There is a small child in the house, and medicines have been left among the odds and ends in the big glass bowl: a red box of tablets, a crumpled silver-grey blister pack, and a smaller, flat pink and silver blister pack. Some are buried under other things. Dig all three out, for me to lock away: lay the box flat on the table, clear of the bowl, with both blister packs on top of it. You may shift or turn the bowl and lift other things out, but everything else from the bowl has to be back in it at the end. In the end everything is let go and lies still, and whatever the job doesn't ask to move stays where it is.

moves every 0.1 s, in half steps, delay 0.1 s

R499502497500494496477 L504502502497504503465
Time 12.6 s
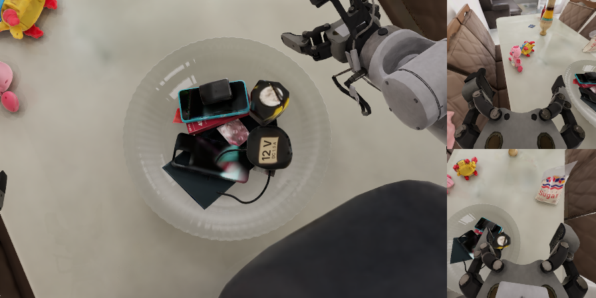C578 R537676338454559567581498558121e623685270 L407673274482526595598499519121e470699174

R496506494501488494477 L508506501491510505465
R495510491501480487486e538462517 L515510505484518511477
R494516489501474483500e548446525 L518514504481522514494
R500516491503470477500 L522514505478524515500
R497518488501468477500 L522516505478526516500
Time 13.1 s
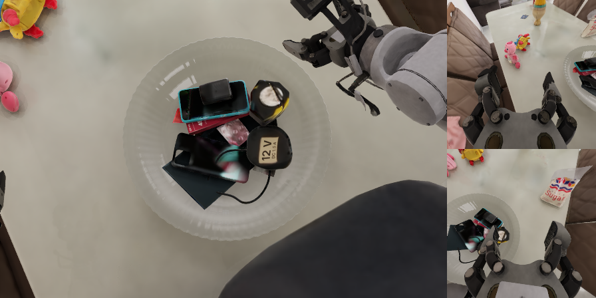C578 R535679335449563558569490572099e629679272 L411675275492536593600508505087e462696171

R492516488501468478500e526452526 L522514505477528518500e415460461
R492516488502468481500e527446529 L522516505475526517500e406448455
R498516490503470477500 L523522503475526517500
R494516489501470478500 L523522503475528517500
R490514487502468481500e503462528 L520516504475528517500e418434484
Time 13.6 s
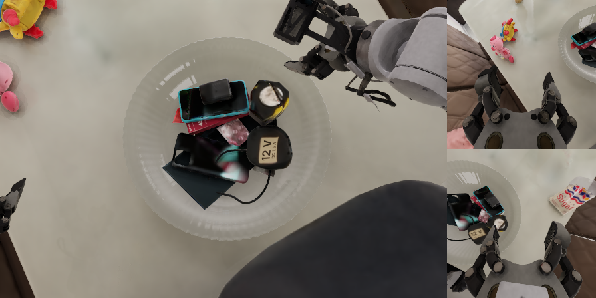C578 R533684331447573542541479589099e633670278 L417679276507555583595521478087e443686165

R492514488502468481500e502458529 L519514506477526518500e414422482
R498516490503468477500 L521520503475526517500
R491514490503468479500 L523518503476528516500
R487512485500468480500e483476530 L520516504477526518500e439426515
R487512485500468480500e484470532 L520514504477526518500e442420518
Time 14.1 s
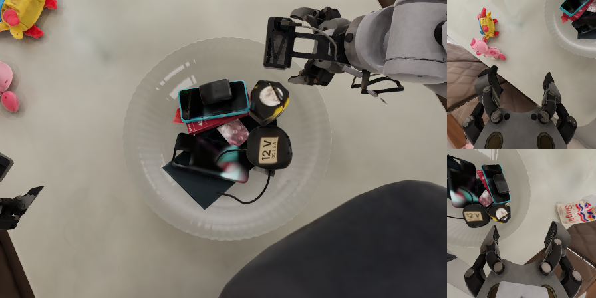C578 R531688326451583527508474596099e630664284 L423683277517573566582527450087e426671166

R493512490503468479500 L519516502475526517500
R490514487502468481500 L518514504475526517500
R485514485501468483500 L521512507478528516500e471456551
R485514485502468481500e474474530 L520512509479528517500e476454551
R486514483500466480500e475462533 L515514505477526518500
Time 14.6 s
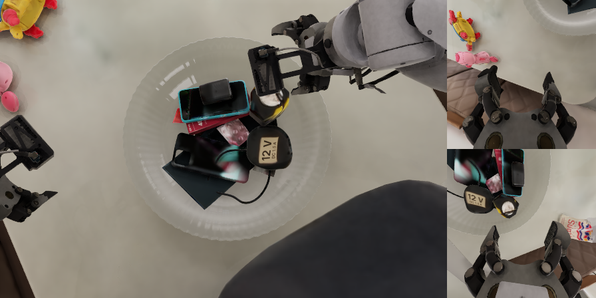C578 R529693322461591514474475593099e624660291 L429688277518588544563524426087e416657175

R490512487503466479500 L522512505478526516500
R489514491502468481500 L525510509478526516500
R490516489502468481500 L517512505477526518500e480418555
R492518492503468479500 L514512504477526518500
R492518492503466479500 L515512505477526518500
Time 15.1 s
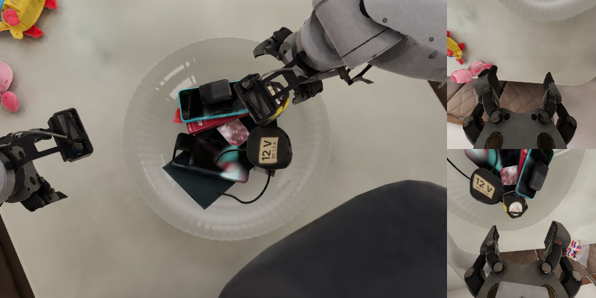C578 R527697318475597504443482580099e617651298 L435692278513597521540514409087e412643189

R493518495503466479500 L517512505477526518500
R495518496502470481500 L514508504480524515500
R496512498501482487500 L505504504488514512500
R497510501502486490500 L501502503494508508500
R499510502502484490500e481418514 L502504501496506505500
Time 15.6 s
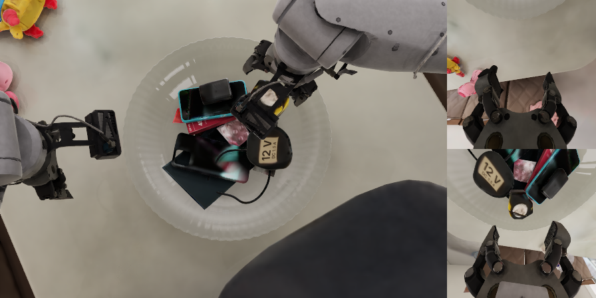C578 R526702317490599501423492564099e609641303 L438694278503600504521503402087e413629202

R498510499500482491500e471360511 L504504502495506502500e508436517
R508502512505484489500 L501502503495506502500e514414519
R512500518508486486500 L487496501497504507500
R506504511506484487500 L489496500e510460507
R503502508504488491500 L495498498
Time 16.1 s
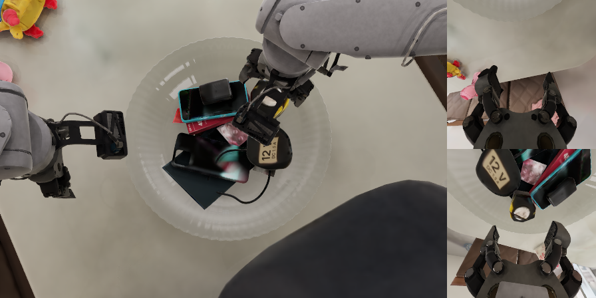C578 R525705316497600499415498552099e601618304 L439695279501600501517500402087e415615206

R505498509504496495500 L496500500
R500498504
R499500502
hold
hold
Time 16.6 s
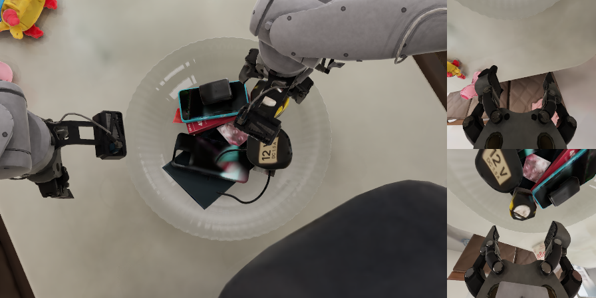C578 R526705317500600500413500549099e597611303 L439695279500600500517500401087e415614206

hold
hold
hold
R501520498500504500500
R500540496500508500500
R502554495499508497500
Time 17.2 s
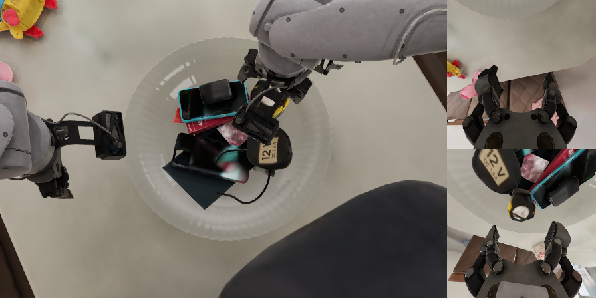C578 R525708317499600501414499551099e596612304 L439695279500600500517500401087e415613206

R502550495499506497500e478508506
R502534495e480496500
R503526499
R501524503
R503526497
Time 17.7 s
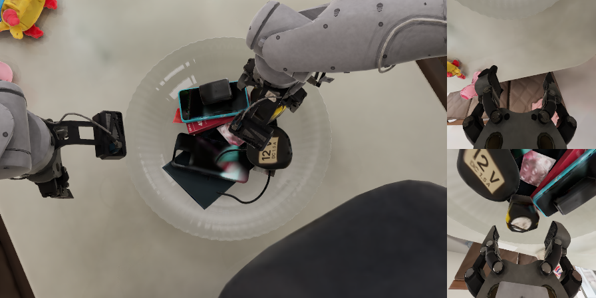C578 R525717317500600501416499554099e592614305 L439695279500600500517500401087e416613206

R502518496e486494498
R501514498e484488497
R501510503
R500512500
R500514500
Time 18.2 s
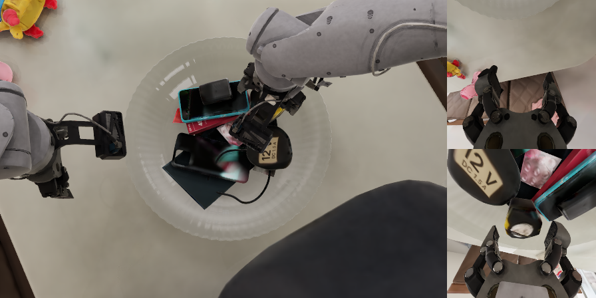C578 R526721317500600501416500554099e590614305 L439695279500600500517500401087e416613206

R501514498e486492498
R501514498e482488496
R502506501
R501502503500502500460
R499500502500502500460
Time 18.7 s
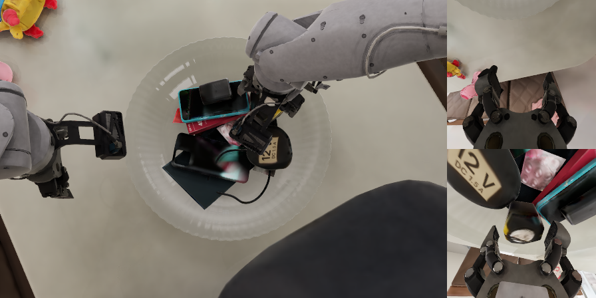C578 R526724316500600500416500554093e587613304 L439695279500600500517500401087e416613206

R500500500500502500460
R500500500500500500460
R500500500500500500460
R500500500500500500460
hold
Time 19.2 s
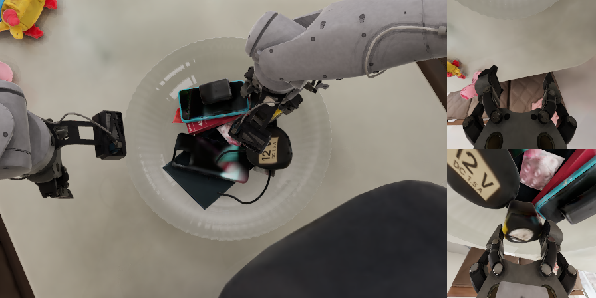C578 R526724316500600500416500555077e588612304 L439695279500600500517500401087e416613206

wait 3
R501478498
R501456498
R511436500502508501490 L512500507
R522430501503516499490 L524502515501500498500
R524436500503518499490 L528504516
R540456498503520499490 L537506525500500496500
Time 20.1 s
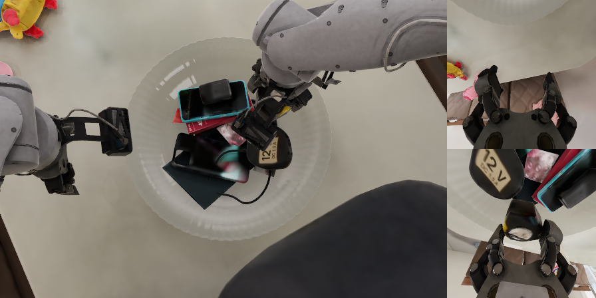C578 R529711315501600500421501561067e592605301 L441695280501600501517501401087e417613209

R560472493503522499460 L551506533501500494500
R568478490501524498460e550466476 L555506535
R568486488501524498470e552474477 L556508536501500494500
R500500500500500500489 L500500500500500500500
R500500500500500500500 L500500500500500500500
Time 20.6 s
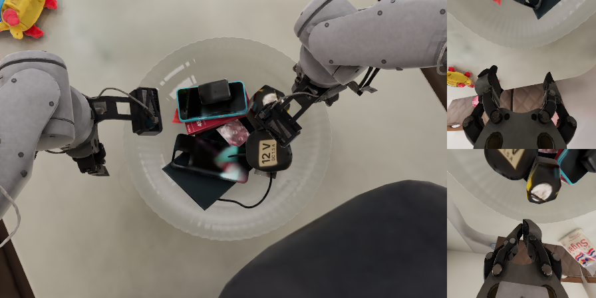C578 R542706314503600501433501574000e602597296 L452697288504600501517500401087e421614217

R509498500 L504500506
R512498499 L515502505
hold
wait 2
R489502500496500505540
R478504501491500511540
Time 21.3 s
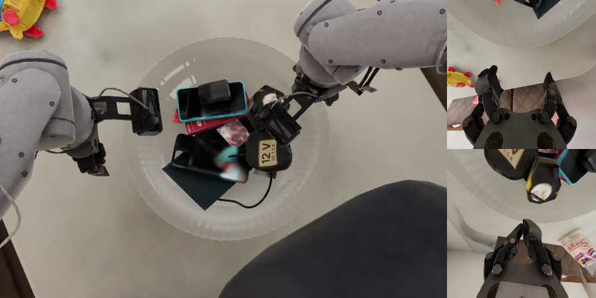C578 R542705314503600501433501574005e602598297 L452697288504600501517500401087e421614217

R468506503487500514540
R466508503486500516540
R478506501492500509540
R482506501492500508540
R478504499492500509527
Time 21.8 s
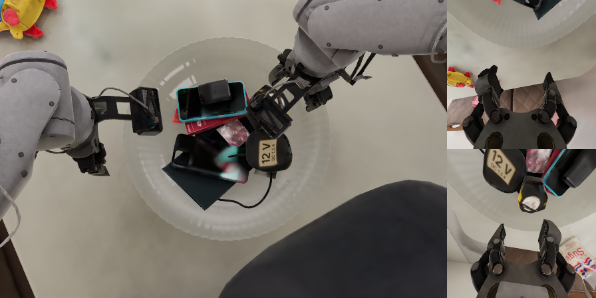C578 R535707314492599492433500574078e603602299 L452697288504600501517500401087e421614217

R480504500493500510513
R485504500494500508500
R488504501493500506500
R488504501496500505500e490498502
R488504501496500505500e489494500
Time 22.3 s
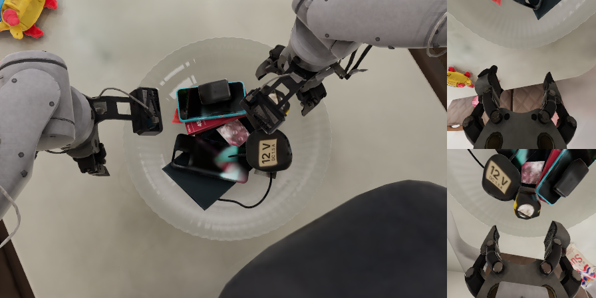C578 R530707314485598486433500574098e603605300 L453697288504600501517500401087e421614217

R490502502496498505500
R490502502
R494502499
hold
hold
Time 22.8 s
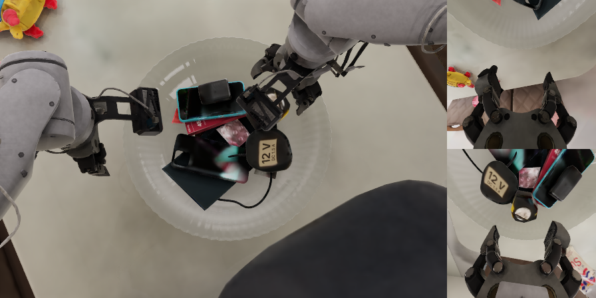C578 R528708314482597484432499573098e602605301 L453697288504600501517500401087e421614217

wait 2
R495520496497500501500
R492540492
R493552490
R492548488
R495532491
R496524494
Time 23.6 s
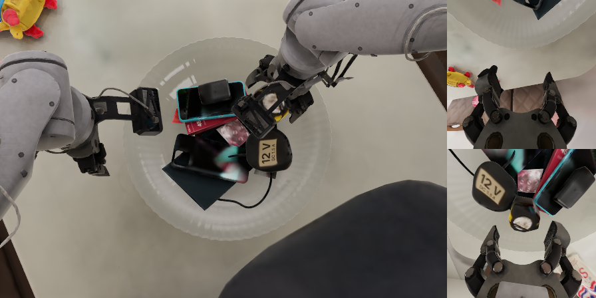C578 R526717313482597483432500574098e599610303 L453697288504600501517500401087e421614217

R495524498
R495524496
R497514497
R499512497
R498512499
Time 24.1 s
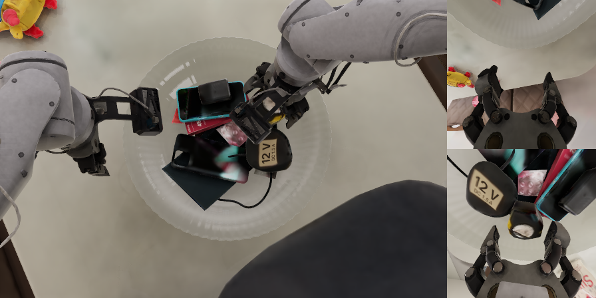C578 R526722312482597483432500574098e597612304 L453697288504600501517500401087e421614217

R498512499e485496500
R496512498e485494500
R500512500
R498512499
R500508500
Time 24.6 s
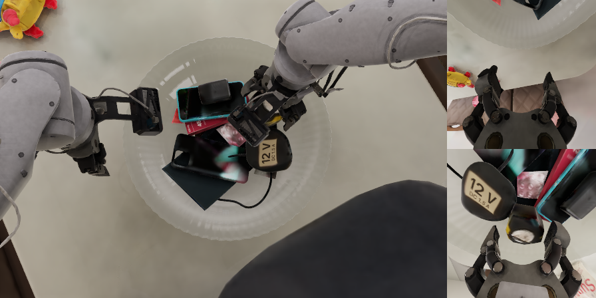C578 R525725311482597483432500573098e594613304 L453697288504600501517500401087e421614217

R502504501500500500460
R502502501500500500460
R502502501500500500460
R502500501500500500460
R502500501500500500460
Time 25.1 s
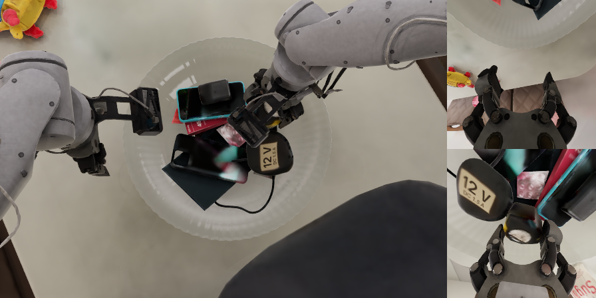C578 R525725311482597483432500573075e594613304 L453697288504600501517500401087e421614217

R502500501500500500460
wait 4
R506478507
R510458511503500499490
R516440514503508497490
R522432510502514496490
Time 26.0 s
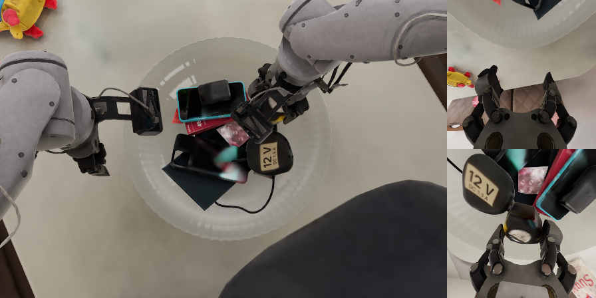C578 R527720312483597484433501574075e597610303 L453697288504600501517500401087e421614217

R523432512503514497490
R536444507503516497490 L511502509
R552454501502518495490 L523504517501500498500
R557460499502518495490 L530504522
R559472495503518497490 L542506529500500496500
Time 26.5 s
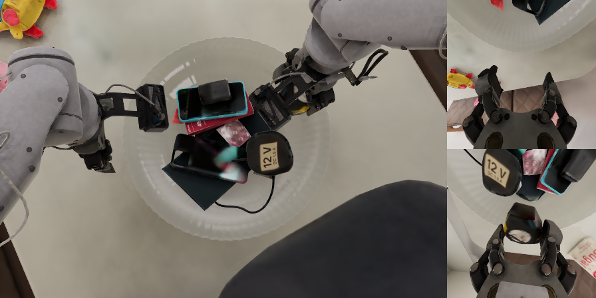C578 R538707313487598487444503583075e606601297 L455697290505600501517501401087e423614220

R565486491502520496490 L556506537501500494500
R567492488501520494490 L560508542
R566494489502520495490e567510472 L560508542501500494500
R564494489502520496490e573518468 L560508542501500494500
R563496486501520498490 L560508543502500495500
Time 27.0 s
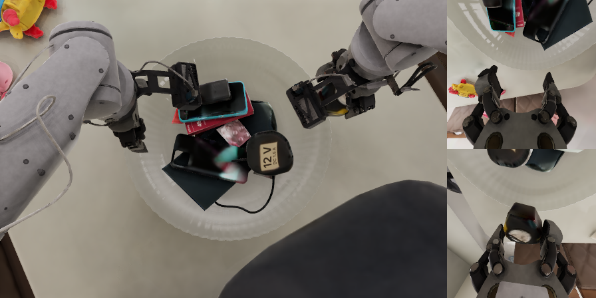C578 R556705311491599492460504591075e621599290 L469699299509600502517500401087e430616230

R536496492501512498490 L539506526
R536496492501512498490 L539506526500500496500
R554496491502516496490 L549506539
R564496489502520496490 L565508541500500496500
R535496494503512499490 L537506525
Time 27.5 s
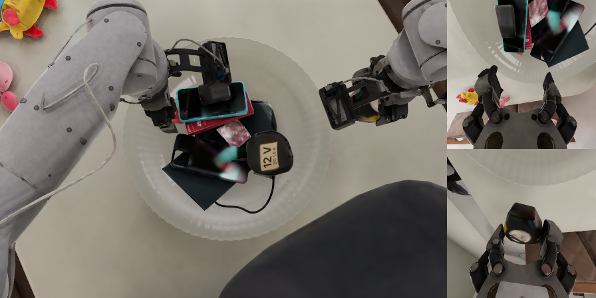C578 R571705309495600494473505596075e634602282 L482701308513599502518500402087e440619238

R535496494503512499490e540522469 L533510523502500496500
R556496492502516495490 L547516533502500495500
R562498488502520496490 L560520537501502494500
R562506492503520497490 L540528524
R564516493504520495490 L521534511e516536509
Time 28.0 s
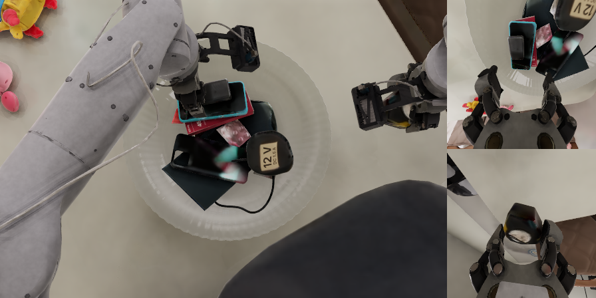C578 R585705306499600495487505599075e644605273 L493704315516599503517500401087e449624244

R562518492503520493490 L511536505501498498500e507536503
R549536493503520493490 L510522502
R537554496503520493490 L504506502
R528562490501518494490 L501498503
R517564492500518496490 L501500503
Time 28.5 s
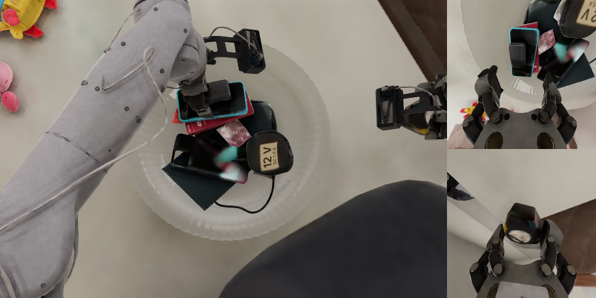C578 R598715305504600499505501600075e646605269 L495710316517598503518500402087e451629245

R504558495500516496490
R498550495499512497490e500544524
R495540498498510499490e498536519
R499530497499508497490
R498524499501508498490
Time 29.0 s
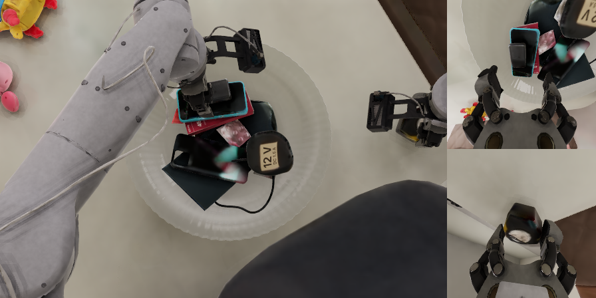C578 R600727304508600498516501599075e647616273 L495710316517598503518500402087e451629246

R498520499501506498490
R497516501 Le504488502
R497514501500504500490 Le504488502
R499512502 L496498500
R499512502500506500490
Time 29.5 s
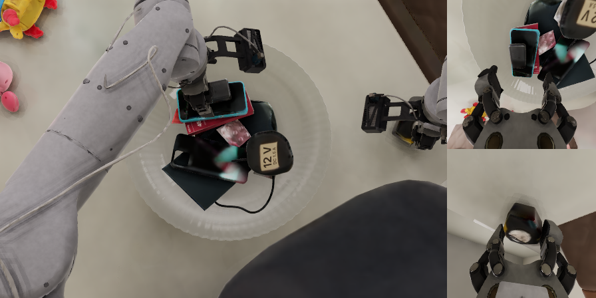C578 R599732303509600498520500598075e649623274 L495710316517598503518500402087e452628246

R499510502
R497510501501504498490
R499504502
R496502500e498496504
hold
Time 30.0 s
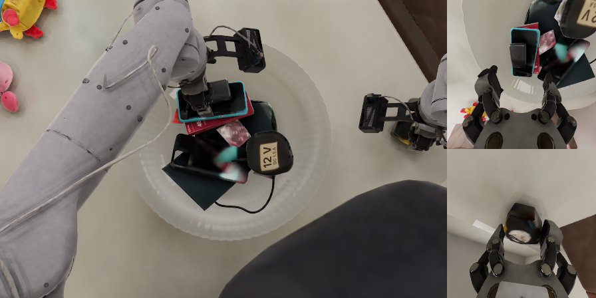C578 R599734303510599498523500597075e649627274 L495710316517598503518500402087e452627246

hold
hold
R500498504
R500498504
hold
hold
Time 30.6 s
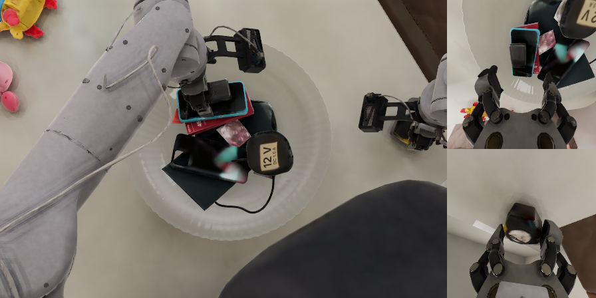C578 R599734304510599498523500597075e649626274 L495710316517598503518500402087e452627246

hold
hold
R500500500500500500524 L510520502496504500500
R500498500500500500524 L521540503491506500500
R498494499500500500520 L526554500488506501500
R498492499 L524556500488506501500
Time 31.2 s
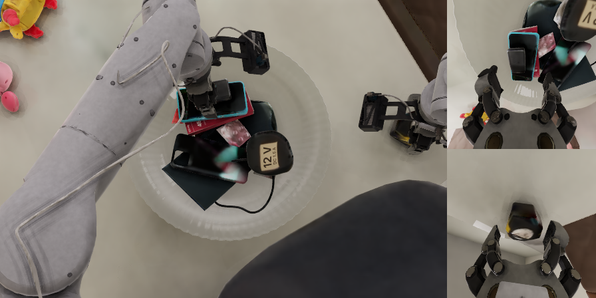C578 R599734304510599498523500597096e649625274 L498714317517599499515496401087e457630248

R492474499 L517552501495504502500
R483458499 L509546500
R467450501501490503500 L503542497
R452452499502480505500e493484506 L503542497
R451458498502472505500e492486509 L503526497497500501460
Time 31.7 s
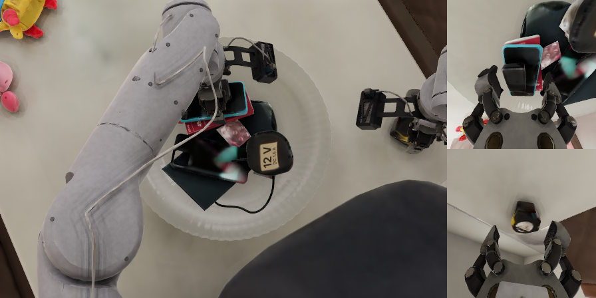C578 R595726304509600498519500598098e648621275 L501726317517599496513493401087e466636250

R457464494499466506500 L499508497497500501460
R461468494499464506500 L497500501500500500460
R464470497500468504500 L497500503500500500460
R475480498500480504500 L499500502500500500460
R482486496499484502500 L497500501499500502460
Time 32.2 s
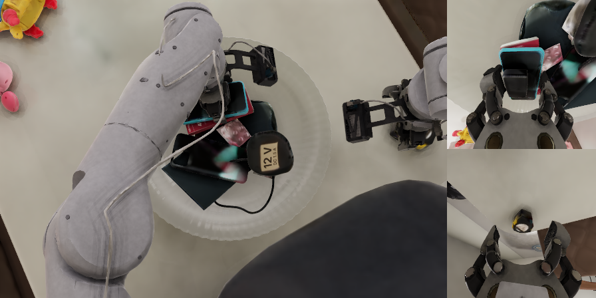C578 R584717303504600500492500600098e646618276 L502728316517598495513493401071e468636250

R482484496499482502500 L497498501
R482486496499484502500 L499498502
R485488495501488503500
R489492495499490502500
R490492498499490502500
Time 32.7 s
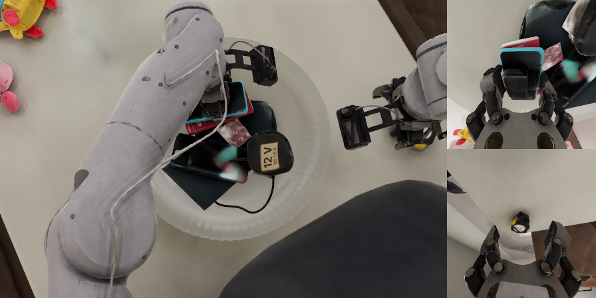C578 R580714303502600501479500598098e645617277 L502728316516599495513493401071e469635251

R492492499499492502500
R492494499499492502500
R489492500501492503500
R494494499500494500500
R497498497
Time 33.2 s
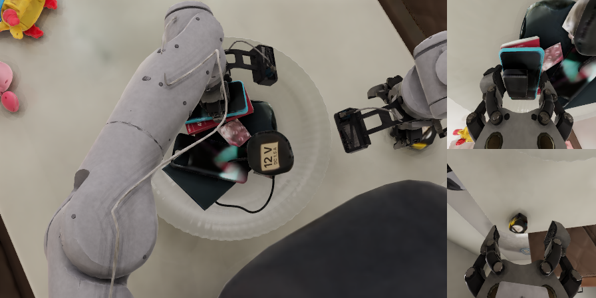C578 R578712303500600501473499596098e644616278 L502728316516599495513493401071e469635251

hold
hold
hold
L498478499
L498454499
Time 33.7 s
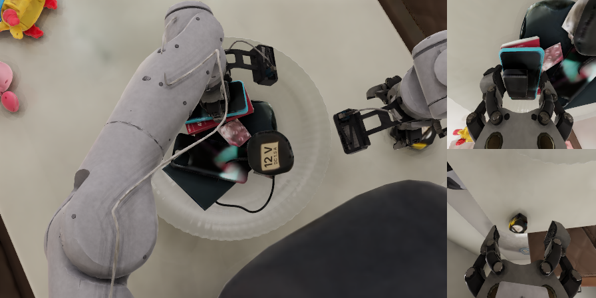C578 R578712303501600501472500596098e644615278 L502728316516599495513492401071e468634250

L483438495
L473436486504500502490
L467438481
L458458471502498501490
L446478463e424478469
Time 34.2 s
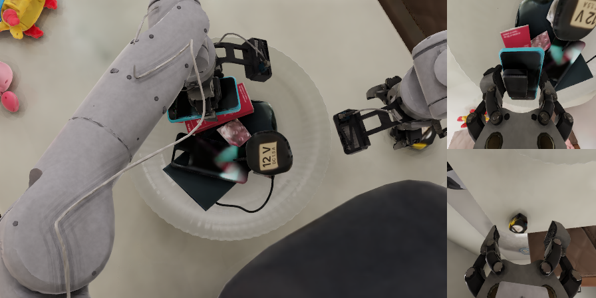C578 R578712302501600500472500596098e644615278 L495713312516599496514494401071e457622247

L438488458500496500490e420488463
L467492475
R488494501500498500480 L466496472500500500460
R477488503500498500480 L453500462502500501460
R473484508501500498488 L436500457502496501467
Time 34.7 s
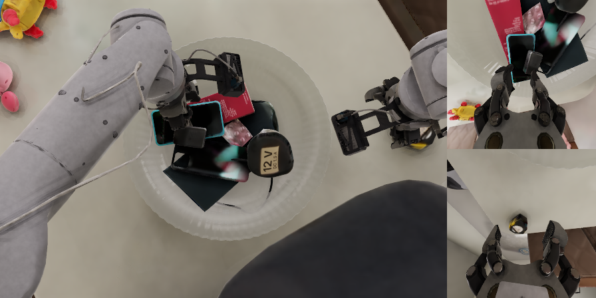C578 R576711302500600500471500596086e643614279 L485711305516599497516494401027e445619242

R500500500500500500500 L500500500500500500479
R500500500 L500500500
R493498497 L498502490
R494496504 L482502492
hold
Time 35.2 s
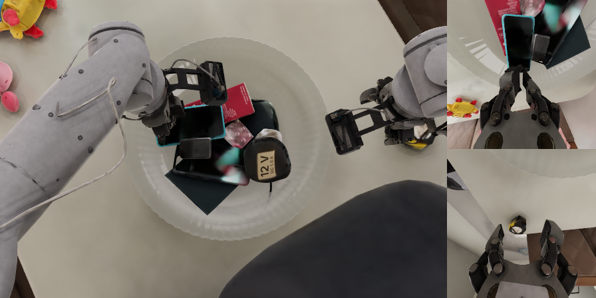C578 R574710302500600500471500596079e641612281 L480711302516599498517495402000e439618238

hold
hold
L512510507507500505540
L524518519512500507540
L538522523514504508540
L536524527515506511540
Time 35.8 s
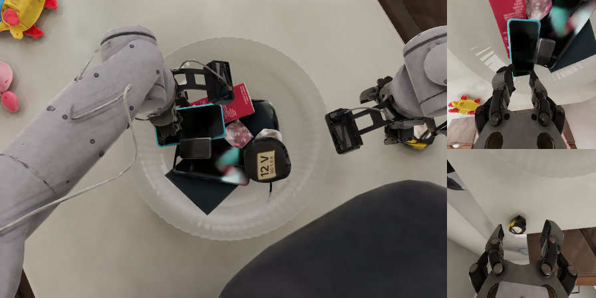C578 R574710302500600500471500596079e641612281 L482713305512599504517502401035e441618239

L534526522515506511540
L531528518514504508531
L518534508507502505515
L508540501499500502505
L501536494
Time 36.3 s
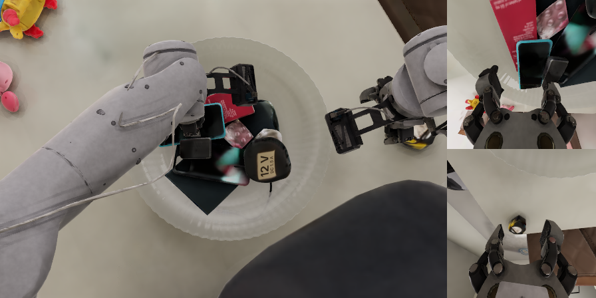C578 R574710302500600500471500596079e641612281 L489720310505599514513513402085e446622243

L501530487
L502518481
L501510478
L500504480e484508491
L499504488e488508493
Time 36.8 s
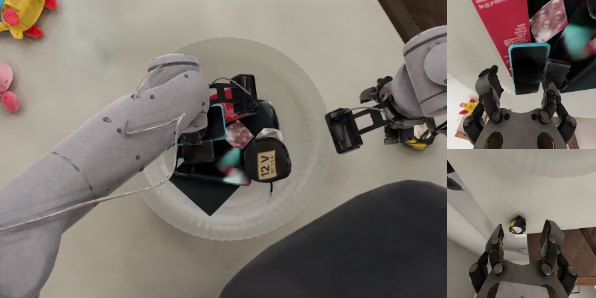C578 R574710302500600500471500596079e641612281 L490724307505599514514513402085e446624242

L503504488
L502504486
L502506481
L500506480
L500506485
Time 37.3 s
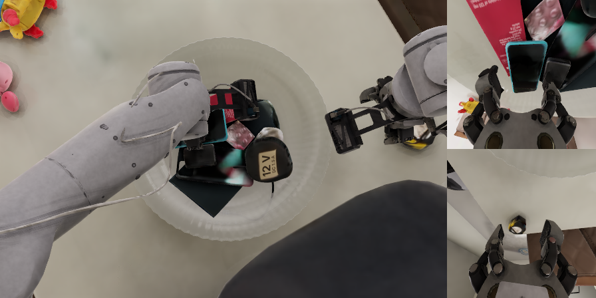C578 R574710302500600500471500596079e641612281 L490724305505599515514514402085e443625241

L500506489
L500506491
L499506493
L499506493
L499506493
L499506493
L499506493
L499490493498498499500
L499474493498496499500
L499472497498482499500
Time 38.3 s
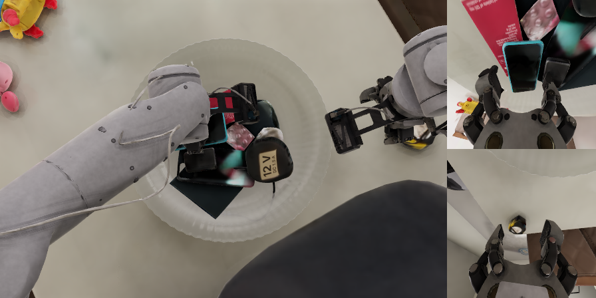C578 R574710302500600500471500596079e641612281 L490723303505599513515512402085e443624241

L499476502498468499500
L501482498498464499500
L503482497498464499500
L503484493496466498489e491510496
L503486493497466497489e490514493
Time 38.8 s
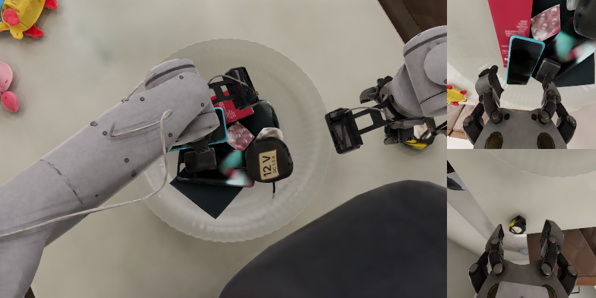C578 R574710302500600500471500596079e641612281 L490719301501599512543510410084e442622240

L505490489497464497492
L503490488496464498500
L506492487497464497500
L504492486497464497500
L503494484496466498500
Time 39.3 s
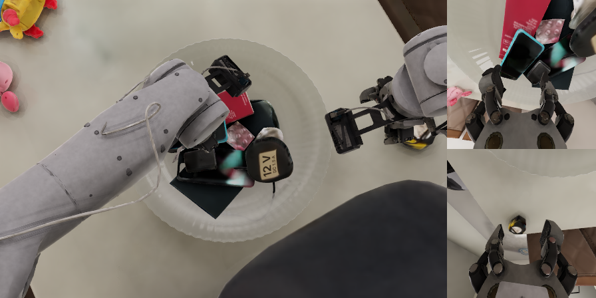C578 R574710302500600500471500596079e641612281 L490716298500600509571507429075e441624239

L504496486496466498500
L505496485496464498500
L505496485496464498500
L505496485497466497500
L505496485497464497500
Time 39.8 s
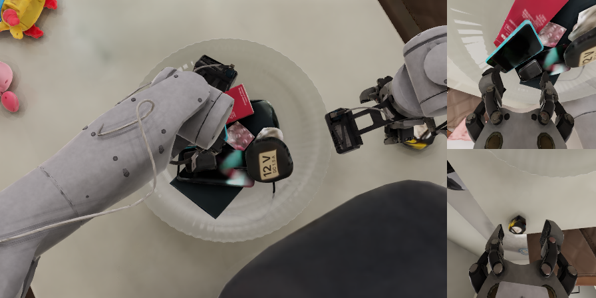C578 R574710302500600500471500596079e641612281 L491715294498600506590504456075e440625239

L504496486496464498500
L506498485496466498500
L505498485497466497500
L504496486497466497500
L503496493499480497500
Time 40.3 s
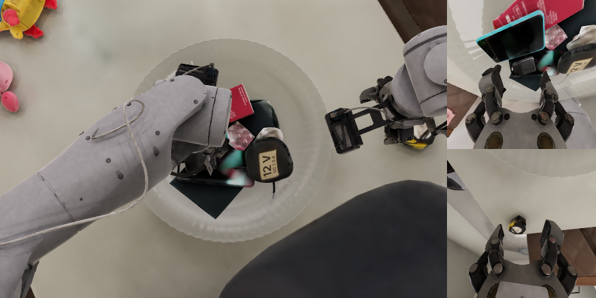C578 R574710302500600500471500596079e641612281 L492715290499600502599502488075e438627238

L505498493499480497500
L502498490498470499500
L504498491498474499500
L505496493499482497500
L501498498501492498500e498492499
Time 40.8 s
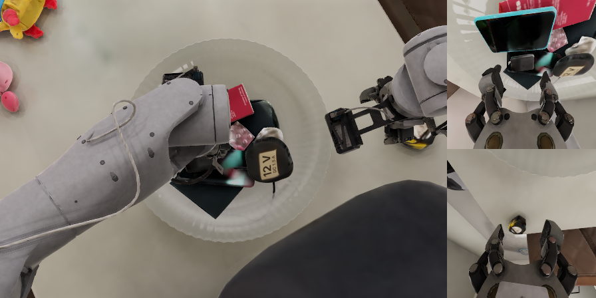C578 R574710302500600500471500596079e641612281 L493715287499600500600501510075e437629237

L500498500e500490500
L497498501
hold
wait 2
L498504504494496499500
L498510504487494499500
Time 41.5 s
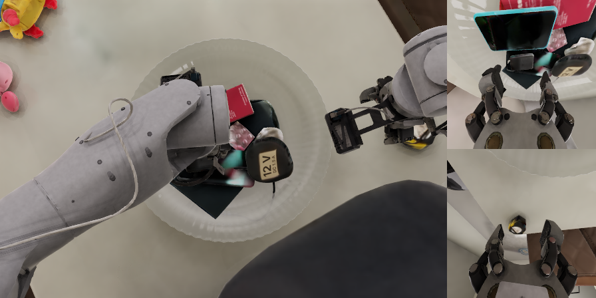C578 R574710302500600500471500596079e641612281 L493714287500600499599500512075e437629237

L498522504479492497500
L498528504473490497500
L498526504475490498500
L498524504479490497500e540494524
L498526499487494499500e528492516
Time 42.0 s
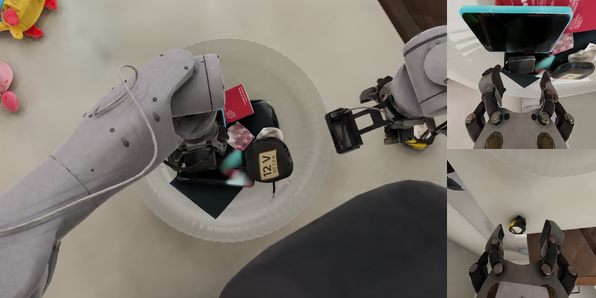C578 R574710302500600500471500596079e641612281 L493719287504598480598500519075e444631242

L491524505
L497522501
L500514500
L498512499
L498514499e505490502
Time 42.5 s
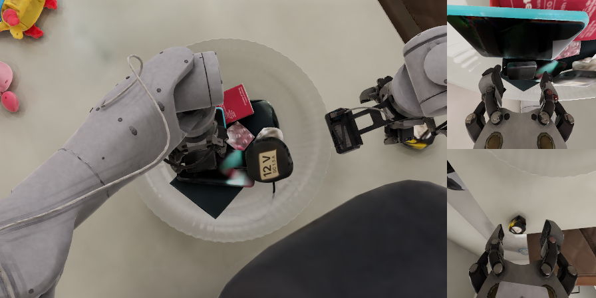C578 R574710302500600500471500596079e641612281 L493724287504597477598501521075e448631244

L499518497e507488503
L496514498
L496512498
L498508499500500500460
L500504500500500500460
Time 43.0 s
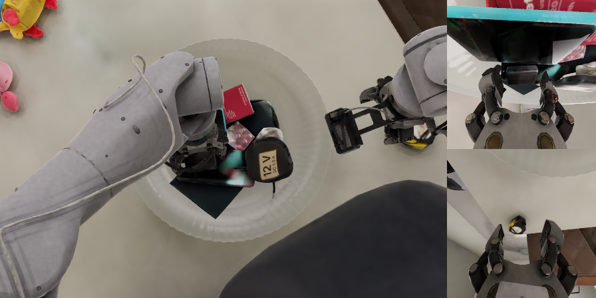C578 R574710302500600500471500596079e641612281 L493727286503597477598501520069e449630244

L499502502500500500460
L499502502500500500460
L500502500500500500460
L498502499500500500460
hold
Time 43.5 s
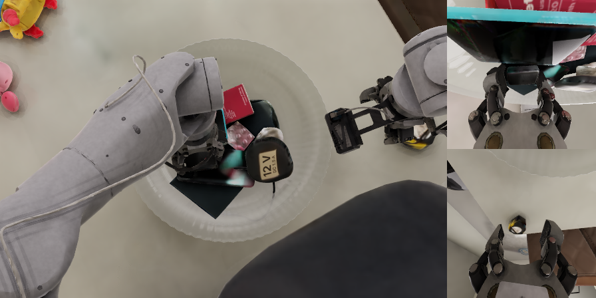C578 R574710302500600500471500596079e641612281 L493727287503597477598501520061e449630244

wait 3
L500486500501502498490
L501470498501506498490
L506456485503516497490
L513452475506524496490
L517468462506528496490
L518484458504526495490
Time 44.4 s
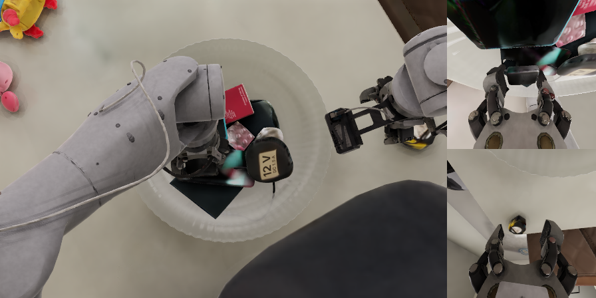C578 R574710302500600500471500596079e641612281 L494721282503598479600499508061e446625243

L517494462502520496490
L514498473503516497490e495484496
L512502477503514497490e497486497
L508504477503512499490
L507504484503510499490
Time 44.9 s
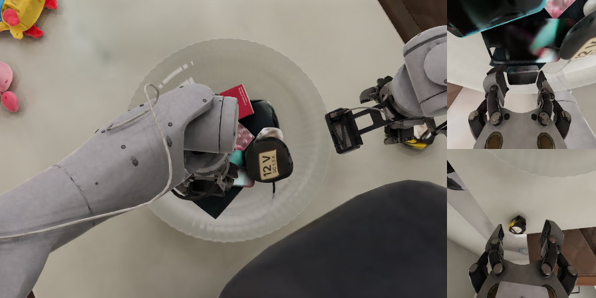C578 R574710302500600500471500596079e641612281 L497721274502598481600496491061e443622241

L504506491503508499490
L501510498501506498490
L501512498
L502512501500504500490
L504510502
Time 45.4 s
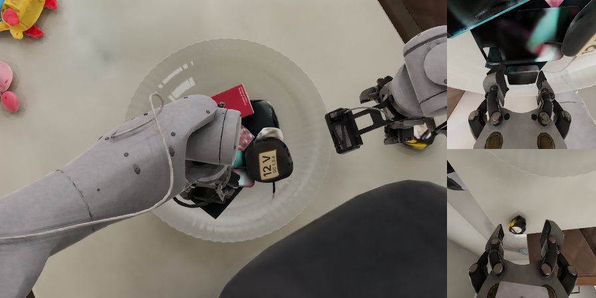C578 R574710302500600500471500596079e641612281 L498723272502598481599495486061e443622241

L502504501
hold
hold
hold
L501498503502502501514
L501496503502502501514
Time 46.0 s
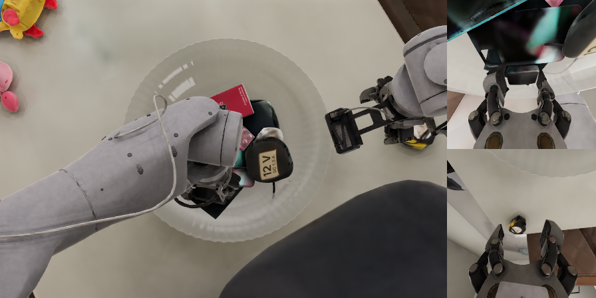C578 R574710302500600500471500596079e641612281 L498724272502598481599496485061e443623241

L502492501500500500512
L502490501
L499472506500502500500
L500456511
L496460518507516499513
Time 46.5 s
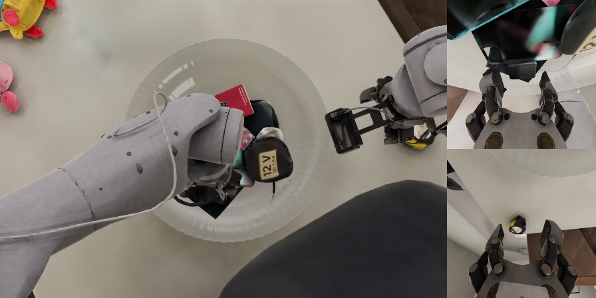C578 R574710302500600500471500596079e641612281 L498721272501598481599496484073e443621241

L494470519512530499513
L491480520513534499508
L488486523513536501500
L487494525513536501500
L486496527513534501500
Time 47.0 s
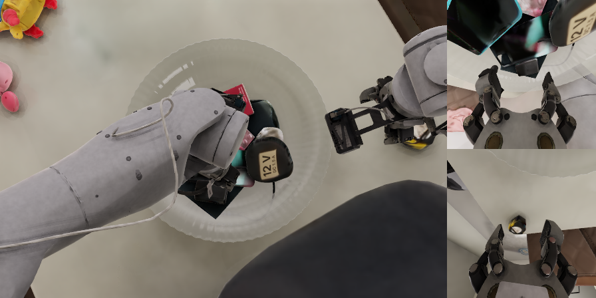C578 R574710302500600500471500596079e641612281 L496715278499600492590498456085e443615240

L487498525511534500500e492502494
L486500527512534499500e490504493
L491500526512534499500
L489500526513534501500
L486500527513534499500
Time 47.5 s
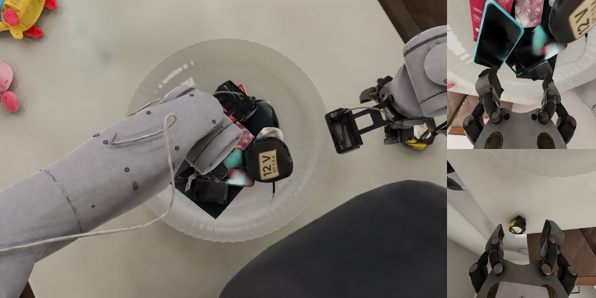C578 R574710302500600500471500596079e641612281 L493715286499600504571504430085e442613239

L486500527512534499500
L484500526511534500500
L485500529513534501500e484506491
L484498528513532499500e481510489
L492500523510528498500
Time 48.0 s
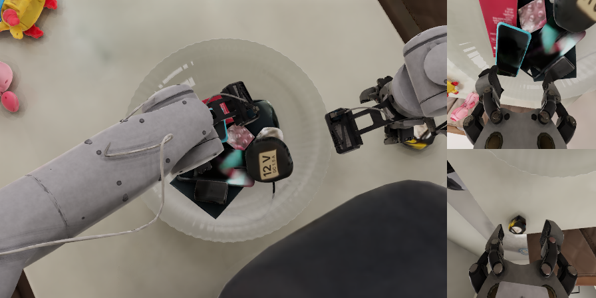C578 R574710302500600500471500596079e641612281 L490715293502599515544513411085e440613237

L494500515507520499500
L493500512506516501500
L492500514506516501500
L494500513506518501500
L493500512504514500500
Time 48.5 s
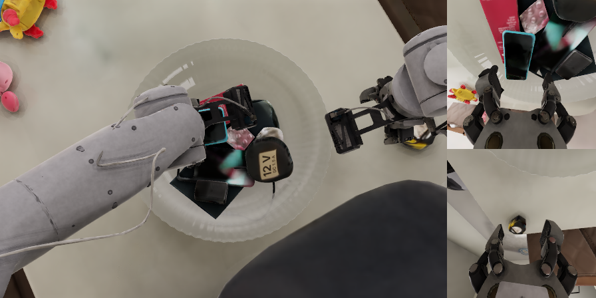C578 R574710302500600500471500596079e641612281 L489715297506598521526518405085e437613235

L492500514504512500500
L491500516506514501500
L492500508504508500500
L495500502
hold
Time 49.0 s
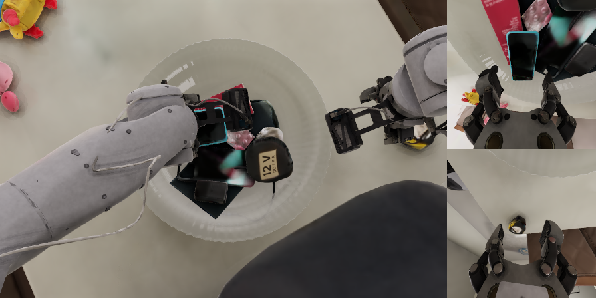C578 R574710302500600500471500596079e641612281 L487715300509597524517522404085e436613235

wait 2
L502518501
L505534504503502499500
L504542506
L501540507503500499500
L502526505
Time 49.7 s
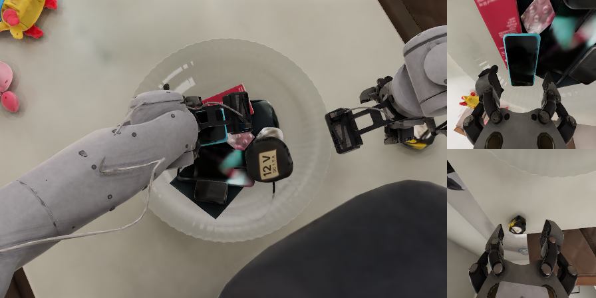C578 R574710302500600500471500596079e641612281 L488721301510596525516524404085e437617236

L502522501
L501520507
L502520505
L500512504
L500510504e499516502
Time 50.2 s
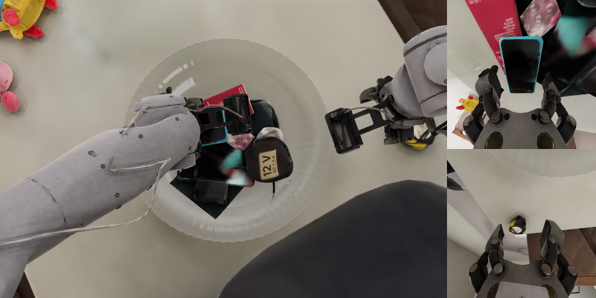C578 R574710302500600500471500596079e641612281 L489726302510596526516524404085e438620237

L500514504e499518502
L503514503
L502514505
L502514501
L500512496497500501460
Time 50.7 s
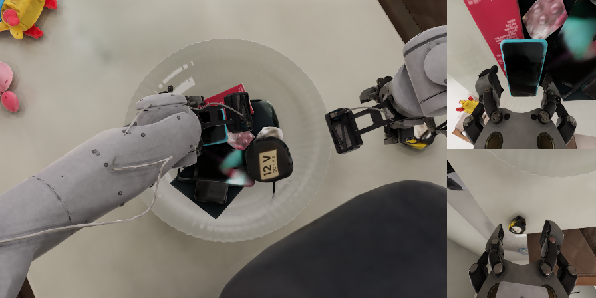C578 R574710302500600500471500596079e641612281 L489728304510596527516525405085e438623238

L498510495497500501460
L498508495497500501460
L497508497497500501460
L497508497500500500460
L497506497500498500460
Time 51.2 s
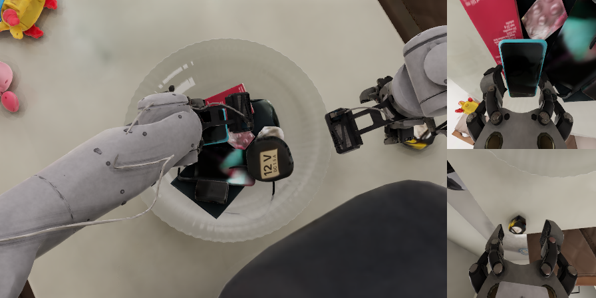C578 R574710302500600500471500596079e641612281 L489729304510596526516525404070e439623238

L496506494
L496506494
L496506494
L496506494
L496506494
L496506494
L496506494
L496506494
L494486493497500503490
L494464493
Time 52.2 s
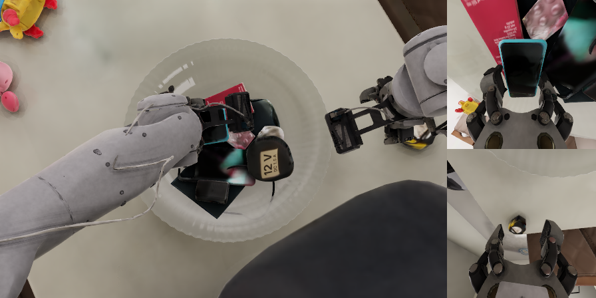C578 R574710302500600500471500596079e641612281 L489728303510596526516524404070e438623238

L486442492496500500490
L478430490496498498490
L475438491
R487500501 L466454483498498499490e465484465
R472500503 L452468470496496498490e456494457
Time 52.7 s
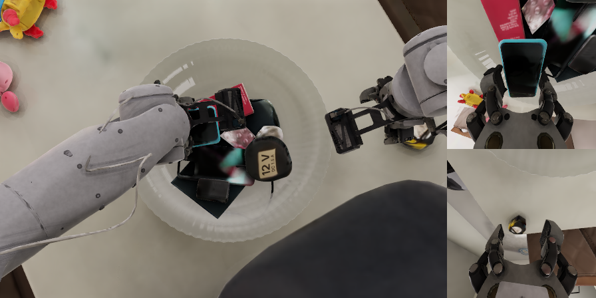C578 R573710302500600500471500596079e639611282 L484716299510597522517520404070e434615233

R470500504 L443474471496494498490
R457500508 L443484466496498500490
R441502509501496498500 L439492465496498500490
R437502510501494498500 L439498465495496498490
R436502507 L439496465495496498490e463510449
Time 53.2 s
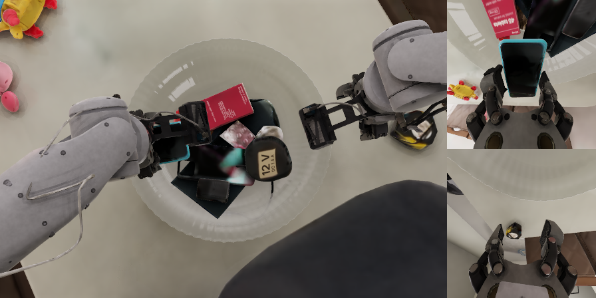C578 R562709304500600500471500596079e627605289 L470712290510598518520516403070e424614221

R432502510501496498500 L437496464496496498490e465512445
R431502509e431502533 L441498465496496498490
R429502508500494500500e434508530 L442498464496496498490
R427502507 L440496463496496498490
R429502508 L440496463496496500490
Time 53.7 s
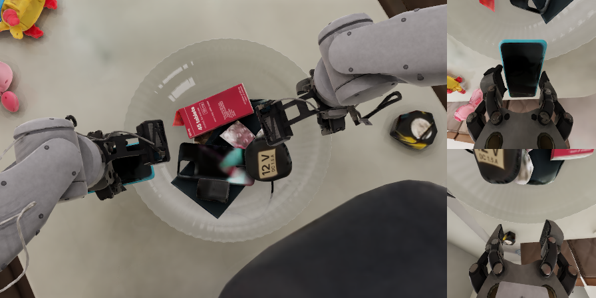C578 R544709307500600500468500595079e609604298 L454712281511598514523511403070e416615208

R428502510501496498500 L441498465496496500490
R428502510 L439500465495496498490
R429502508500496500500e437518514 L438502466495496498490
R429502508500494500500e442522514 L441518470496496500490
R428502506 L447532472496496498490
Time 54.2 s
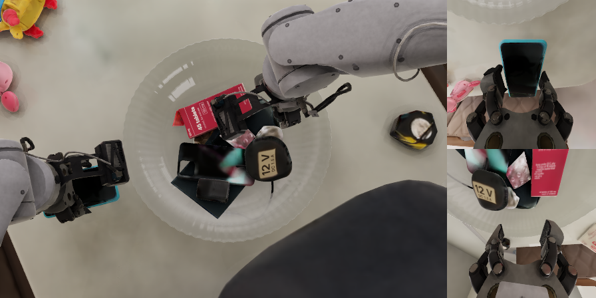C578 R526709309500600500466500594079e592605301 L439713271512599509525506403070e412616197

R428502506 L451540468495494498490
R431502507500496500500 L464548478496494500490
R440502507 L483552488496496500490
R452502505 L492546492
R462502503 L491536496496498498490
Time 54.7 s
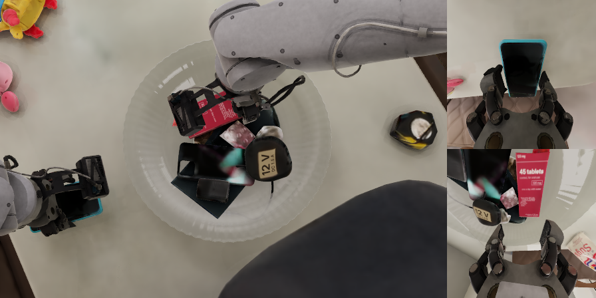C578 R510709311500600500464500593079e578608302 L431724266513599506528502404070e411621195

R471502502500498500500e478518501 L493528497
R478506501e483520504 L496524498
R483510499 L498520499e506492520
R487508499 L499516502498500499490e507486523
R491506500 L495510502
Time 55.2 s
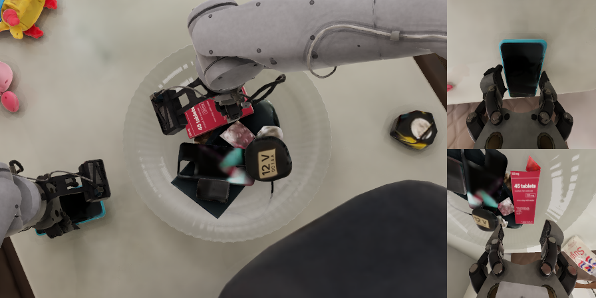C578 R504710312500600500463500593079e573612302 L431731265514599504529500404070e411622198

R491506500500498500500 L497510503
R491508500 L497512501
R489508500 L497512501497498501490
R491506500 L497510501e507492518
R496502500 L499506502e505490513
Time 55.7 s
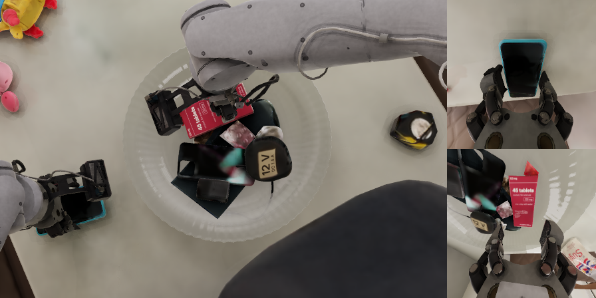C578 R501712312500600500462500593079e571613302 L430733265514599503529499404070e412622200

L497500503
L498498505
L498498504
L498498504
L498498504
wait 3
R505520502505500493500
R509540504512500488500
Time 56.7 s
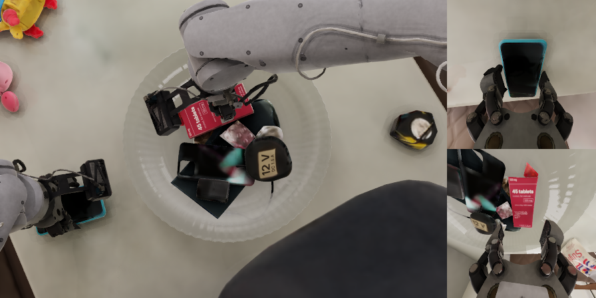C578 R501712313500600501462499593079e569614302 L430734265513599503529499404070e413621202

R514554502513500486500
R513550501510500487500
R510534502508502491500
R505528502504500495500
R505528502
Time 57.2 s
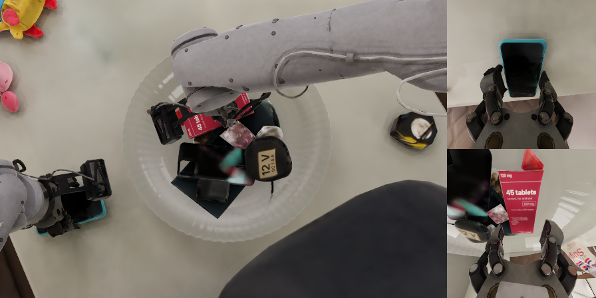C578 R503722314509599510462494592079e563618301 L430734265513599503529499404070e413621202

R506526501e502524505
R504516500e505518504
R504514502
R503512503
R503514503
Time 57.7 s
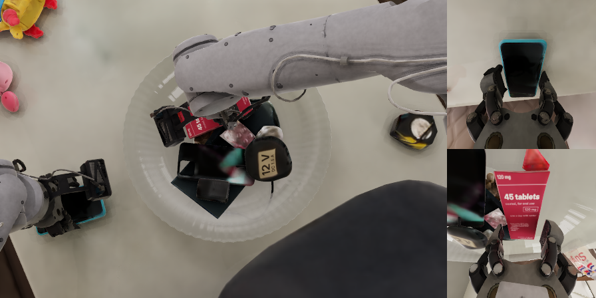C578 R504727314510599510462495592079e563622301 L430734265513599503529499404070e413621202

R503512503
R504512502
R502512501
R502510501
R502506501500502500460
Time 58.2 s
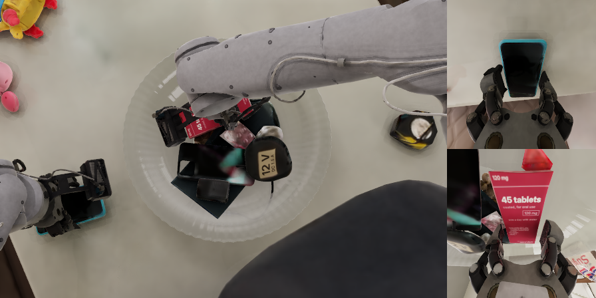C578 R504730314510599510462495592079e563623301 L430734265513599503529499404070e413621202

R502502501500502500460
R502500501500500500460
R502500501500500500460
R502500501500500500460
R502500501500500500460
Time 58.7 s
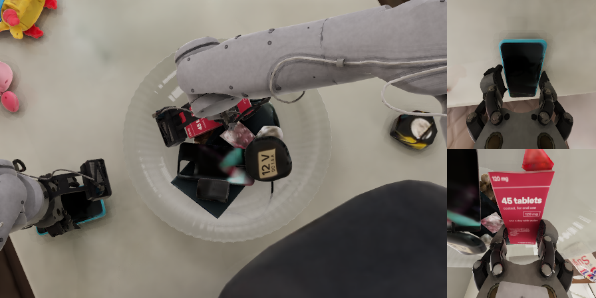C578 R504731314510599510462495592061e563623301 L430734265513599503529499404070e413621202

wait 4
R500476500
R500454500500502500490
R510426507502508501490
R522410510501512503490
R538426517500522504490
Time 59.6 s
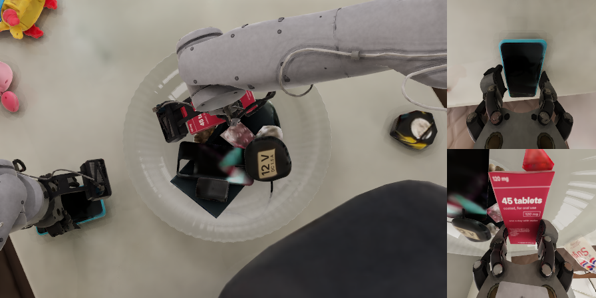C578 R507720314511599509466495594061e567618302 L430734265513599503529499404070e413621202

R552448521502528505490e571476512
R548470515501524503490e560488509
R551484513498524504490
R562492518498528504490
R557496519498524504490
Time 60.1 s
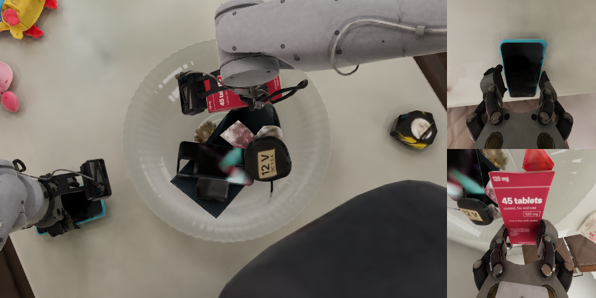C578 R519711318510599507487494599061e581612304 L430734265513599503529499404070e413621202

R556496516500524504490
R563498516500528504490
R556498516499524502490
R556498516499526502490
R564498517498528504490
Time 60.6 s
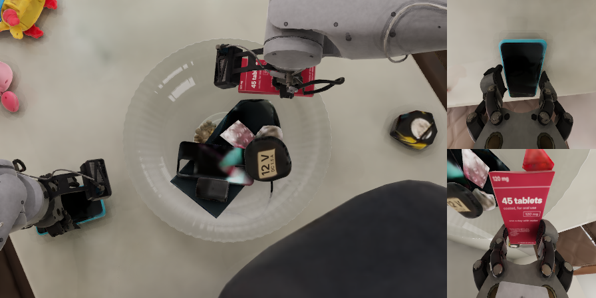C578 R534711323508600505510494599061e596611303 L430734265513599503529499404070e413621202

R558498517498524504490
R556498516500526504490
R562498518500528504490
R556498516499524502490
R556500516499526502490
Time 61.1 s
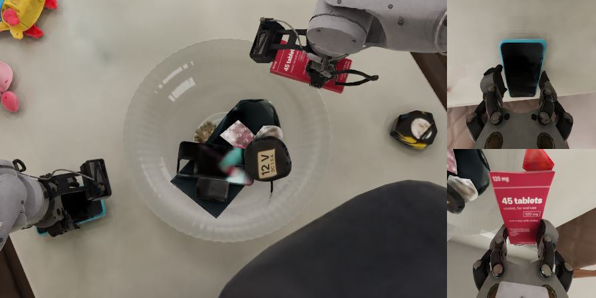C578 R549710327507600503533495594061e611612301 L430734265513599503529499404070e413621202

R563502516500528504490e563520480
R558502517500524504490e556520481
R553514514498526504490
R556524516498530504490
R551526513498526504490
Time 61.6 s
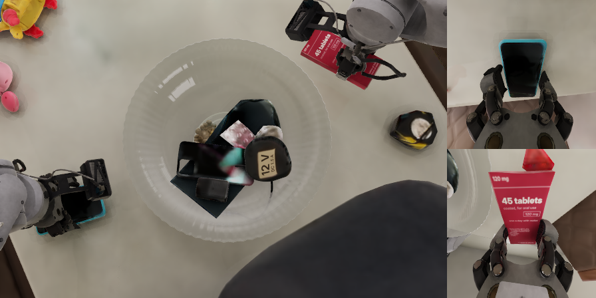C578 R563712331504600502554496584061e623616297 L430734265513599503529499404070e413621202

R539542511499526502490
R531558509501528503490
R525554502499524502490
R515552500497522501490
R506550501499520502490
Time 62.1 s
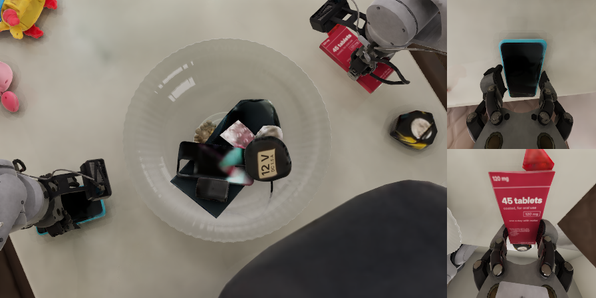C578 R571724333502600501572498570061e627622295 L430734265513599503529499404070e413621202

R503546499499518502490e498530505
R501536498497514501490e498528504
R501524498497508501490
R500520500
R499518502
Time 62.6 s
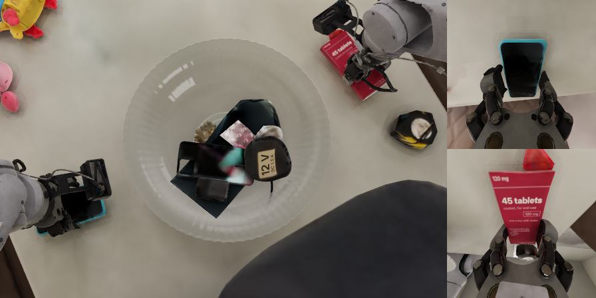C578 R572733333501600500579499561061e627627296 L430734265513599503529499404070e413621202

R500516500500502500490
R498514499
R497512501
R497512501
R497512501
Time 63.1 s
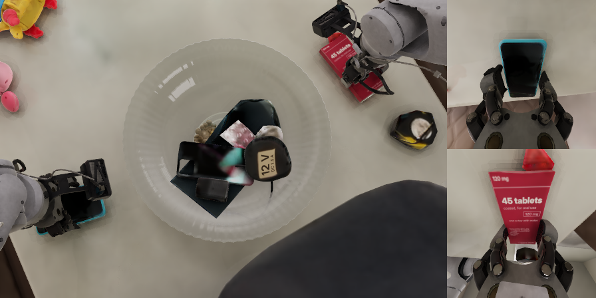C578 R572736333500600500580499560061e626628297 L430734265513599503529499404070e413621202

R498512499
R498506499
hold
hold
hold
R497500501500500500516
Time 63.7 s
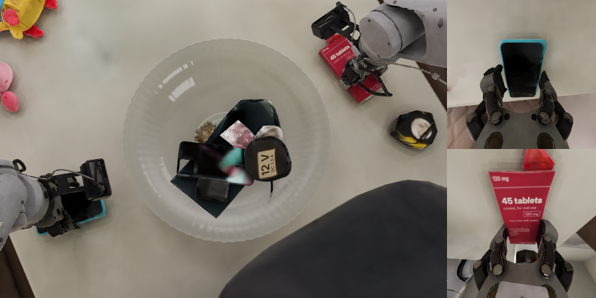C578 R572738333501600500580499560061e625629297 L430734265513599503529499404070e413621202

R497498501500500500516
R499494502500500500514
R500490500
R499468502
R500448500
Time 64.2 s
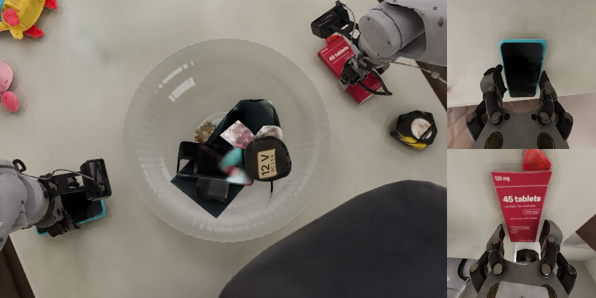C578 R572736333501600500580499560076e625628297 L430734265513599503529499404070e413621202

R496420500503488499500
R493400497503474497500
R469404480505466498526
R453416462506462496526e502478495
R445448450504464495516e487484505
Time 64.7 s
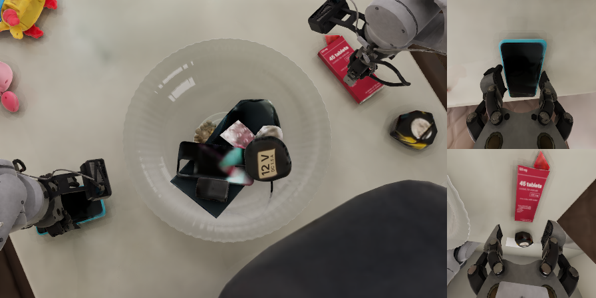C578 R569716330504600502567496574092e629622294 L430734265513599503529499404070e413621202

R441476450503470497500
R447490451502474496500
R449496452502474496500
R448500449502472495500
R448502449502472495500
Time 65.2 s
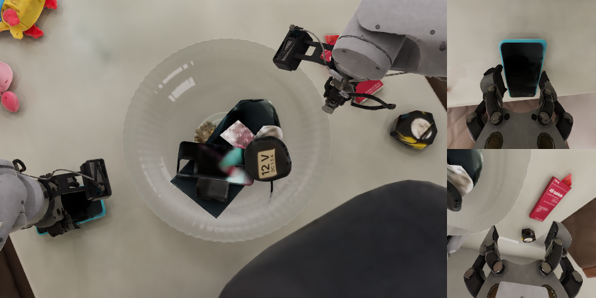C578 R556711317506600506546492588101e622618297 L430734265513599503529499404070e413621202

R446502448502472496500
R447504446502472496500
R447504446502472495500
R446504448502472495500
R446502448502472496500
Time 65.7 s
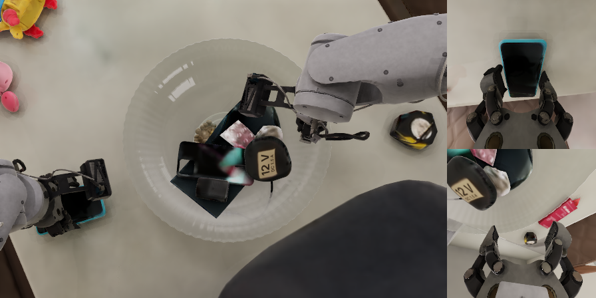C578 R542712305508599509523489597101e608615302 L430734265513599503529499404070e413621202

R449502447502472496500
R452504451502474496500
R458504456502478496500
R466502463502482496500
R473502473502486496500
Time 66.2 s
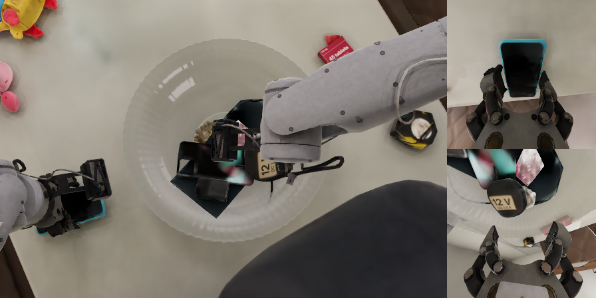C578 R530712293509599513502487599101e592614304 L430734265513599503529499404070e413621202

R478502480503490499500
R481500483501492498500e467486495
R485500485501492498500e470484493
R488500493503492499500
R492500492
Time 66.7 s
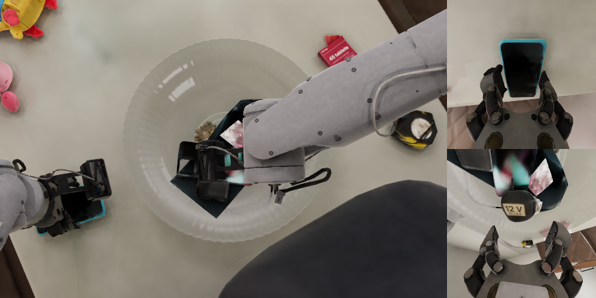C578 R525712288509599514493486599101e583612304 L430734265513599503529499404070e413621202

R492500494500496500500
R490500493500496500500
R491500492501496498500e481490494
R492500492e481488494
R496498498
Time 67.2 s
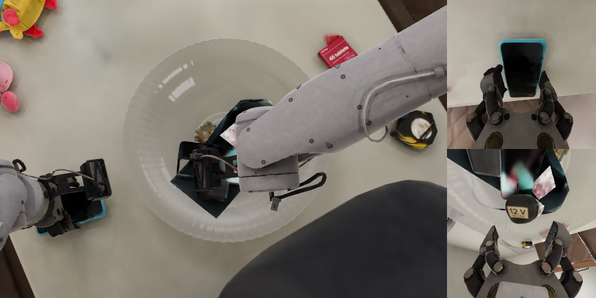C578 R523712286509598514489487599101e580611303 L430734265513599503529499404070e413621202

hold
hold
hold
R501506503502496501500
R501510503
R504512500500494500500
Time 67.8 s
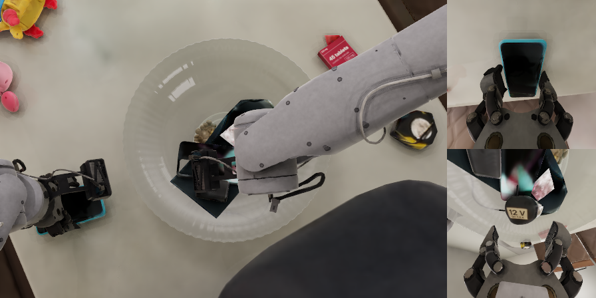C578 R523713287509598516488485598101e579610303 L430734265513599503529499404070e413621202

R503510499
R504510500499496497500
R502510501
R502512501500496500500
R502510501
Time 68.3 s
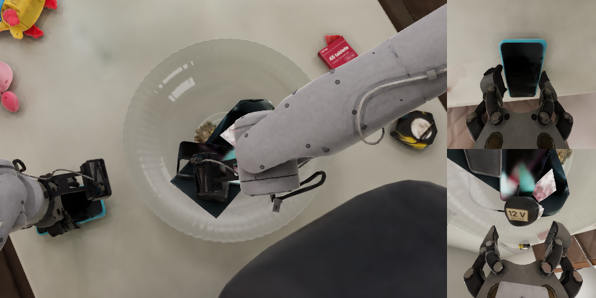C578 R523715287509598516484485598101e578611303 L430734265513599503529499404070e413621202

R504510500500496500500
R504512502501494498500
R504514500499494497500
R503510499
R502508501500498500500
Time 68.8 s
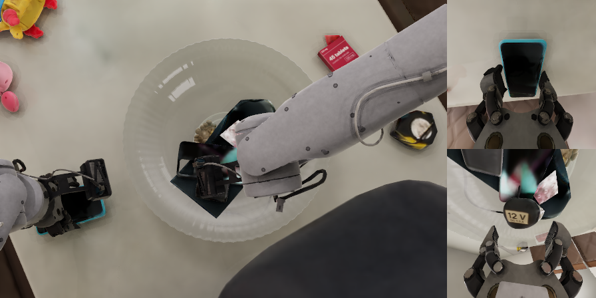C578 R524718287509598517480485597101e578612303 L430734265513599503529499404070e413621202

R501510503500496500500
R502514501500494500500
R502510501
R503510499500496500500
R503512499500494500500
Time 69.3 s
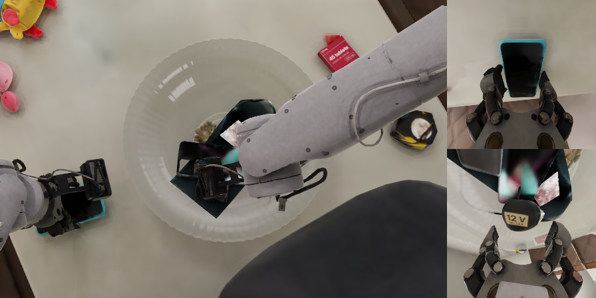C578 R524720288508598517477485596101e578613303 L430734265513599503529499404070e413621202

R504514500
R503510499
R502510501501498498500
R502510501
R502512501
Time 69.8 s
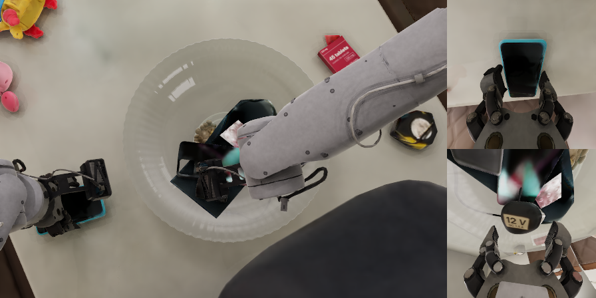C578 R525722288508598518475485596101e577614304 L430734265513599503529499404070e413621202

R502510501
R502510501
R499512502
R501512503
R502510501
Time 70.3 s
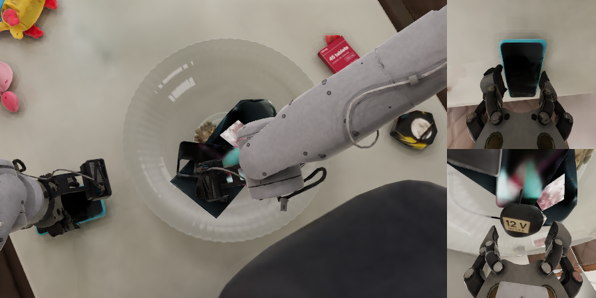C578 R525725288508598518474485595101e576615304 L430734265513599503529499404070e413621202

R502510501
R501512503
R501512503
R501510503
R499510502
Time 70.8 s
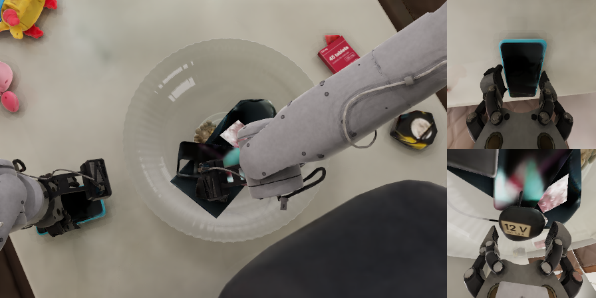C578 R525727289508598518474485595101e576617304 L430734265513599503529499404070e413621202

R501512503
R502512501
R502510501
R500504500500500500460
R500502500500500500460
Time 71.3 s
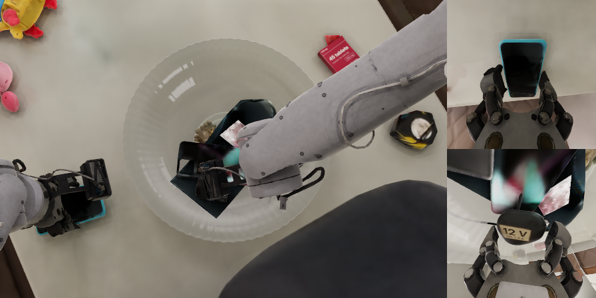C578 R525729289508598518474485595096e575618304 L430734265513599503529499404070e413621202

R500502500500500500460
R500502500500500500460
R500502500500500500460
R500500500
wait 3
R500478500
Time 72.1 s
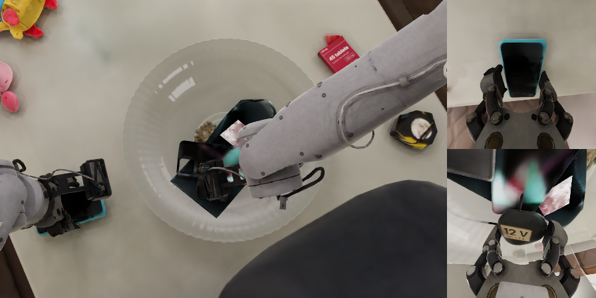C578 R525729289508598518474485595091e575618304 L430734265513599503529499404070e413621202

R500456500498500499490
R490446507498512504490
R485448515500524509490
R474458524501530512490
R467468531501534512490
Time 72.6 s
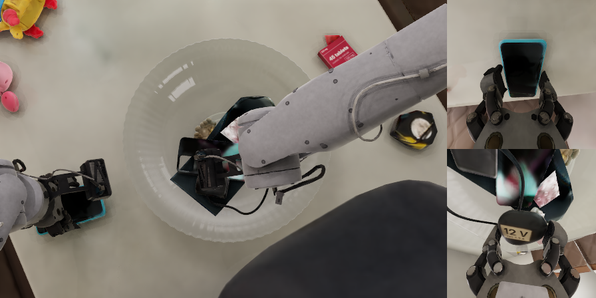C578 R523720291507598516486485598091e579614304 L430734265513599503529499404070e413621202

R462484538501536512490e512522507
R461496540501534513490e508530508
R462504538499534513490
R461504540501536512490
R461506540501534512490
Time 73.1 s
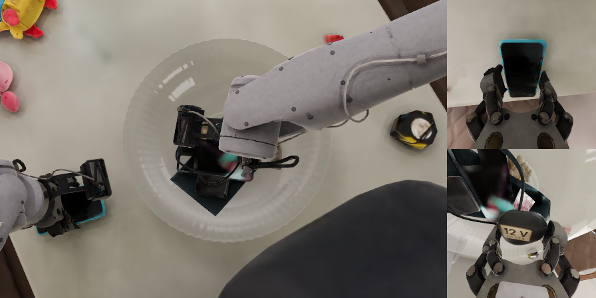C578 R514718300502599516519484597091e580618305 L430734265513599503529499404070e413621202

R461506535499534513490
R460506537499534513490
R460506537501534512490
R461510535501534512490
R461514533500534511490e488544501
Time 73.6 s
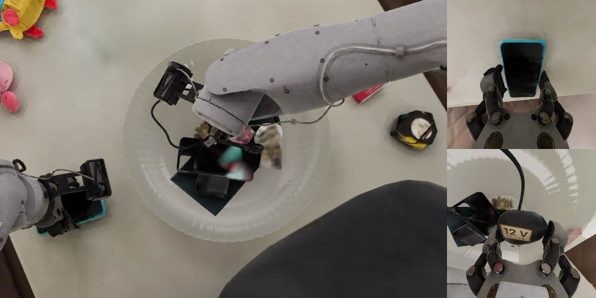C578 R504719310496598518550486585091e578625306 L430734265513599503529499404070e413621202

R467524531500534511490e489550500
R470530524499532513490
R482522512499518508490
R490522507499516506490
R490522509499518506490
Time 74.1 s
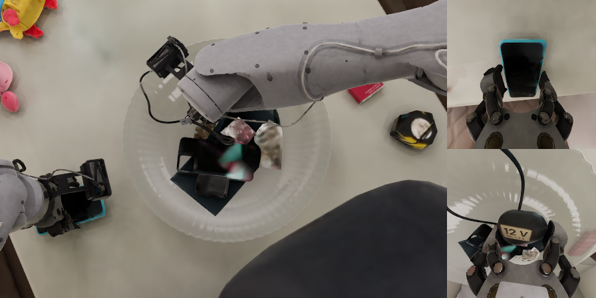C578 R497725317492598520571491570091e575635306 L430734265513599503529499404070e413621202

R493524506498516505490
R493518506500514504490
R496510500499508502490
R496508498499504502490
R496508500499504502490
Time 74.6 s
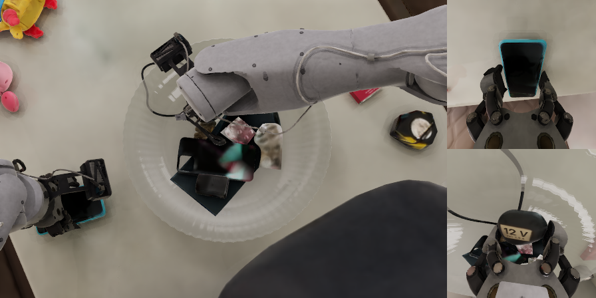C578 R496730319492597521579494561091e575640305 L430734265513599503529499404070e413621202

R497512501499504502490e496496500
R497510503499506502490e494494499
R498508505501504503490
R498506505
R500504500
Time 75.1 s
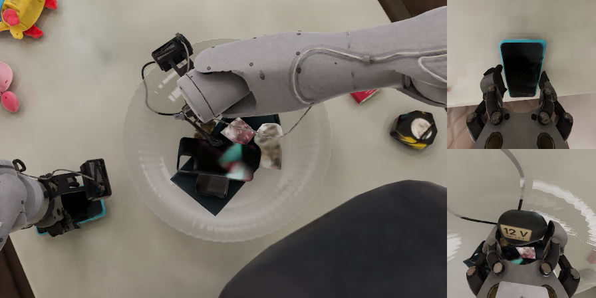C578 R495732319491597521581495558091e574641305 L430734265513599503529499404070e413621202

hold
hold
hold
R500494500501494498490
R500490500502486496490
R500488500504474495490
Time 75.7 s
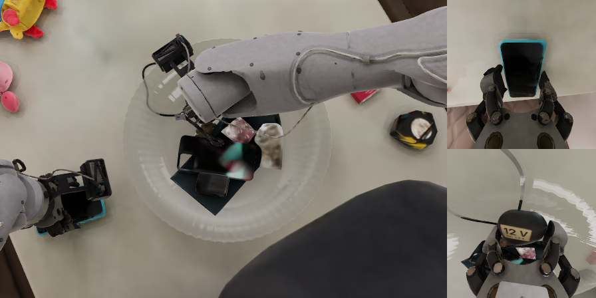C578 R496733319491597521580494560091e574641305 L430734265513599503529499404070e413621202

R499488497505466493490
R501488498506464492490
R500486500506462492490
R500486500506462492490
R500486500506464492490
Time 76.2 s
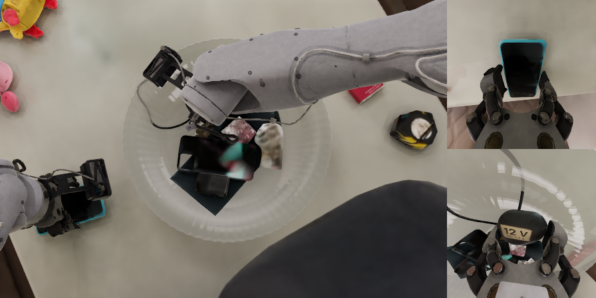C578 R496730319490597521557488582091e572634305 L430734265513599503529499404070e413621202

R501488498506464492490
R501488498506462492490
R502488501506462492490
R502488501506464492490
R503494503507464490490
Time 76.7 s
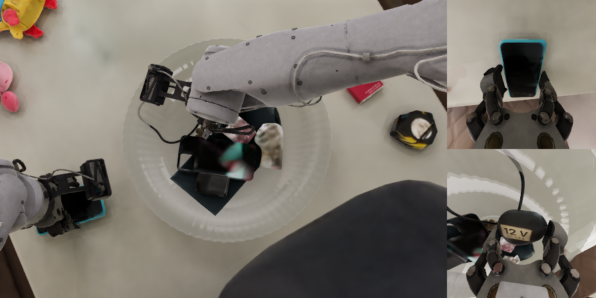C578 R496728318490597522525481595091e571628305 L430734265513599503529499404070e413621202

R503500503506464492490
R501504503506464492490e498500499
R501506503506464492490
R500510500504464491490
R499510502504464491490
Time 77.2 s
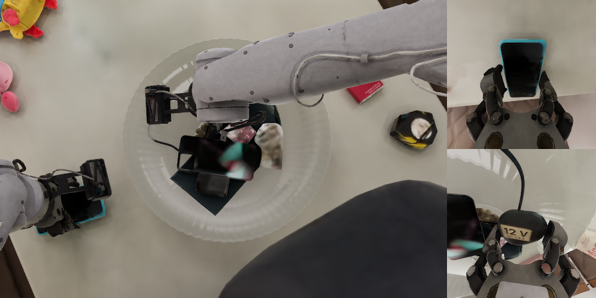C578 R497729319490597523490476596091e570626304 L430734265513599503529499404070e413621202

R498506505506464492490
R499506506506464492490
R500506504505472493490
R499508506504480495490
R500506504501490498490e502508501
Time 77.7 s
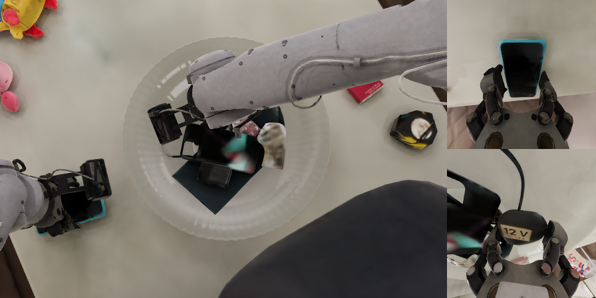C578 R496731319489597524461474588091e567625303 L430734265513599503529499404070e413621202

R502502505e505508502
hold
R503500503
R503500503
R503500503
R503500503
hold
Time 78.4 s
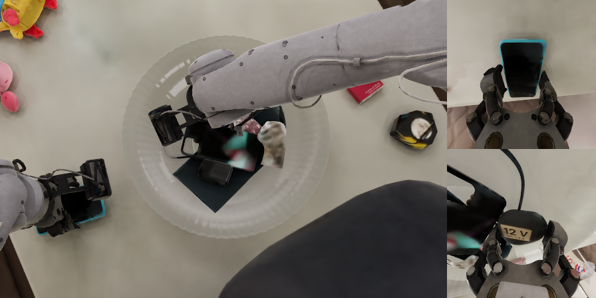C578 R496732320489597523458474587091e568625303 L430734265513599503529499404070e413621202

hold
hold
R500500500501500498514
R500498500501500498509
R499496497500500500507
R500492496
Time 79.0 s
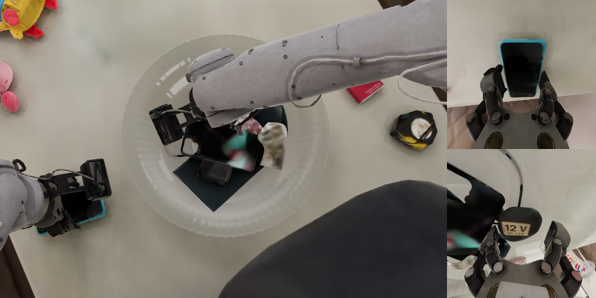C578 R497731320490597524458474587099e568625303 L430734265513599503529499404070e413621202

R502468490
R505448485
R504448486500514504500
R506460487498528504500
R509472484497532503500
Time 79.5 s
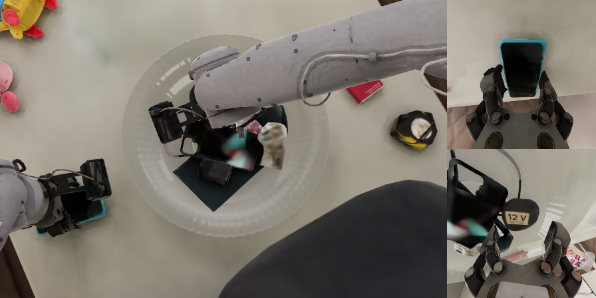C578 R498724318491597524466474590099e571621304 L430734265513599503529499404070e413621202

R506476485497534503500
R511480485497536503470e515512506
R510482487496536505470e516514507
R514490482494536504480
R516490483495536502500
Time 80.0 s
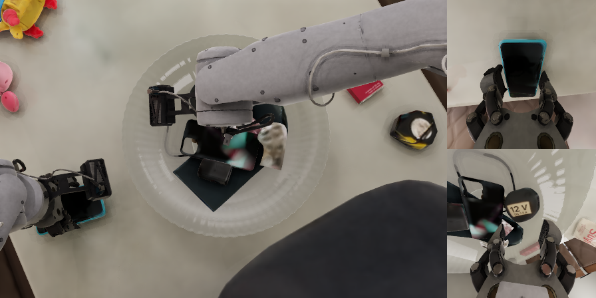C578 R502718316496597524498476597071e574621305 L430734265513599503529499404070e413621202

R517492481494536504500
R516494483496536505500
R518496484497536503500
R519498482495536502500
R519498482495536502500
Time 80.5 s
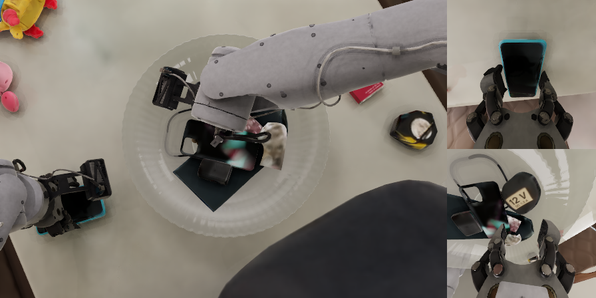C578 R507717313502598522533479592069e577623305 L430734265513599503529499404070e413621202

R519498482495538502500
R519498482496536505500
R518498484496536505500
R518498484494536504500
R518498484494536504500
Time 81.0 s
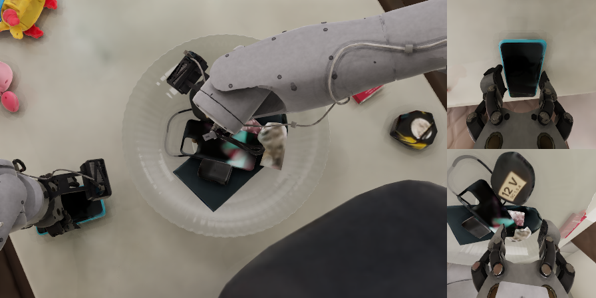C578 R512717310506598517564483575069e580624306 L430734265513599503529499404070e413621202

R518500484497536503500
R518500484497536503500
R524492495502540501500e466392474
R527490499502542501500e474410474
R528490497500542500500e485434478
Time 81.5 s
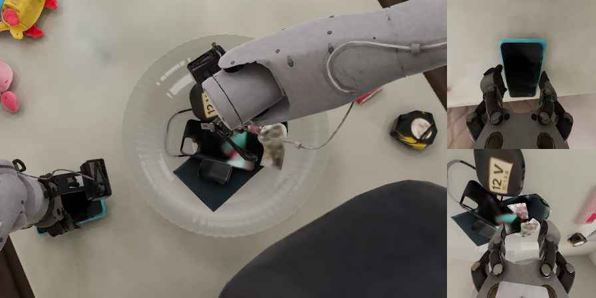C578 R516717305507599510585489551069e580615304 L430734265513599503529499404070e413621202

R524492495500540500500
R521494492499536502500
R521496487497536503500
R520496489497536503500e510478493
R517496490499532502500e502474490
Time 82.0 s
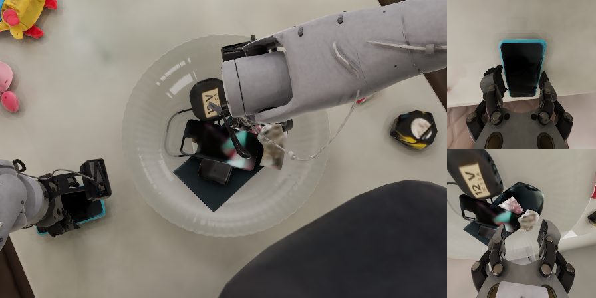C578 R522716303508600504598492516069e580606301 L430734265513599503529499404070e413621202

R513496495500520500500
R510498493500514500500
R508498492499518502500e486468483
R510498491497518501500e480458476
R510496498500512500500
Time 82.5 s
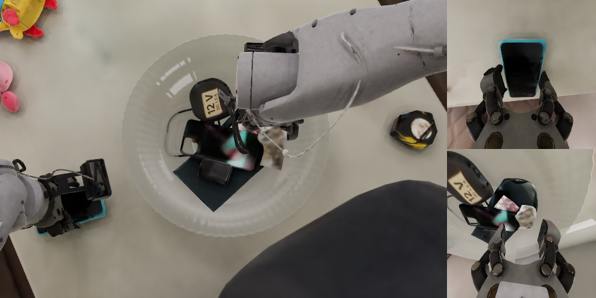C578 R525716301507600501600493494069e579600299 L430734265513599503529499404070e413621202

R509496495500512500500
R508498492499514502500e482472481
R504498495499508502500e482476481
R504496500
R499498497
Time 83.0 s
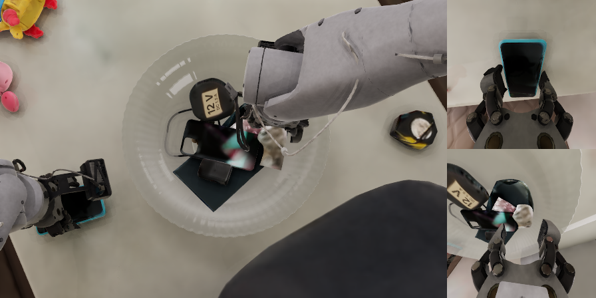C578 R527716301506600500599494485069e577595296 L430734265513599503529499404070e413621202

R498500495
R498500495
hold
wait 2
R499504497
R500508496
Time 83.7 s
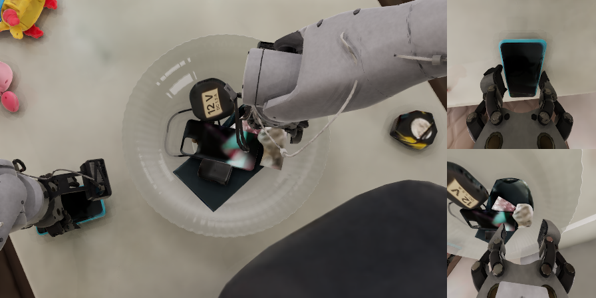C578 R526716300506600500599494486069e576595295 L430734265513599503529499404070e413621202

R502512495e478494490
R502510496e475488487
R504508500501496498500
R501510498
R502512496
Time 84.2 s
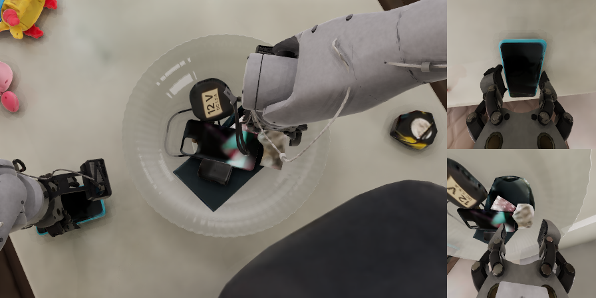C578 R526718300506600500599494487069e573594294 L430734265513599503529499404070e413621202

R502510496e482496492
R502510496e481494489
R503510499
R503512497500498500500
R503510497
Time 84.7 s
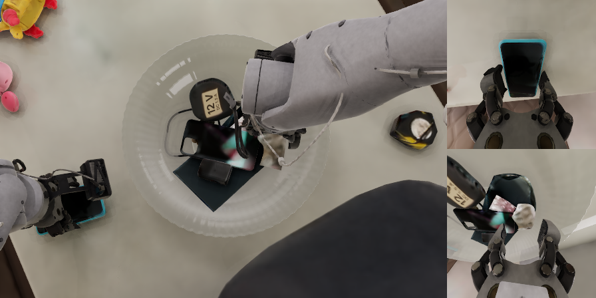C578 R526720299506600500599494487069e570594293 L430734265513599503529499404070e413621202

R503510497
R501512498e488502497
R503514499e486502496
R503510499
R503510499
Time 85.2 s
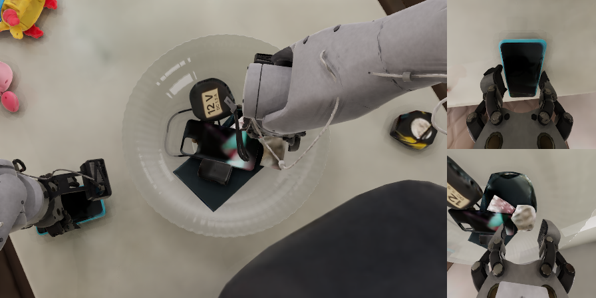C578 R526723298505600500599495488069e568595293 L430734265513599503529499404070e413621202

R500512500
R502514501
R502510501
R502510501
R501512503
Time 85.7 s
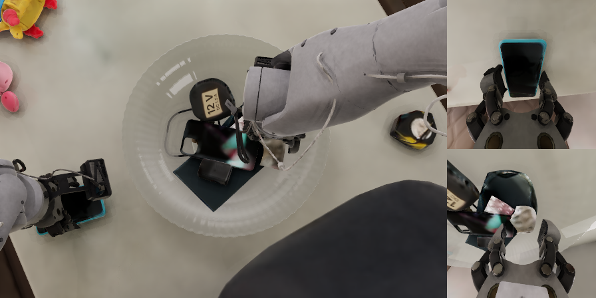C578 R526725298506600500599494488069e567596293 L430734265513599503529499404070e413621202

R501514503
R501510503
R502508501
R502510501
R502512501
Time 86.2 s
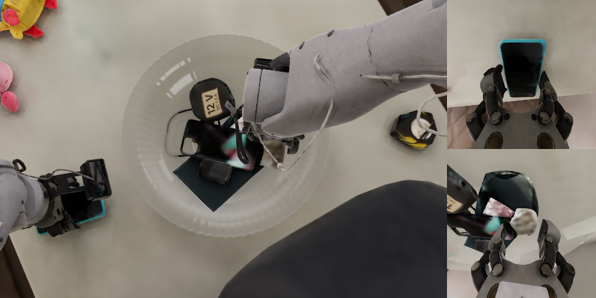C578 R526727298506600500599494488069e566598294 L430734265513599503529499404070e413621202

R501512503
R501512503
R503512503
R500500500
R500500500
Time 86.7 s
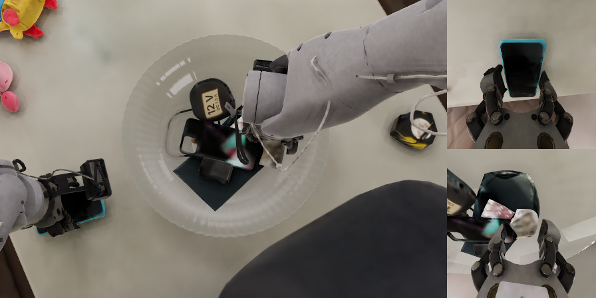C578 R526729298505600500599495488069e566599295 L430734265513599503529499404070e413621202

hold
hold
R502502501500500500460
R502502501500500500460
R503502499500500500460
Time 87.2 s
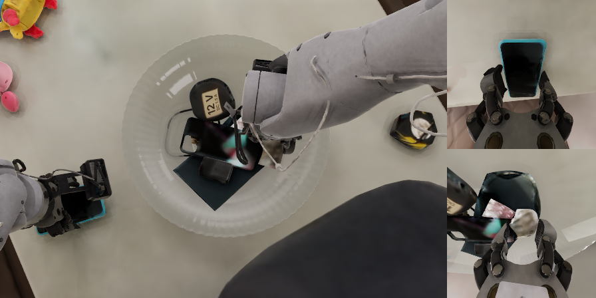C578 R526729298505600500599495488054e566599294 L430734265513599503529499404070e413621202

R503502499500500500460
R503502499500500500460
R503502499500500500460
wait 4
R502492501
R502484501
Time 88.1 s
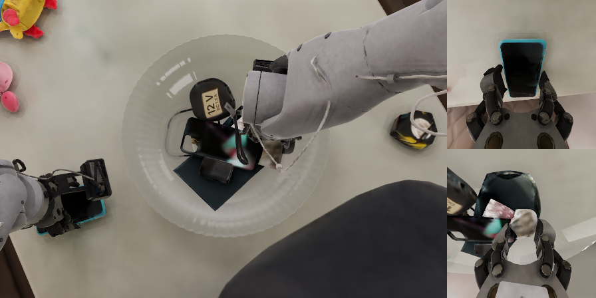C578 R526729298505600500599495488052e566599294 L430734265513599503529499404070e413621202

R500476500
R497470501
R495464502
R495460502
R495474502
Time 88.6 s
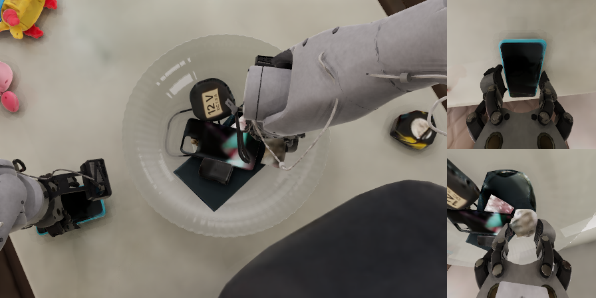C578 R527723298506600500599494488052e568595293 L430734265513599503529499404070e413621202

R497488503
R497496501
R497496501
R497496501
R497496501
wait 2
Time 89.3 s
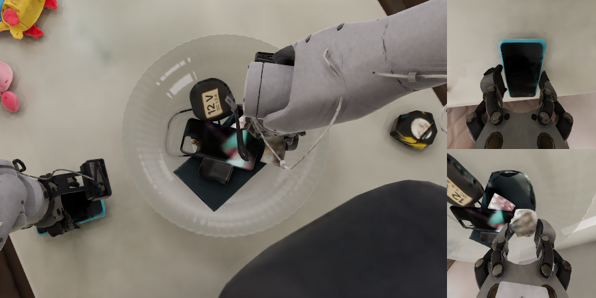C578 R526720298505600500599495488052e570592292 L430734265513599503529499404070e413621202

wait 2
R500478500500498500490
R499456502500494500490
R512440527501484503490
R527434549501478503490
R537458560503482503490
R540484563503484503490e532488497
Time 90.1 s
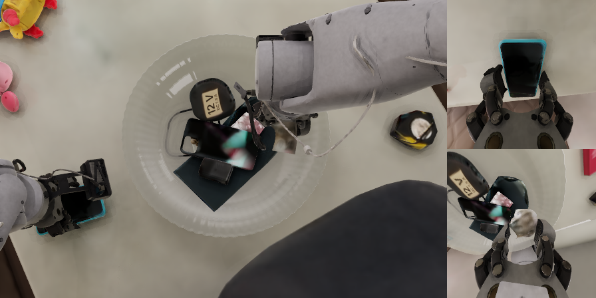C578 R530709303505600501600495502052e577587290 L430734265513599503529499404070e413621202

R542498560501484503490e522494499
R544498563502484501490
R543500560501484503490
R543500562501486503490
R543500560502486501490
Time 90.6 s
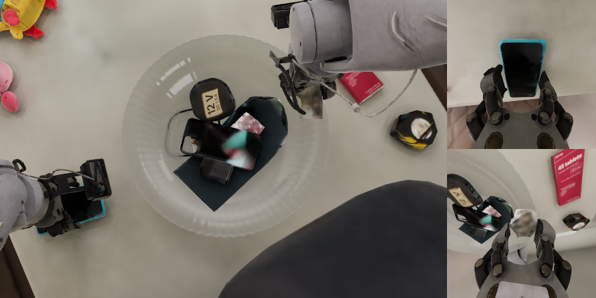C578 R541708318503600502598497519052e585586290 L430734265513599503529499404070e413621202

R544500563502484501490
R543500560501484503490e534514513
R543504560501486503490e535520515
R542508558501486503490
R545510557502484501490
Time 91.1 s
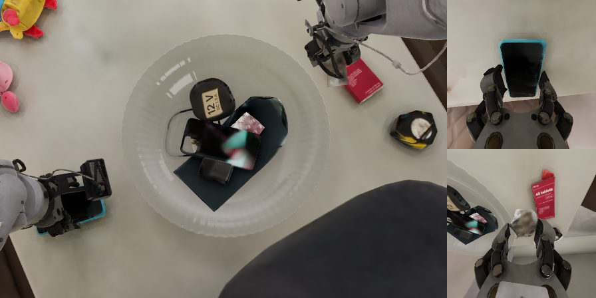C578 R552708333500600503594499534052e591589293 L430734265513599503529499404070e413621202

R541526551500484500490
R538544547500484500490
R534548541500484500490e514546528
R524554526500486500490e513546525
R510556511499488502490
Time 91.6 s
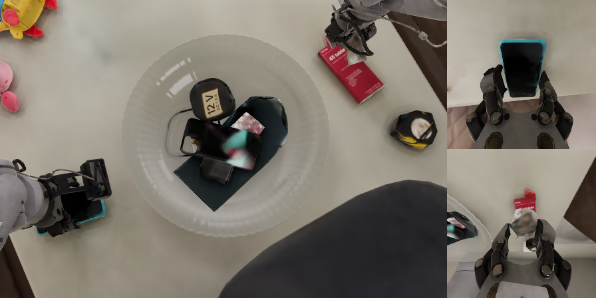C578 R561716345500600504587498549052e594597297 L430734265513599503529499404070e413621202

R507552505499488502490
R505540504499490502490
R505530504500494500490
R503524503500496500490
R499522502500494500490
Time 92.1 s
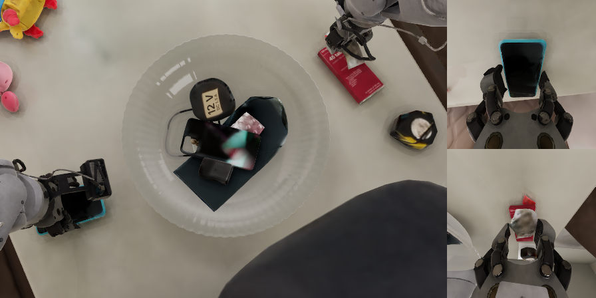C578 R562726346498600503583500556052e593604301 L430734265513599503529499404070e413621202

R500518500
R500516500502496501490
R499514502
R501514498500496500490
R501514498
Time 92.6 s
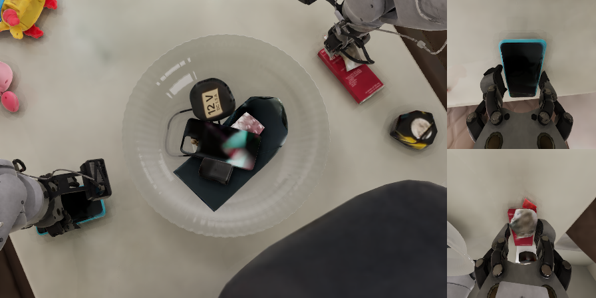C578 R562730346497600504581500559052e593606302 L430734265513599503529499404070e413621202

R499512502500496500490
R499506502
Re508506501
Re508506501
hold
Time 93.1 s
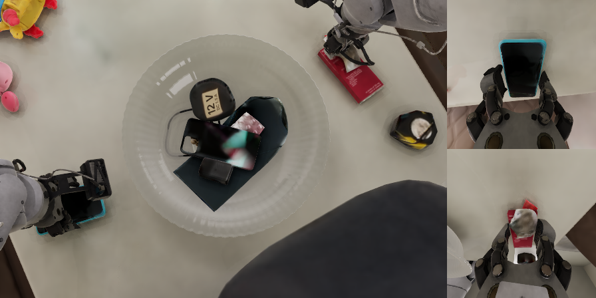C578 R562731346497600504580500560052e593608303 L430734265513599503529499404070e413621202

hold
hold
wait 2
R500500500500500500514
R500498500500500500514
R500494500500500500512
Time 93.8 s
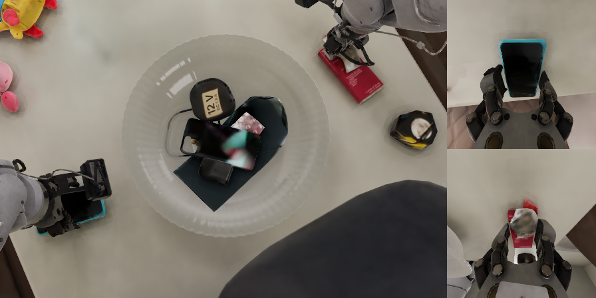C578 R562731346497600504580500560058e593608302 L430734265513599503529499404070e413621202

R500490500
R500470500
R501452498
R491426492500492500500
R480410480498484499500
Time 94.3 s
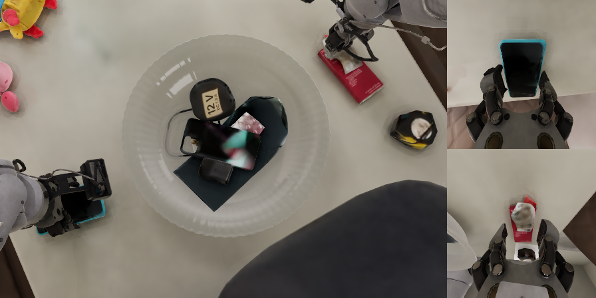C578 R562724346498600503579500561065e595603301 L430734265513599503529499404070e413621202

R464428467499482497519e515456476
R456454457501482498519e507472484
R451472448497482501512
R455482448498482499500
R452492446499482497500
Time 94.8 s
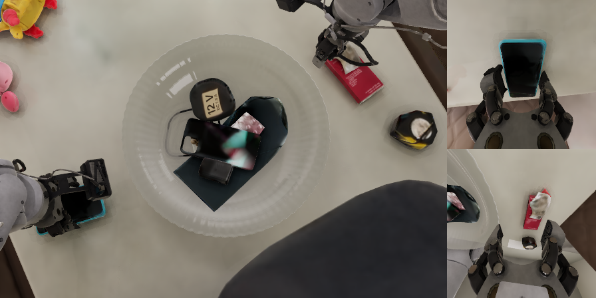C578 R553711336499600501569500572084e596595296 L430734265513599503529499404070e413621202

R450498443499482497500
R450498443499482497500e482498501
R450498443497482497500e484502502
R449500441496482498500
R451502442499482497500
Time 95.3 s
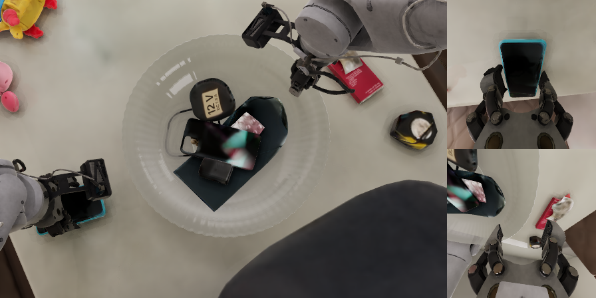C578 R541711322501600500557499582084e590593295 L430734265513599503529499404070e413621202

R451502442499482497500
R451502442497480497500
R453500442497480497500
R454500441497482497500e471510502
R454502441497482497500e472514505
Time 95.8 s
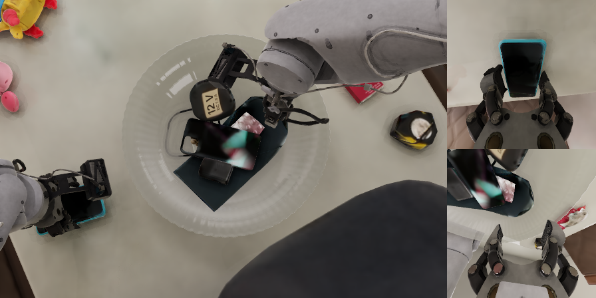C578 R528710309503600499543499590084e581592294 L430734265513599503529499404070e413621202

R455504443496484498500
R461504450499484497500
R469504460499488497500
R475502467499490497500
R480502476498492499500
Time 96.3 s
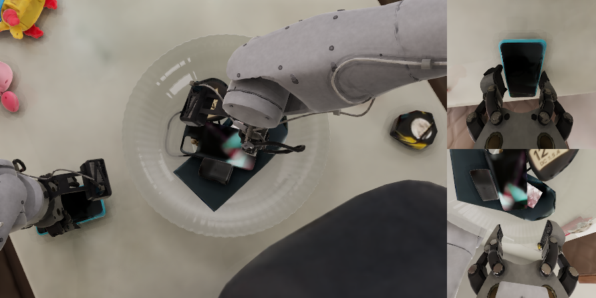C578 R519711297505600498532500595084e573594294 L430734265513599503529499404070e413621202

R488510484498494499500e489512504
R496516489500494500500
R497516492
R499512493499496497500
R498512495
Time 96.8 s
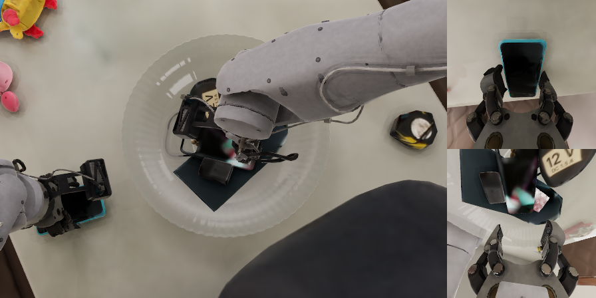C578 R516713294505600498527501596084e570596295 L430734265513599503529499404070e413621202

R498512495
R498512495500496500500
R499510497
R499506497
hold
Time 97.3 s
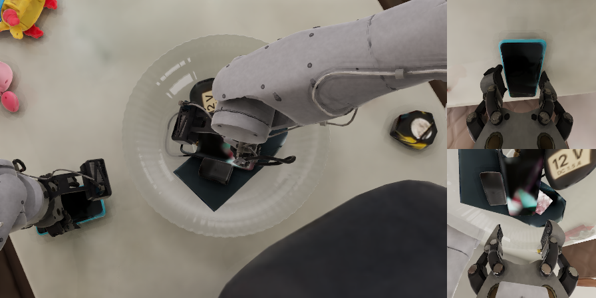C578 R516716293506600498525501597084e568598295 L430734265513599503529499404070e413621202

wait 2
R501506498
R503510499
R503512499
R502508501
R502508501
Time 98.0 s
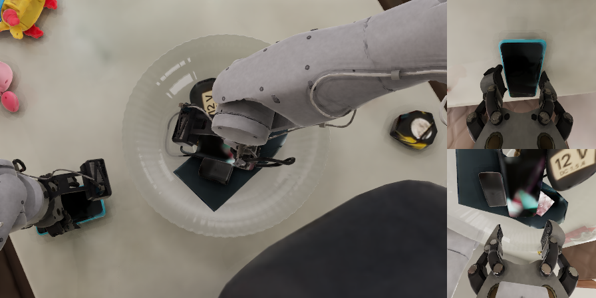C578 R516718293506600498525501597084e568599295 L430734265513599503529499404070e413621202

R502510501
R502512501
R500508500
R500508500
R500512500
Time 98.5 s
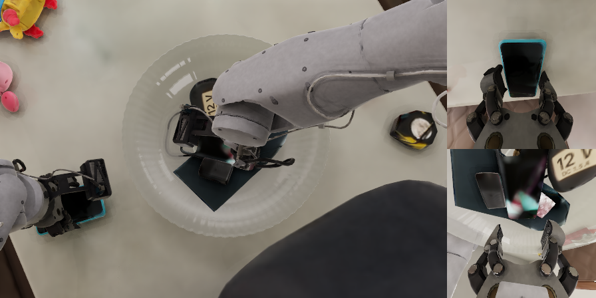C578 R516720293506600498525501597084e567600296 L430734265513599503529499404070e413621202

R502514501
R503508499
R502508501
R502510501
R503512499
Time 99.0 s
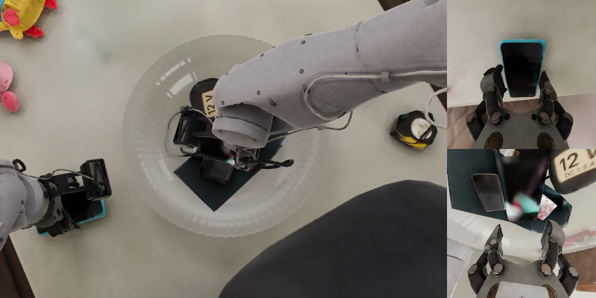C578 R516722293506600498525501597084e566602296 L430734265513599503529499404070e413621202

R503508499
R502508501
R502512501
R502514501
R502508501
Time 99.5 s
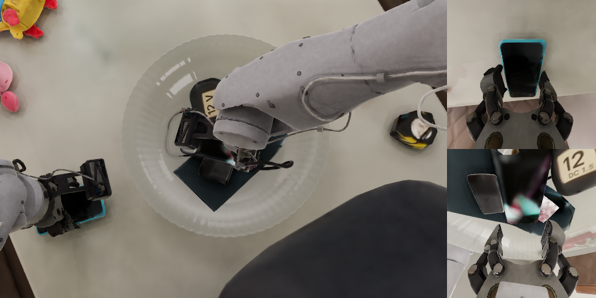C578 R516725292506600498525501597084e565603297 L430734265513599503529499404070e413621202

R500508500
R500510500
R503512499
R502508501e504512506
R502508501e504514506
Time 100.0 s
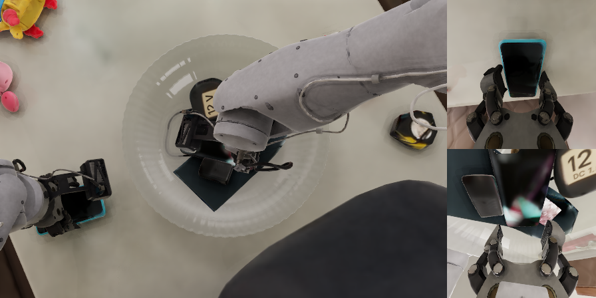C578 R516727292506600498525501597084e565605297 L430734265513599503529499404070e413621202

R501510498
R503512499
R502508501
R501508503
R499510502
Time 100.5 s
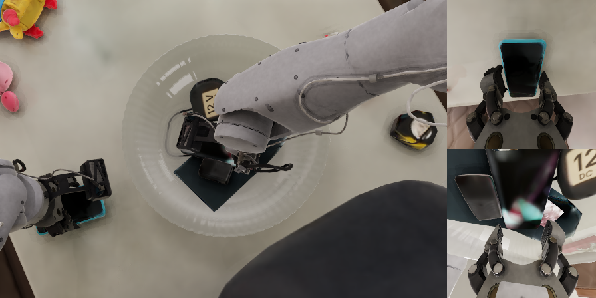C578 R516729292506600498525501597084e565607298 L430734265513599503529499404070e413621202

R502510501
R503510499
R502510501
R502506501500498500460
R502502501500498500460
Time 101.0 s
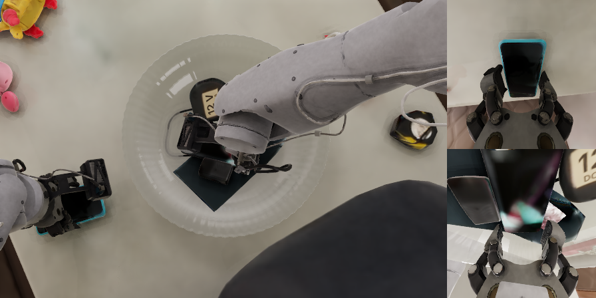C578 R516731292506600498525501597079e564609298 L430734265513599503529499404070e413621202

R500502500500500500460
R500502500500500500460
R501502498500500500460
R500500500
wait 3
R500480500
R500460500
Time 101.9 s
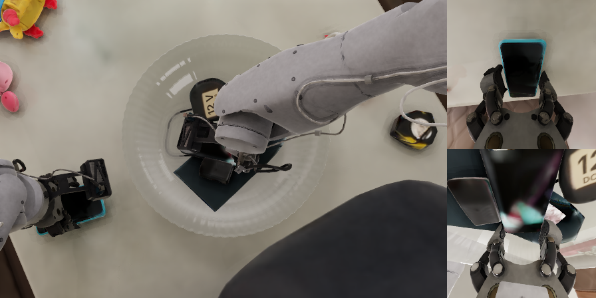C578 R517731292506600498524501597074e564608298 L430734265513599503529499404070e413621202

R491440516503490503490
R487430529507478505490
R482446551509472504490
R477464567509472504490e516492503
R485482550507484503490e515504506
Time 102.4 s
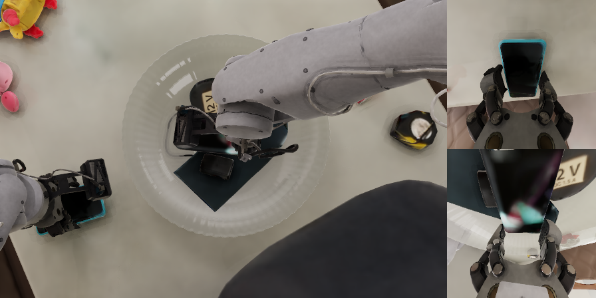C578 R515719299505600502507497600074e567601296 L430734265513599503529499404070e413621202

R482492547504484506490
R479498558507474505490
R484498552507484503490
R483500549505482502490
R480500557505476504490
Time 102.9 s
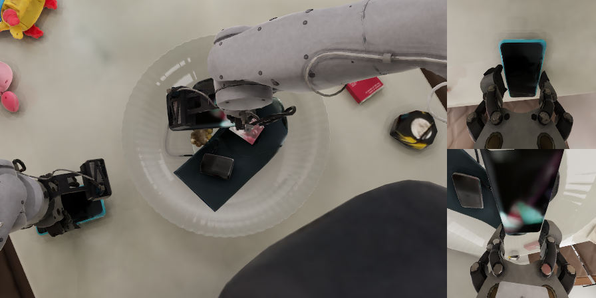C578 R510718312501600508489492599074e568602297 L430734265513599503529499404070e413621202

R483498549505484504490e506518511
R487512536505486502490e503524512
R488522527505484504490
R491522525503486503490
R495516522502490501490
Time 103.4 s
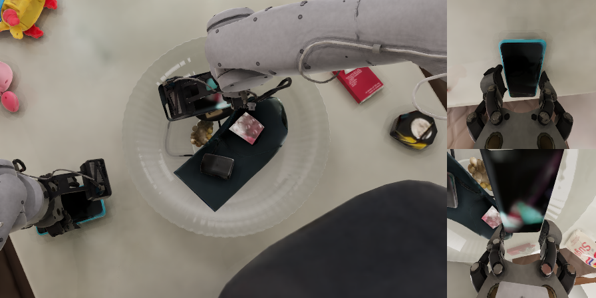C578 R507720322496599512472487595074e567607299 L430734265513599503529499404070e413621202

R495510515502494501490
R496512505502494501490
R497512501
R498512499500496500490
R498510504501496503490
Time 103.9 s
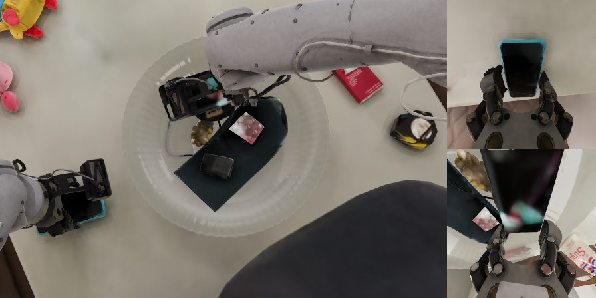C578 R506724325495599513467486593074e566609299 L430734265513599503529499404070e413621202

R499512502
R500512500500498500490
R500510500500496500490
R499504502
hold
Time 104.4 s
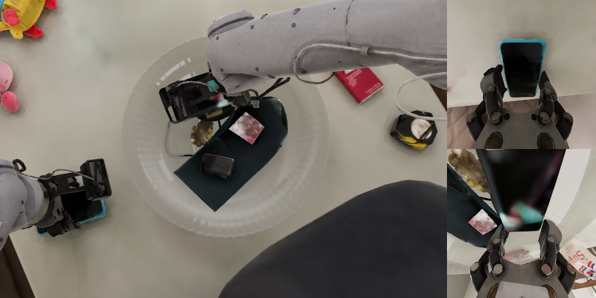C578 R506726325494599514464485592073e565611300 L430734265513599503529499404070e413621202

hold
hold
R499500502503502493490
R501500503506502485490
R499500502506502485490
R500502500505502489490
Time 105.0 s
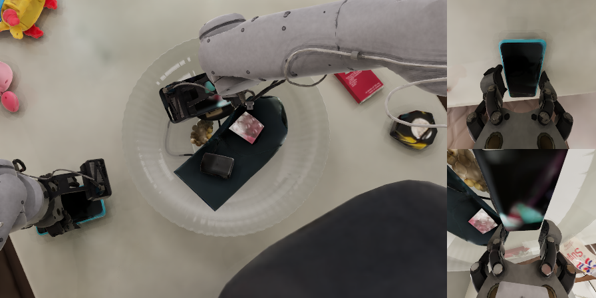C578 R506726325500599516464485592073e563611299 L430734265513599503529499404070e413621202

R500502500502500495514
R500500500501500498509
R500496500501500498507
R498490499
R499468493
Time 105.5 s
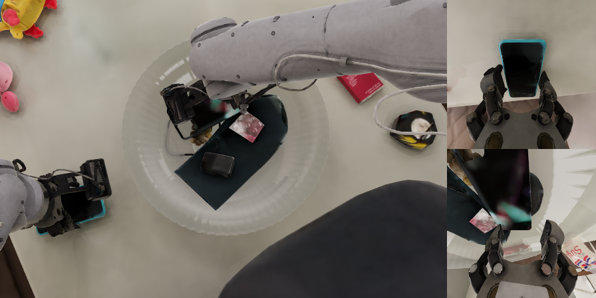C578 R507726325505598518464485592081e560611298 L430734265513599503529499404070e413621202

R501448487
R502454490501516503500
R503472493502532505500e521494507
R502482490500536504500e518504510
R503488484498536504500
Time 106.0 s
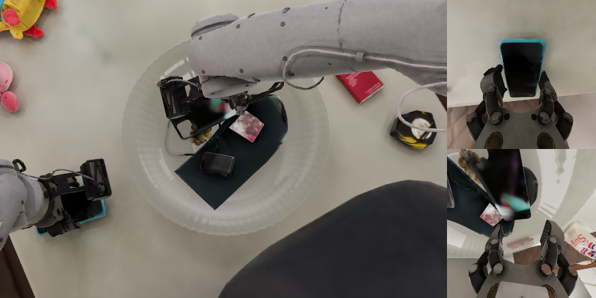C578 R508718323506598518479484596081e563607297 L430734265513599503529499404070e413621202

R503490484501536503500
R505490483499536502500
R503490484498536504500
R504490486500538504500
R505494485501538503500
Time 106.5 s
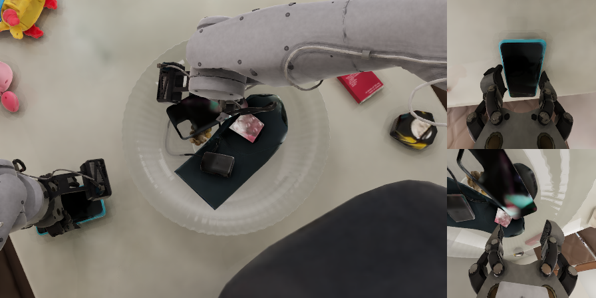C578 R509716318509598515513484598081e565607298 L430734265513599503529499404070e413621202

R504496482501536503500e515514511
R504498480498536504500e519518512
R505500478498538504500
R504498482499538502500
R503500479498536504500
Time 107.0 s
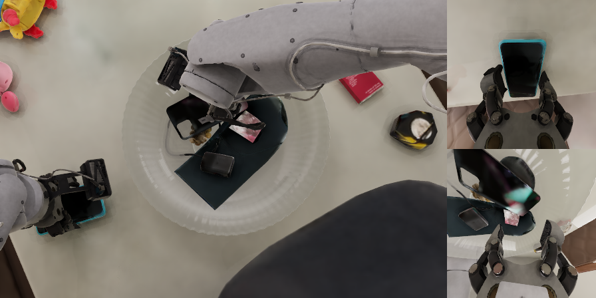C578 R510715314512598512547483587081e568609300 L430734265513599503529499404070e413621202

R504500482500536504500
R506500481500536504500
R504500480498536504500
R504500480498536504500
R504500482498536504500
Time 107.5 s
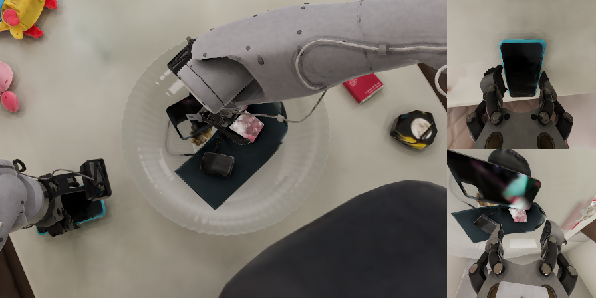C578 R511715310513599508574485566081e570612301 L430734265513599503529499404070e413621202

R504500480498538504500
R505504483501538503500
R505506483498536504500
R506506496504534502500
R505508498504532502500e479470484
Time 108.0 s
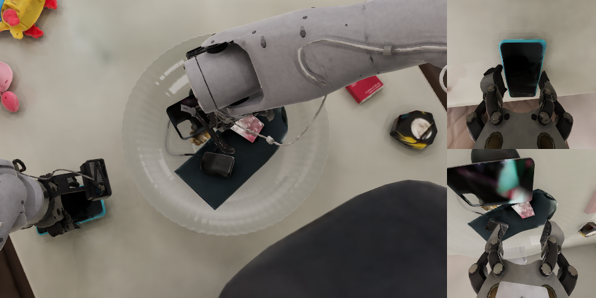C578 R512717305512599503593488536081e571611301 L430734265513599503529499404070e413621202

R505506498503520499500e480476485
R504504502503516499500
R500506500502522501500
R501508498499524502500
R500508500499520502500e487486490
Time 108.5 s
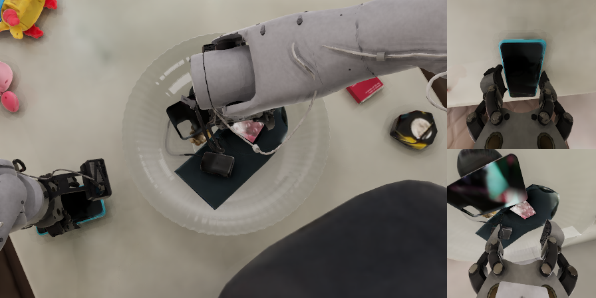C578 R513719304512599501598488515081e568608300 L430734265513599503529499404070e413621202

R501508503499520502500e480480485
R501502507504510500500
R499498506
hold
hold
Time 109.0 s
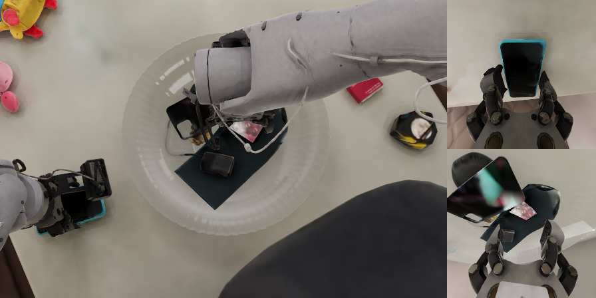C578 R513721305511599501599489504081e566606298 L430734265513599503529499404070e413621202

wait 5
R501504498504498500500
R501508498510496498500
R502510496510496498500e465478476
R502510496512496499500e457472468
R507508503515496496500
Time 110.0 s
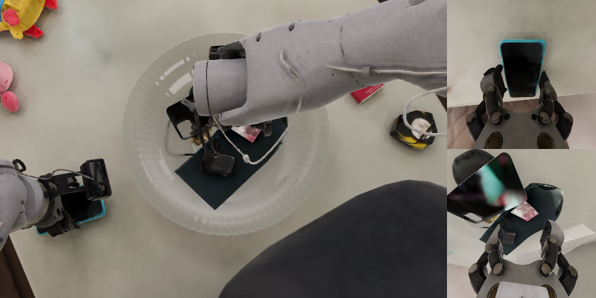C578 R513722304511599506599489505081e562604295 L430734265513599503529499404070e413621202

R506510501513496495500
R503510499508498497500e464484471
R503510499510496498500e459482465
R507508505515494496500
R504510500512496497500
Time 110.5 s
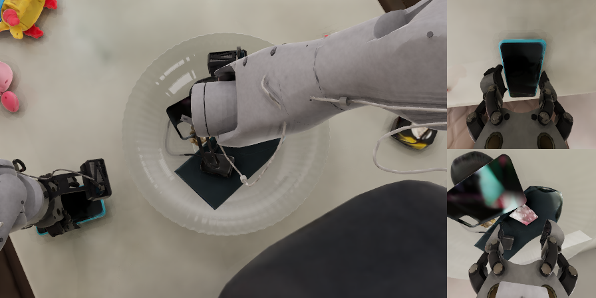C578 R514725304513598517599486506081e554600289 L430734265513599503529499404070e413621202

R503508499508498497500
R503510499e481500488
R503512499503498499500e485502489
R504510502504498500500
R504510502
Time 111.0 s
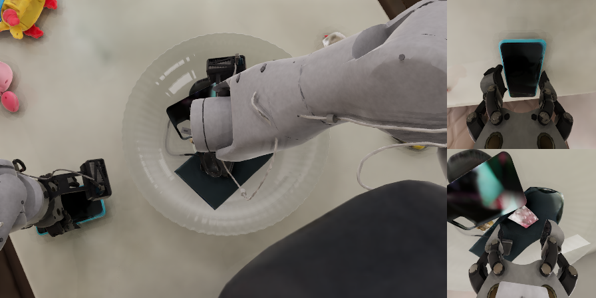C578 R514727304513596523599485507081e550600286 L430734265513599503529499404070e413621202

R504512500
R503514503
R500510504
R503510503
R502512505
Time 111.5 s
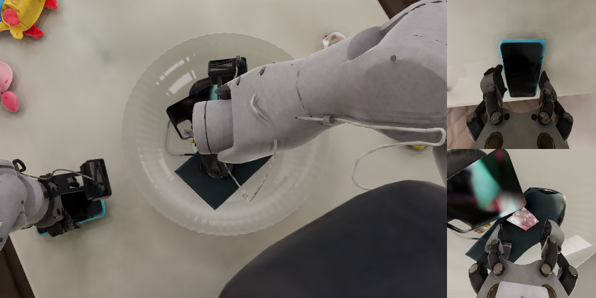C578 R514729304513596524598484507081e549602286 L430734265513599503529499404070e413621202

R502512505
R501508503
R501508503
R501510503
R500512504
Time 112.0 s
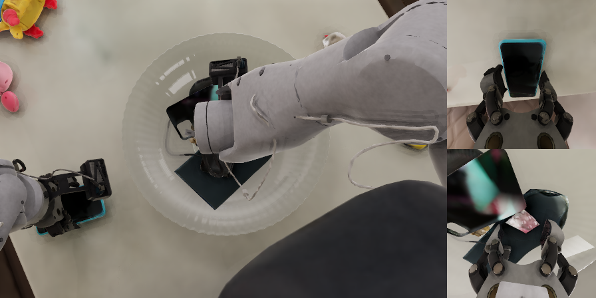C578 R515731305513596524599484507081e548603287 L430734265513599503529499404070e413621202

R500512504
R503512503
R503512503
R500500500
R500500500
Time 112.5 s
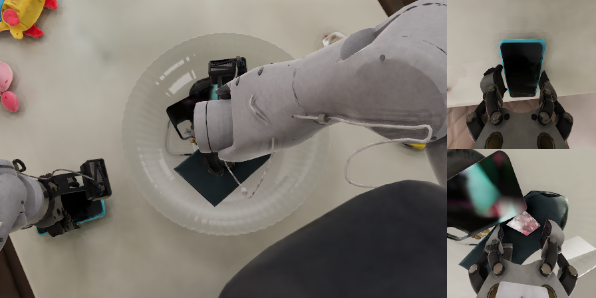C578 R514733306513596524599485507081e548604287 L430734265513599503529499404070e413621202

hold
hold
R502502501500500500460
R502502501500500500460
R501502498500500500460
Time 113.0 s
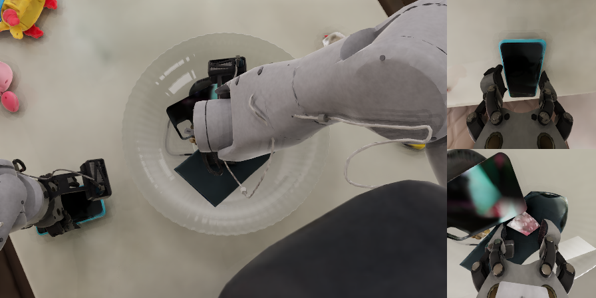C578 R514733306513596524599485507067e548604287 L430734265513599503529499404070e413621202

R501502498500500500460
R501502498500500500460
R501502498500500500460
hold
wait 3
R506490492 L500476500
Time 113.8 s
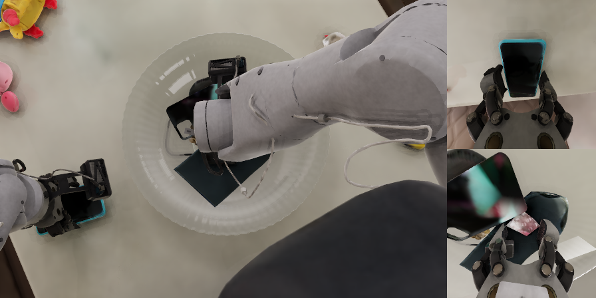C578 R514733306513596524599485507065e548604287 L430734265513599503529499404070e413621202

R510480482 L500454500
R507448490500502500490 L505424504503498499490
R503424499499504502490 L509406504502496496490
R515406515498506505490 L534406517502496495490
R534400522497506507490 L555418528502496496490
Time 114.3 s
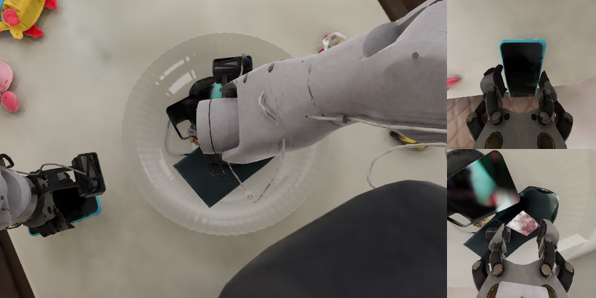C578 R517722303514597522599484506065e553596285 L432718265515599503532498405070e413614198

R549432532499508508490 L566450529502498496490
R559468535499506506490 L564478528501498498490
R569486532497506503490 L564490524499498497490
R543490521497506503490e528482495 L543492517
R541494522498506504490e527484494 L540496518501500498490
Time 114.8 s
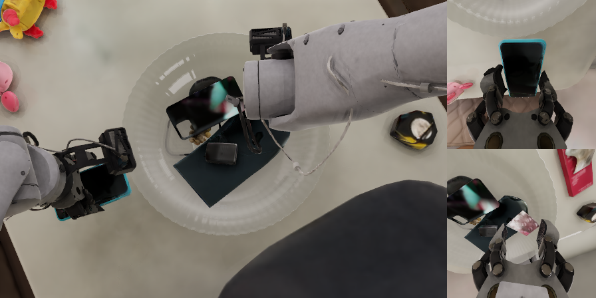C578 R530711309511598518599489502065e569586286 L448709272519598504535497406070e416608204

R555496528501504503490 L554498521501496498490
R567496531498506504490 L566498524502498496490
R546496520498504504490 L544500515
R545496522498506504490 L544502515499498497490
R556498527496504505490 L557502520
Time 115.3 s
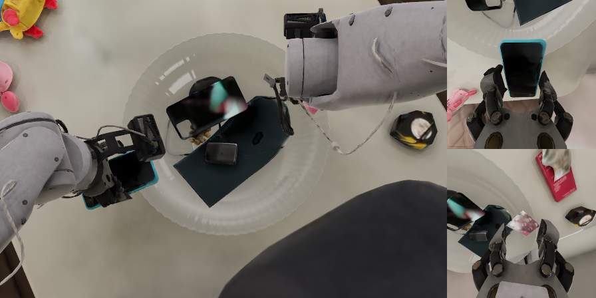C578 R543711315509598517600491499065e578583287 L460708277521598505537497407070e420607211

R566498533498506505490 L566500524499498497490
R543496521498506504490 L540500518e509510524
R544496519498506504490 L540500518501498498490e508514521
R553498528498504504490e559506504 L555500524502496496490
R567500531498506504490e566508505 L568498525500498496490
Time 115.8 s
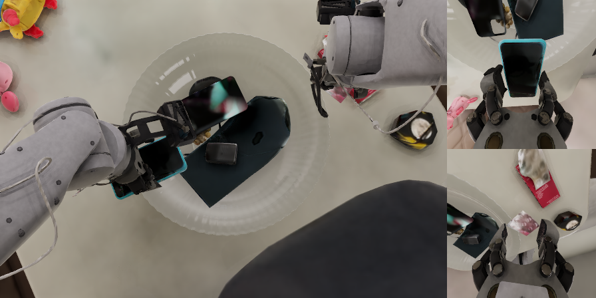C578 R557711321507599514600493497065e589583287 L473708282522597506540496408070e424608219

R542500523498506504490 L541500516
R539512521498506504490 L542500518501498498490
R547526527498506505490 L555500524501496498490
R560536526497508503490 L569498526500498496490e525522537
R538522517 L541500516e513520521
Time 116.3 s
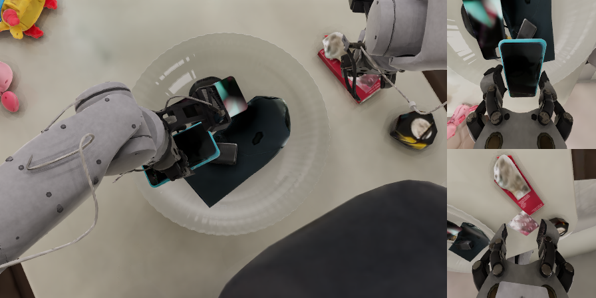C578 R570715327505599511600496493065e599587290 L487708287525597507542495409070e430609227

R520536509498504504490e522532520 L543500517500498496490
R513558510498504505490e521548531 L557500525
R516572507496506505490 L571498527502498496490
R509544504 L541500516e517518521
R504532502 L541500516499498497490e518522519
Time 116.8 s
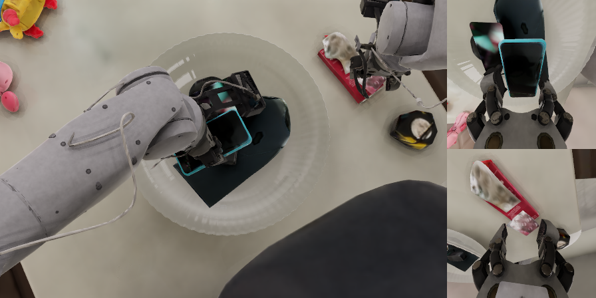C578 R575727329502600509599498490065e602595295 L500708292527596507543495410070e437613235

R498532505501502503490 L555500524499496497490
R499540502498504504490 L573498528500496496490
R499524502 L568510525500496496490
R501508503 L565522526500496496490
L564526524500496496490
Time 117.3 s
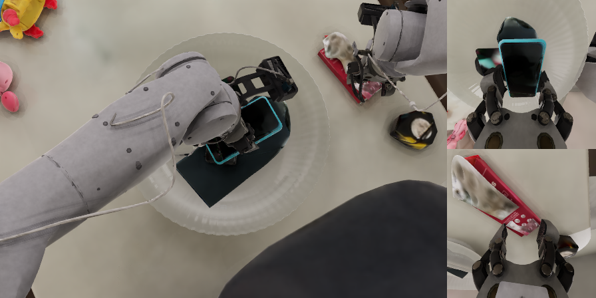C578 R575734329501600508599500488065e602601298 L514710298529595508546493412070e445618241

L547538518500496496490e527548518
L528546510e515552511
L516548503500496496490
L516536503
L509528504
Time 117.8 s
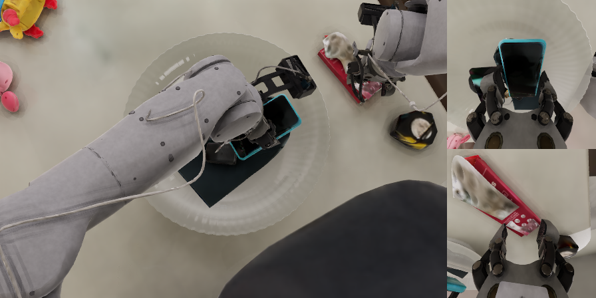C578 R575734329501600508599500488065e602601298 L523719302532594509549492413070e451627245

L505524502
L502520501
L500518500
L502516501501498498490
L502514501
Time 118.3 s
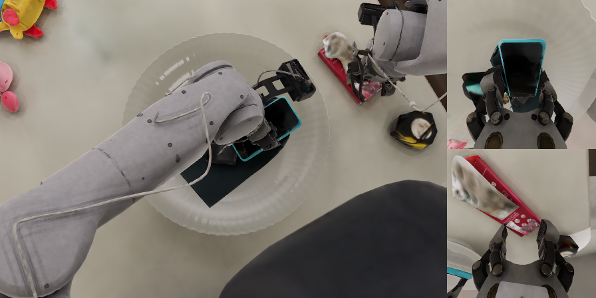C578 R575734329501600508599500488065e602601299 L524724302533594510549492413070e453631246

L500514500
L497514501
L500512500
L500508500
L499506497
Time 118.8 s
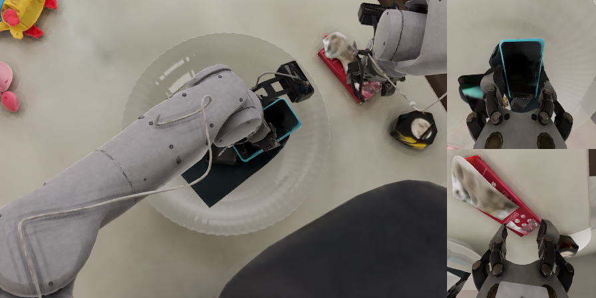C578 R575734329501600508599500488065e602601299 L524727303533594510550492414069e453632246

L499504497
L499504497
L499504497
L499504497
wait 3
R499496502 L499502497498500499514
R499492502 L499500497498500499514
R499492502500500500515 L496496498500500500512
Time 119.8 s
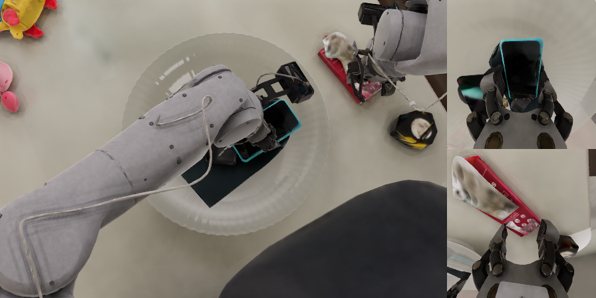C578 R575734329501600508599500488065e602601298 L524727302533594510549491413074e453632246

R500494500501500498515 L497488503
R500492500501500498513 L495468502
R497488501 L493448501
R499466502 L478422499502502501500
R501446498 L464408493500504504500
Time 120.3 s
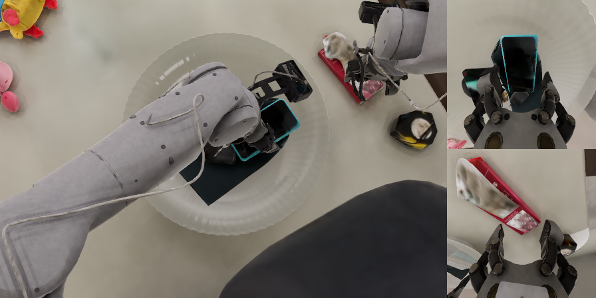C578 R575731329502600508599499488078e603599297 L522721301533594509549491413081e450629245

R503446499502492501500 L449424491500504504500
R506458496500482500500 L447446488503506503500e452480470
R507464494500480500500 L442460483502506505500e451490468
R508470492501478498520e515478480 L443470481
R510478491501476498520e514482482 L438480482501504503500
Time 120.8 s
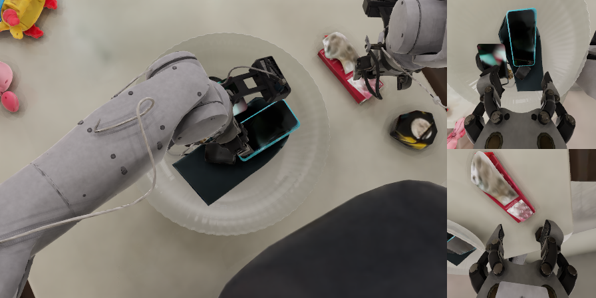C578 R577721327501600507600499500082e605591292 L508707297529595508546493411081e439621238

R509482489500476500512 L433486479500506504500
R513484486498476499500 L433486477500506504500
R514486484498474499500 L431486479502504505500
R515490487500474500500 L432488481502504505500e461502459
R515492485499476497500 L433488479500504504500e463508460
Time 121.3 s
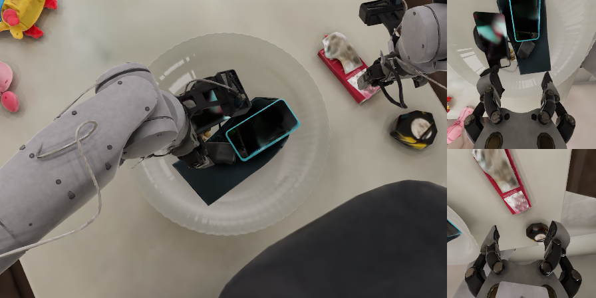C578 R580718324500600507597499524098e607587288 L491704291525597506542495409081e429618228

R516494483499476497500 L435486478500504504500
R515494485500474500500e509490489 L434486480500506504500
R516496483498474499500 L434486480500506504500
R514498482498476499500 L430488480500504504500
R516498483499476497500 L433488479502504505500e472506455
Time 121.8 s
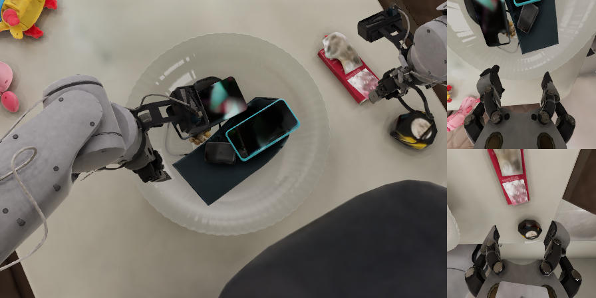C578 R584717319499600505589498546098e607585286 L474702285522597504537496407081e421618218

R515498485501474498500 L431488479502504505500e472510453
R515498485500474500500 L435486478501504503500
R516498483498476499500 L434486482500504504500
R515496485499474497500 L434486482502504505500
R516498483500472500500e511494490 L432488481502504505500
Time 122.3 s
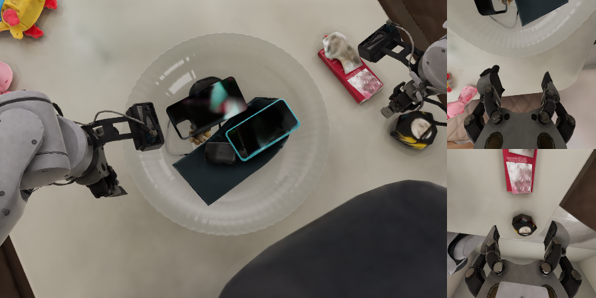C578 R588718315499600504575498566098e607583284 L456700279518598504533498406081e415618207

R515498485500476500500e513496490 L438488482
R517498481498474499500 L447488486500502504500
R518498479498468499500 L453490488
R513498486500478500500 L471492496501502503500
R514498484500478500500 L487494501
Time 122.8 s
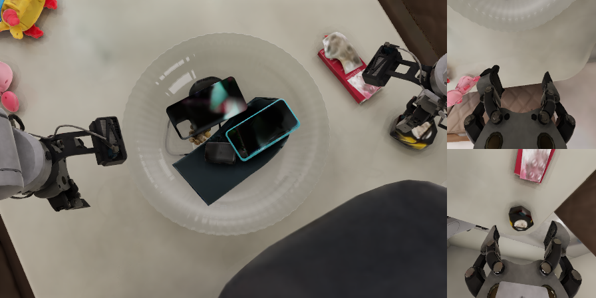C578 R593718310499600502555499583098e608582282 L443698274514599503530498405081e412618199

R516498483499472497500 L497496503
R515498487499480497500 L498496504
R511498490500482500500 L498496504
R509498489500482500500 L499496502
R509498489500484500500 L501496503
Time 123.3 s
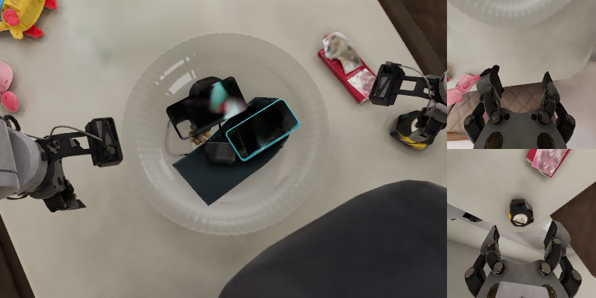C578 R596718307500600501537499593098e608580281 L442698274514599503530499405081e412618199

R508498492500486500500 L500496504
R507498494500490500500 L501496503
R505498493500490500500
R506498492500488500500
R505498493500490500500
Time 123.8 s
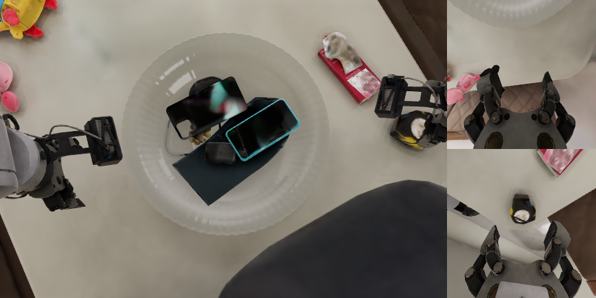C578 R598718304500600501526499597098e608580280 L442698274514599503530499405081e412618199

R503498497
hold
hold
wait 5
R502520501
R504540502
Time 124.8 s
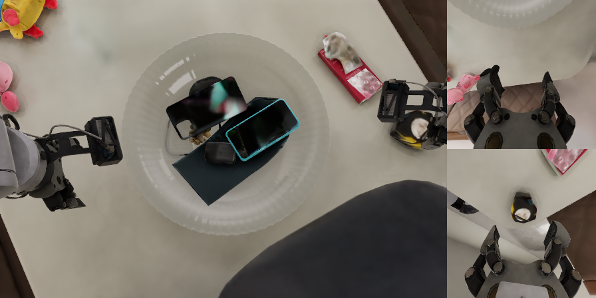C578 R599718304500600501523499597098e608580281 L442697274514599503530499405081e412618199

R504554500
R503552497
R502536496
R501528498
R501526503
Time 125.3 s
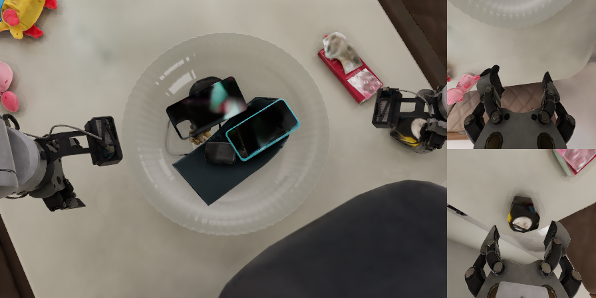C578 R600728304500600501523499597098e610588288 L442697274514599503530499405081e412618199

R500526500
R500518500
R500514500
R499514502
R500514500
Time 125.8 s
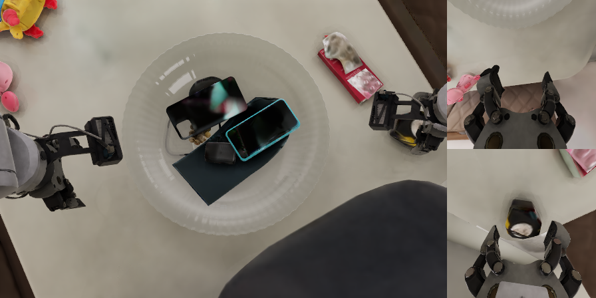C578 R600733304500600501523499597098e610592291 L442697274514599503530499405081e412618199

R500514500
R500514500
R499514502
R499510502
R499504502501500498460
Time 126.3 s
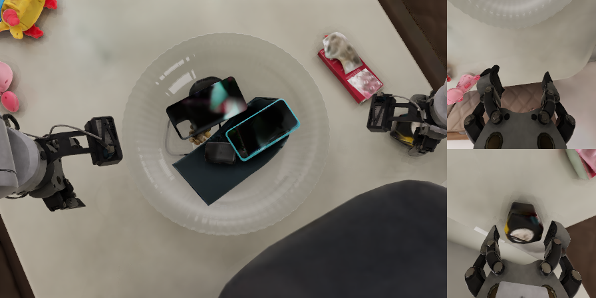C578 R600736304500600500523500597098e610595292 L442697274514599503530499405081e412618199

R501502503501500498460
R500502500500500500460
R501502498500500500460
R501502498500500500460
R501502498500502500460
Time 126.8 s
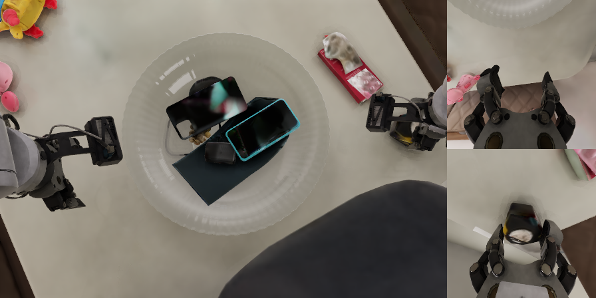C578 R600736304500600501523499597076e610594292 L442697274514599503530499405081e412618199

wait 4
R503480499
R503458499497502501490
R499428502497488503490
R500410504498476504490
R482404505500468504490
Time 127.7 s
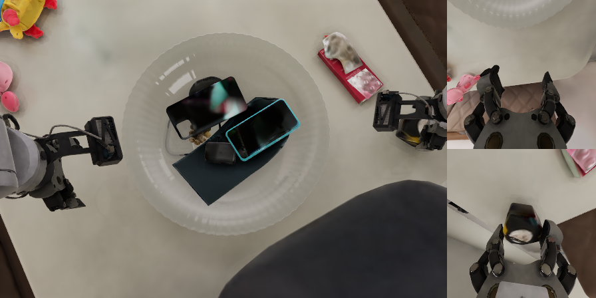C578 R600726302499600497517503598076e609587287 L442697274514599503530499405081e412618199

R464406502500466504490
R447432496500468504490
R437458494500470504490
R442474488498476505490
R440486487498476505490
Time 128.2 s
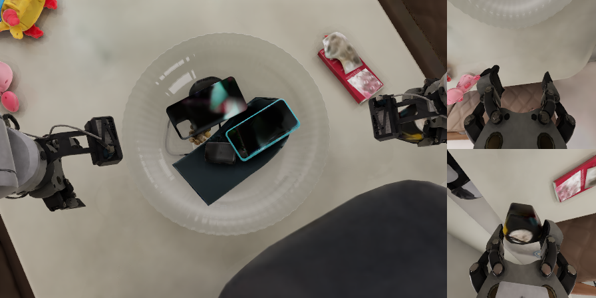C578 R589709301496600494490506599076e605575275 L442697274514599503530499405081e412618199

R434494486497474503490
R437498484497474503490
R437500484497474503490e489508515
R432500481496474505490e488510519
R433500484496476505490
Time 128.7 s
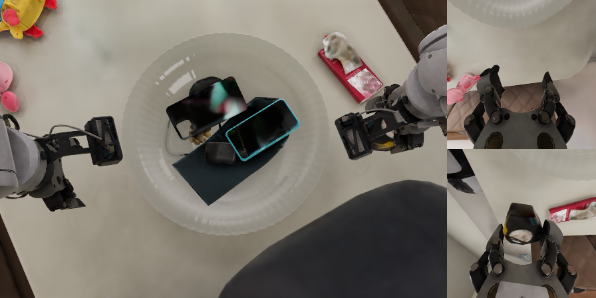C578 R573708297494599490467508594076e600575276 L442697274514599503530499405081e412618199

R435500485497476503490
R433500484497474503490
R437502485496476505490
R437502485498474505490e480516522
R433500484498472504490e477518523
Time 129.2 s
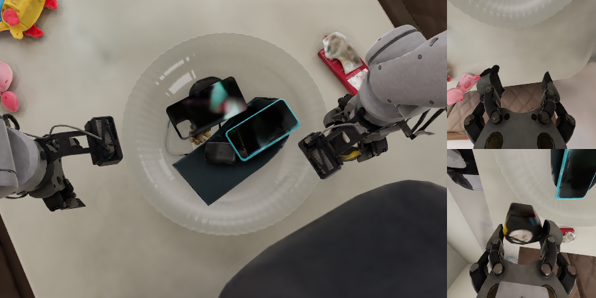C578 R557708292493599485447510584076e594577281 L442697274514599503530499405081e412618199

R435500485496476505490
R434500486496476505490
R431500483496474505490
R435500485497476503490
R435502485497476503490
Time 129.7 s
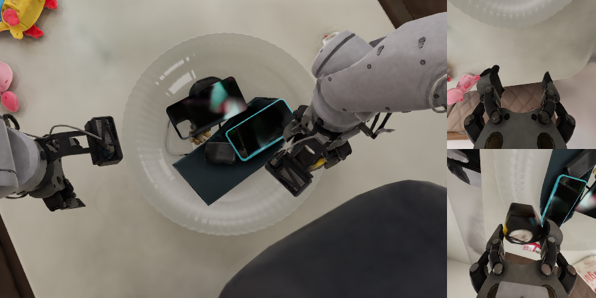C578 R540708288494598479429510570076e586581285 L442697274514599503530499405081e412618199

R429502482498474505490e465524520
R436502483498476505490e470524519
R436500483496476505490
R429500482496474505490
R433502484496476505490
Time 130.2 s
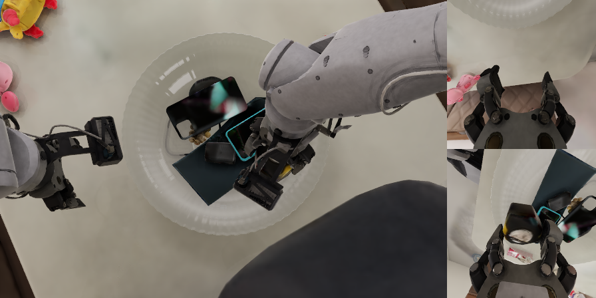C578 R524708284496597475415509552076e577586289 L442697274514599503530499405081e412618199

R436512483496476505490
R433522479496474505490
R440522478496476505490
R460534482497478503490
R475544487497480503490
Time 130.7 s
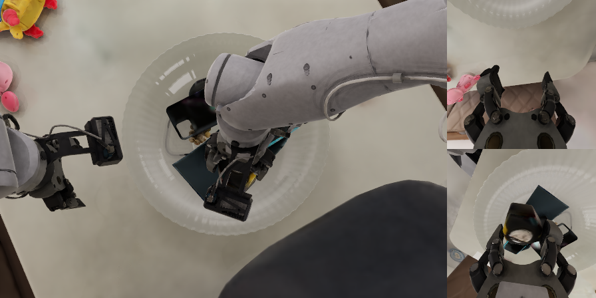C578 R509712280498596472405507531076e566594292 L442697274514599503530499405081e412618199

R483542484497484503490
R486532487497488503490e470522498
R487524490497492503490e471510492
R495522498500492500490
R496518498500494500490
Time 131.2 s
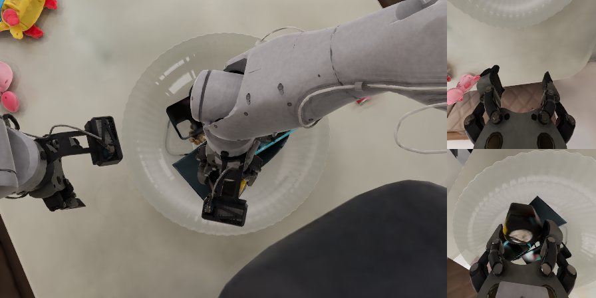C578 R506720277500595469402506519076e559601293 L442697274514599503530499405081e412618199

R497516497499496502490
R498514499499496502490
R498512499499496502490e482498490
R498512499499496502490e478496486
R499510502
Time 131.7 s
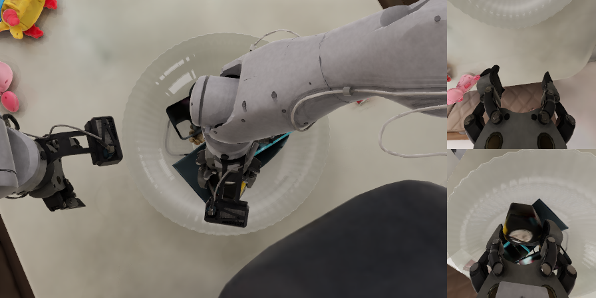C578 R506724276500595468401505515076e556603293 L442697274514599503530499405081e412618199

R497508503502496501490
R497504501
hold
hold
hold
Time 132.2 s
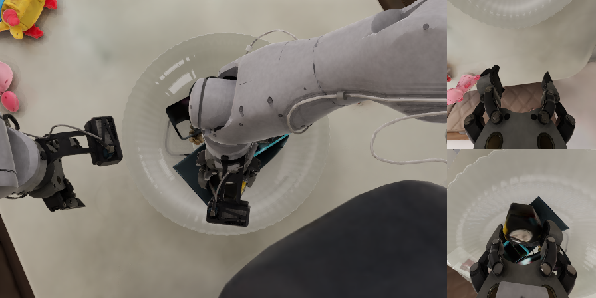C578 R506725277501595469401505512076e555604292 L442697274514599503530499405081e412618199

R499502497500500500519
R499504497500500500519
R498500499500500500516
R499494502
R498474510e497476486
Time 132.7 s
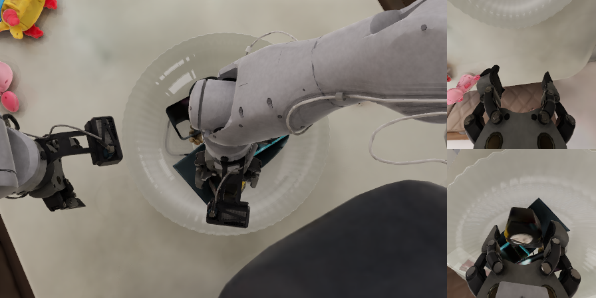C578 R506725276501595469401505512094e555603291 L442697274514599503530499405081e412618199

R497456516e504464482
R505432528
R512414532
R537416531510504502500
R561426525521508503500
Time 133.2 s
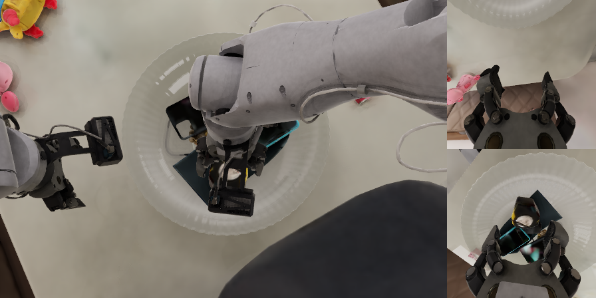C578 R508711281501595469401505512094e559593287 L442697274514599503530499405081e412618199

R572446514522508499500e549414443
R570460509522506501500e541428441
R568470508520506500500
R561472505516506498500
R550476505513504499500
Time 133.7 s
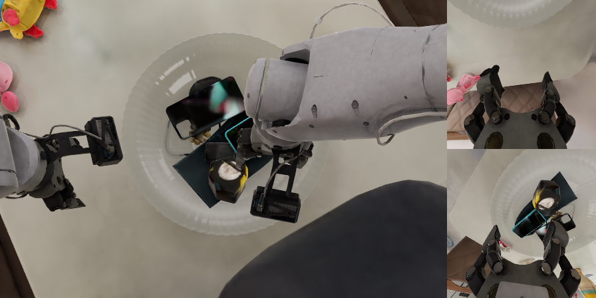C578 R525700283500599486402502519094e571576276 L442697274514599503530499405081e412618199

R541480505513504501500
R535484504511504500500
R527486503506502501500
R521488503504502500500
R516490503506502501500
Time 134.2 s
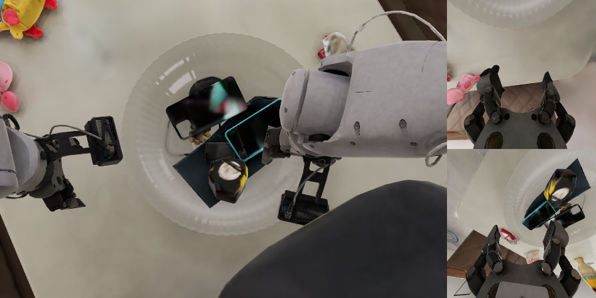C578 R534696284500600495402501521094e578570270 L442697274514599503530499405081e412618199

R513492501
R513494501504502502500
R512494503
R512494503503502499500
R510494502
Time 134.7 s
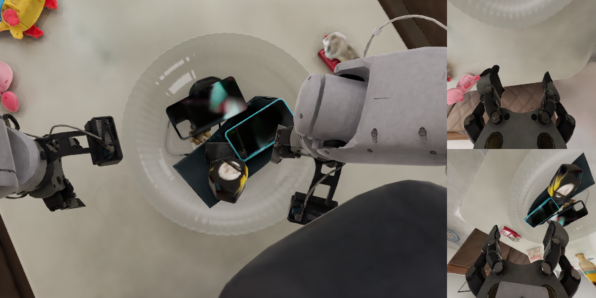C578 R537695284499600498403500522094e581568267 L442697274514599503530499405081e412618199

R508494501503502499500
R505496502
hold
hold
hold
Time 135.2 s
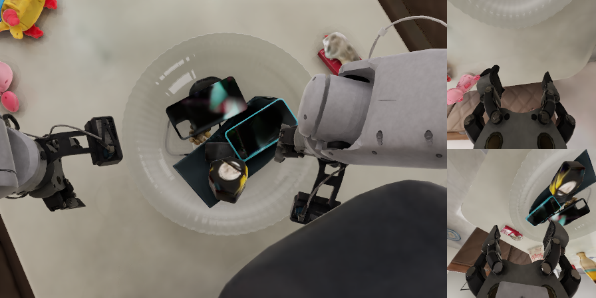C578 R538694284500600499403500523094e582568266 L442697274514599503530499405081e412618199

hold
hold
hold
hold
hold
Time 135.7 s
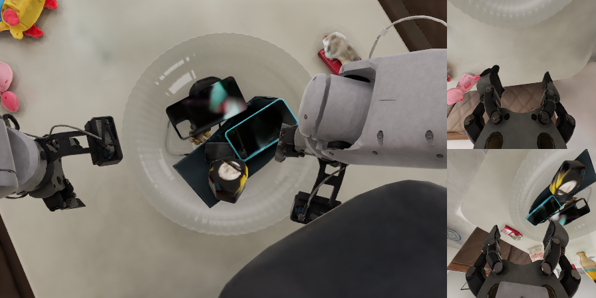C578 R538694285500600499403500523094e582568266 L442697274514599503530499405081e412618199

hold
hold
hold
hold
hold
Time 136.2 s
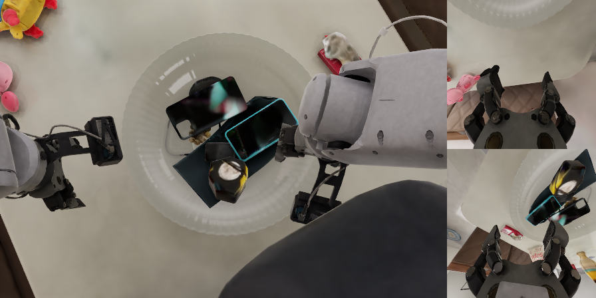C578 R538694285500600499403500523094e582568266 L442697274514599503530499405081e412618199

done
